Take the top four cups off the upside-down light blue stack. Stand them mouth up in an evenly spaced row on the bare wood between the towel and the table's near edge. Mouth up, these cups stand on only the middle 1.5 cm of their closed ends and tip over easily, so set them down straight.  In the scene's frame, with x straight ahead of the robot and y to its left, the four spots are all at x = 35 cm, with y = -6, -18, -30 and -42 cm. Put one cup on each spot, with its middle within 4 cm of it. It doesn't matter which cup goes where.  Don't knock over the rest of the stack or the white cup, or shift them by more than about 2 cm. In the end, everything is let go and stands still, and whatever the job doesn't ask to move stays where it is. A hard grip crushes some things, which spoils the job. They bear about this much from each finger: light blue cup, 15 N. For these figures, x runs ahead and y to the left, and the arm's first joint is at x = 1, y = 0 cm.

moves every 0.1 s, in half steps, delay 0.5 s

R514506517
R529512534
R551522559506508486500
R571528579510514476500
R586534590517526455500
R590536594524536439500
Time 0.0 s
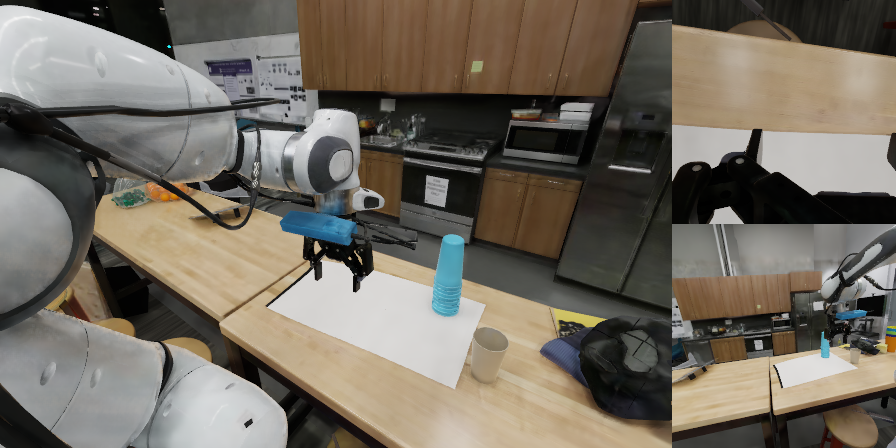C526 R497604390497599489413502549089e444514295

R590536597529544425500
R563528567524534439500
R557526559525534440500
R546520545521528453500
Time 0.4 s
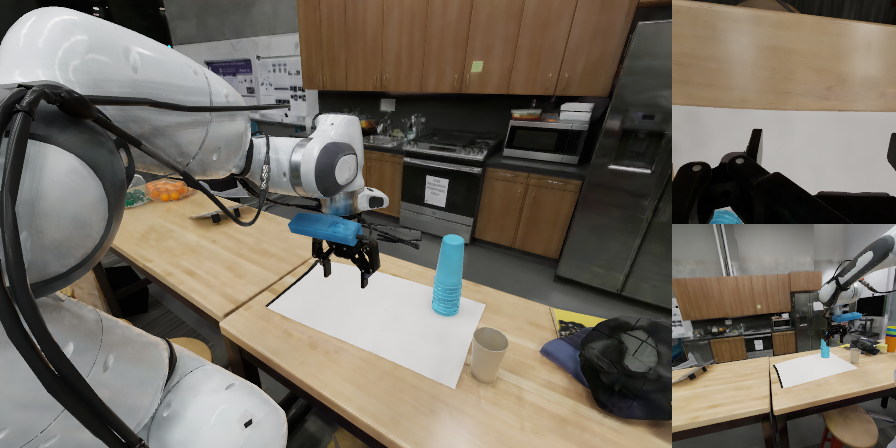C526 R505608399506600495416507554089e445512300

R553518546522530449500
R548520551524530450500
R553524555525532446500
R553522563529530447500
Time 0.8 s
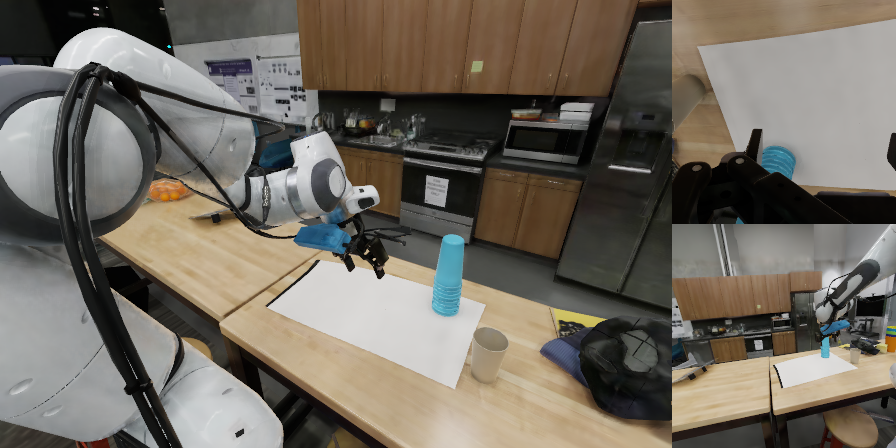C526 R517612412539592503434525570089e444511309

R559524569529534442500
R556516569529532447500
R561520580532536439500
R553516577531530449500
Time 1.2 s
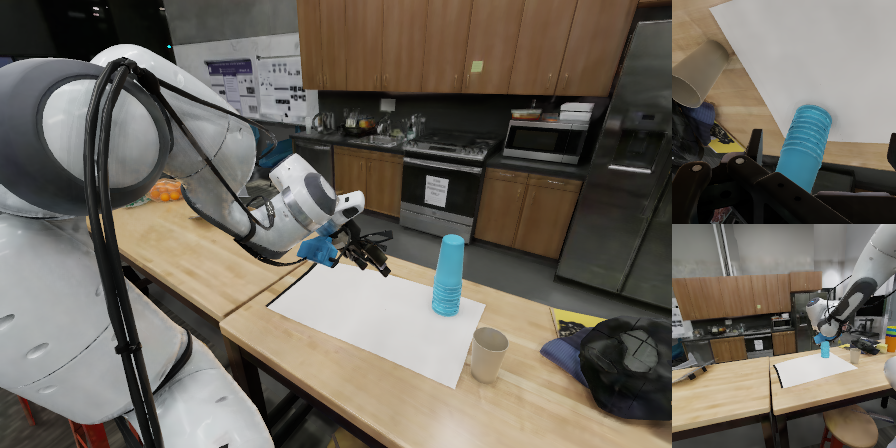C526 R524615418563577504454533582089e445511319

R560524584532534442500
R546526570527528456500
R554534582531534443500
R560540590533536438500
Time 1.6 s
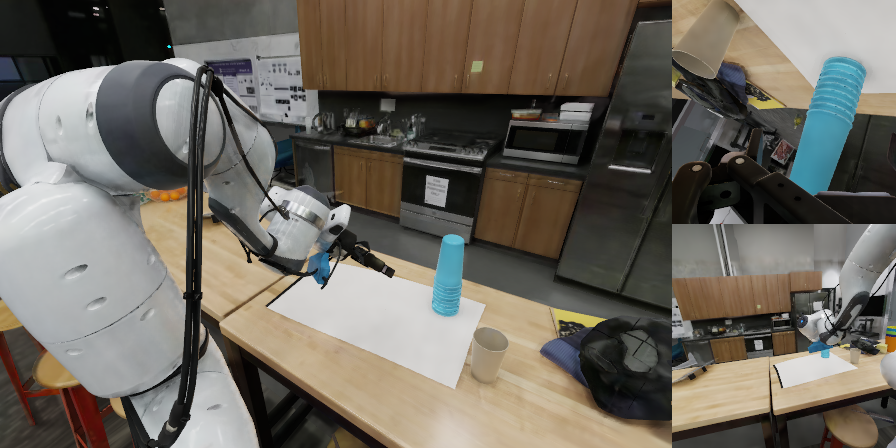C526 R531617424584554501478533592089e455512332

R570544600533540432500
R567556594528534446500
R563554584519528457500
R543536556511520474500
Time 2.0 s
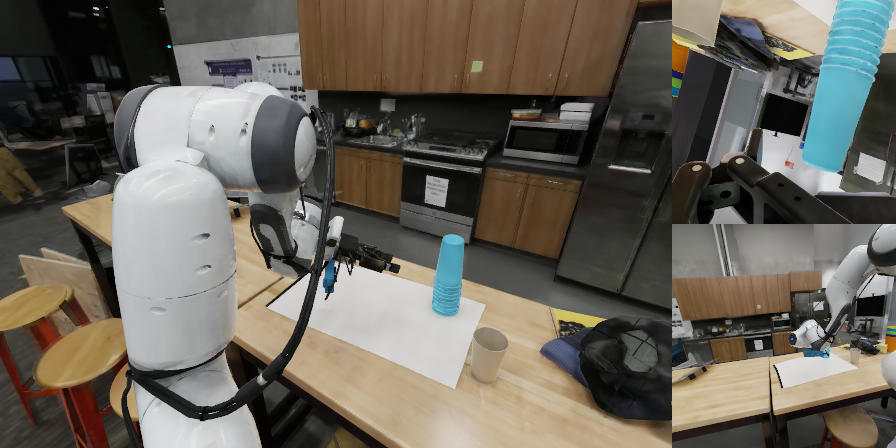C526 R539618433596528493500522598089e473521349

R526514534507512484500
R510496518504508490500
R503486511504504493500
R499484507501502493500
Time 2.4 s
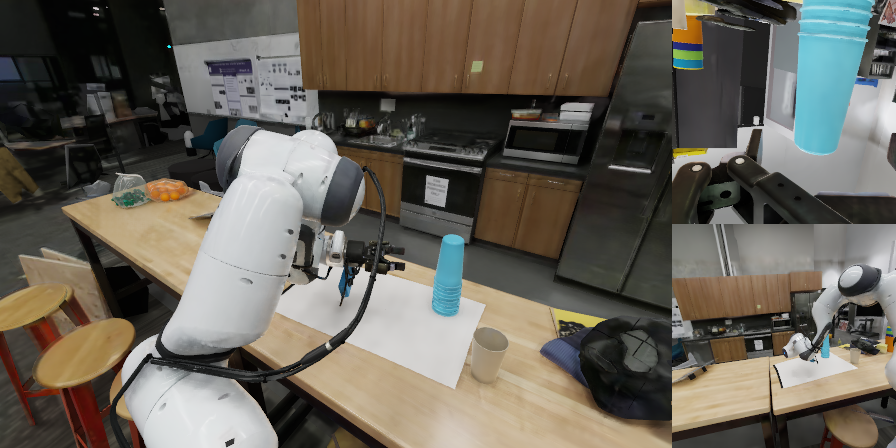C526 R548623445598502480520505598089e485538369

R499490504
R497494503
hold
hold
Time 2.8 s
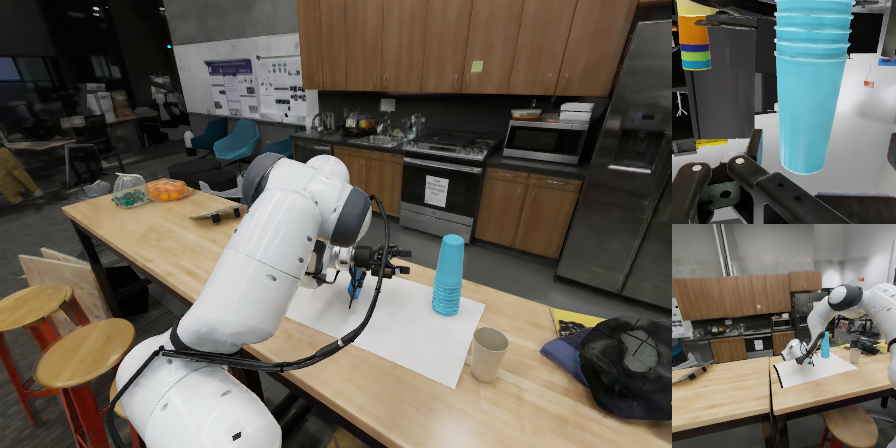C526 R552626449597498475525501597089e487548377

hold
hold
hold
hold
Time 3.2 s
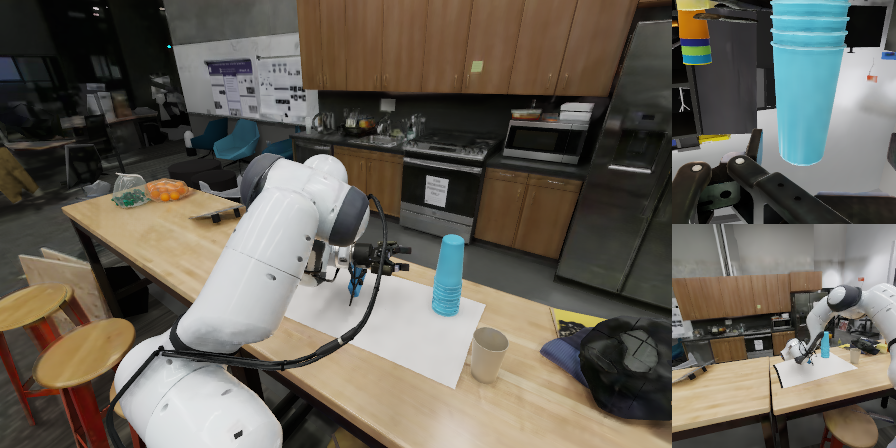C526 R551625449597496475525500597089e487549378

hold
R518502493
R534504486
R572508473
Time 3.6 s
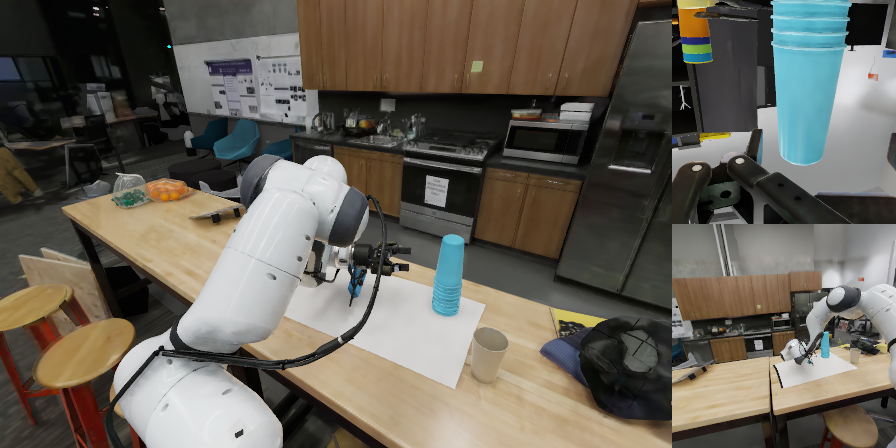C526 R551625449597495475526500597089e487549378

R603514464
R627518459500496506500
R635520459501496507500
R614516467501496507500
R588510477501496507500
R547506493501496507500
R518504501501496507500
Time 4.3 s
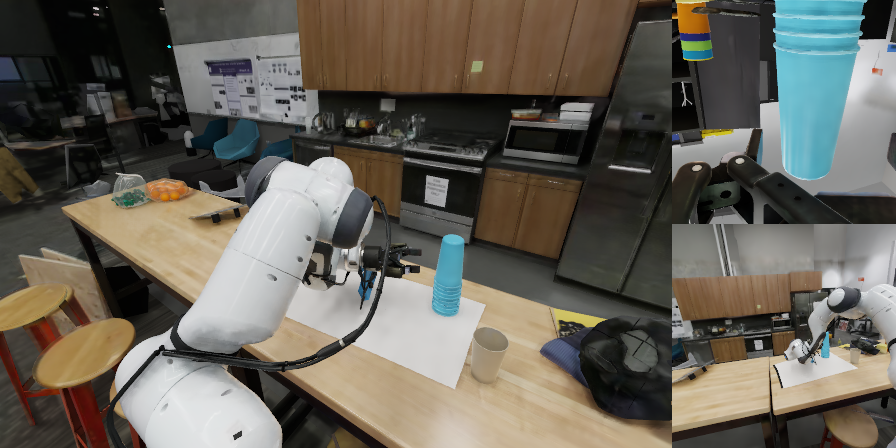C526 R563626445596493473527500596089e490550376

R501504507501494507500
R499504507500494506500
R499504507500496506500
R499504504500496506500
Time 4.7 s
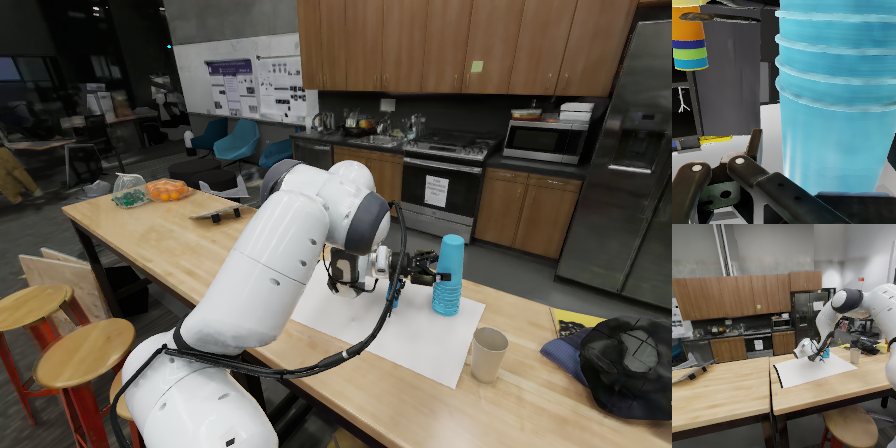C526 R579627440596493473527500596089e495550373

R500502503500496506500
hold
R500496497
R500496494
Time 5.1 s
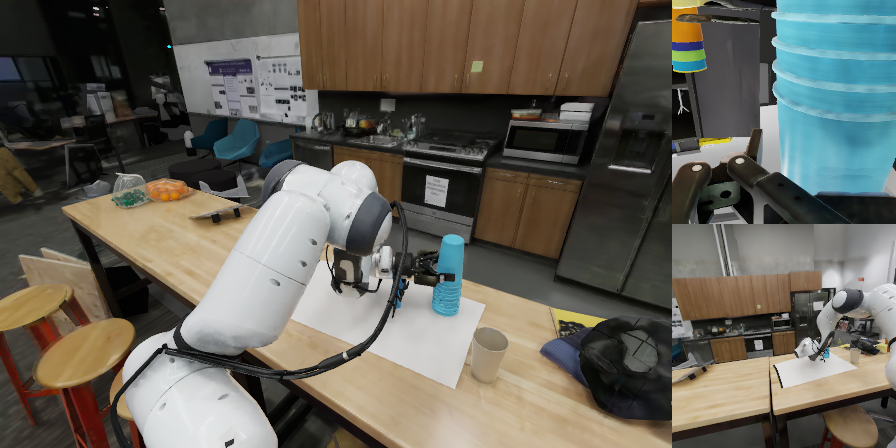C526 R580628440596494473527500596089e495550373

R500498492
R500500492
R500500494
hold
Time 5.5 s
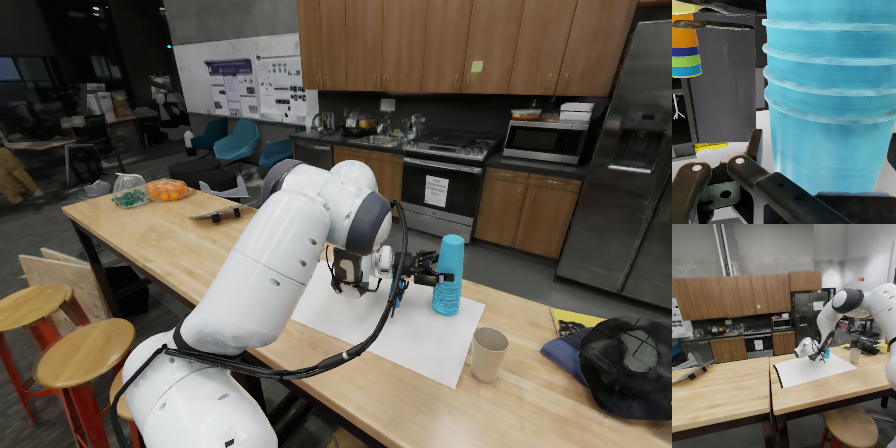C526 R580628441597495475525499597089e495550373

hold
hold
hold
R499502501500502500475
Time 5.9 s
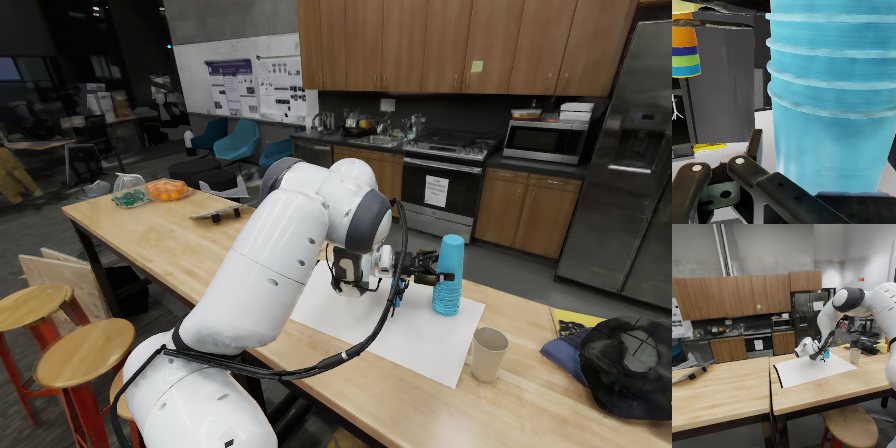C526 R580628440597496475525500597089e495549372

R500502503500502500475
R500502503500502500478
R500504503500502500489
R500508503
R500512503
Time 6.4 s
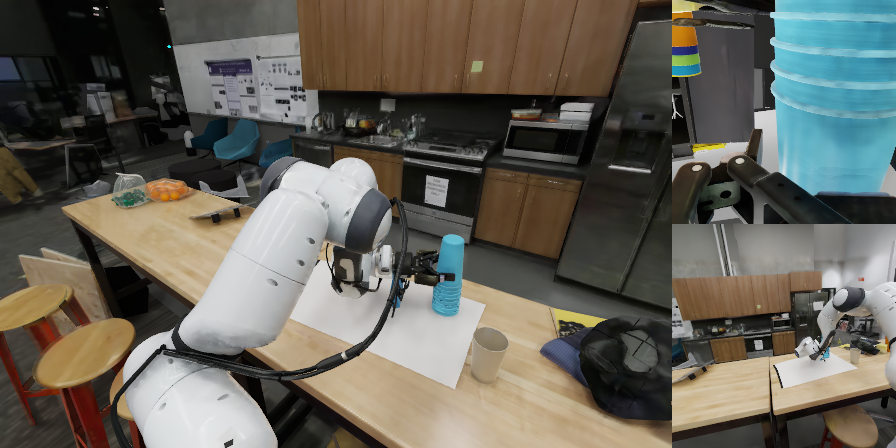C526 R580628440597496475525500597086e495548372

R500520503
R501528501
R500526503
R501530501501502501500
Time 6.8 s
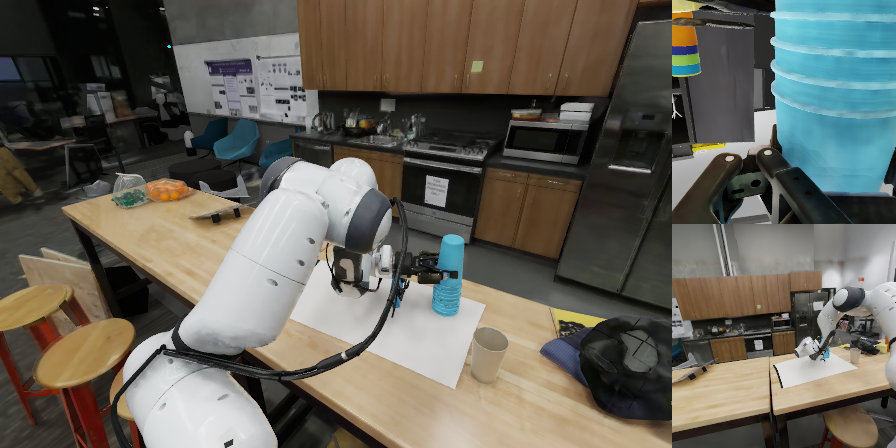C526 R580628440597496475525501597064e495549372

R501532501
R503526503
R503532503
R501540501504502501500
R501538501
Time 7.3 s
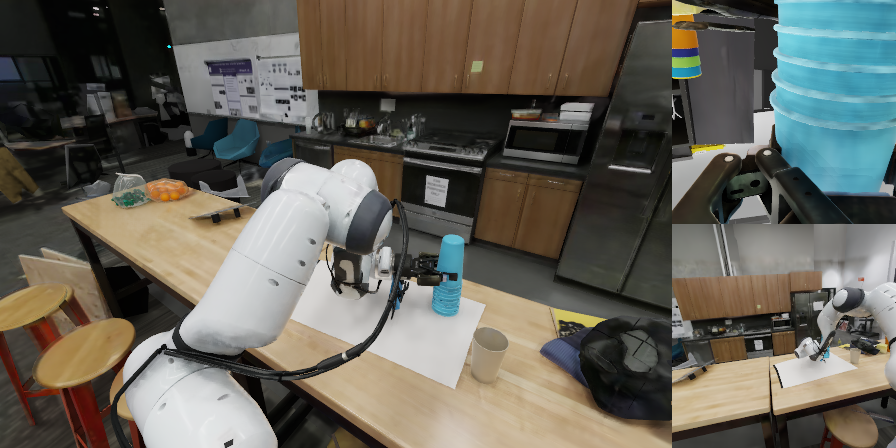C526 R579630440597496475525502597064e495549372

R500546500504502504500
R500552500504502504500
R500552500504502504500
R500558500504502504500
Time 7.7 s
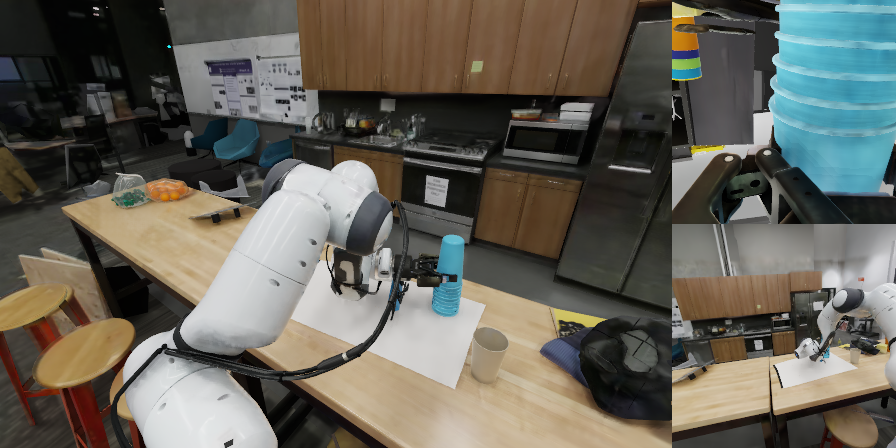C526 R579630440597496475525502597064e496550373

R499566499504502507500
R499564499504500507500
R497572497504500507500
R497580497504500507500
R497580497504500507500
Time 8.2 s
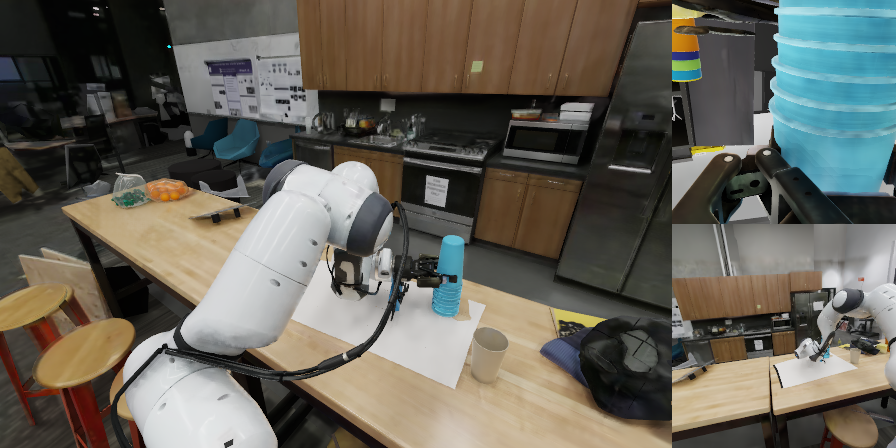C526 R579631440597497475525502597064e496550373

R497586497506500508500
R496594496504500510500
R496594496504500510500
R496600496506500511500
R496608496506500511500
R494608494506500511500
R494616494504500513500
R500500500500500500500
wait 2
R499504499
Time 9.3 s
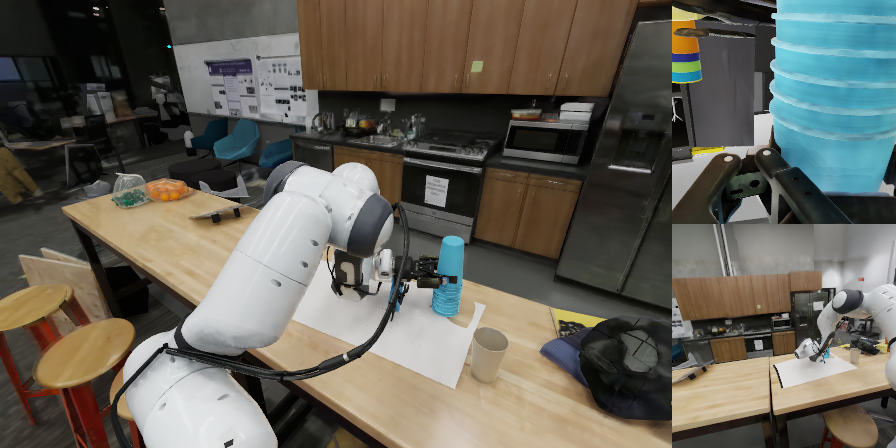C526 R580632440597497475525502597064e496551373

R499506499
R499498499
R499490499
R497474497
R499456496
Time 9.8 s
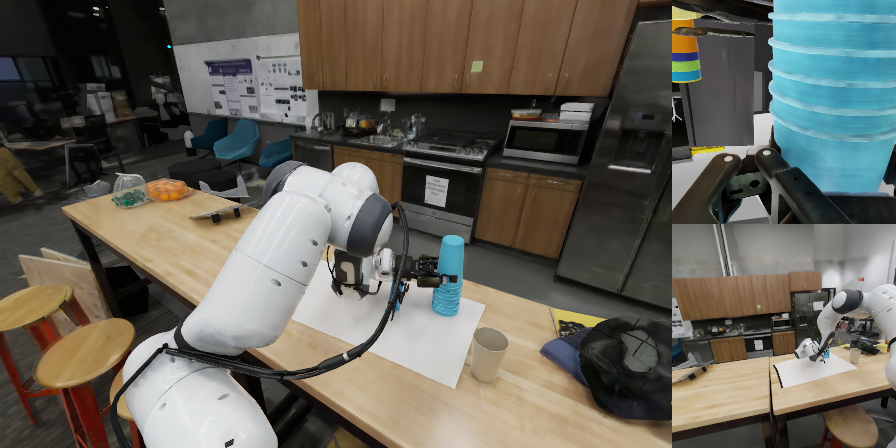C526 R580631441597497475525502597064e495550373

R499426496
R497402494
R497370494
R496348493
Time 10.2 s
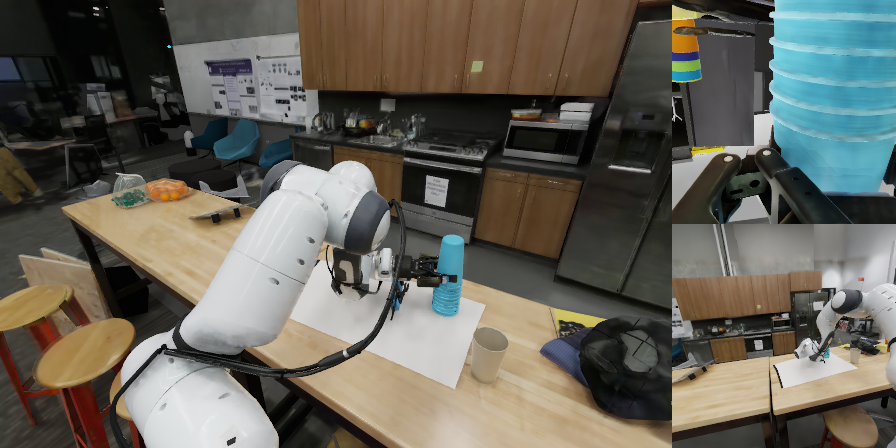C526 R580631441597497475525502597064e494549373

R496340490
R494342489
R494392486
R496442484
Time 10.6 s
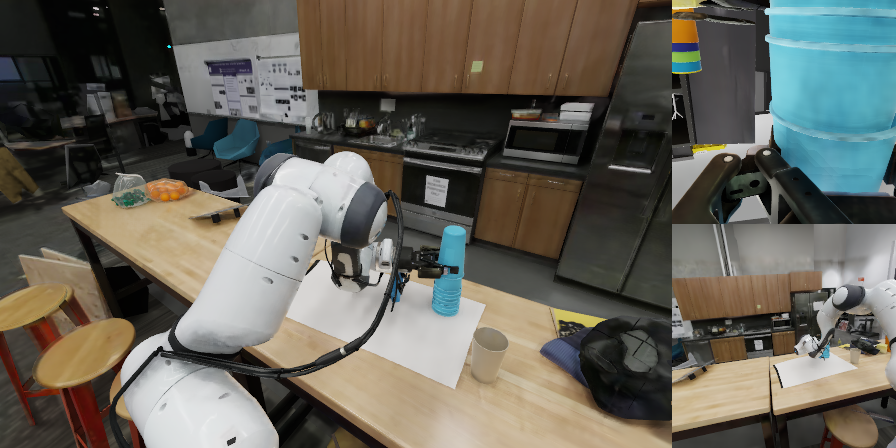C526 R580620441597497474526501597064e492544370

R498482484
R501504487
R504506490
R506500494
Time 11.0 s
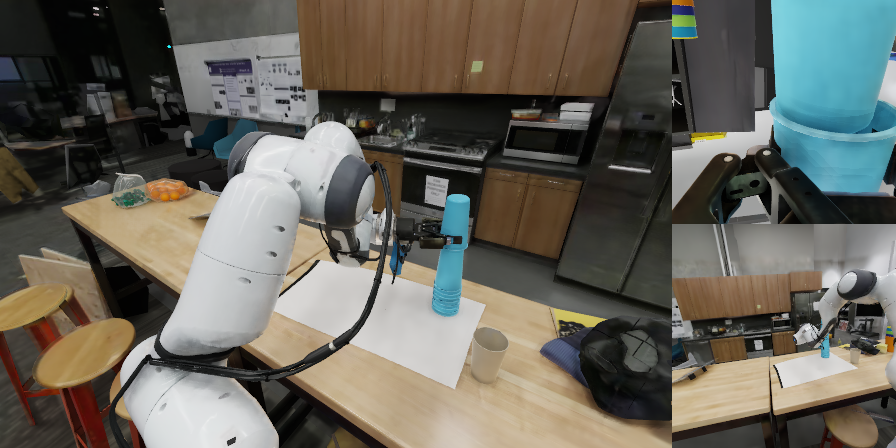C526 R580597442597497474526501597064e487534364

R503494500
R501492504
R499492507
R500492506
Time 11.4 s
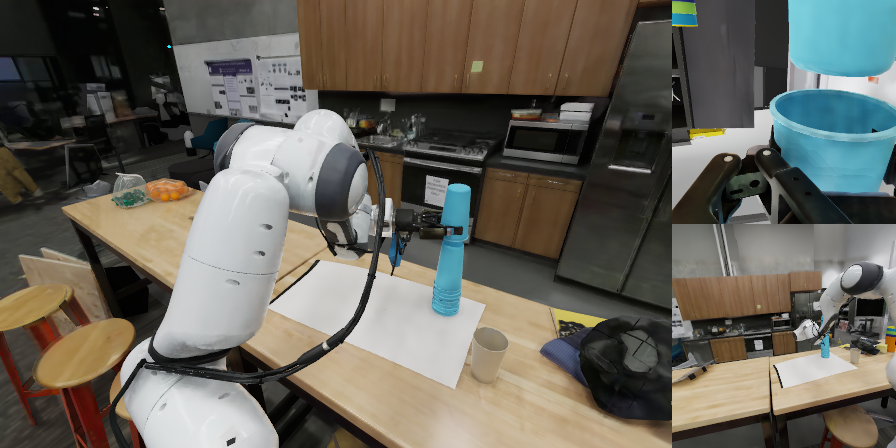C526 R579596440597498475525502597064e485531362

R500492503
R501494501
hold
hold
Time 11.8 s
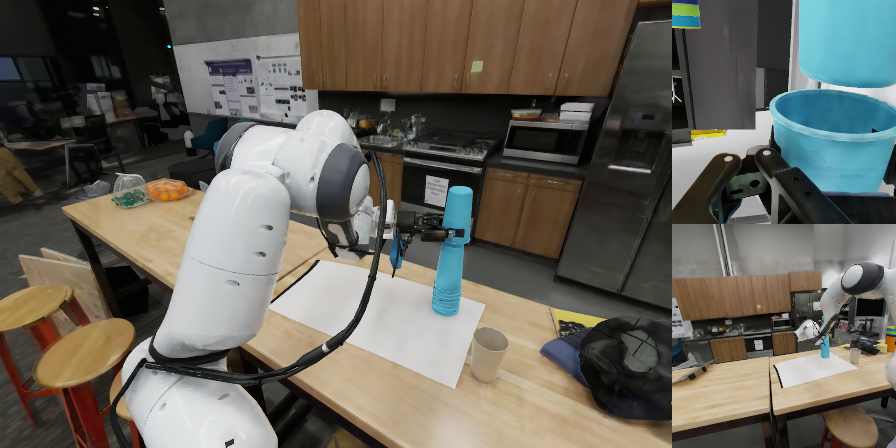C526 R579596440597498474526502597064e485531361

hold
hold
R501498470490502501500
R504498439479504504500
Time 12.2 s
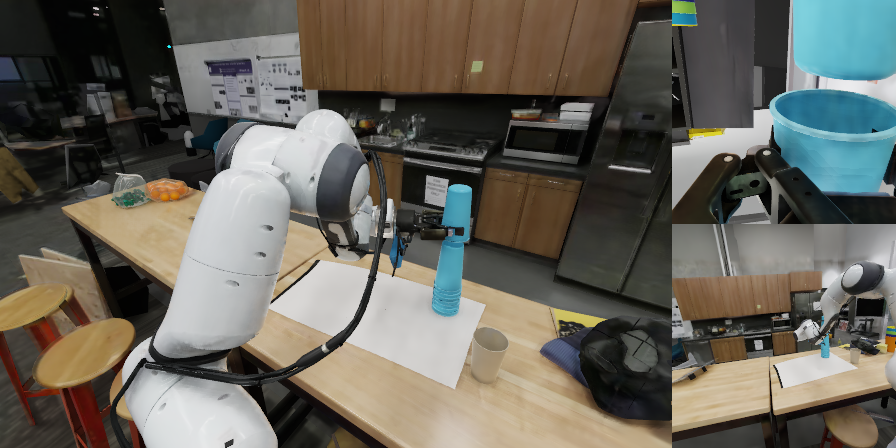C526 R579595440597497475525502597064e485531361

R508494398449508515500
R512490368424510523500
R514492354394514536500
R514498349373516546500
R514510346360518556500
R516520344356518561500
R514534337355518565500
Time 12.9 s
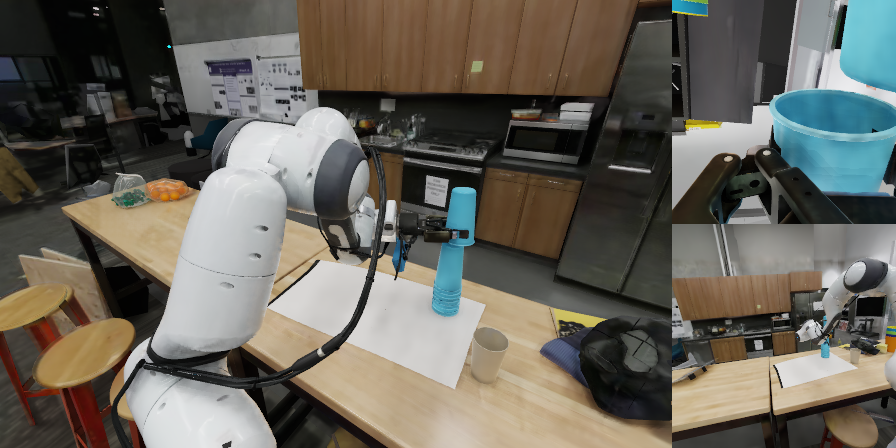C526 R581595431596496473528521594064e484528357

R514544332355518568500
R513554327358518570500
R511558326359518575500
R510560333361516576500
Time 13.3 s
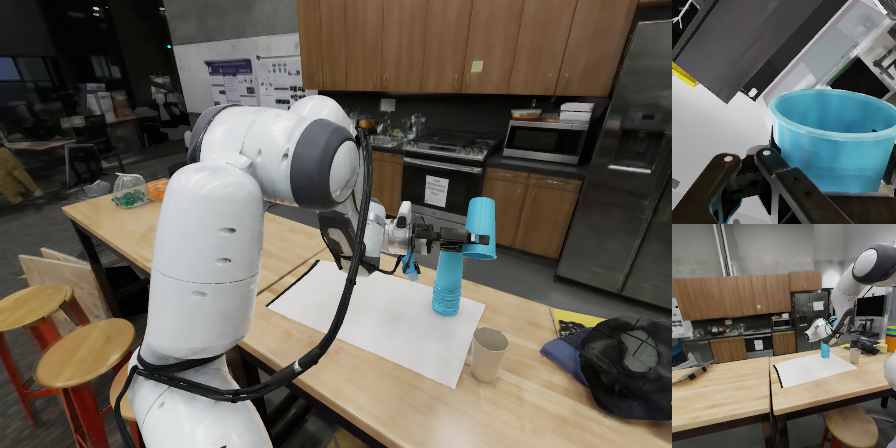C526 R586595409594496466523580555064e481522349

R510558342362514577500
R510556356365510580500
R510554367366508582500
R512556380385508574500
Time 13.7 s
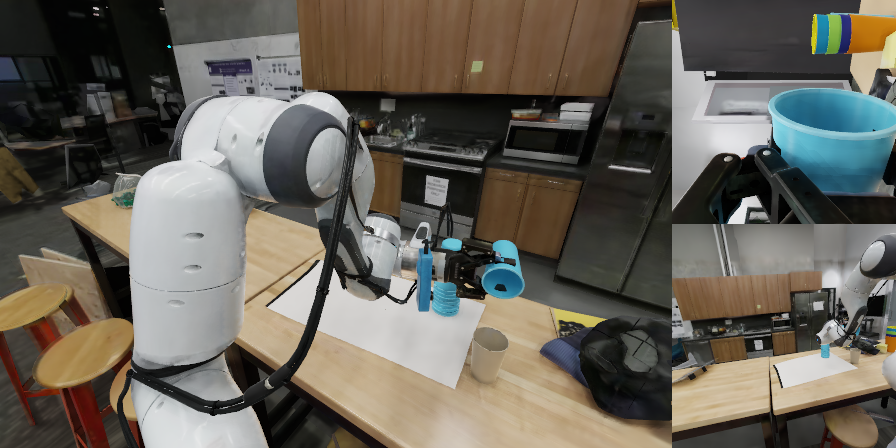C526 R589602384591498458494598483064e480519343

R512558388399506566500
R512568402430504549500
R513578409452502534500
R514588426475500520500
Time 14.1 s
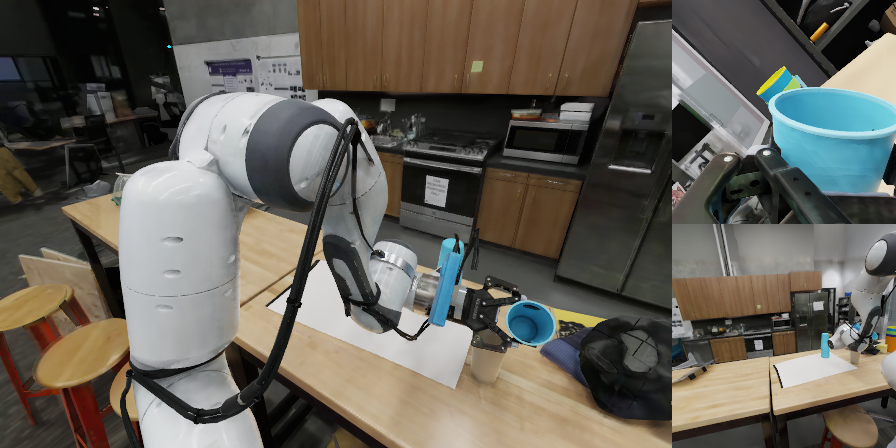C526 R591612359587501450458554428064e481518339

R515594439486500511500
R515584465494500506500
R514572483
R516546498
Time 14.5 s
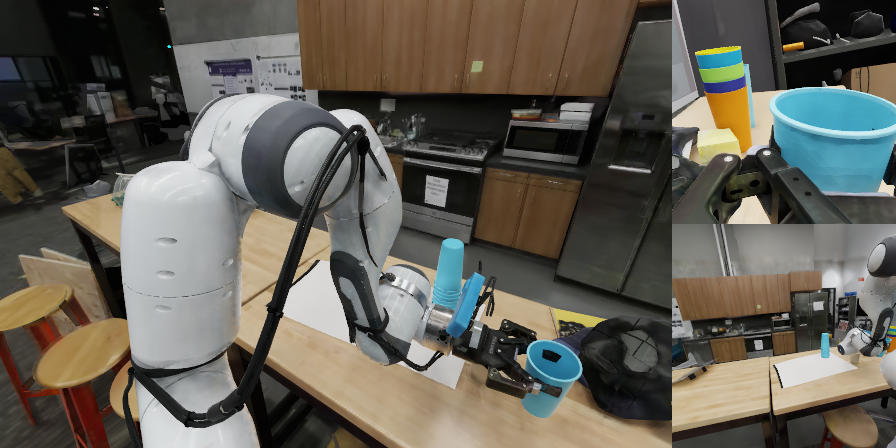C526 R591621342584503446446506416064e484519338

R518524504
R518506504503500494500
R518500504503500494500
R517498503503500494500
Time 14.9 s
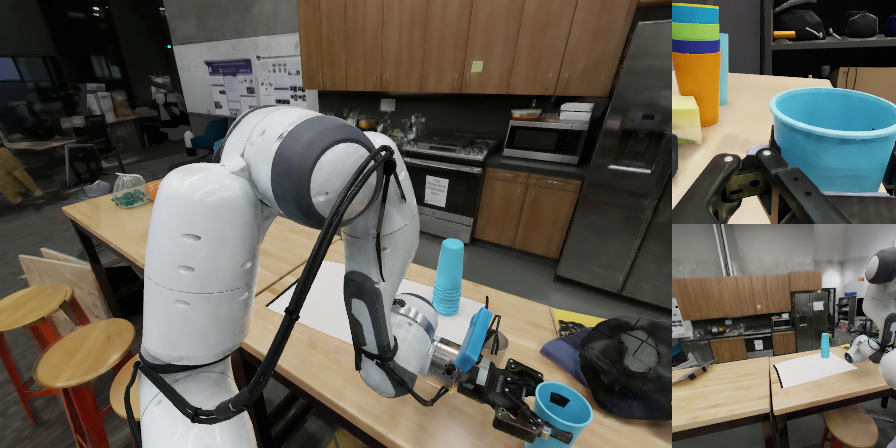C526 R591633334584504446446496416064e490522339

R516498501503500494500
R513500501
R507502501
R503502503
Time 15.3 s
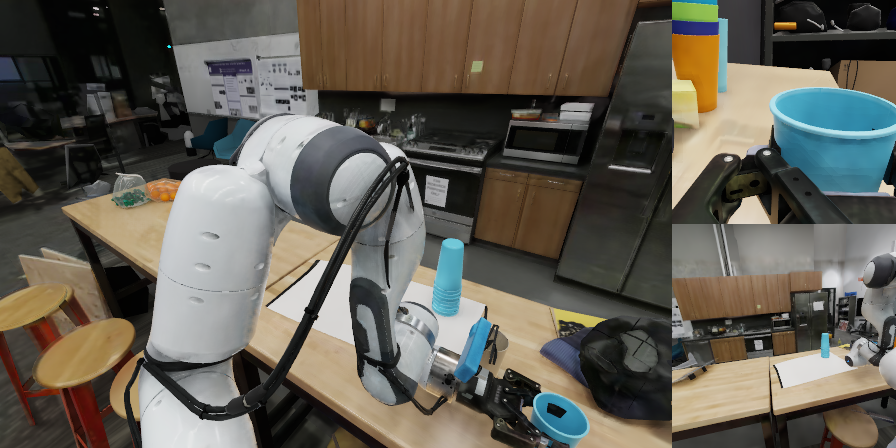C526 R591636334584505447447496416064e493524341

R499500504
R499498504
R497496503
R497496500
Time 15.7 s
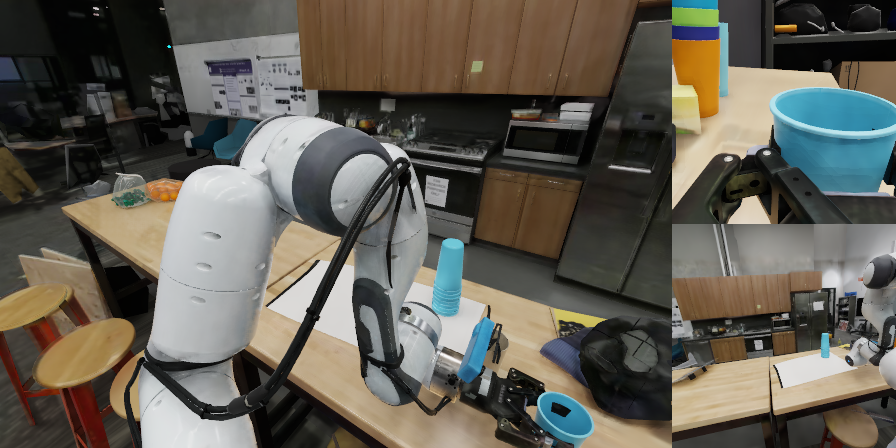C526 R593636334584504446446498416064e494525341

hold
R499502499
R499506499
R499510499
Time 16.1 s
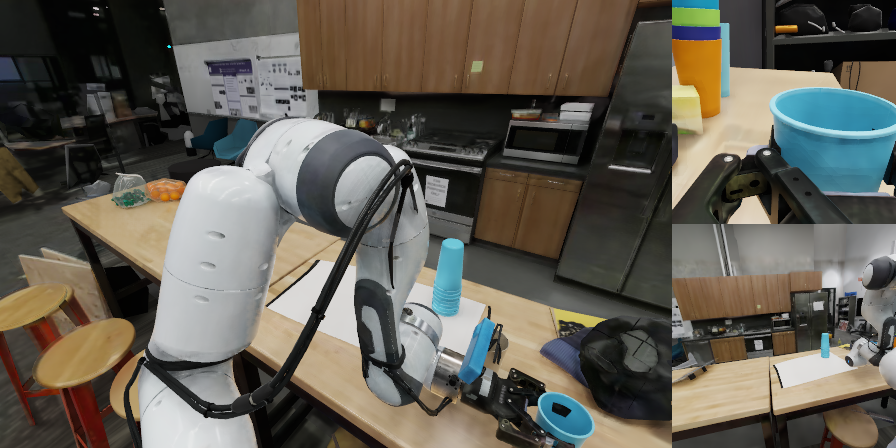C526 R593636335585504447447498415064e494525342

R499514499
R499516499
R500516500
R501516501
R501516501
R501518501
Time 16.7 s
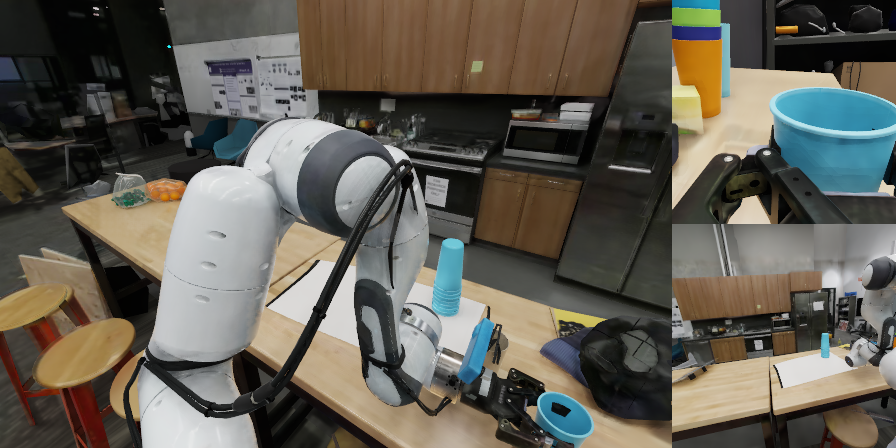C526 R593637334585504447447498415064e495526342

R500500500
R500500500500500500500
hold
hold
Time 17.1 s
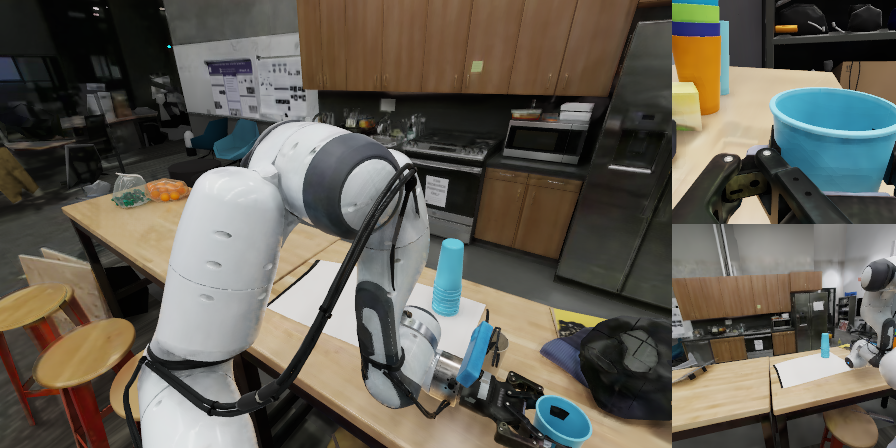C526 R593638334584503447447498415064e496527343

R500500500500500500520
R500500500500500500520
R500500500500500500517
R500500500500500500507
hold
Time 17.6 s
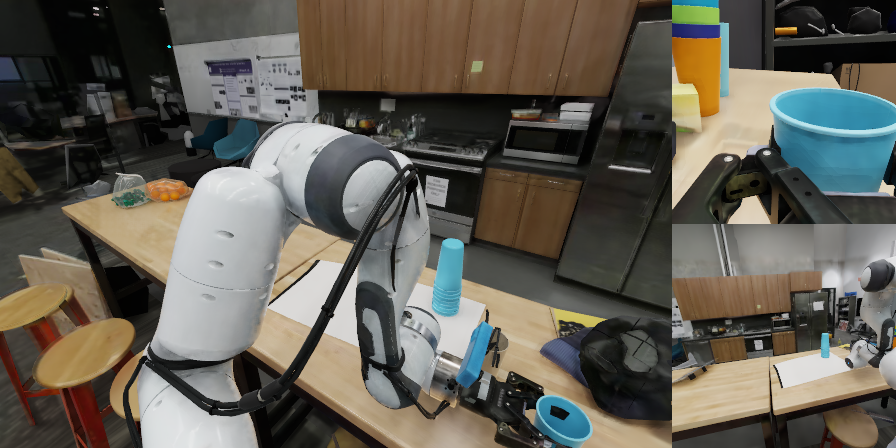C526 R593638334584502447447498415064e496527343

hold
R483494511
R465490521
R441478540
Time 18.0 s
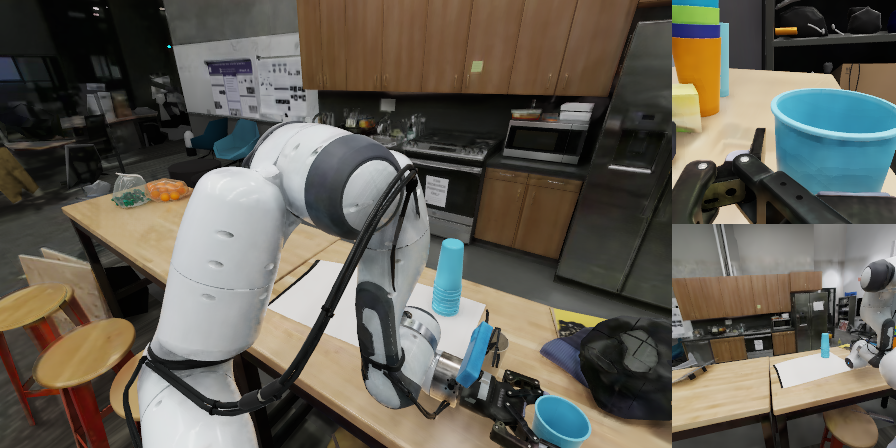C526 R593638334584502447447498415084e496527344

R416466552
R403454567
R400444576503502500500
R407442588520502491500
R414444593535500481500
R422452608569498461500
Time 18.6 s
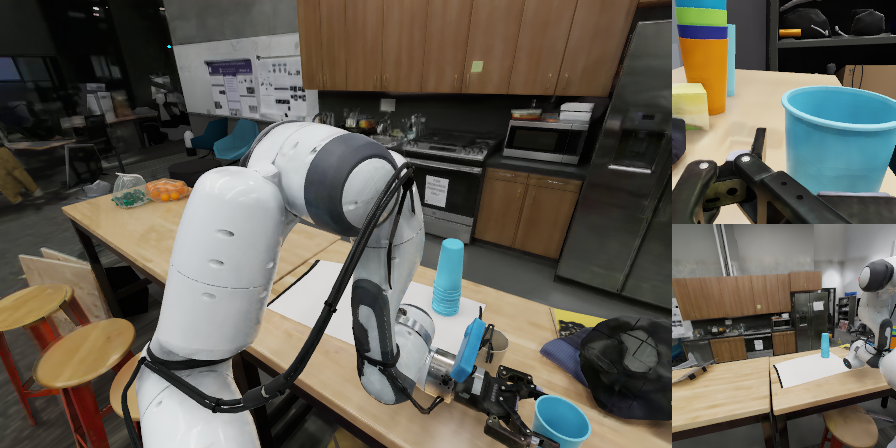C526 R589637339585501448448498415084e493526345

R426464618596496446500
R433476633618494434500
R440484643631492430500
R457494604597496450500
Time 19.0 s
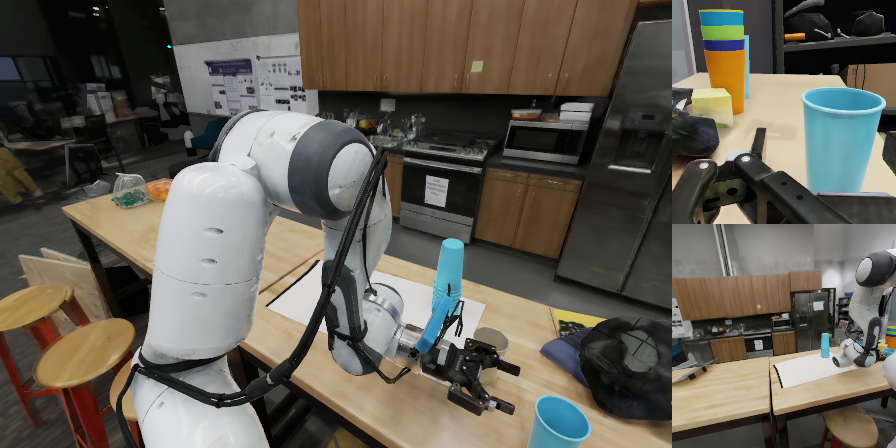C526 R577631354586501449449508414084e486523347

R464504611603496450505
R466510623617496447505
R466512646637494441500
R460516663647492439500
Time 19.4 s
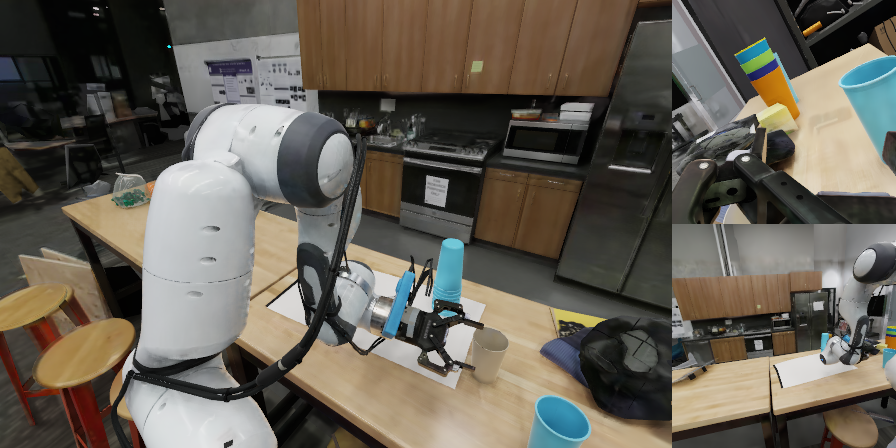C526 R567625375590500456466565432084e480522350

R463518663652492439500
R466520657655490442500
R476522650657490446500
R481522647658488448500
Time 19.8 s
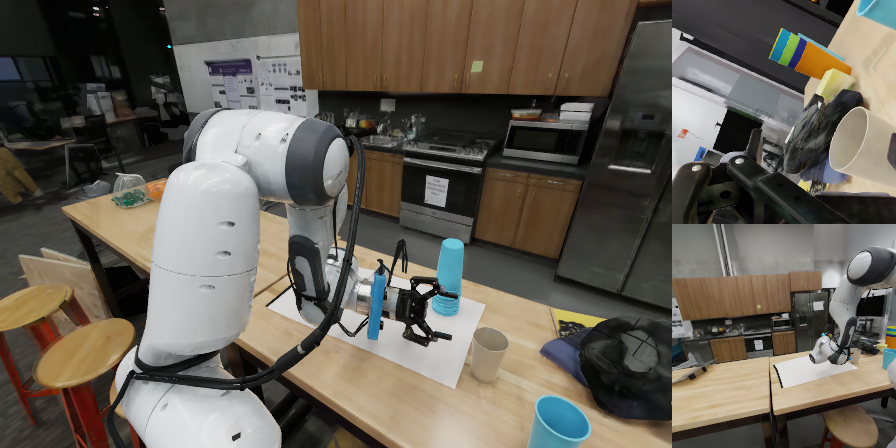C526 R562624393593499462493598480089e478525357

R493520644645488455500
R501518644633488459500
R509518622600492470500
R515518602572496478500
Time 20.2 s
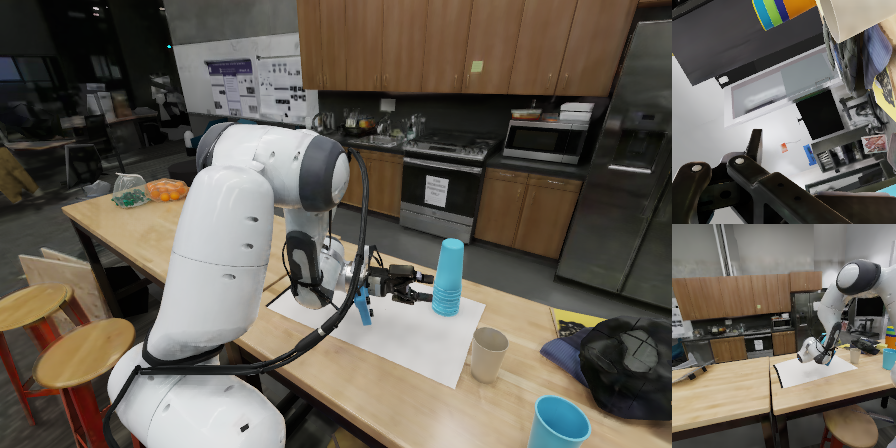C526 R557625418595497469520580556089e478532366

R515516562540500488500
R512514534520502494500
R509508514507502499500
R506504506
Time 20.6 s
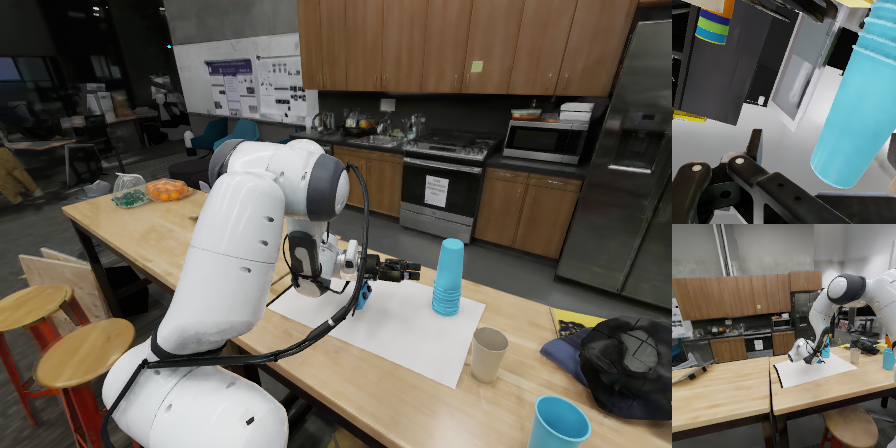C526 R555626438597496476525518595089e478540374

R503502503
hold
R501504501
R501504501
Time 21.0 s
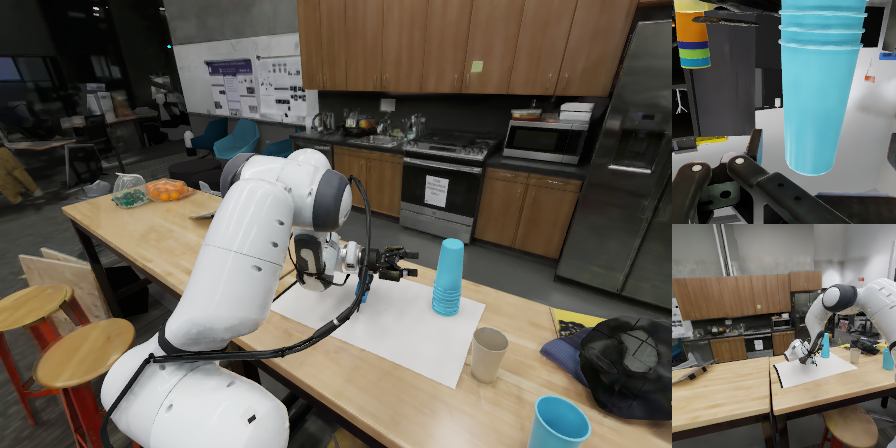C526 R556627446597496476524500597089e479545378

hold
hold
hold
hold
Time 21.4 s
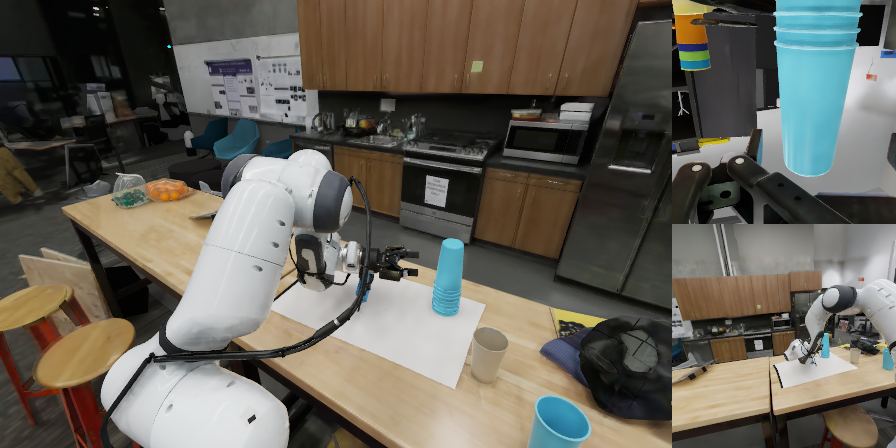C526 R557627446597496475524499597089e479546379

hold
hold
hold
hold
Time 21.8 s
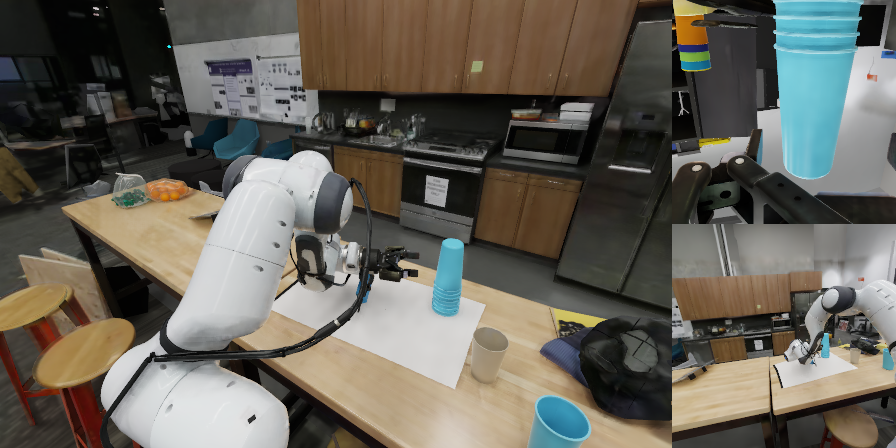C526 R557628446597496475525499597089e480546379

hold
R524500493
R548500485
R592502475
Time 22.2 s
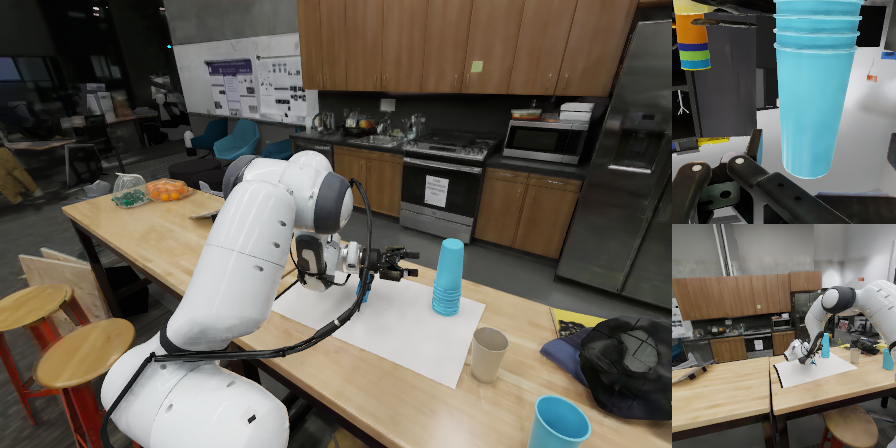C526 R557628447597496475525500597089e480547379

R626506469
R628510469
R614510475
R571512488
R531512503
R506512511
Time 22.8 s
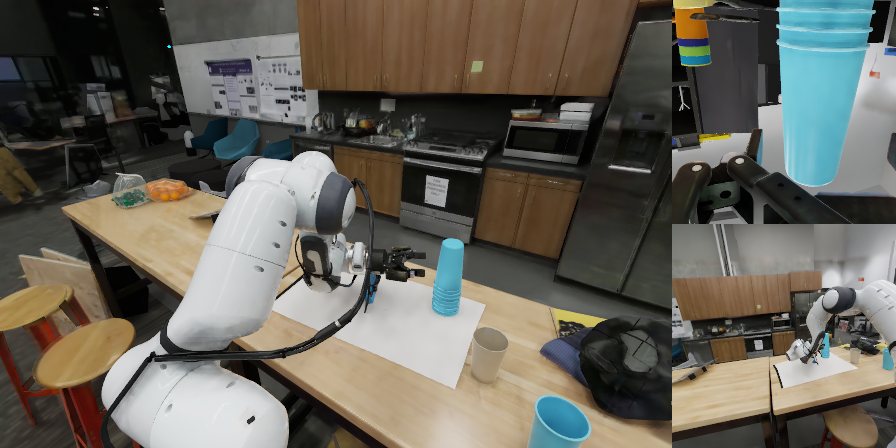C526 R566627444596494474526500597089e482547378

R499512513
R499512513
R500510508
R501506504
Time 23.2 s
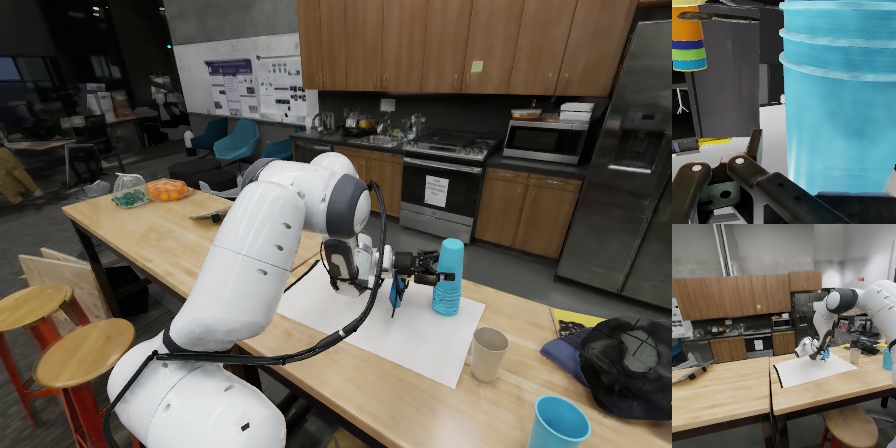C526 R580626439596494473527500596089e487547376

hold
hold
hold
hold
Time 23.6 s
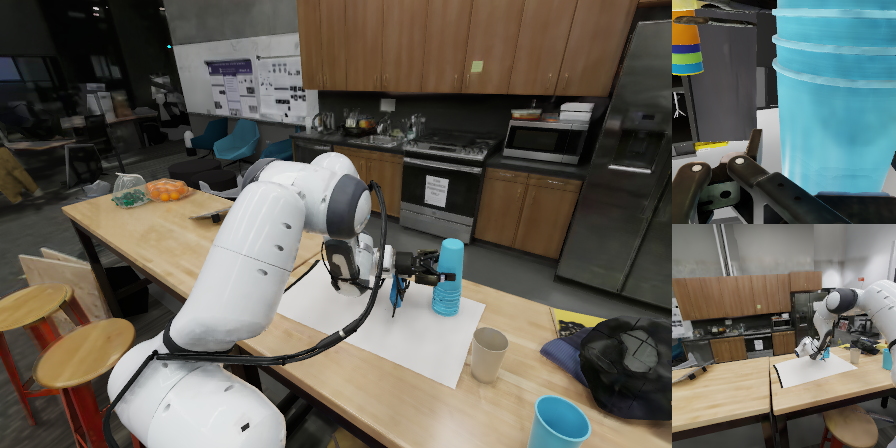C526 R580628440597496475525500597089e487547376

R503500497500502500470
R503502497500502500470
R503502497500502500474
R501502496500502500484
R501506496500502500494
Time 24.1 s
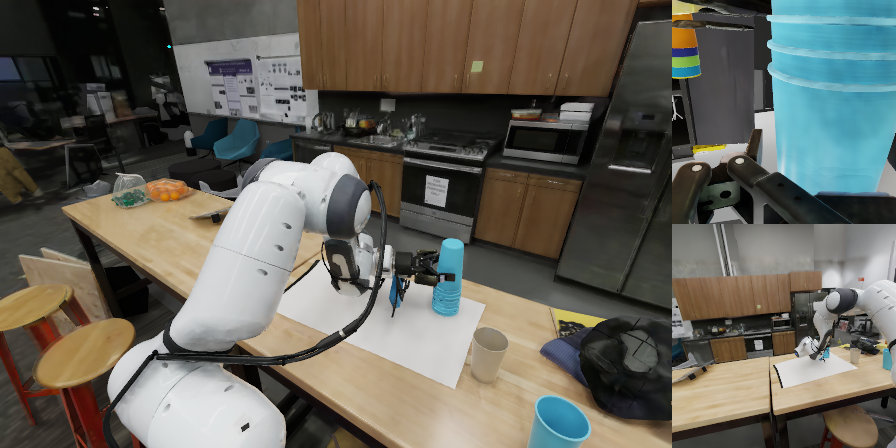C526 R580628441597496475525500597089e487547376

R500508497
R500514497
R500520497
R499516499
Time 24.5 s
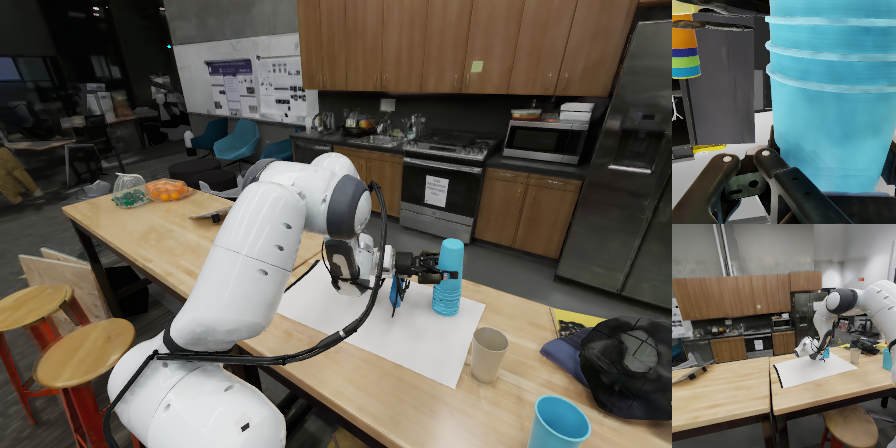C526 R580628441597496475525500597059e487547376

R497520497
R497522497501500501500
R496522496
R494528494
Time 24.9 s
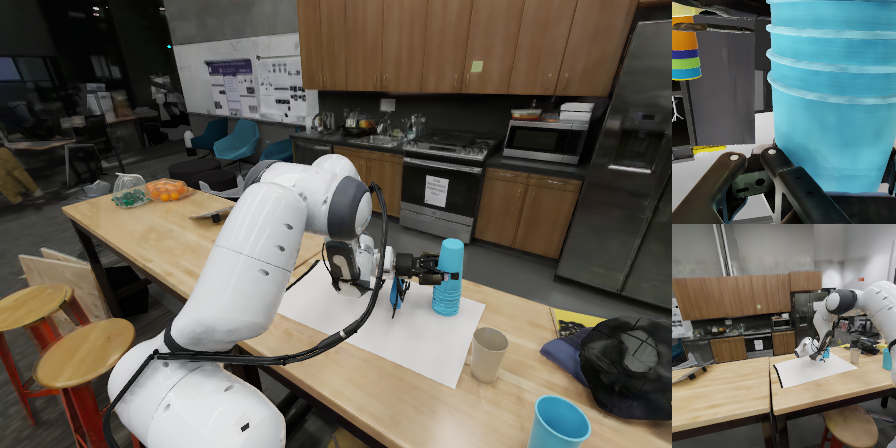C526 R580630440597496475525501597059e487548377

R494536494
R494536494
R494542494503500503500
R494548494503500506500
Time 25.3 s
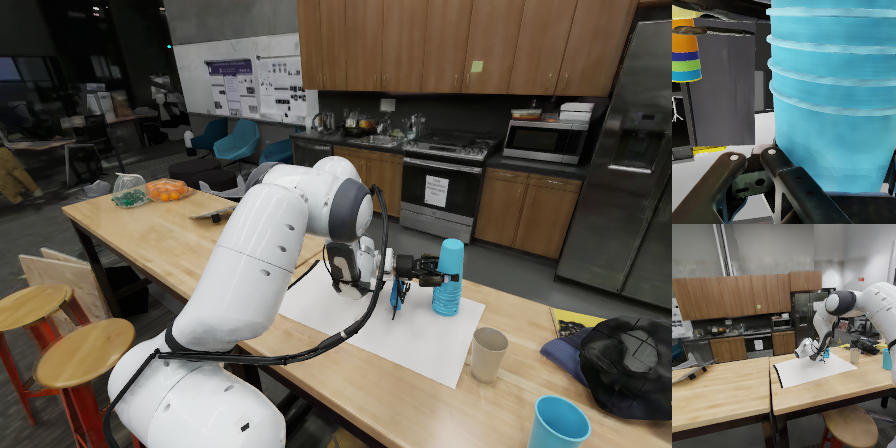C526 R581631441597496475525501597059e488549377

R493548493
R493556493503500506500
R493564493504500507500
R493562493504500507500
R491570492503500508500
R490578490504500510500
R490578490504500510500
R490584490504500510500
R490592490503500511500
R490592490503500511500
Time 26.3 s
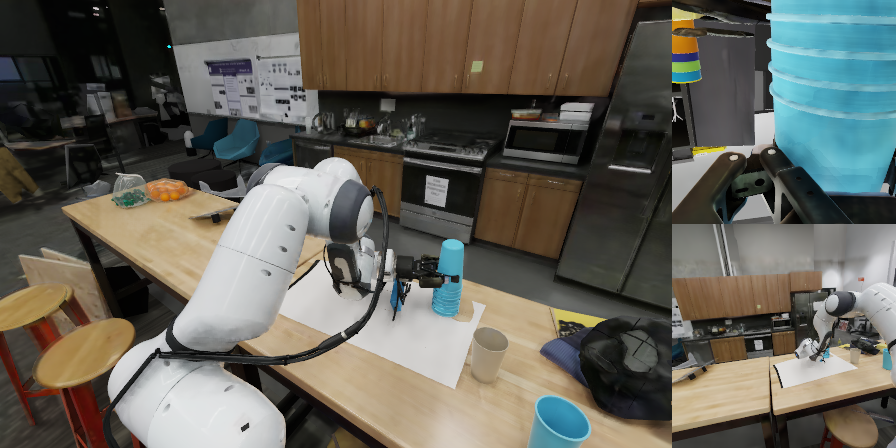C526 R581632441597496475525501597060e488550377

R489600489504500513500
R500500500500500500500
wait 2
R497504500
R494496500
R494490500
R494474497
R494456497
R494424494
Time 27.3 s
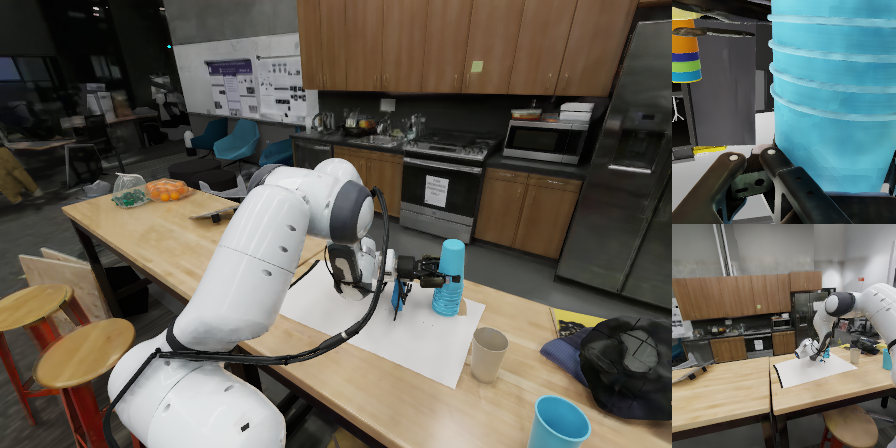C526 R582632441597496474526501597060e488550378

R493398493
R491366489
R489344486
R486340480
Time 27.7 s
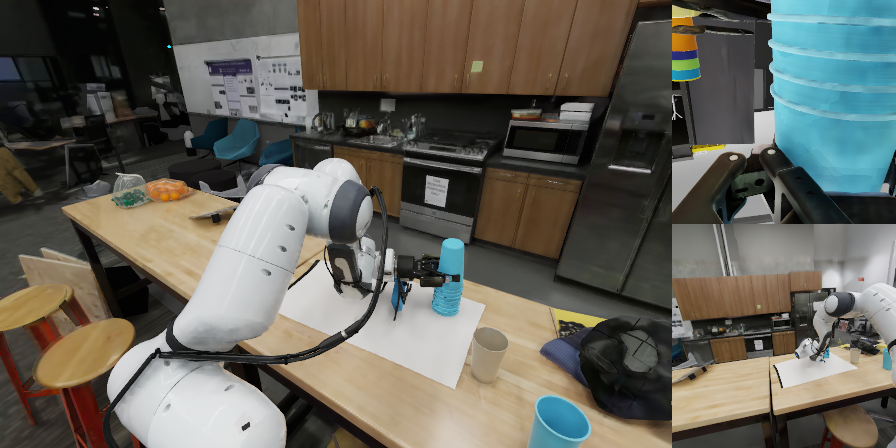C526 R582631441597496475525501597060e487549377

R484342476
R484392473
R484440473
R486480472
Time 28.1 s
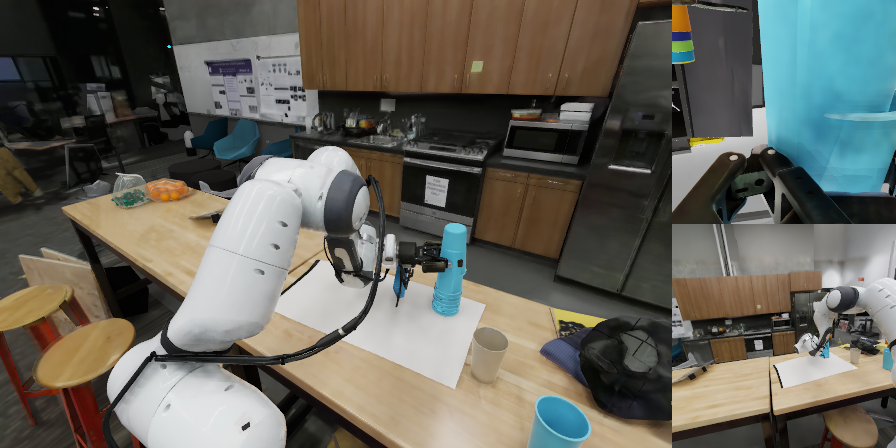C526 R583615443597494475525501597060e485543373

R487502476
R490502482
R493496490
R497492497
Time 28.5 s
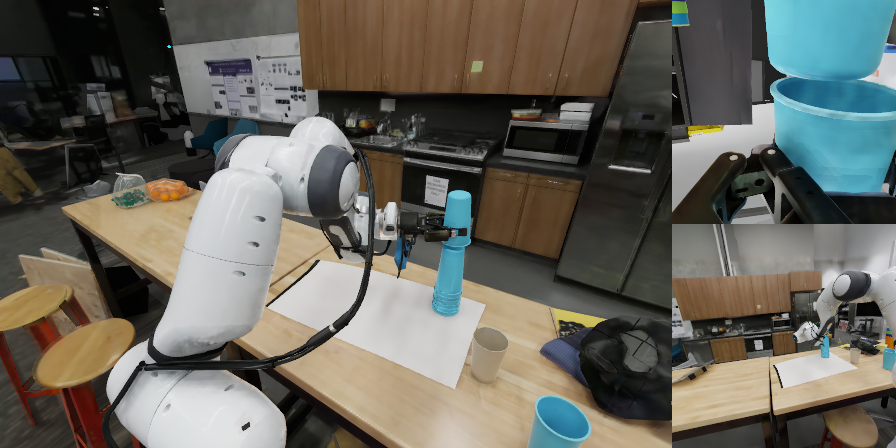C526 R582595443597495475525501597060e481534367

R500492500
R500494503
hold
hold
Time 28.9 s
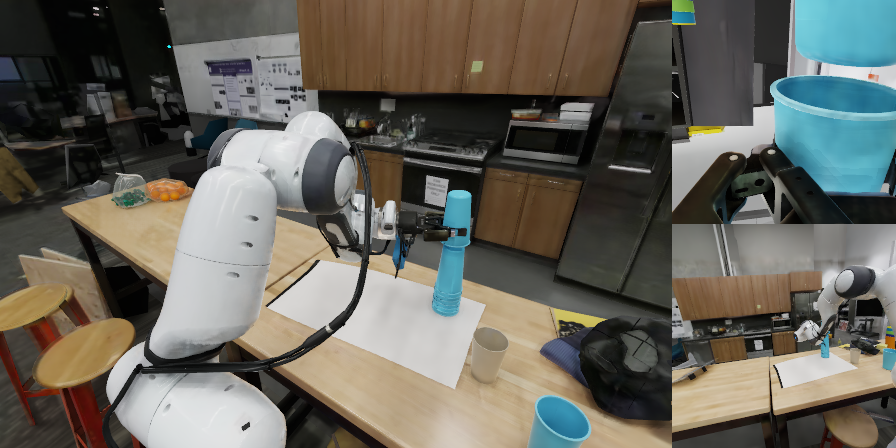C526 R581596440597496475525503597060e480532365

hold
hold
R496500479490502501500
R493498456480504506500
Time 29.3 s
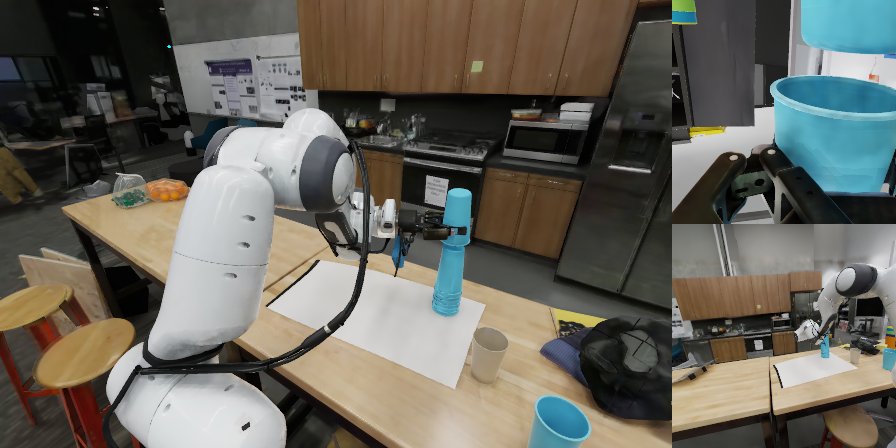C526 R581595440597497475525502597060e480531364

R485498421449506515500
R478494394422510522500
R472496372390512535500
R468500362370514543500
R465504353358516551500
R463506349351516555500
R463510343349514559500
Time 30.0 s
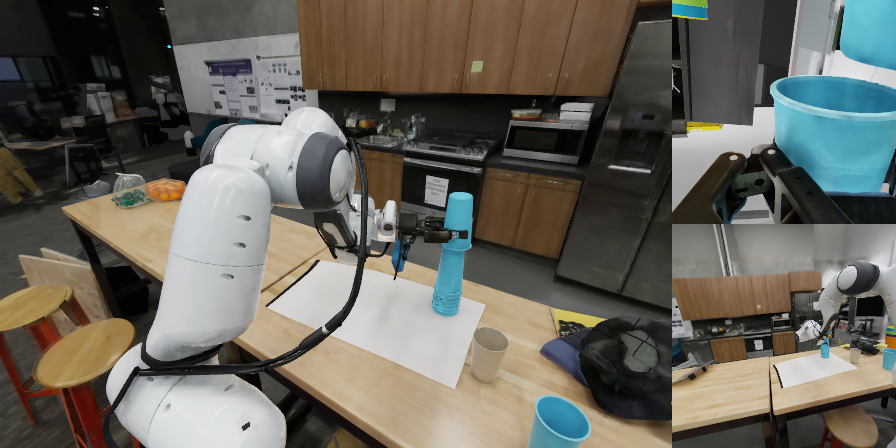C526 R580597433596497472528520594060e478528361

R463512338349514562500
R463514335351512566500
R465518336352512568500
R468526345355510570500
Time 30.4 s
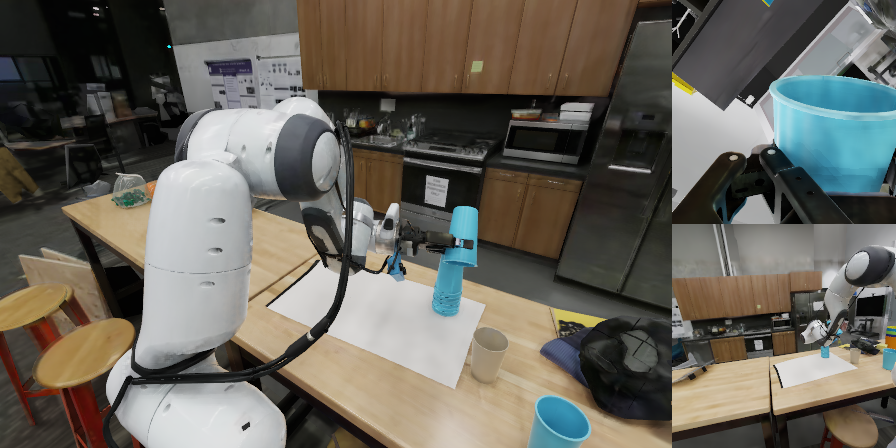C526 R576599412594499465522579557060e475522353

R472534355356510575500
R479544373359508577500
R485552387363508579500
R494560404379508572500
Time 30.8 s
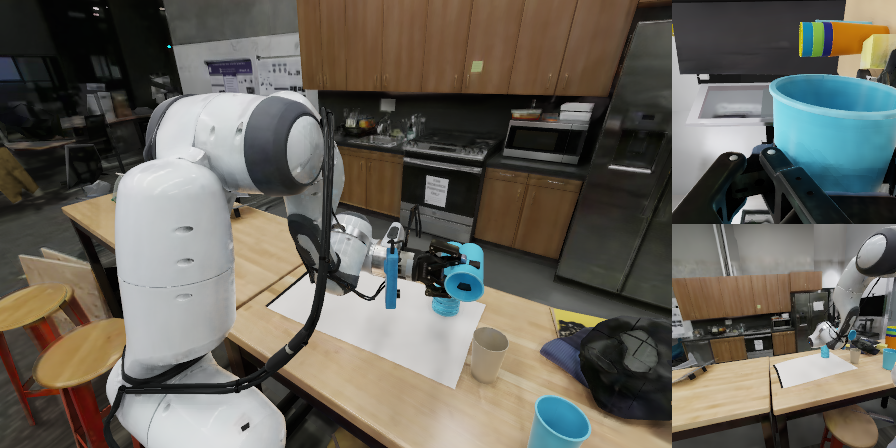C526 R571604388591501458492598485060e471517345

R501566417394506564500
R507576433424504546500
R514584446446502532500
R520590463469500517500
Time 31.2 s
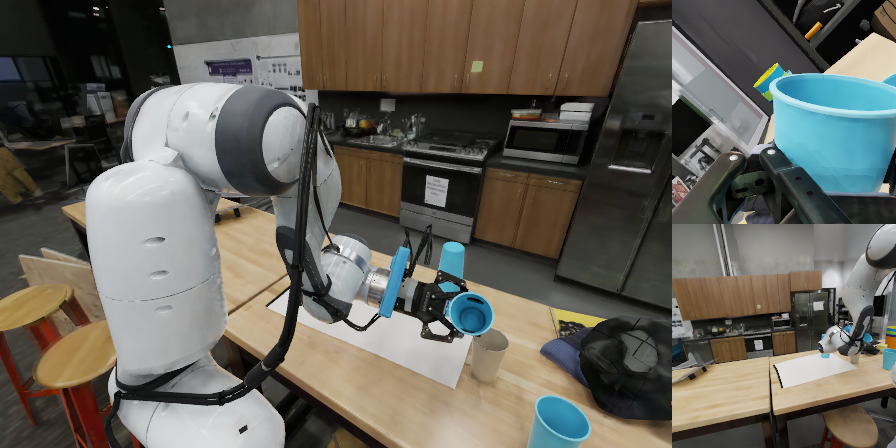C526 R567613367587503451458554427060e470515340

R525592477482496507500
R527582496490494501500
R527572507496494499500
R528548517499494496500
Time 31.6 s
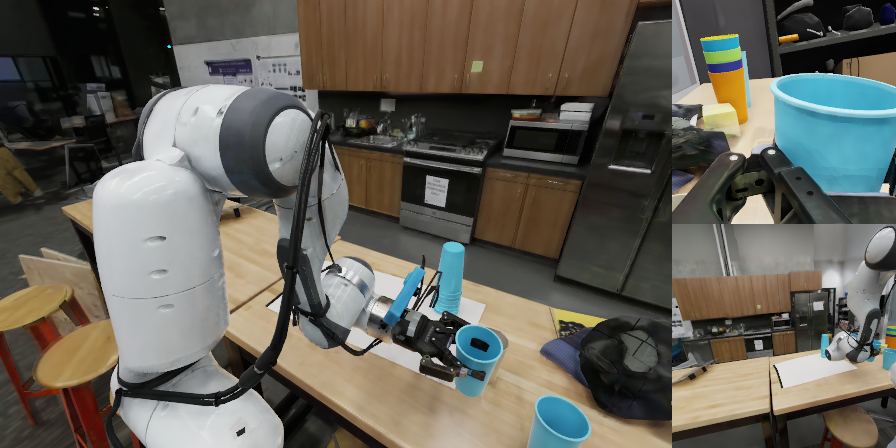C526 R565624353584505446446506416060e473517342

R528526522500494494500
R528510522501494496500
R527500521501496496500
R526496520501496496500
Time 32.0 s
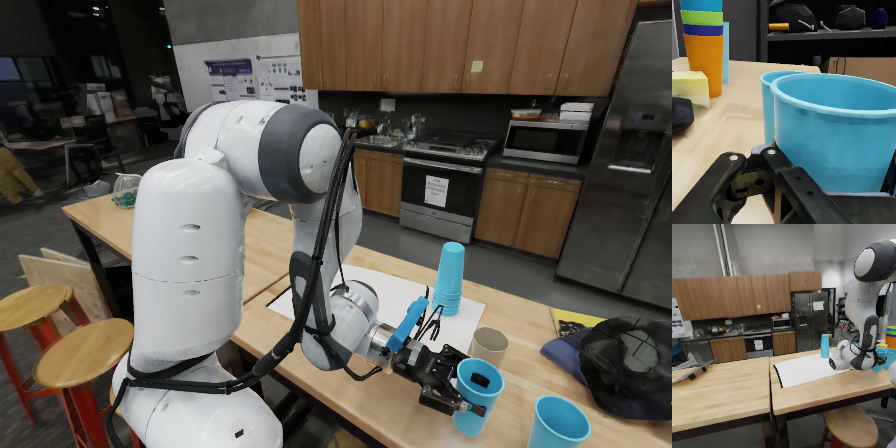C526 R564636347583505445445496417060e479521349

R524496518501496496500
R520498514500496497500
R513502510
R506502506
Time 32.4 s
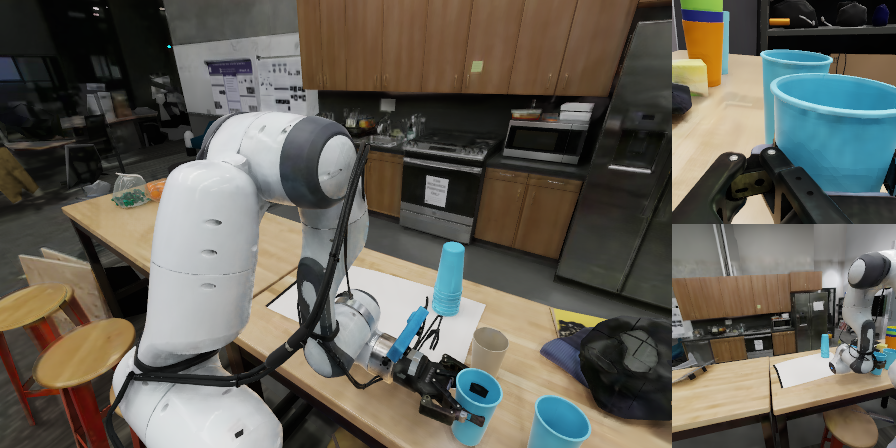C526 R565640347583505445445496416060e482524352

R500502506
R497500503
R497498503
R497496500
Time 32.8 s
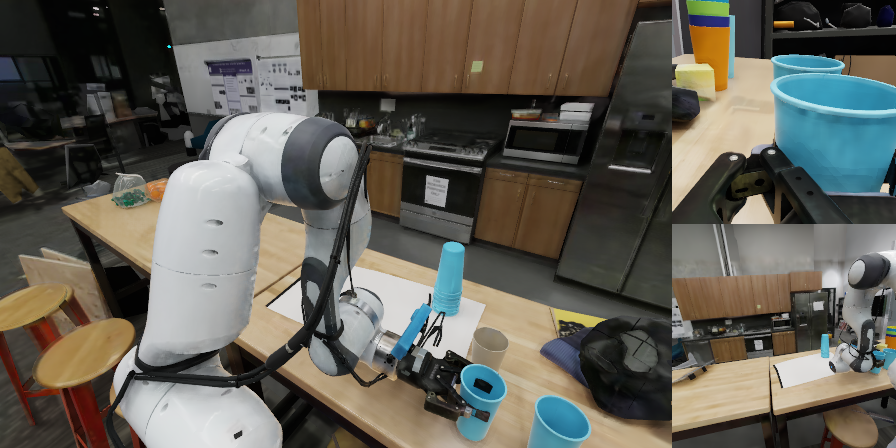C526 R568639349584504446446497416060e483525353

R499494499
R499494496
R499496496
R499496499
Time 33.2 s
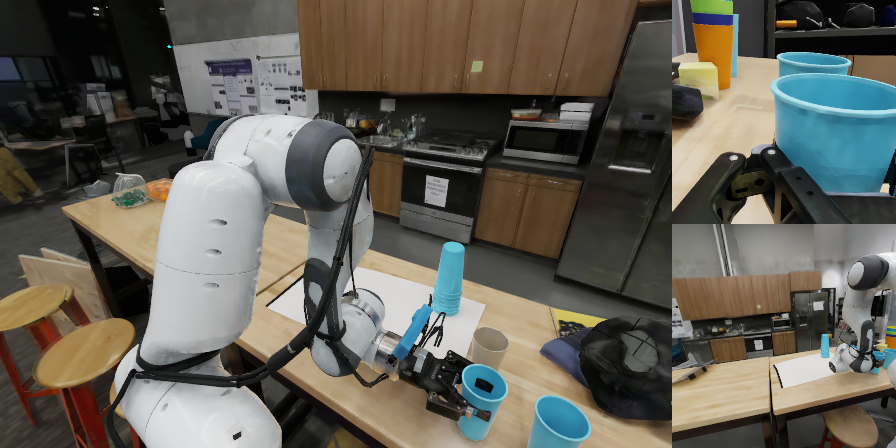C526 R568640350585504447447496415060e484525353

hold
hold
hold
R499502499
R499506499
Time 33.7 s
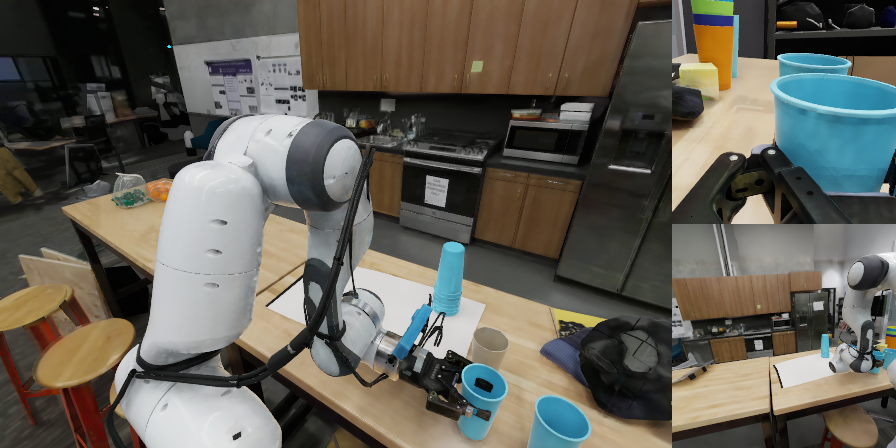C526 R568640350585504447447497415060e484525353

R499510499
R499514499
R499518499
R499520499
R500522500
R501520501
R501526501
R500500500
R500500500500500500500
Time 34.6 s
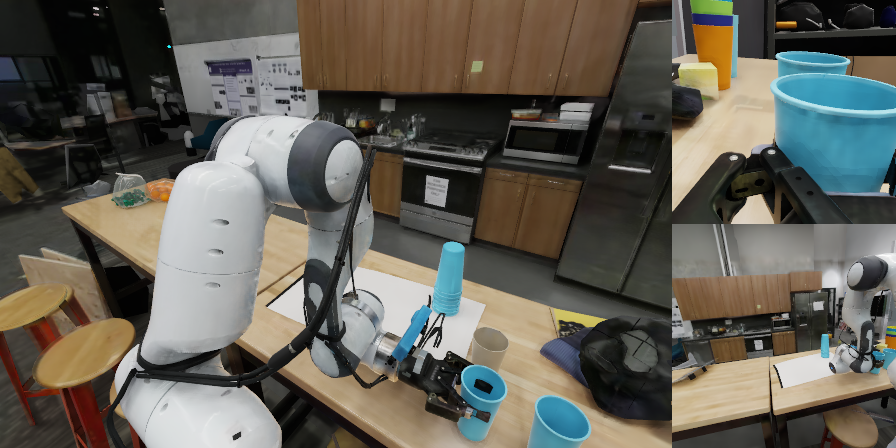C526 R568641349585504447447497415060e484526354

hold
hold
R500500500500500500524
R500500500500500500524
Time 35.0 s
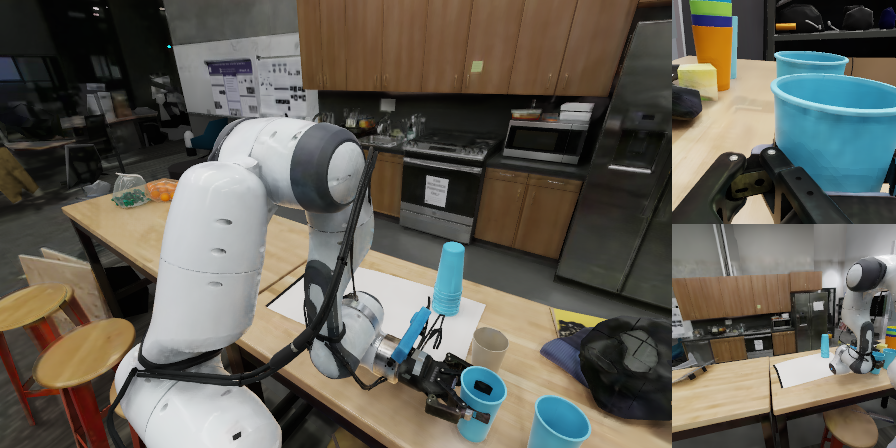C526 R568641349585503447447497415060e485526354

R500500500500500500521
R500500500500500500512
hold
hold
hold
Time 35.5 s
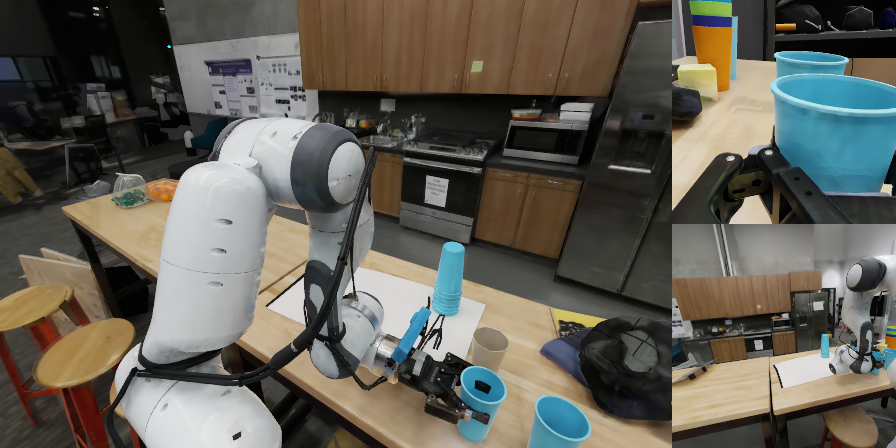C526 R568641349585503447447497415072e485526354

R485498510
R469496517
R451492539
R435488554
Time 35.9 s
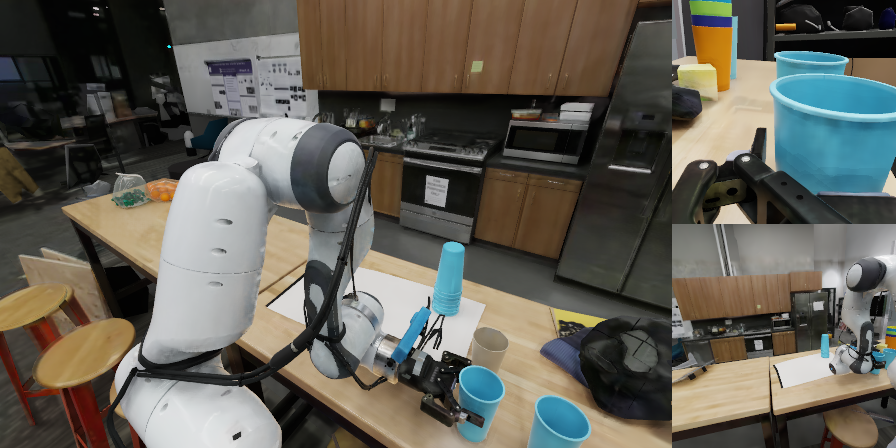C526 R568641349585503447447497415084e484526355

R437482573
R446476587501502499500
R461470599520502489500
R473468608535502479500
R481468616568500460500
R483470620593498443500
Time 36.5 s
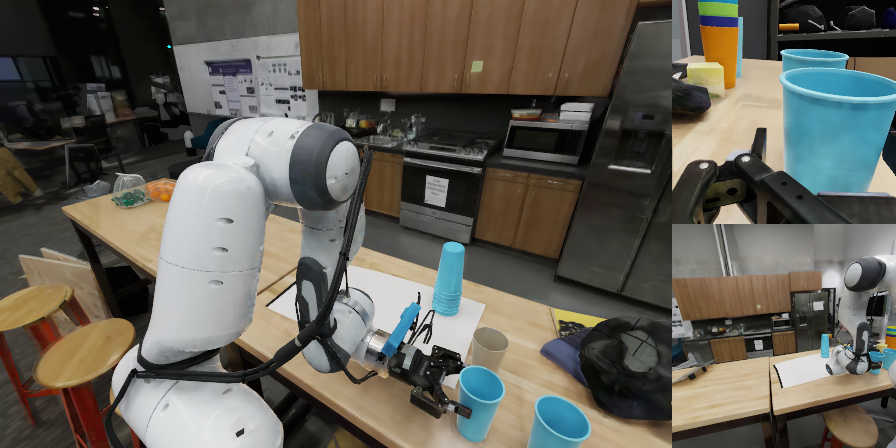C526 R561640356585503448448498415084e482526356

R484474627618494431500
R484480633632492425500
R487484639639490424505
R491486640644490425505
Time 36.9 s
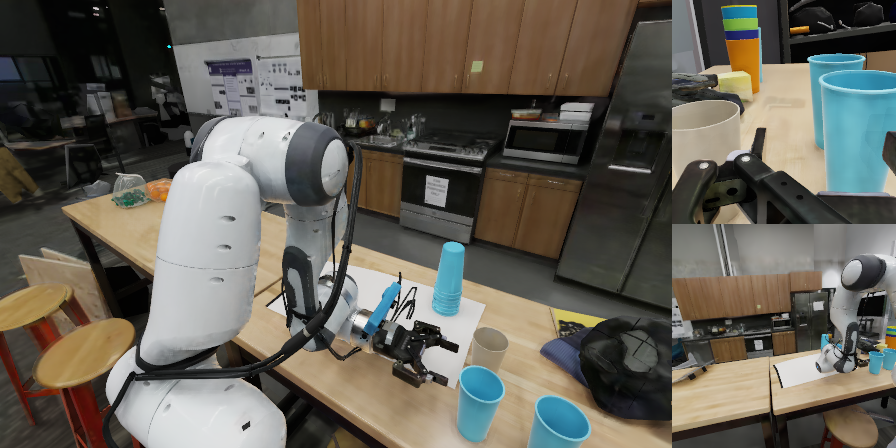C526 R557636372587502451451517414084e477526359

R497488643648488427500
R503490643649486428500
R507492641651482430500
R510494639651482432500
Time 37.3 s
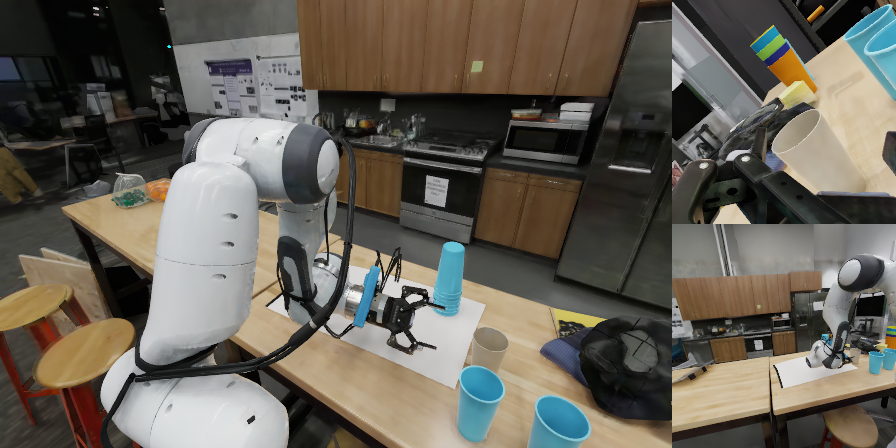C526 R555630392590500457474579445085e475528362

R510500633652480437500
R509504630652478439500
R509512624641480445500
R511518620628480452500
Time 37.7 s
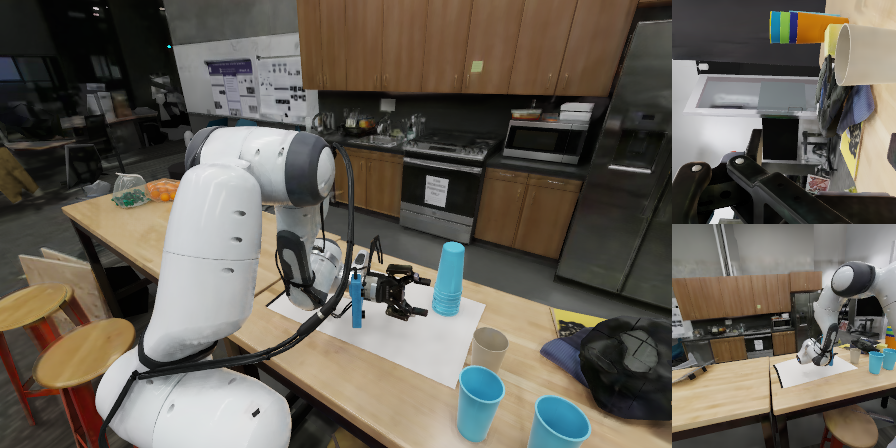C526 R555626412593498463510598519089e473532368

R514524603597486464500
R515526588571490474500
R512524556538496484500
R509518534518498490500
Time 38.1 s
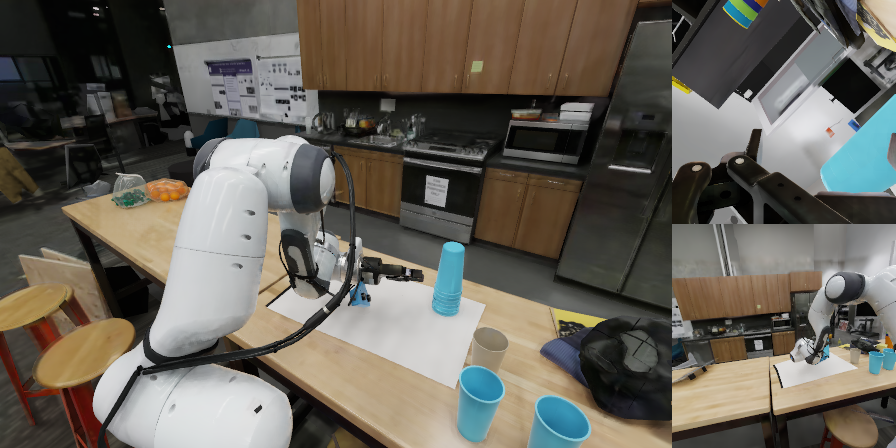C526 R555624431596495471527548583089e473538374

R504512518506500494500
R503508511
R501506507
R500508506
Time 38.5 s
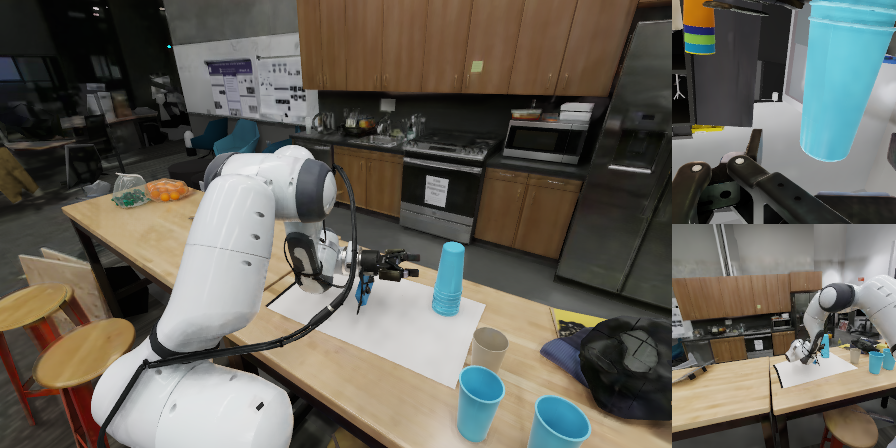C526 R557626444597493475525503597089e473544379

R499508504
R499506504
R500504503
hold
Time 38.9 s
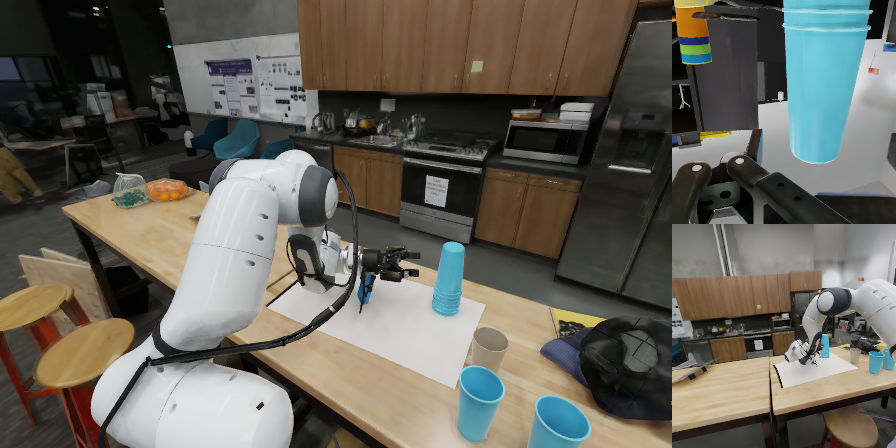C526 R557627446597493475525499597089e473546381

hold
hold
hold
R524498496
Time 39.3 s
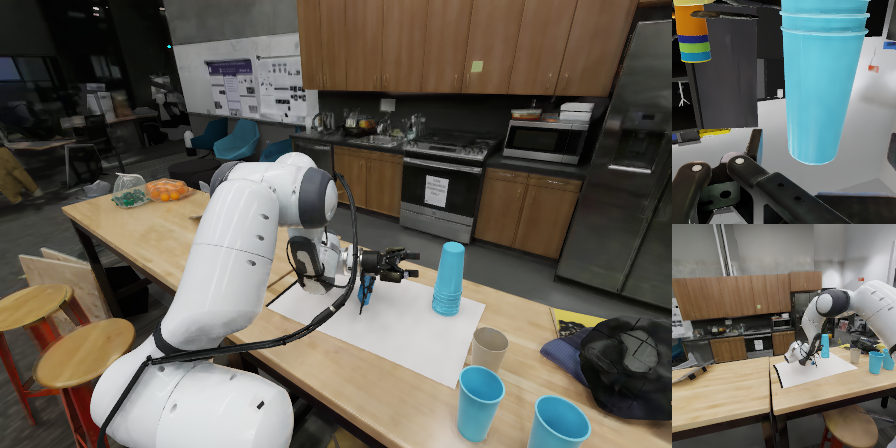C526 R557628446596491475525500597089e473548382

R551500491
R593500482
R629508475
R630514474500500506500
R620516475500500506500
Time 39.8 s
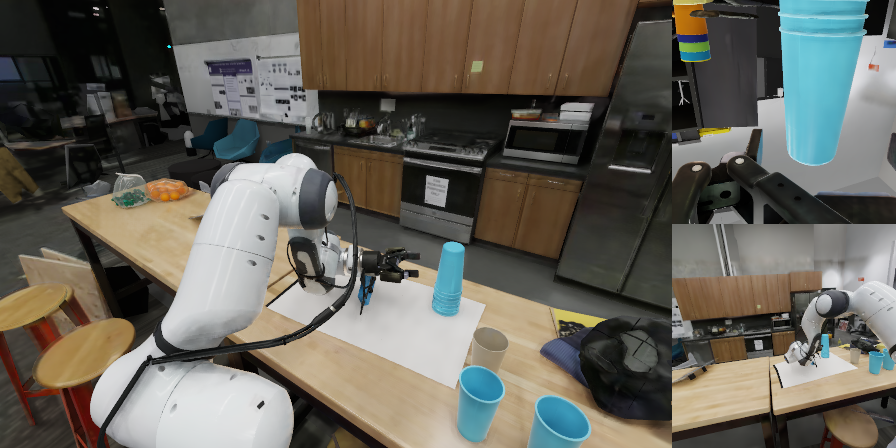C526 R558628446596491475525500597089e474548382

R573516488500498508500
R535516501500498508500
R509516508500498508500
R499514513499498507500
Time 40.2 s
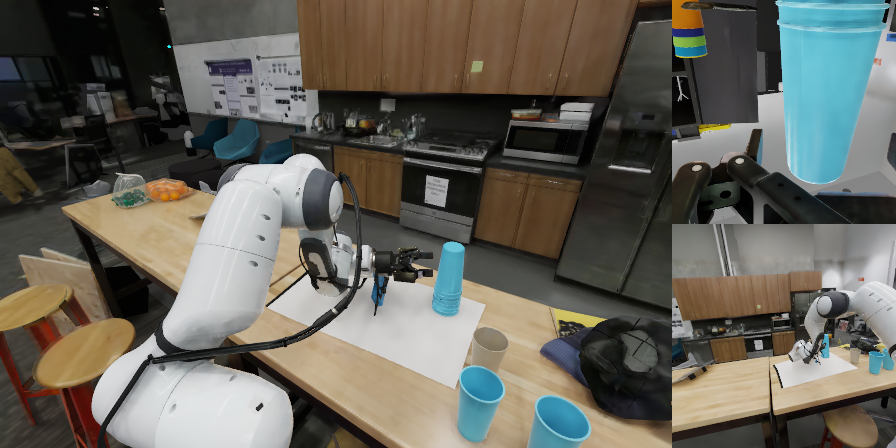C526 R572626443596488474526499597089e477549381

R499514510499498507500
R500514508499498507500
R501512504500498506500
R501508501
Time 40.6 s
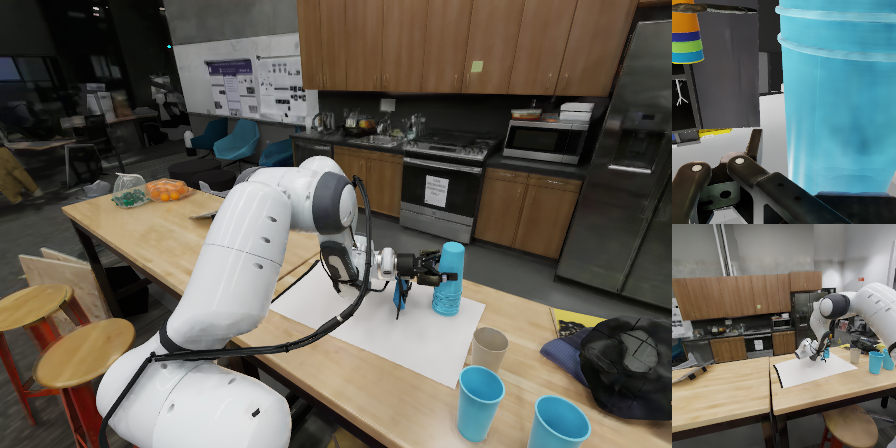C526 R581626440596489474527499596089e481549381

R501506499
R501504499
R501502496
R501502496
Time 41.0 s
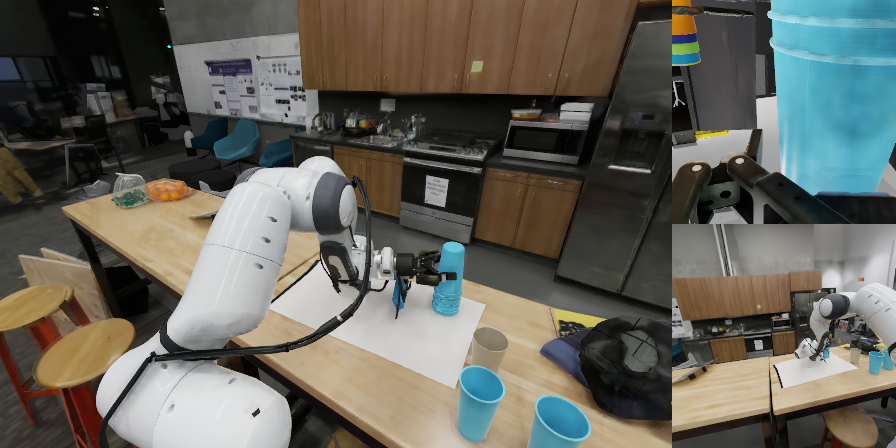C526 R581627441596490475525500597089e481550381

R501500496
hold
hold
hold
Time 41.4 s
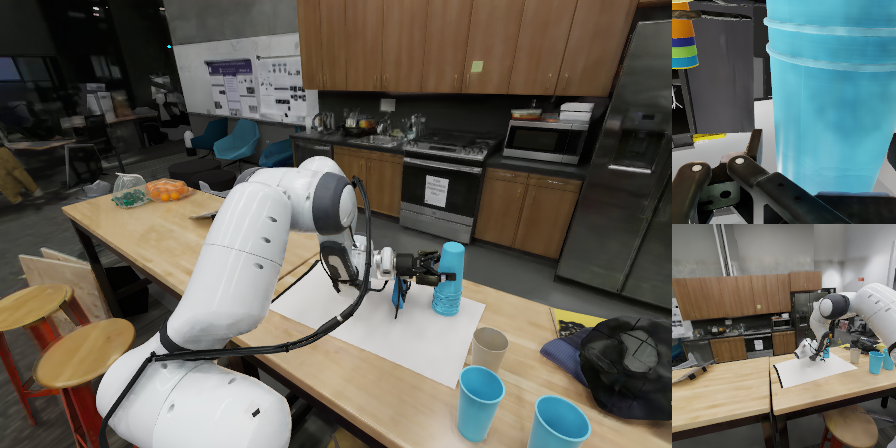C526 R581628442596491475525500597089e481550381

hold
R499500499500500500465
R500500497500500500465
R500500497500500500469
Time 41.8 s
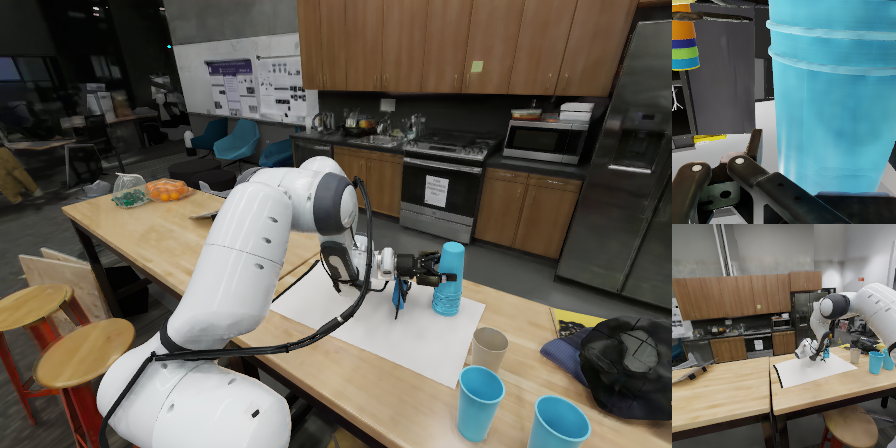C526 R581628441596491475525500597089e482550381

R500500497500500500479
R500504497500500500489
R499508499
R497516497
R497524497
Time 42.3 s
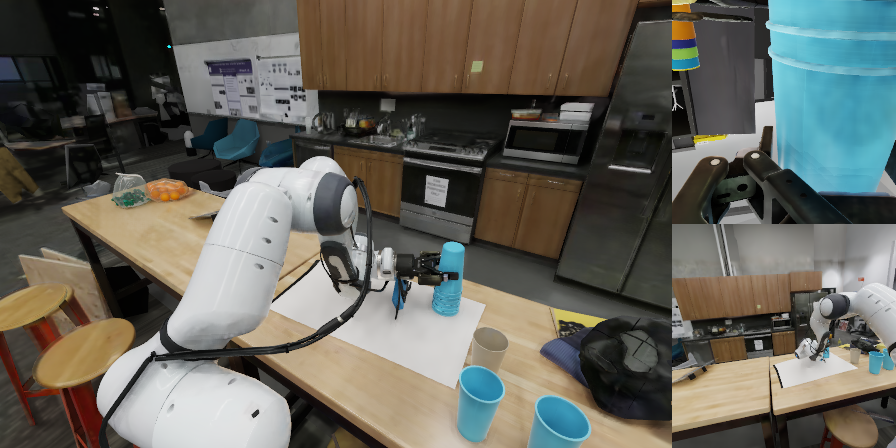C526 R581628441596491475525500597065e482550381

R497522497
R499526499501500501500
R499528499
R499532499503500503500
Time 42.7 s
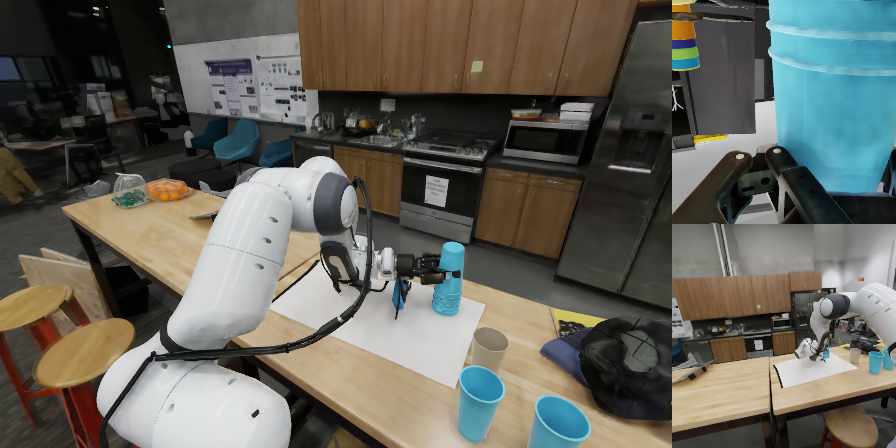C526 R581629441596491475525500597054e482550381

R497540497
R499540499
R497546497504500504500
R497552497506500506500
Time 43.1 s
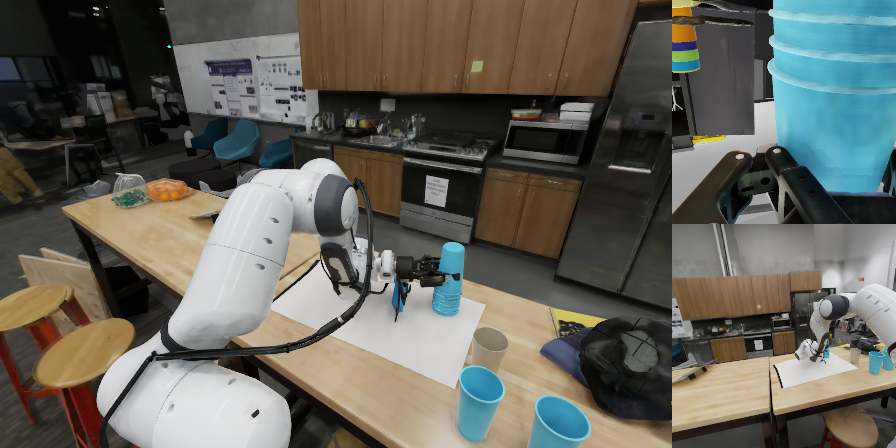C526 R581630441596492475525502597054e482551381

R497552497506500506500
R497558497506500506500
R497566497506500508500
R497566497506500508500
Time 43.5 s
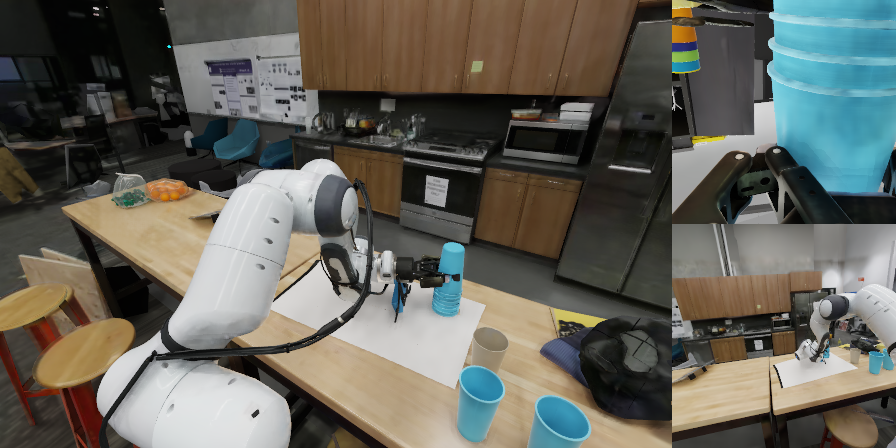C526 R581631441596492475525502597054e482551381

R496572496506500508500
R494580494506500508500
R494580494506500508500
R496588493506500511500
R494594492506502511500
R494594492506502511500
R493602490506502514500
R491610489506502514500
R491610489506502514500
R500500500500500500500
hold
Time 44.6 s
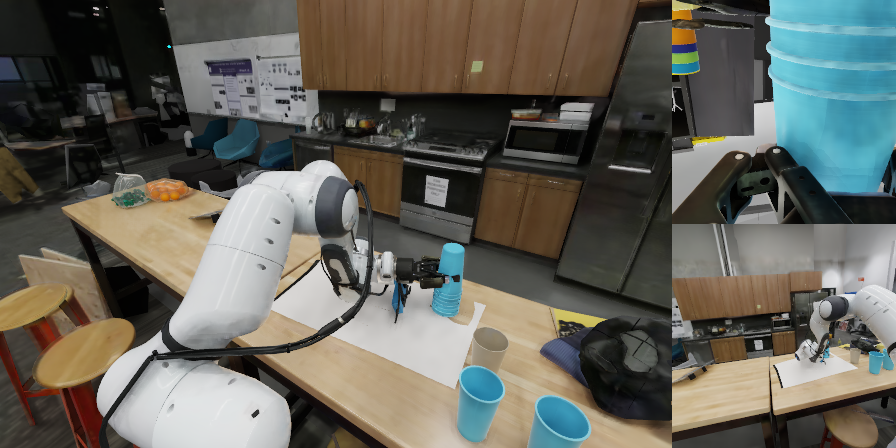C526 R581632441596492475525502597054e482552382

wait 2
R499504499
R499496499
R499488499
R497472497
R496456499
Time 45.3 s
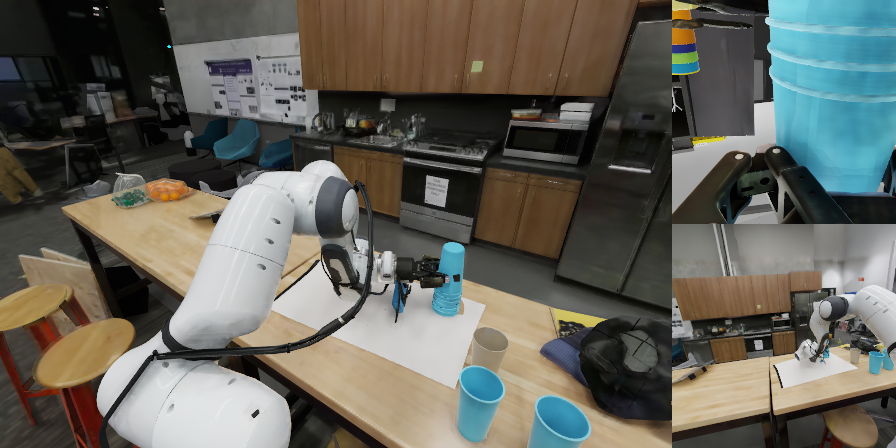C526 R581631441596491475525501597054e482551381

R494424497
R493398496
R493366493
R490344490
R490338487
R489340486
R489390483
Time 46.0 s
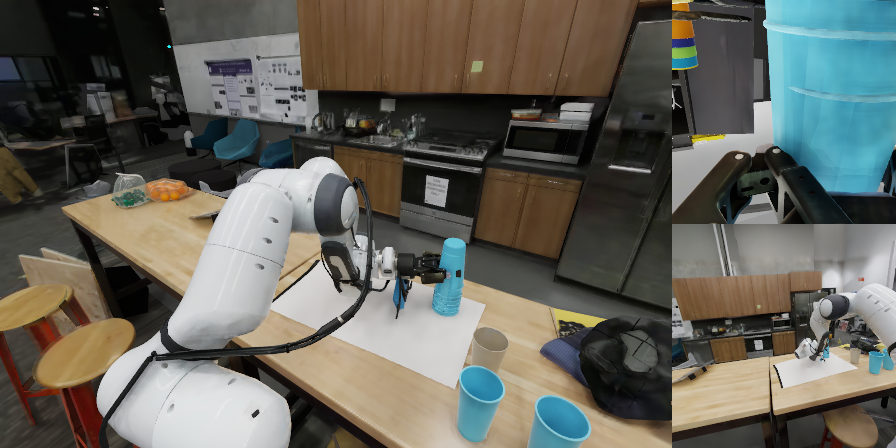C526 R582625442596491475525501597055e481548379

R489438483
R489478483
R489498486
R491502489
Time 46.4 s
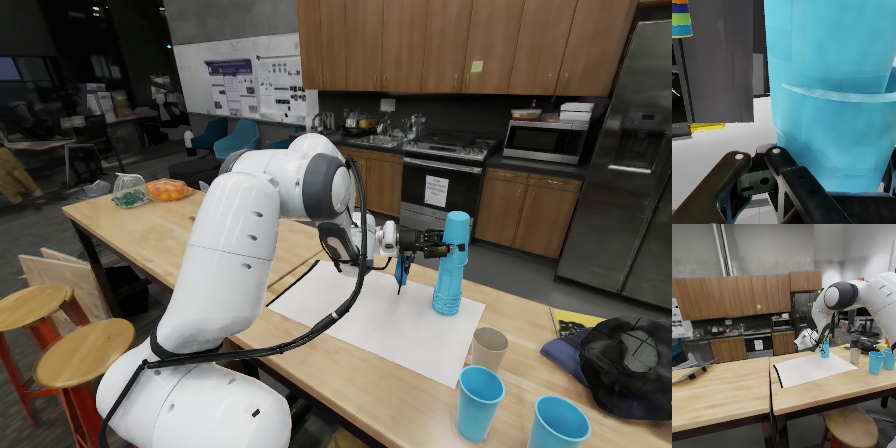C526 R582603443596491475525501597055e478539373

R493496493
R496492496
R497490497
R499492496
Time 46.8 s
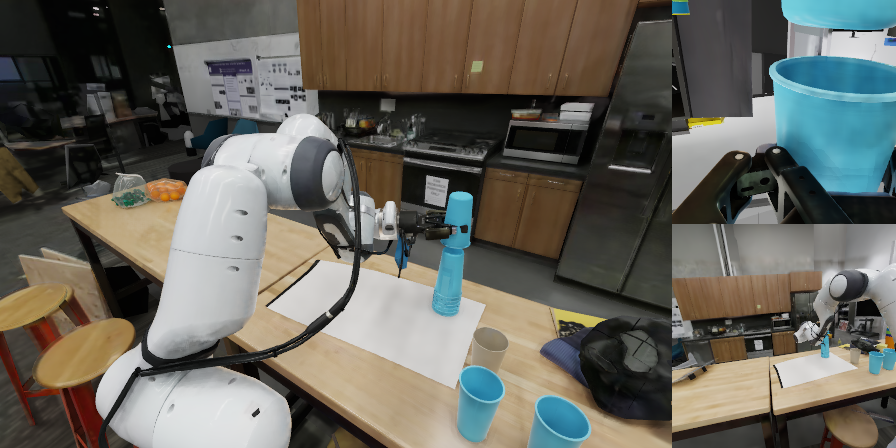C526 R582596442597492475525502597055e476533368

R500496497
hold
hold
hold
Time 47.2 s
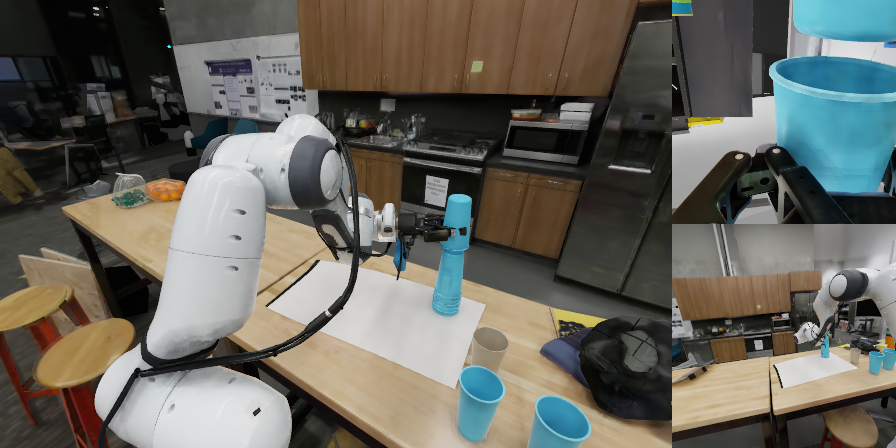C526 R581596441597492475525502597055e476533368

hold
R491498483490502501500
R481496465480504506500
R468500435451510516500
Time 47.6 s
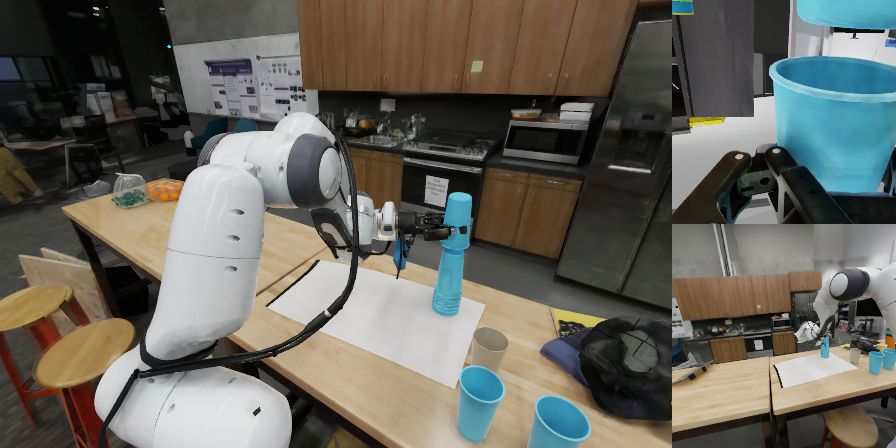C526 R581595441597492475525502597055e475532367

R455500411425514525500
R447506397394518536500
R441514392373520546500
R438522389360520553500
R438528389353518558500
R438534386352516562500
R438538386353514563500
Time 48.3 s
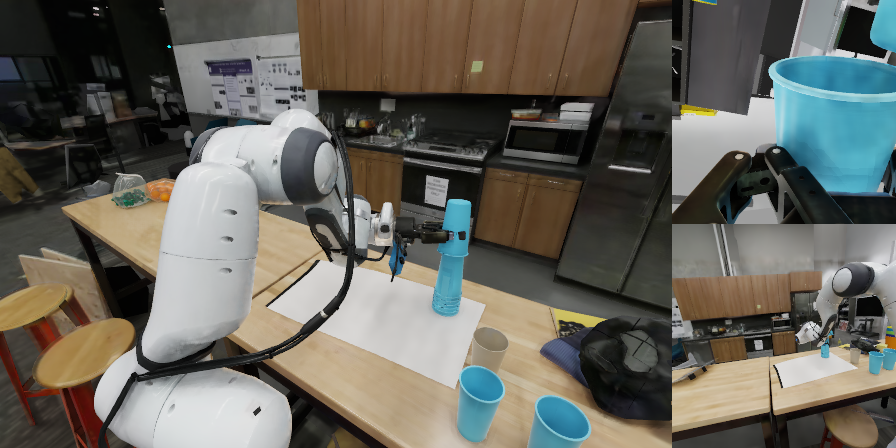C526 R577598431596495471529534590055e474528364

R438542386355512568500
R437542387356510569500
R437546390358508573500
R438546394359506575500
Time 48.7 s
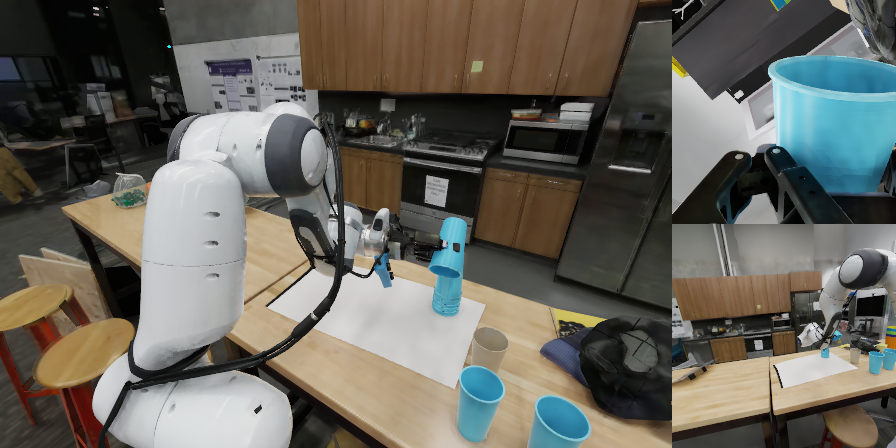C526 R568604415593500464516590540055e471524358

R438548400362504577500
R443550404366502579500
R446548410383500573500
R450548414400500564500
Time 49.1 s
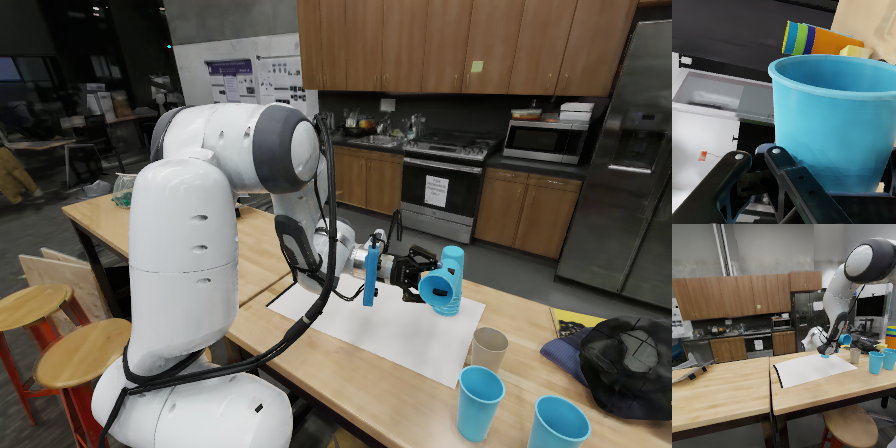C526 R560614397590505456480593469055e469521354

R454550424428500547500
R458552431454498533500
R467560448475498520500
R474566461487498510500
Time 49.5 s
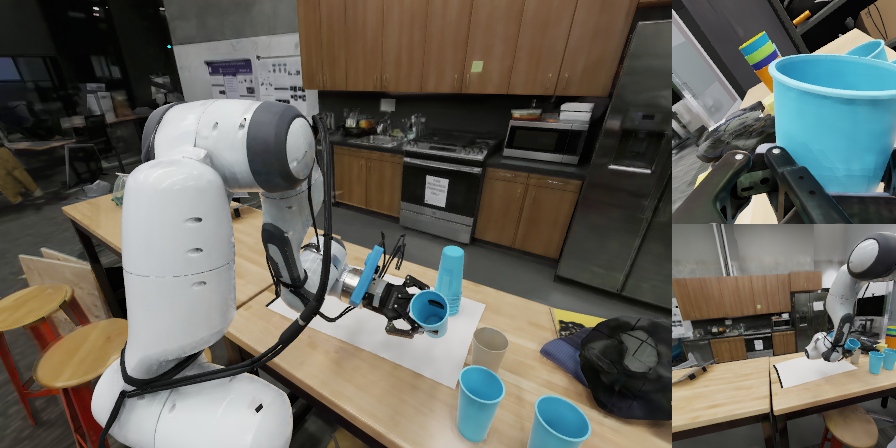C526 R551624380586508449450538422055e468520352

R486566480494498506500
R494564497
R500546508
R504530516
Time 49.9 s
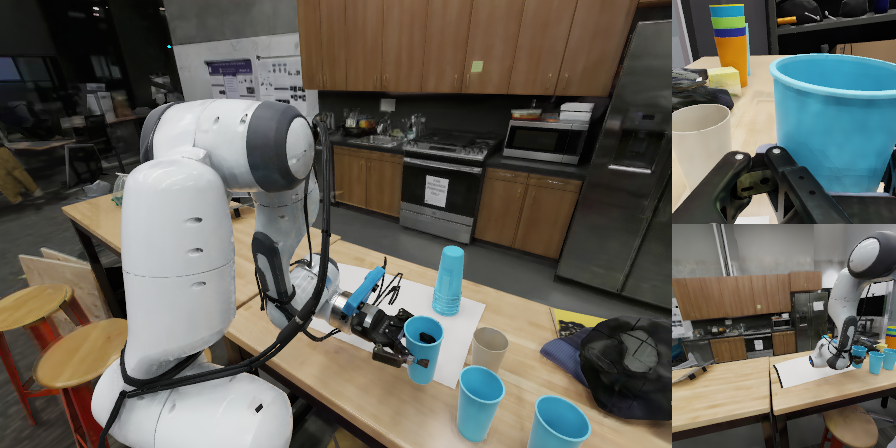C526 R544633367584509446446502416055e468520353

R506516523
R509510525506498497500
R509508525506498497500
R507508524506498497500
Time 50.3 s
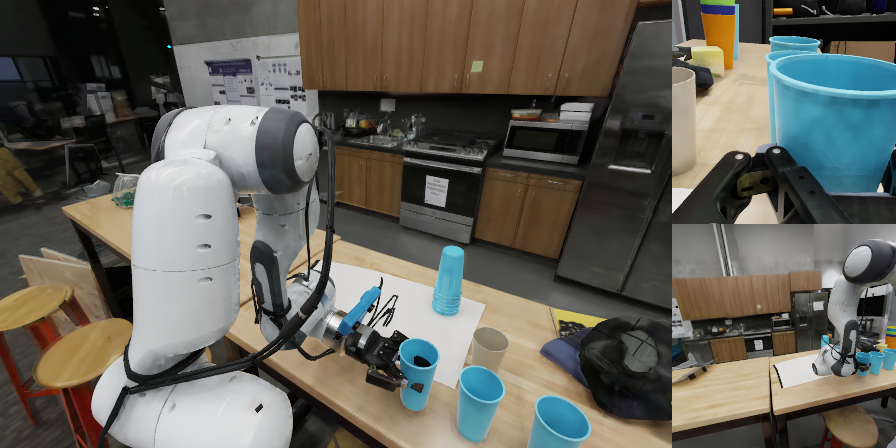C526 R541641362584509446446496416055e469522356

R507508521
R507506513
R507504504
R506500500
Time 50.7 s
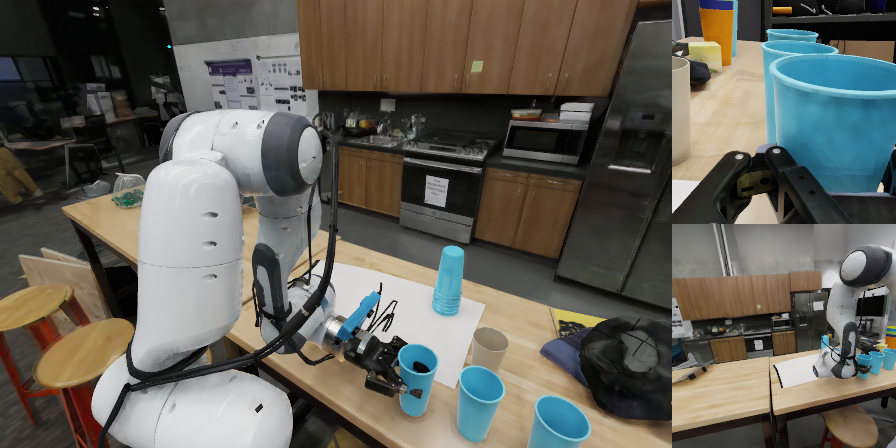C526 R541642362584509446446497416055e470524358

R503498500
R501496501
R501496501
R500496500
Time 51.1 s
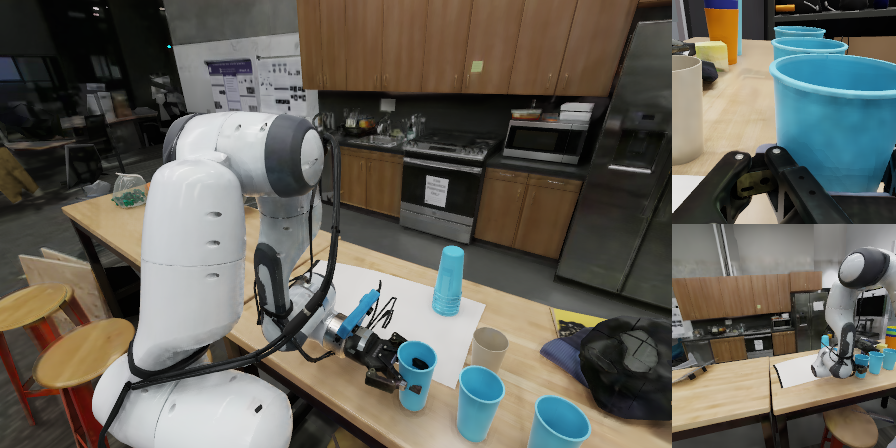C526 R541643365584510447446499416055e470524359

R500496500
R499496499
R500496497
R500496497
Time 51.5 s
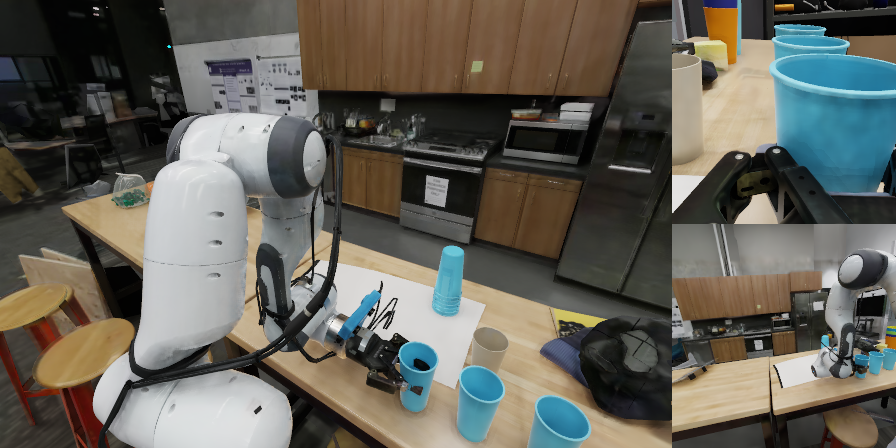C526 R542643365584510447447499415055e471525360

R500496497
R500496497
R500496497
R499496499
R499496499
R499496499
hold
R500500500
R500506500
R499510501
R499514501
R499518501
R499522501
R499524501
R500526503
R501528504
R500530506
R500500500
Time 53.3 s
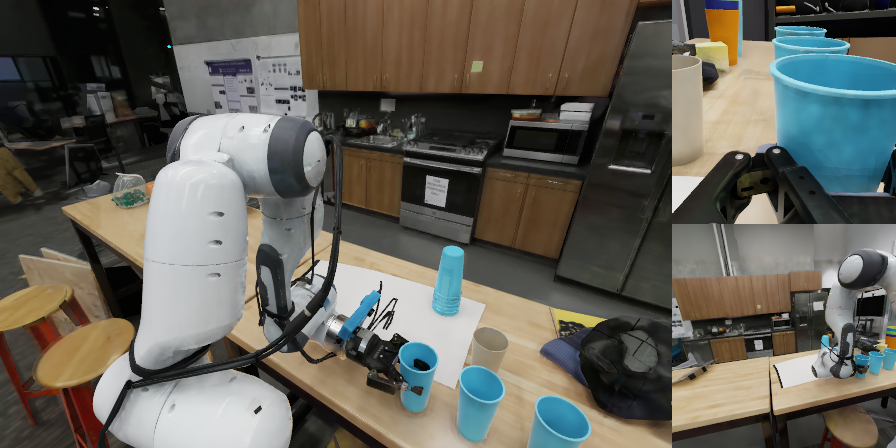C526 R542643364584509447447499415055e471525360

hold
hold
hold
R500500500500500500529
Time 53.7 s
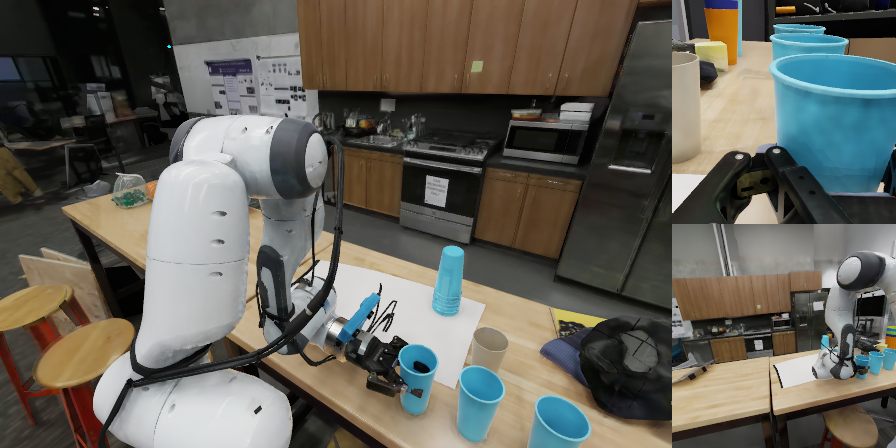C526 R542644364584509447447499415055e471526361

R500500500500500500529
R500500500500500500526
R500500500500500500517
R500500500500500500508
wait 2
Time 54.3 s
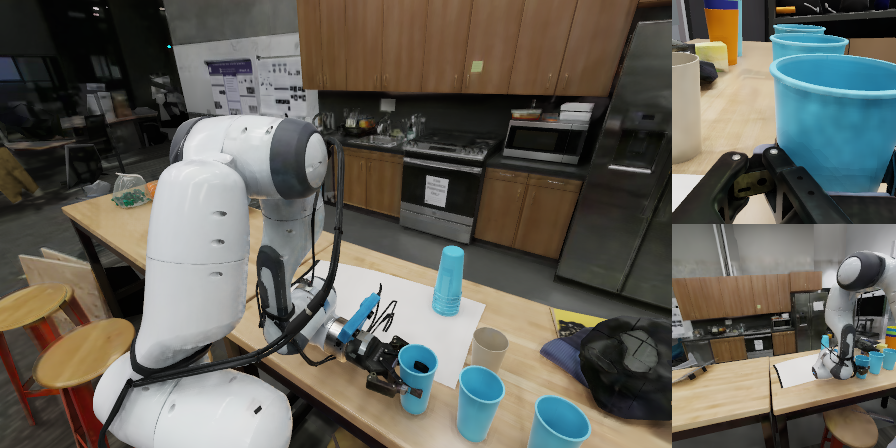C526 R542644364584509447447499415067e471526361

R486498509
R469498517
R454492536
R437488550
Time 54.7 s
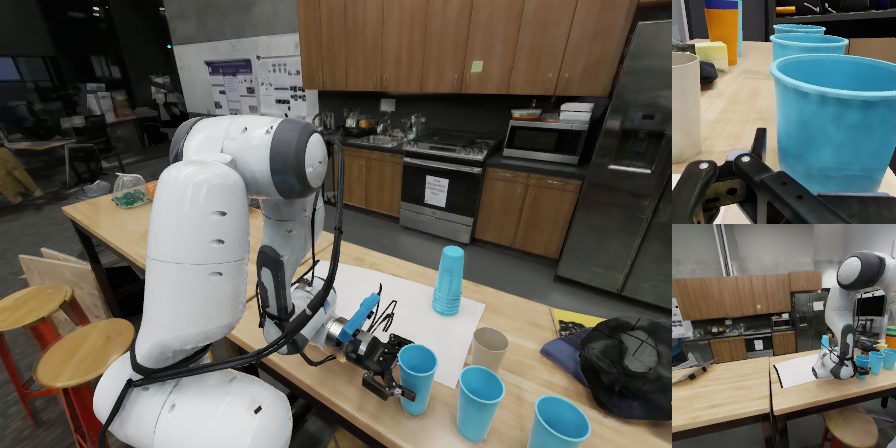C526 R542644364584509447447499415084e471526361

R440480567
R450476580501504499500
R470472591515506487500
R485468595531506477500
R498468602563506456500
R506472605591504438500
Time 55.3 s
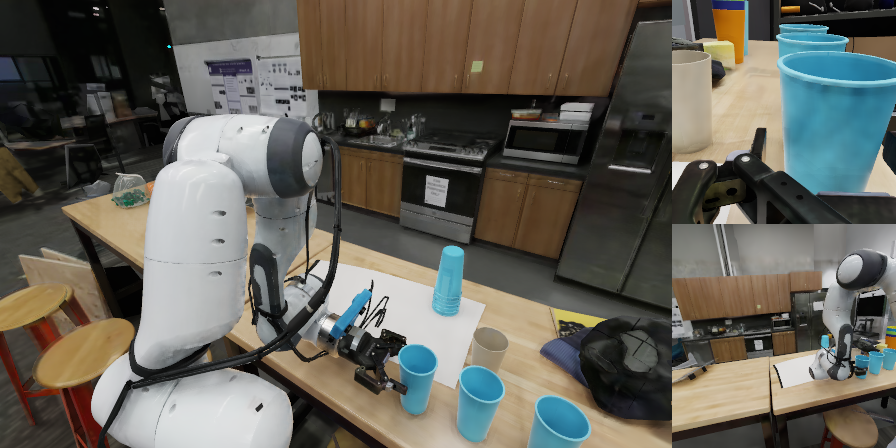C526 R536643370586509449449500414084e468525361

R515474613614502424500
R526478621625498416500
R541480627634492413505
R548482628639490413505
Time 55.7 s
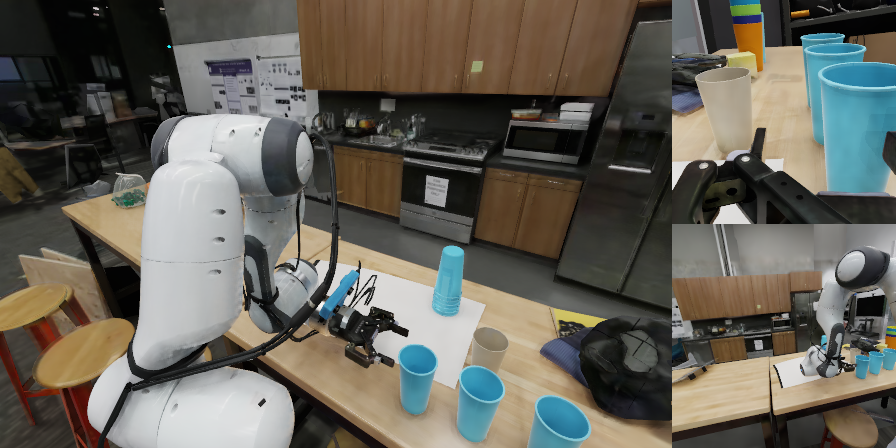C526 R534637384587508452451518415084e465526363

R552486627642486415500
R552486627644484417500
R552488624645480421500
R550492620648478424500
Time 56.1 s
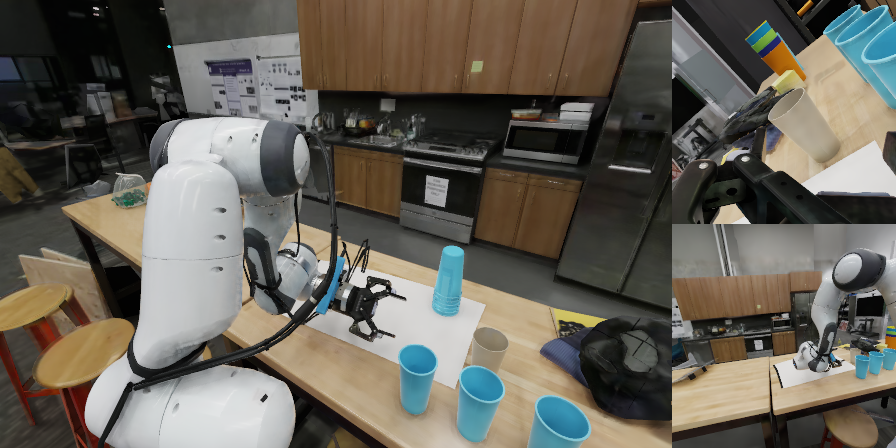C526 R537630400590503456471580447085e464528365

R548500617649474428500
R546506613651472430500
R545518611640470438500
R543528610628470444500
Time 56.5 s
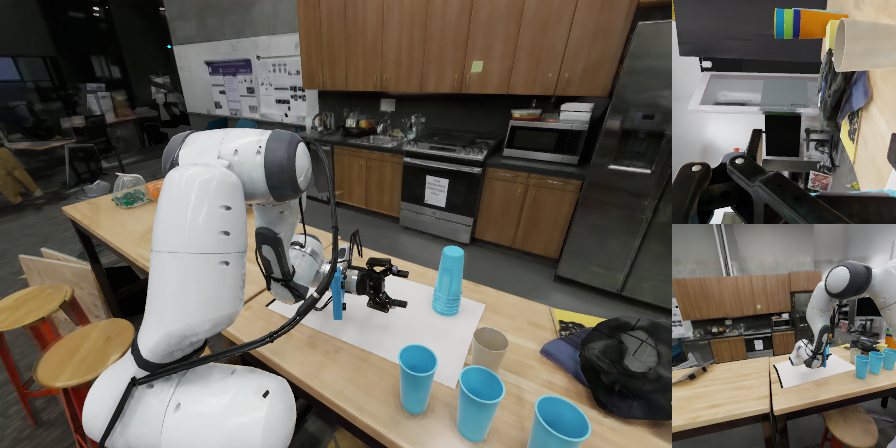C526 R545624418593496464511598519089e464533371

R540538596597476458500
R535544582569482470500
R523542556539490483500
R513538538520494491500
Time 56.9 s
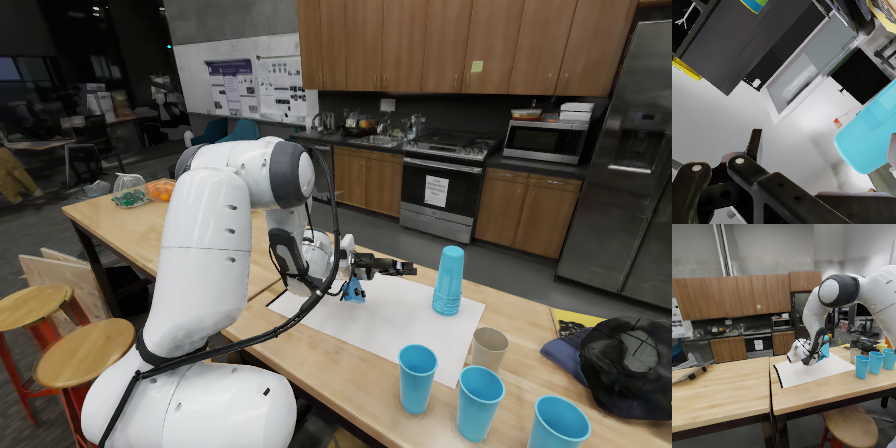C526 R552620433595488471531549582089e465539377

R507534524507496496500
R503530517
R503528511
R501530510
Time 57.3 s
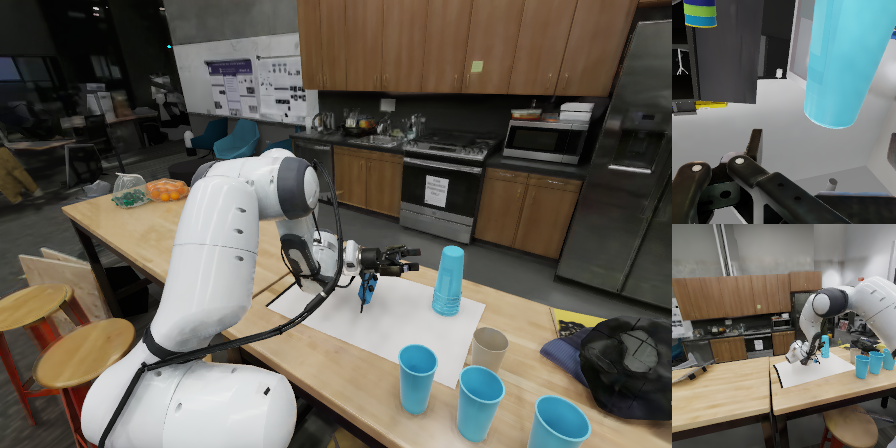C526 R557621444595483475526503596089e465546382

R501528510
R501522507
R500512506
R500502503
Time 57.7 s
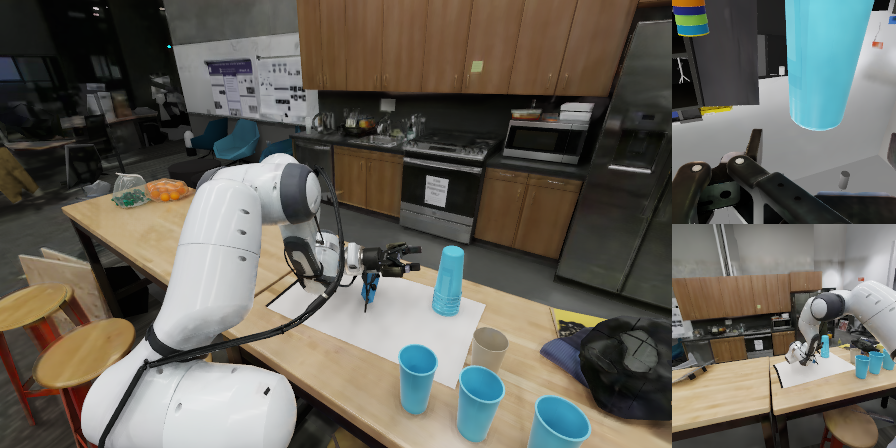C526 R558622446595482475525499597089e466549384

R501496501
R501494499
R500496497
R499498496
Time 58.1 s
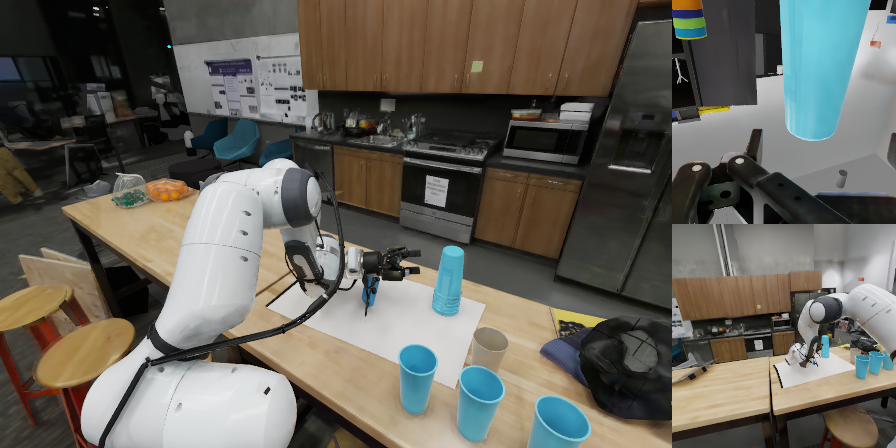C526 R558626447595481476525500597089e466551386

R499498496
R523498491
R547498484
R587496474
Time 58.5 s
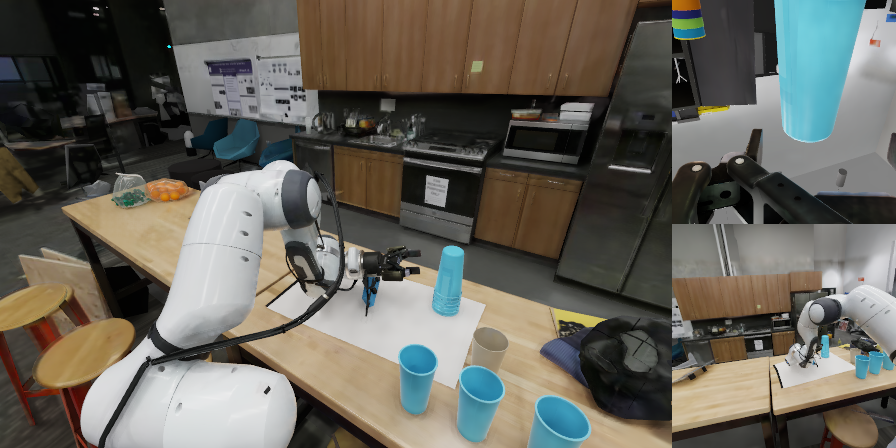C526 R558626448595481476524500597089e466552386

R621498465
R624500462
R610502465
R566502481
R530504496
R503506506
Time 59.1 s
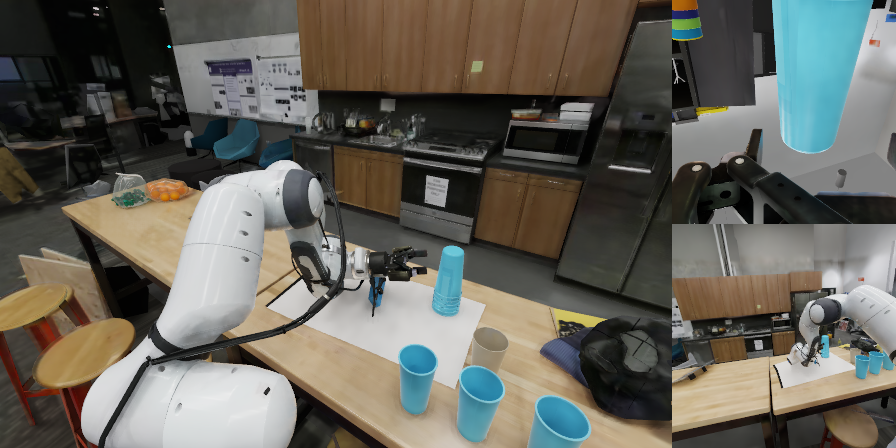C526 R567625445595481476524500597089e469552386

R496506507
R497506506
R499506504
R500504503
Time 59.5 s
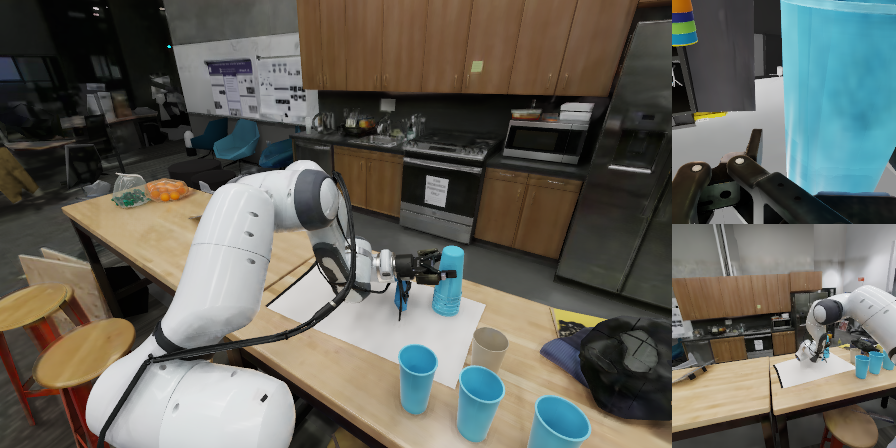C526 R581625440595482475525501597089e474552384

hold
hold
hold
R503500497
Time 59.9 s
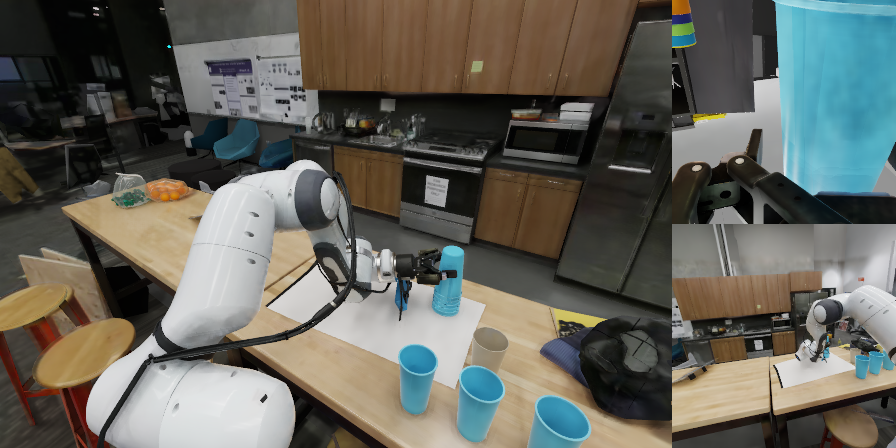C526 R581625441595482476524500597089e474552384

R503498497
R501498496
hold
hold
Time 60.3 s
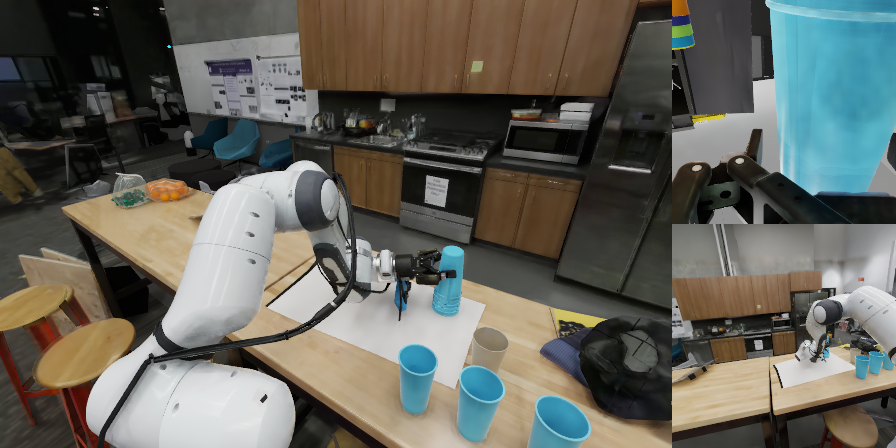C526 R581625442595482476524500597089e474552385

hold
hold
R497498497500502500460
R497498497500502500460
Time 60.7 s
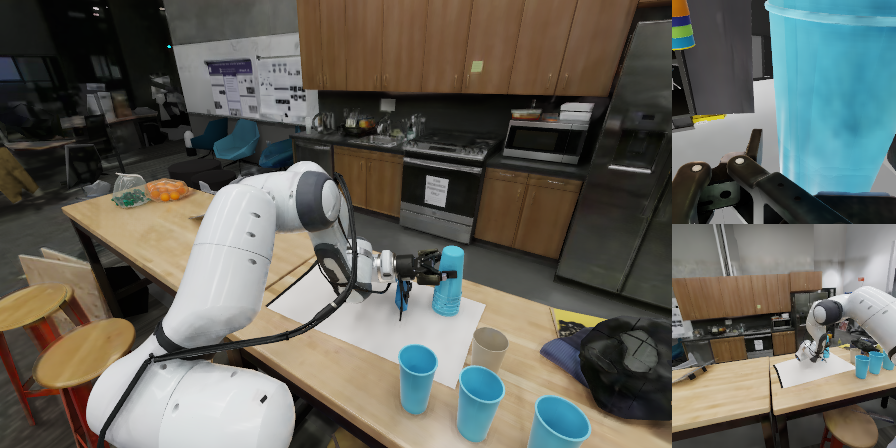C526 R581626441595482476524500597089e474552385

R500500497500502500460
R500500497500502500470
R500506497500502500480
R500510497500502500490
R499518499
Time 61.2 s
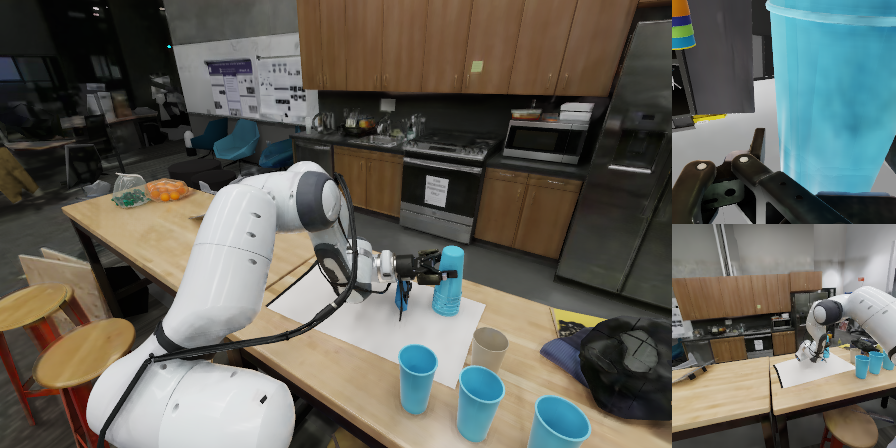C526 R581625441595482476524500597075e475552385

R499524499
R499530499500502503500
R499532499
R500524497
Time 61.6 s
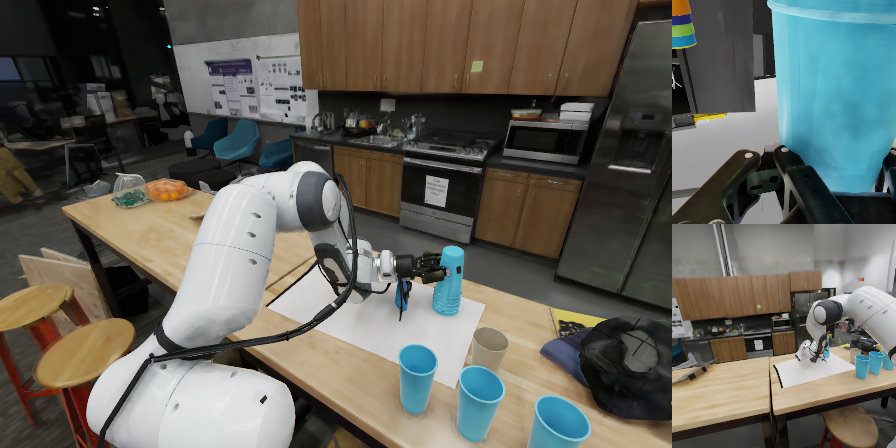C526 R581625441595482476525500597045e475553385

R499532496503502506500
R497538494503502506500
R497538494503502506500
R497546494501502507500
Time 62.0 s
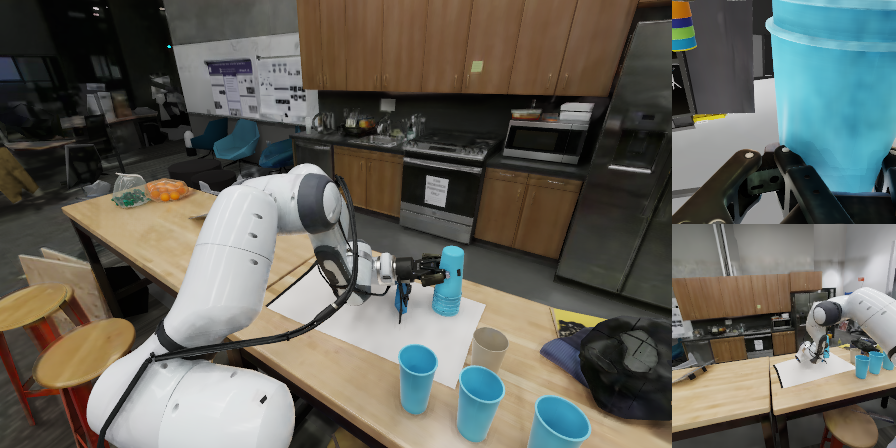C526 R581628441595481476525501597045e475554385

R496552493503502508500
R496552493503502508500
R496558493501502510500
R494566492501502510500
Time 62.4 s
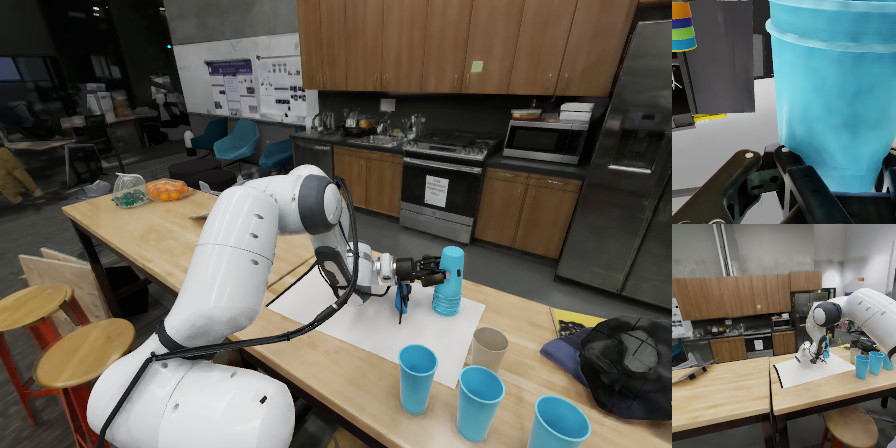C526 R581628441595481476525500597045e475554386

R494566492501502510500
R494574492502502513500
R494580492503502514500
R496580490503502514500
R494588489502502516500
R494596489503502517500
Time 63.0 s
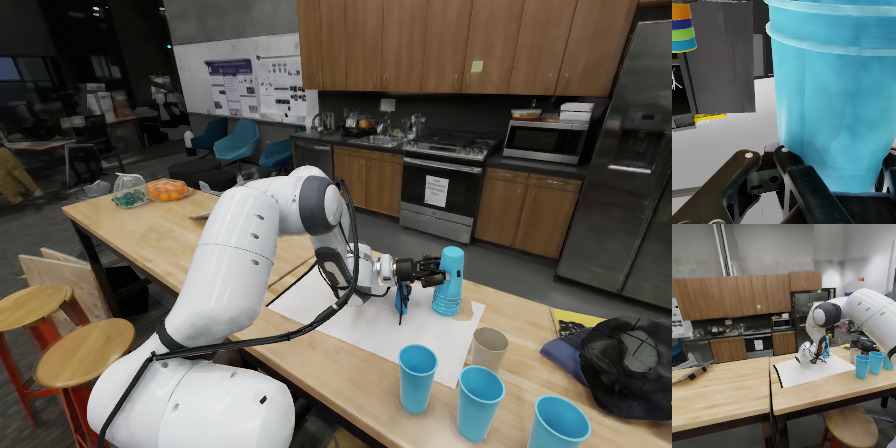C526 R581628441595481476525500597045e475555386

R494596489503502517500
R493604487503502517500
R500500500500500500500
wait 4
R499496499
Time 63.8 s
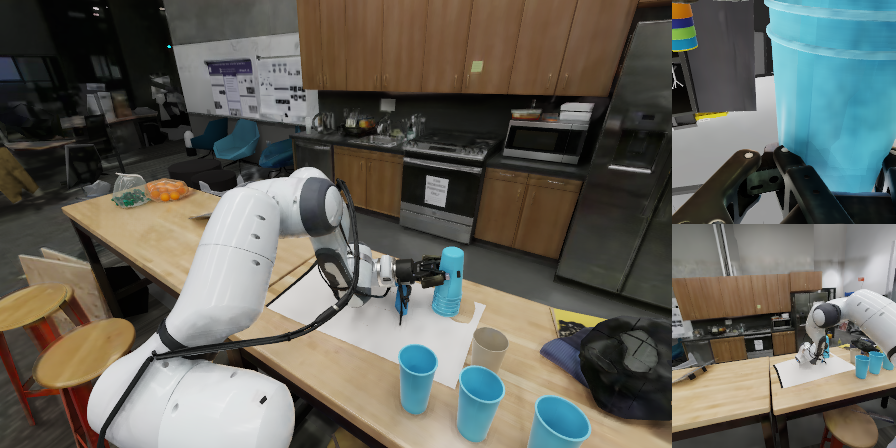C526 R581629441595480475525500597045e475556386

R499488499
R499472499
R497456497
R497426497
R496402496
R493370493
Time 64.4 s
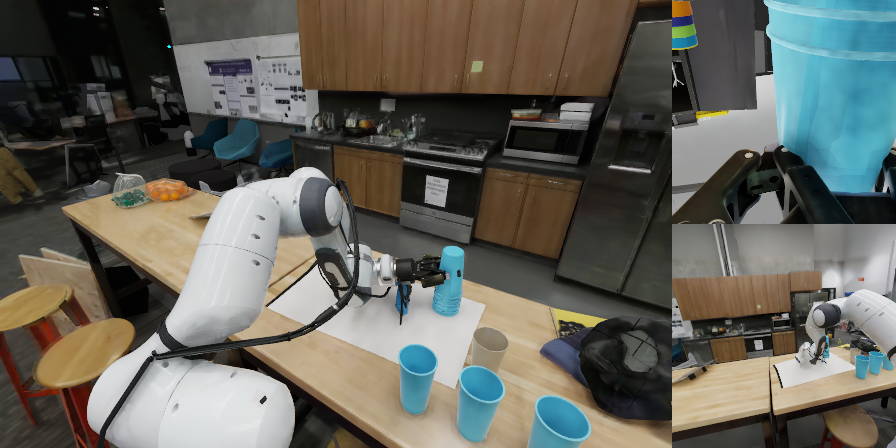C526 R581628441595479475525500597046e475555386

R491348492497498506500
R491342492494498506500
R493344490494496506500
R493392490493496507500
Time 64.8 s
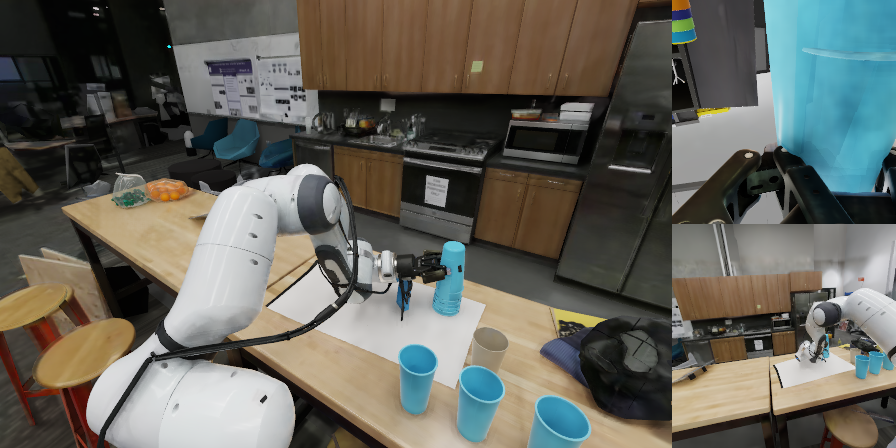C526 R582621442594478474526498597046e474552384

R494440492493494507500
R494478494493494504500
R494498497493494504500
R496500499492494503500
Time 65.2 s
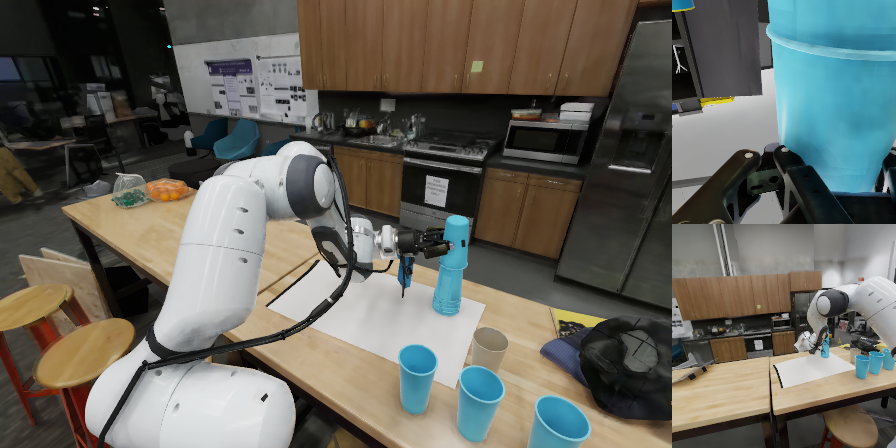C526 R581599442594478472527497596046e472542378

R496496501494494503500
R497492500496496501500
R499490499
R499492499
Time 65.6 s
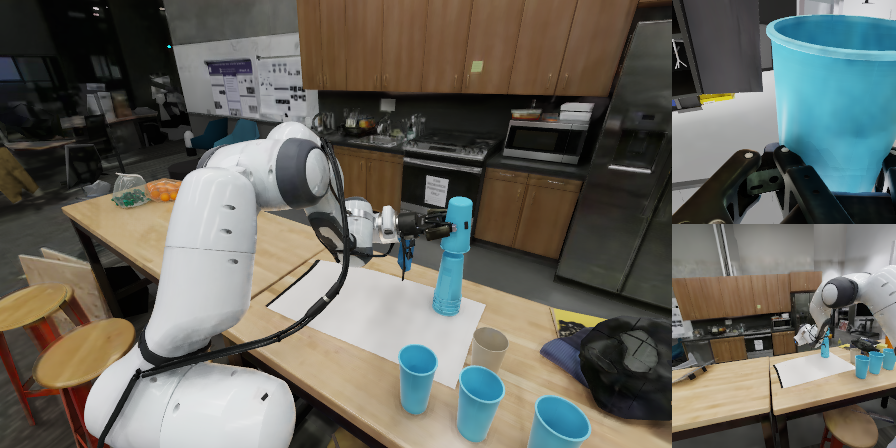C526 R581592441594480473527497596046e471536373

R500496500
hold
hold
hold
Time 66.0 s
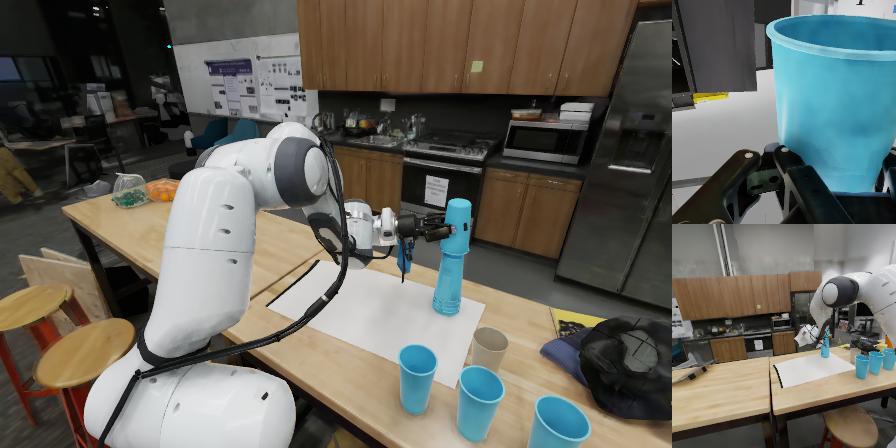C526 R581592441595480475525500597046e471535373

hold
R484502487490504504500
R470504473480506509500
R444510451452514520500
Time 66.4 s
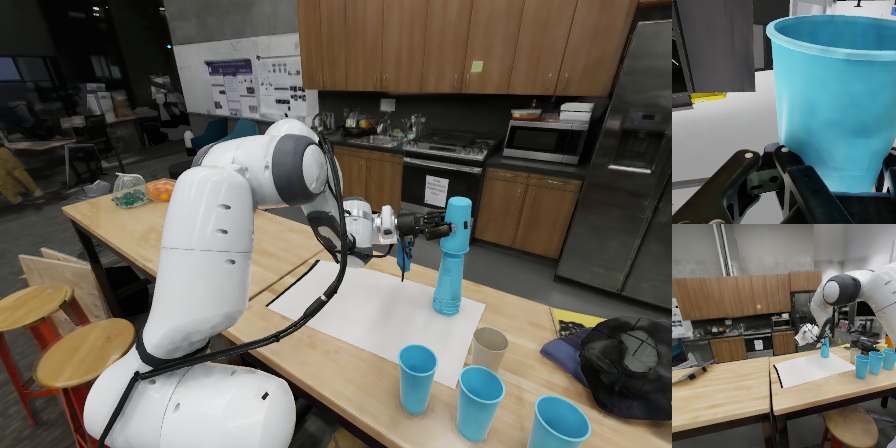C526 R581592441595480476525500597046e470534372

R425512431431524530500
R409520413403532545500
R400526405382536555500
R397538399369536562500
R397548396363534568500
R397558393361530570500
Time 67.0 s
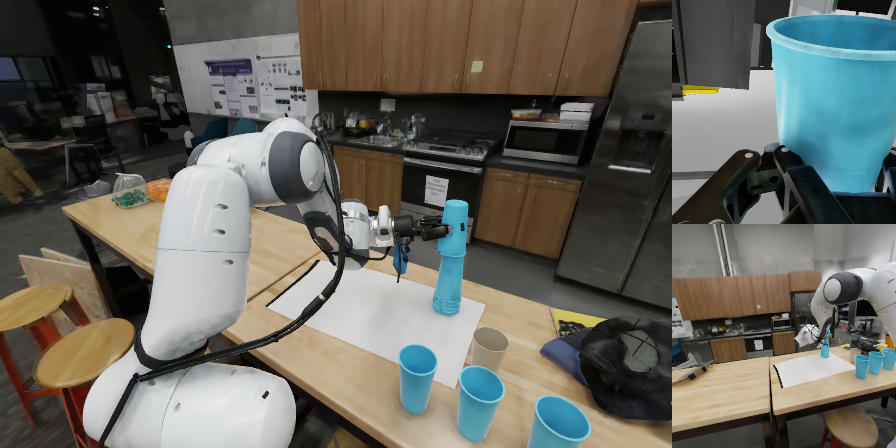C526 R576594438596482476527522594046e468532370

R396564392361526573500
R396568392362520577500
R395568390363518579500
R395566393365512580500
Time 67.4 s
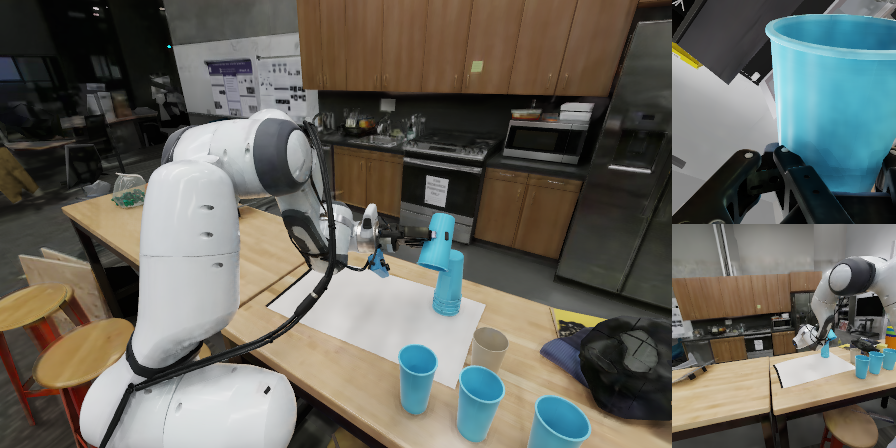C526 R563600426595493469524579556046e465527364

R396564395368508583500
R400562399372504584500
R402560403375500587500
R407560409392498579500
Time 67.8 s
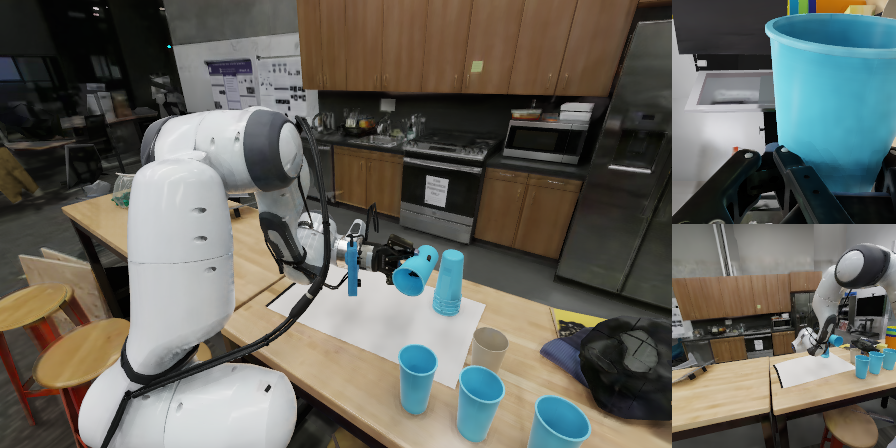C526 R549613412592504462490598486046e462523360

R410562414407496571500
R417568421437498553500
R423572427458500537500
R434574441479502521500
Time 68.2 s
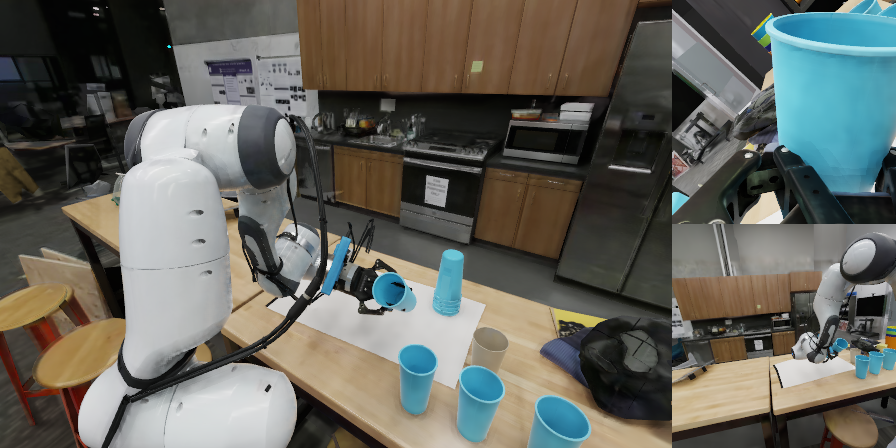C526 R535625398588513454455555429046e460521357

R444578454489504511500
R462572471496506504500
R474564483500508500500
R482544493503510497500
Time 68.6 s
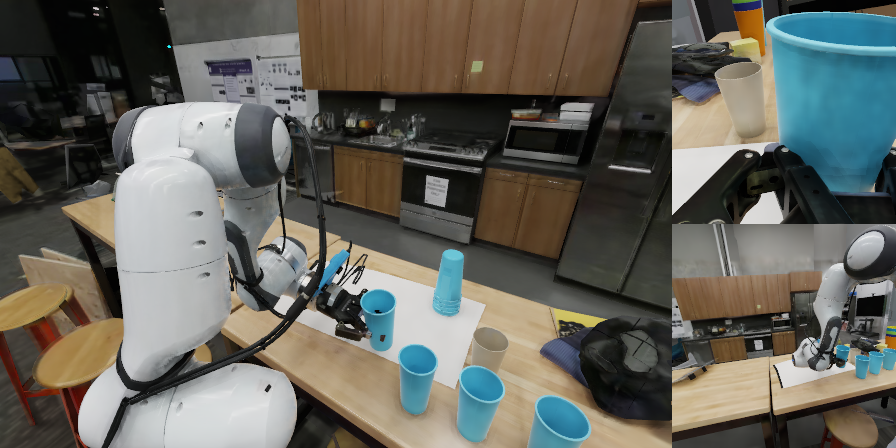C526 R523635386585520451449507414046e459521357

R486526500506510497500
R489514506507510496500
R489508509507510496500
R489506506507510496500
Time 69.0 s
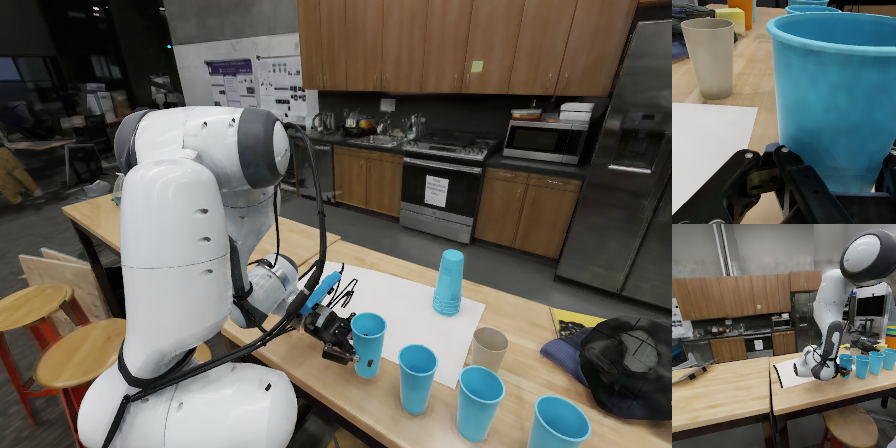C526 R517645380584522451450497413046e458523359

R489506506507510496500
R490504504506508497500
R494502503503506497500
hold
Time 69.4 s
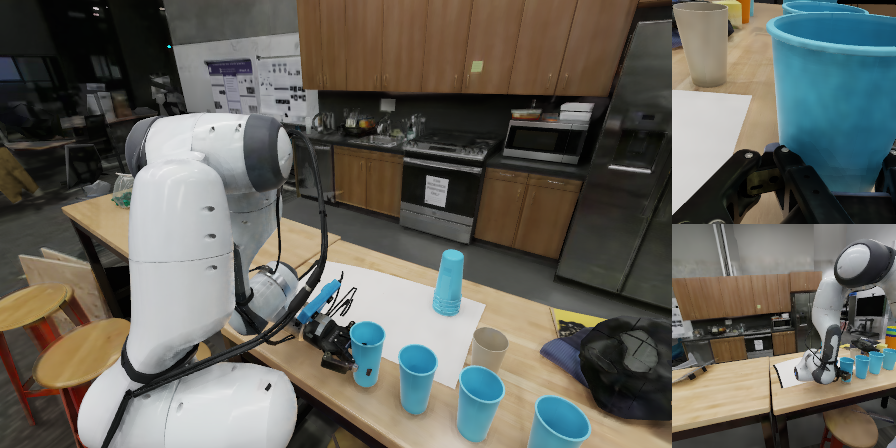C526 R517648379584522451450497413046e458525362

R500496497
R501494496
R503494497
R503496497
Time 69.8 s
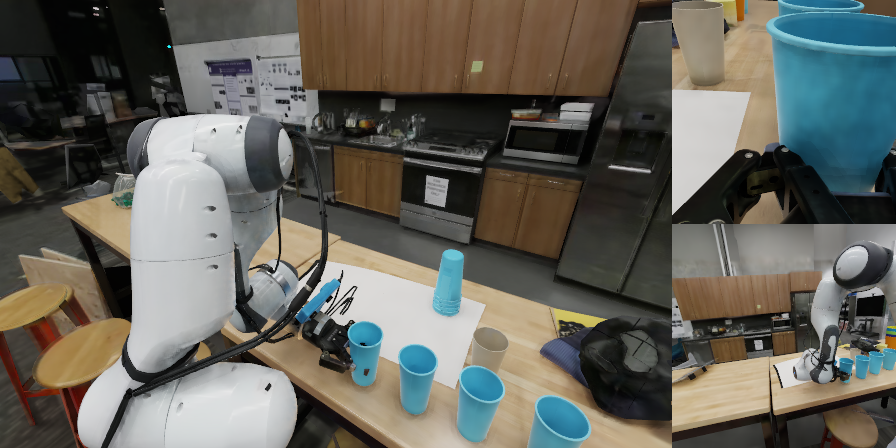C526 R516649380583523449447500415046e458525363

R501496499
hold
hold
hold
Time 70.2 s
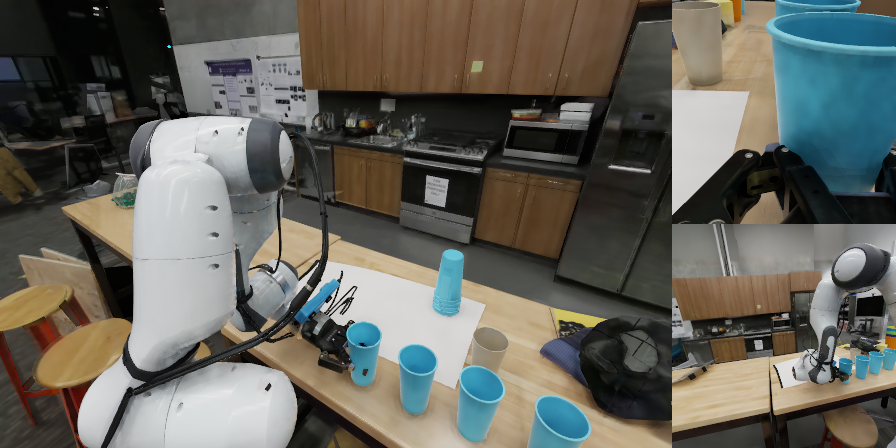C526 R515649380582522448446500416046e458526364

R501502501
R501506501
R501510501
R501514501
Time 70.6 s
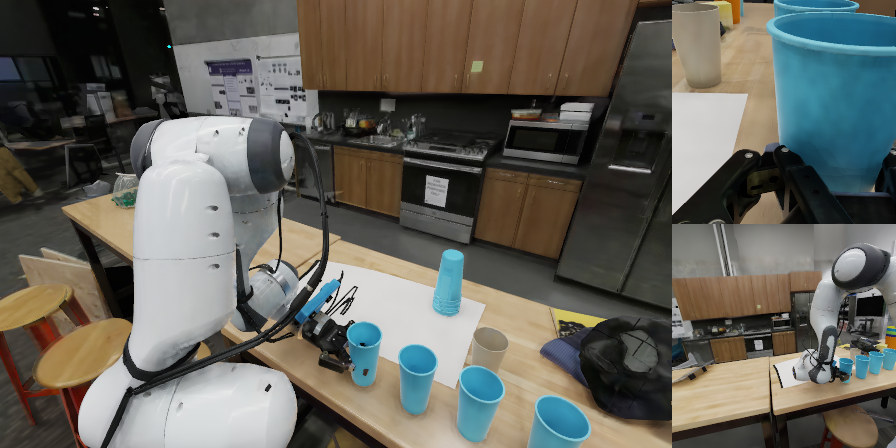C526 R516649380582522447446500416046e459526364

R501518501
R501522501
R501524501
R501524501
R503522503
R500500500500500500500
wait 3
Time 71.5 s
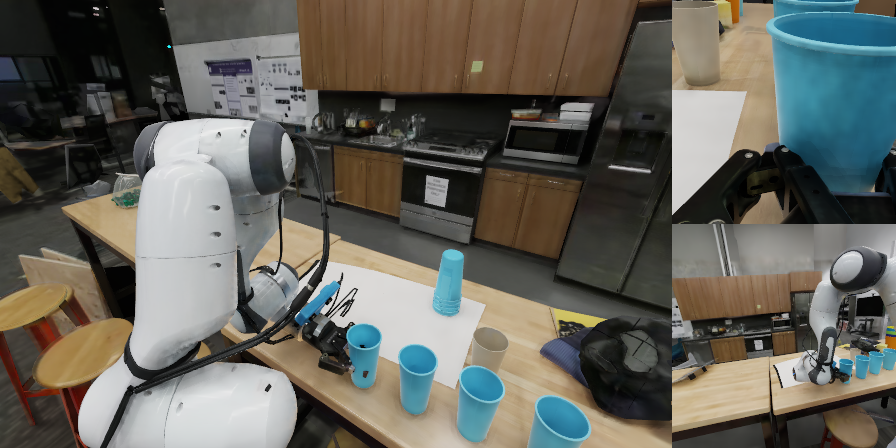C526 R516650379582521447446500416046e459527365

R500500500500500500538
R500500500500500500538
R500498500500500500536
R500498500500500500526
R487494507500500500517
R476490516500500500507
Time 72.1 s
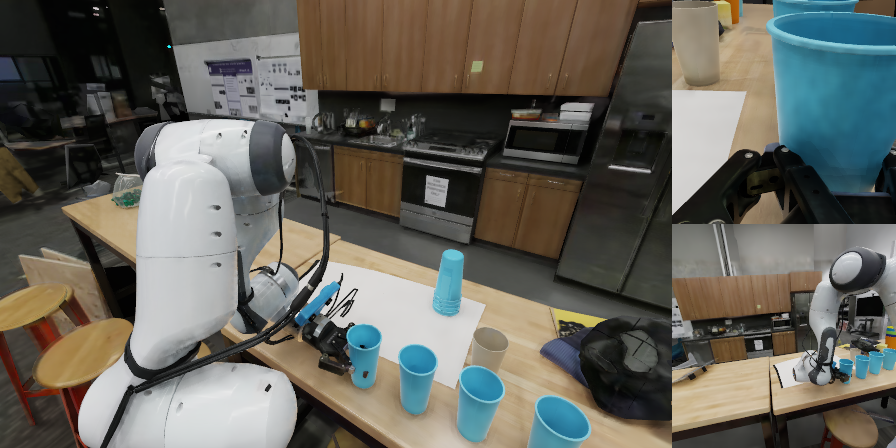C526 R516650379582521447446500416048e459527366

R452480531
R431472544
R416466554
R410462560
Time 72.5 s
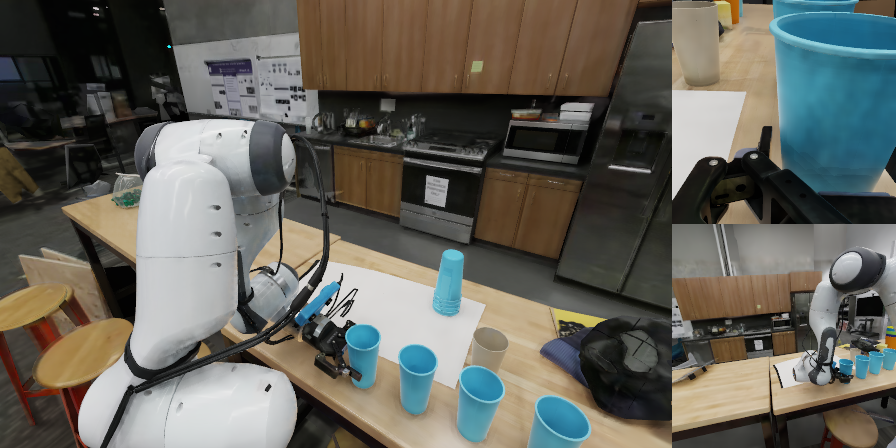C526 R515650379582521447446500416085e458527366

R424468551
R441474543
R468484524
R487492513
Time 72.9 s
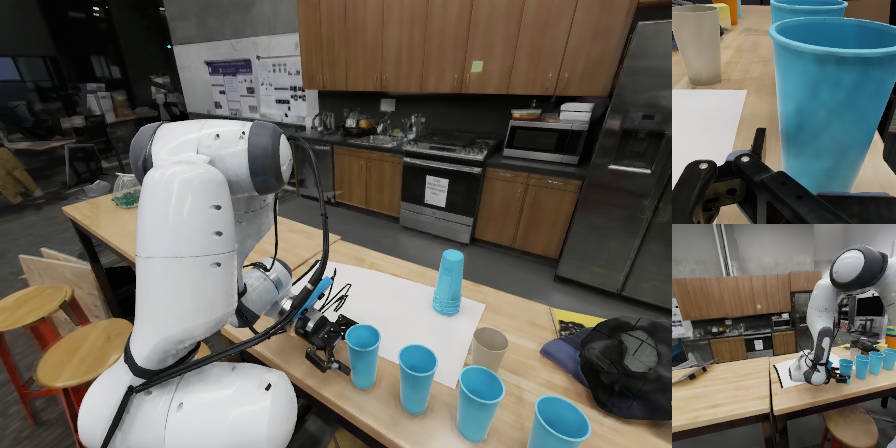C526 R508648384582521446445501417084e456527366

R497498506
hold
hold
hold
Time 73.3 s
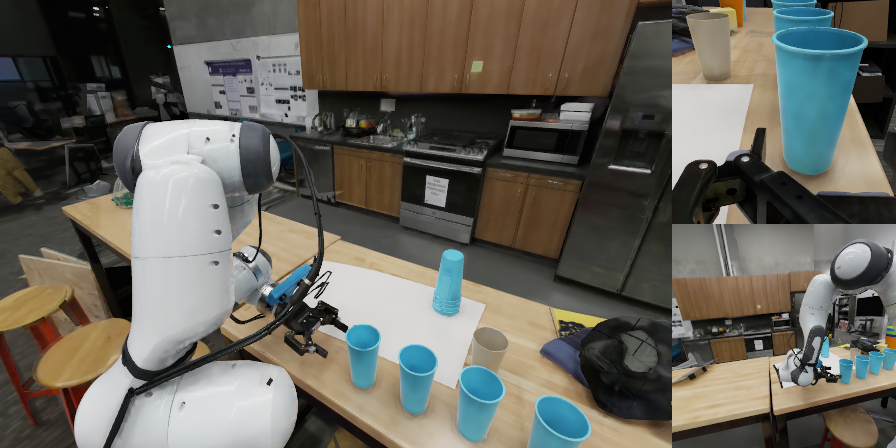C526 R497643391582521447446502416084e453527366

hold
hold
hold
hold
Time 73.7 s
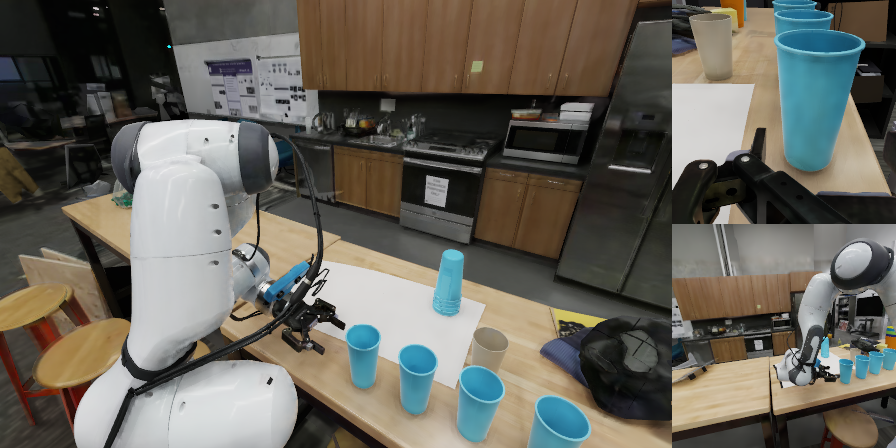C526 R497643391582521447446501416084e452527366

hold
hold
hold
hold
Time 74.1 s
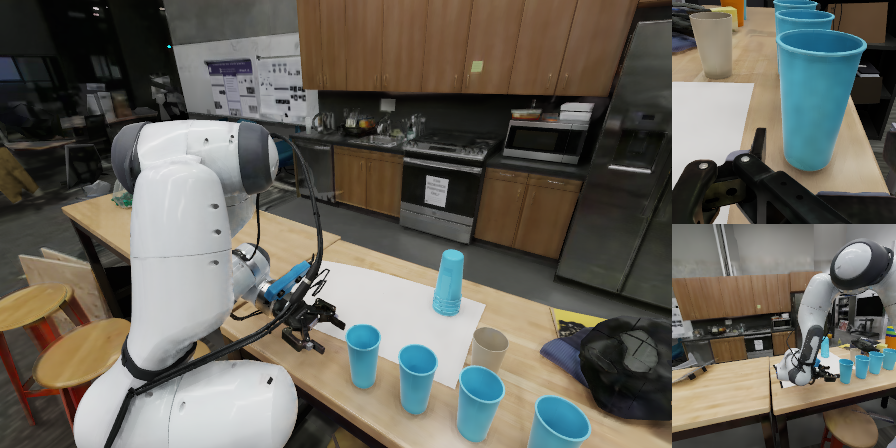C526 R497643392582521447446500416084e452527366

hold
hold
hold
hold
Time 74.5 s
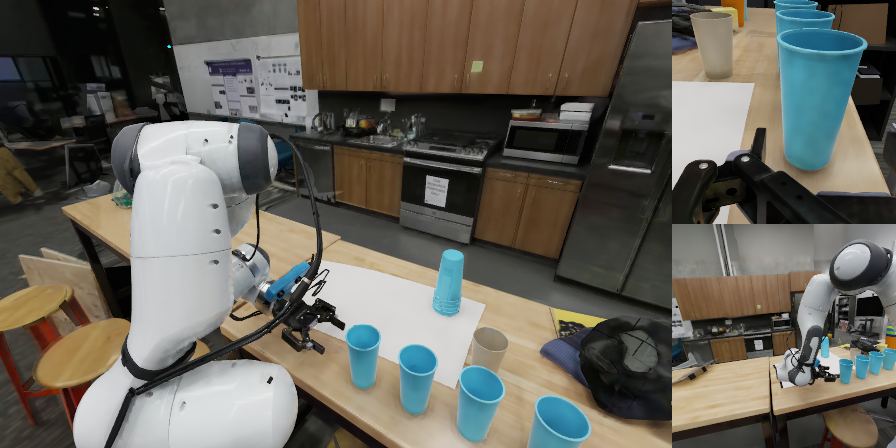C526 R497643392582521447446500416084e452527366

hold
hold
hold
hold
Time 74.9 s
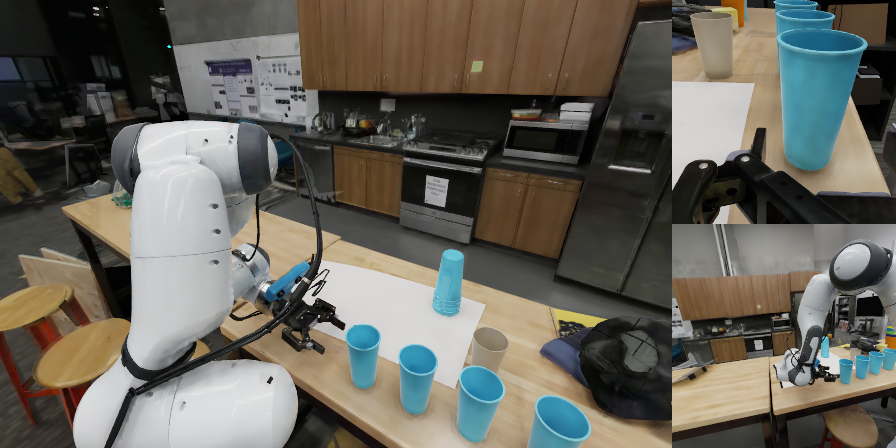C526 R497643392582521447446500416084e452527366

hold
hold
hold
hold
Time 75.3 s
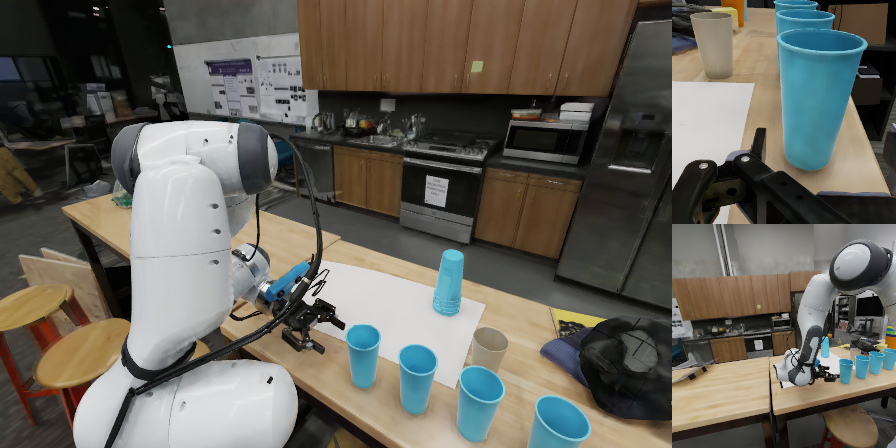C526 R497643392582521447446500416084e452527366

done
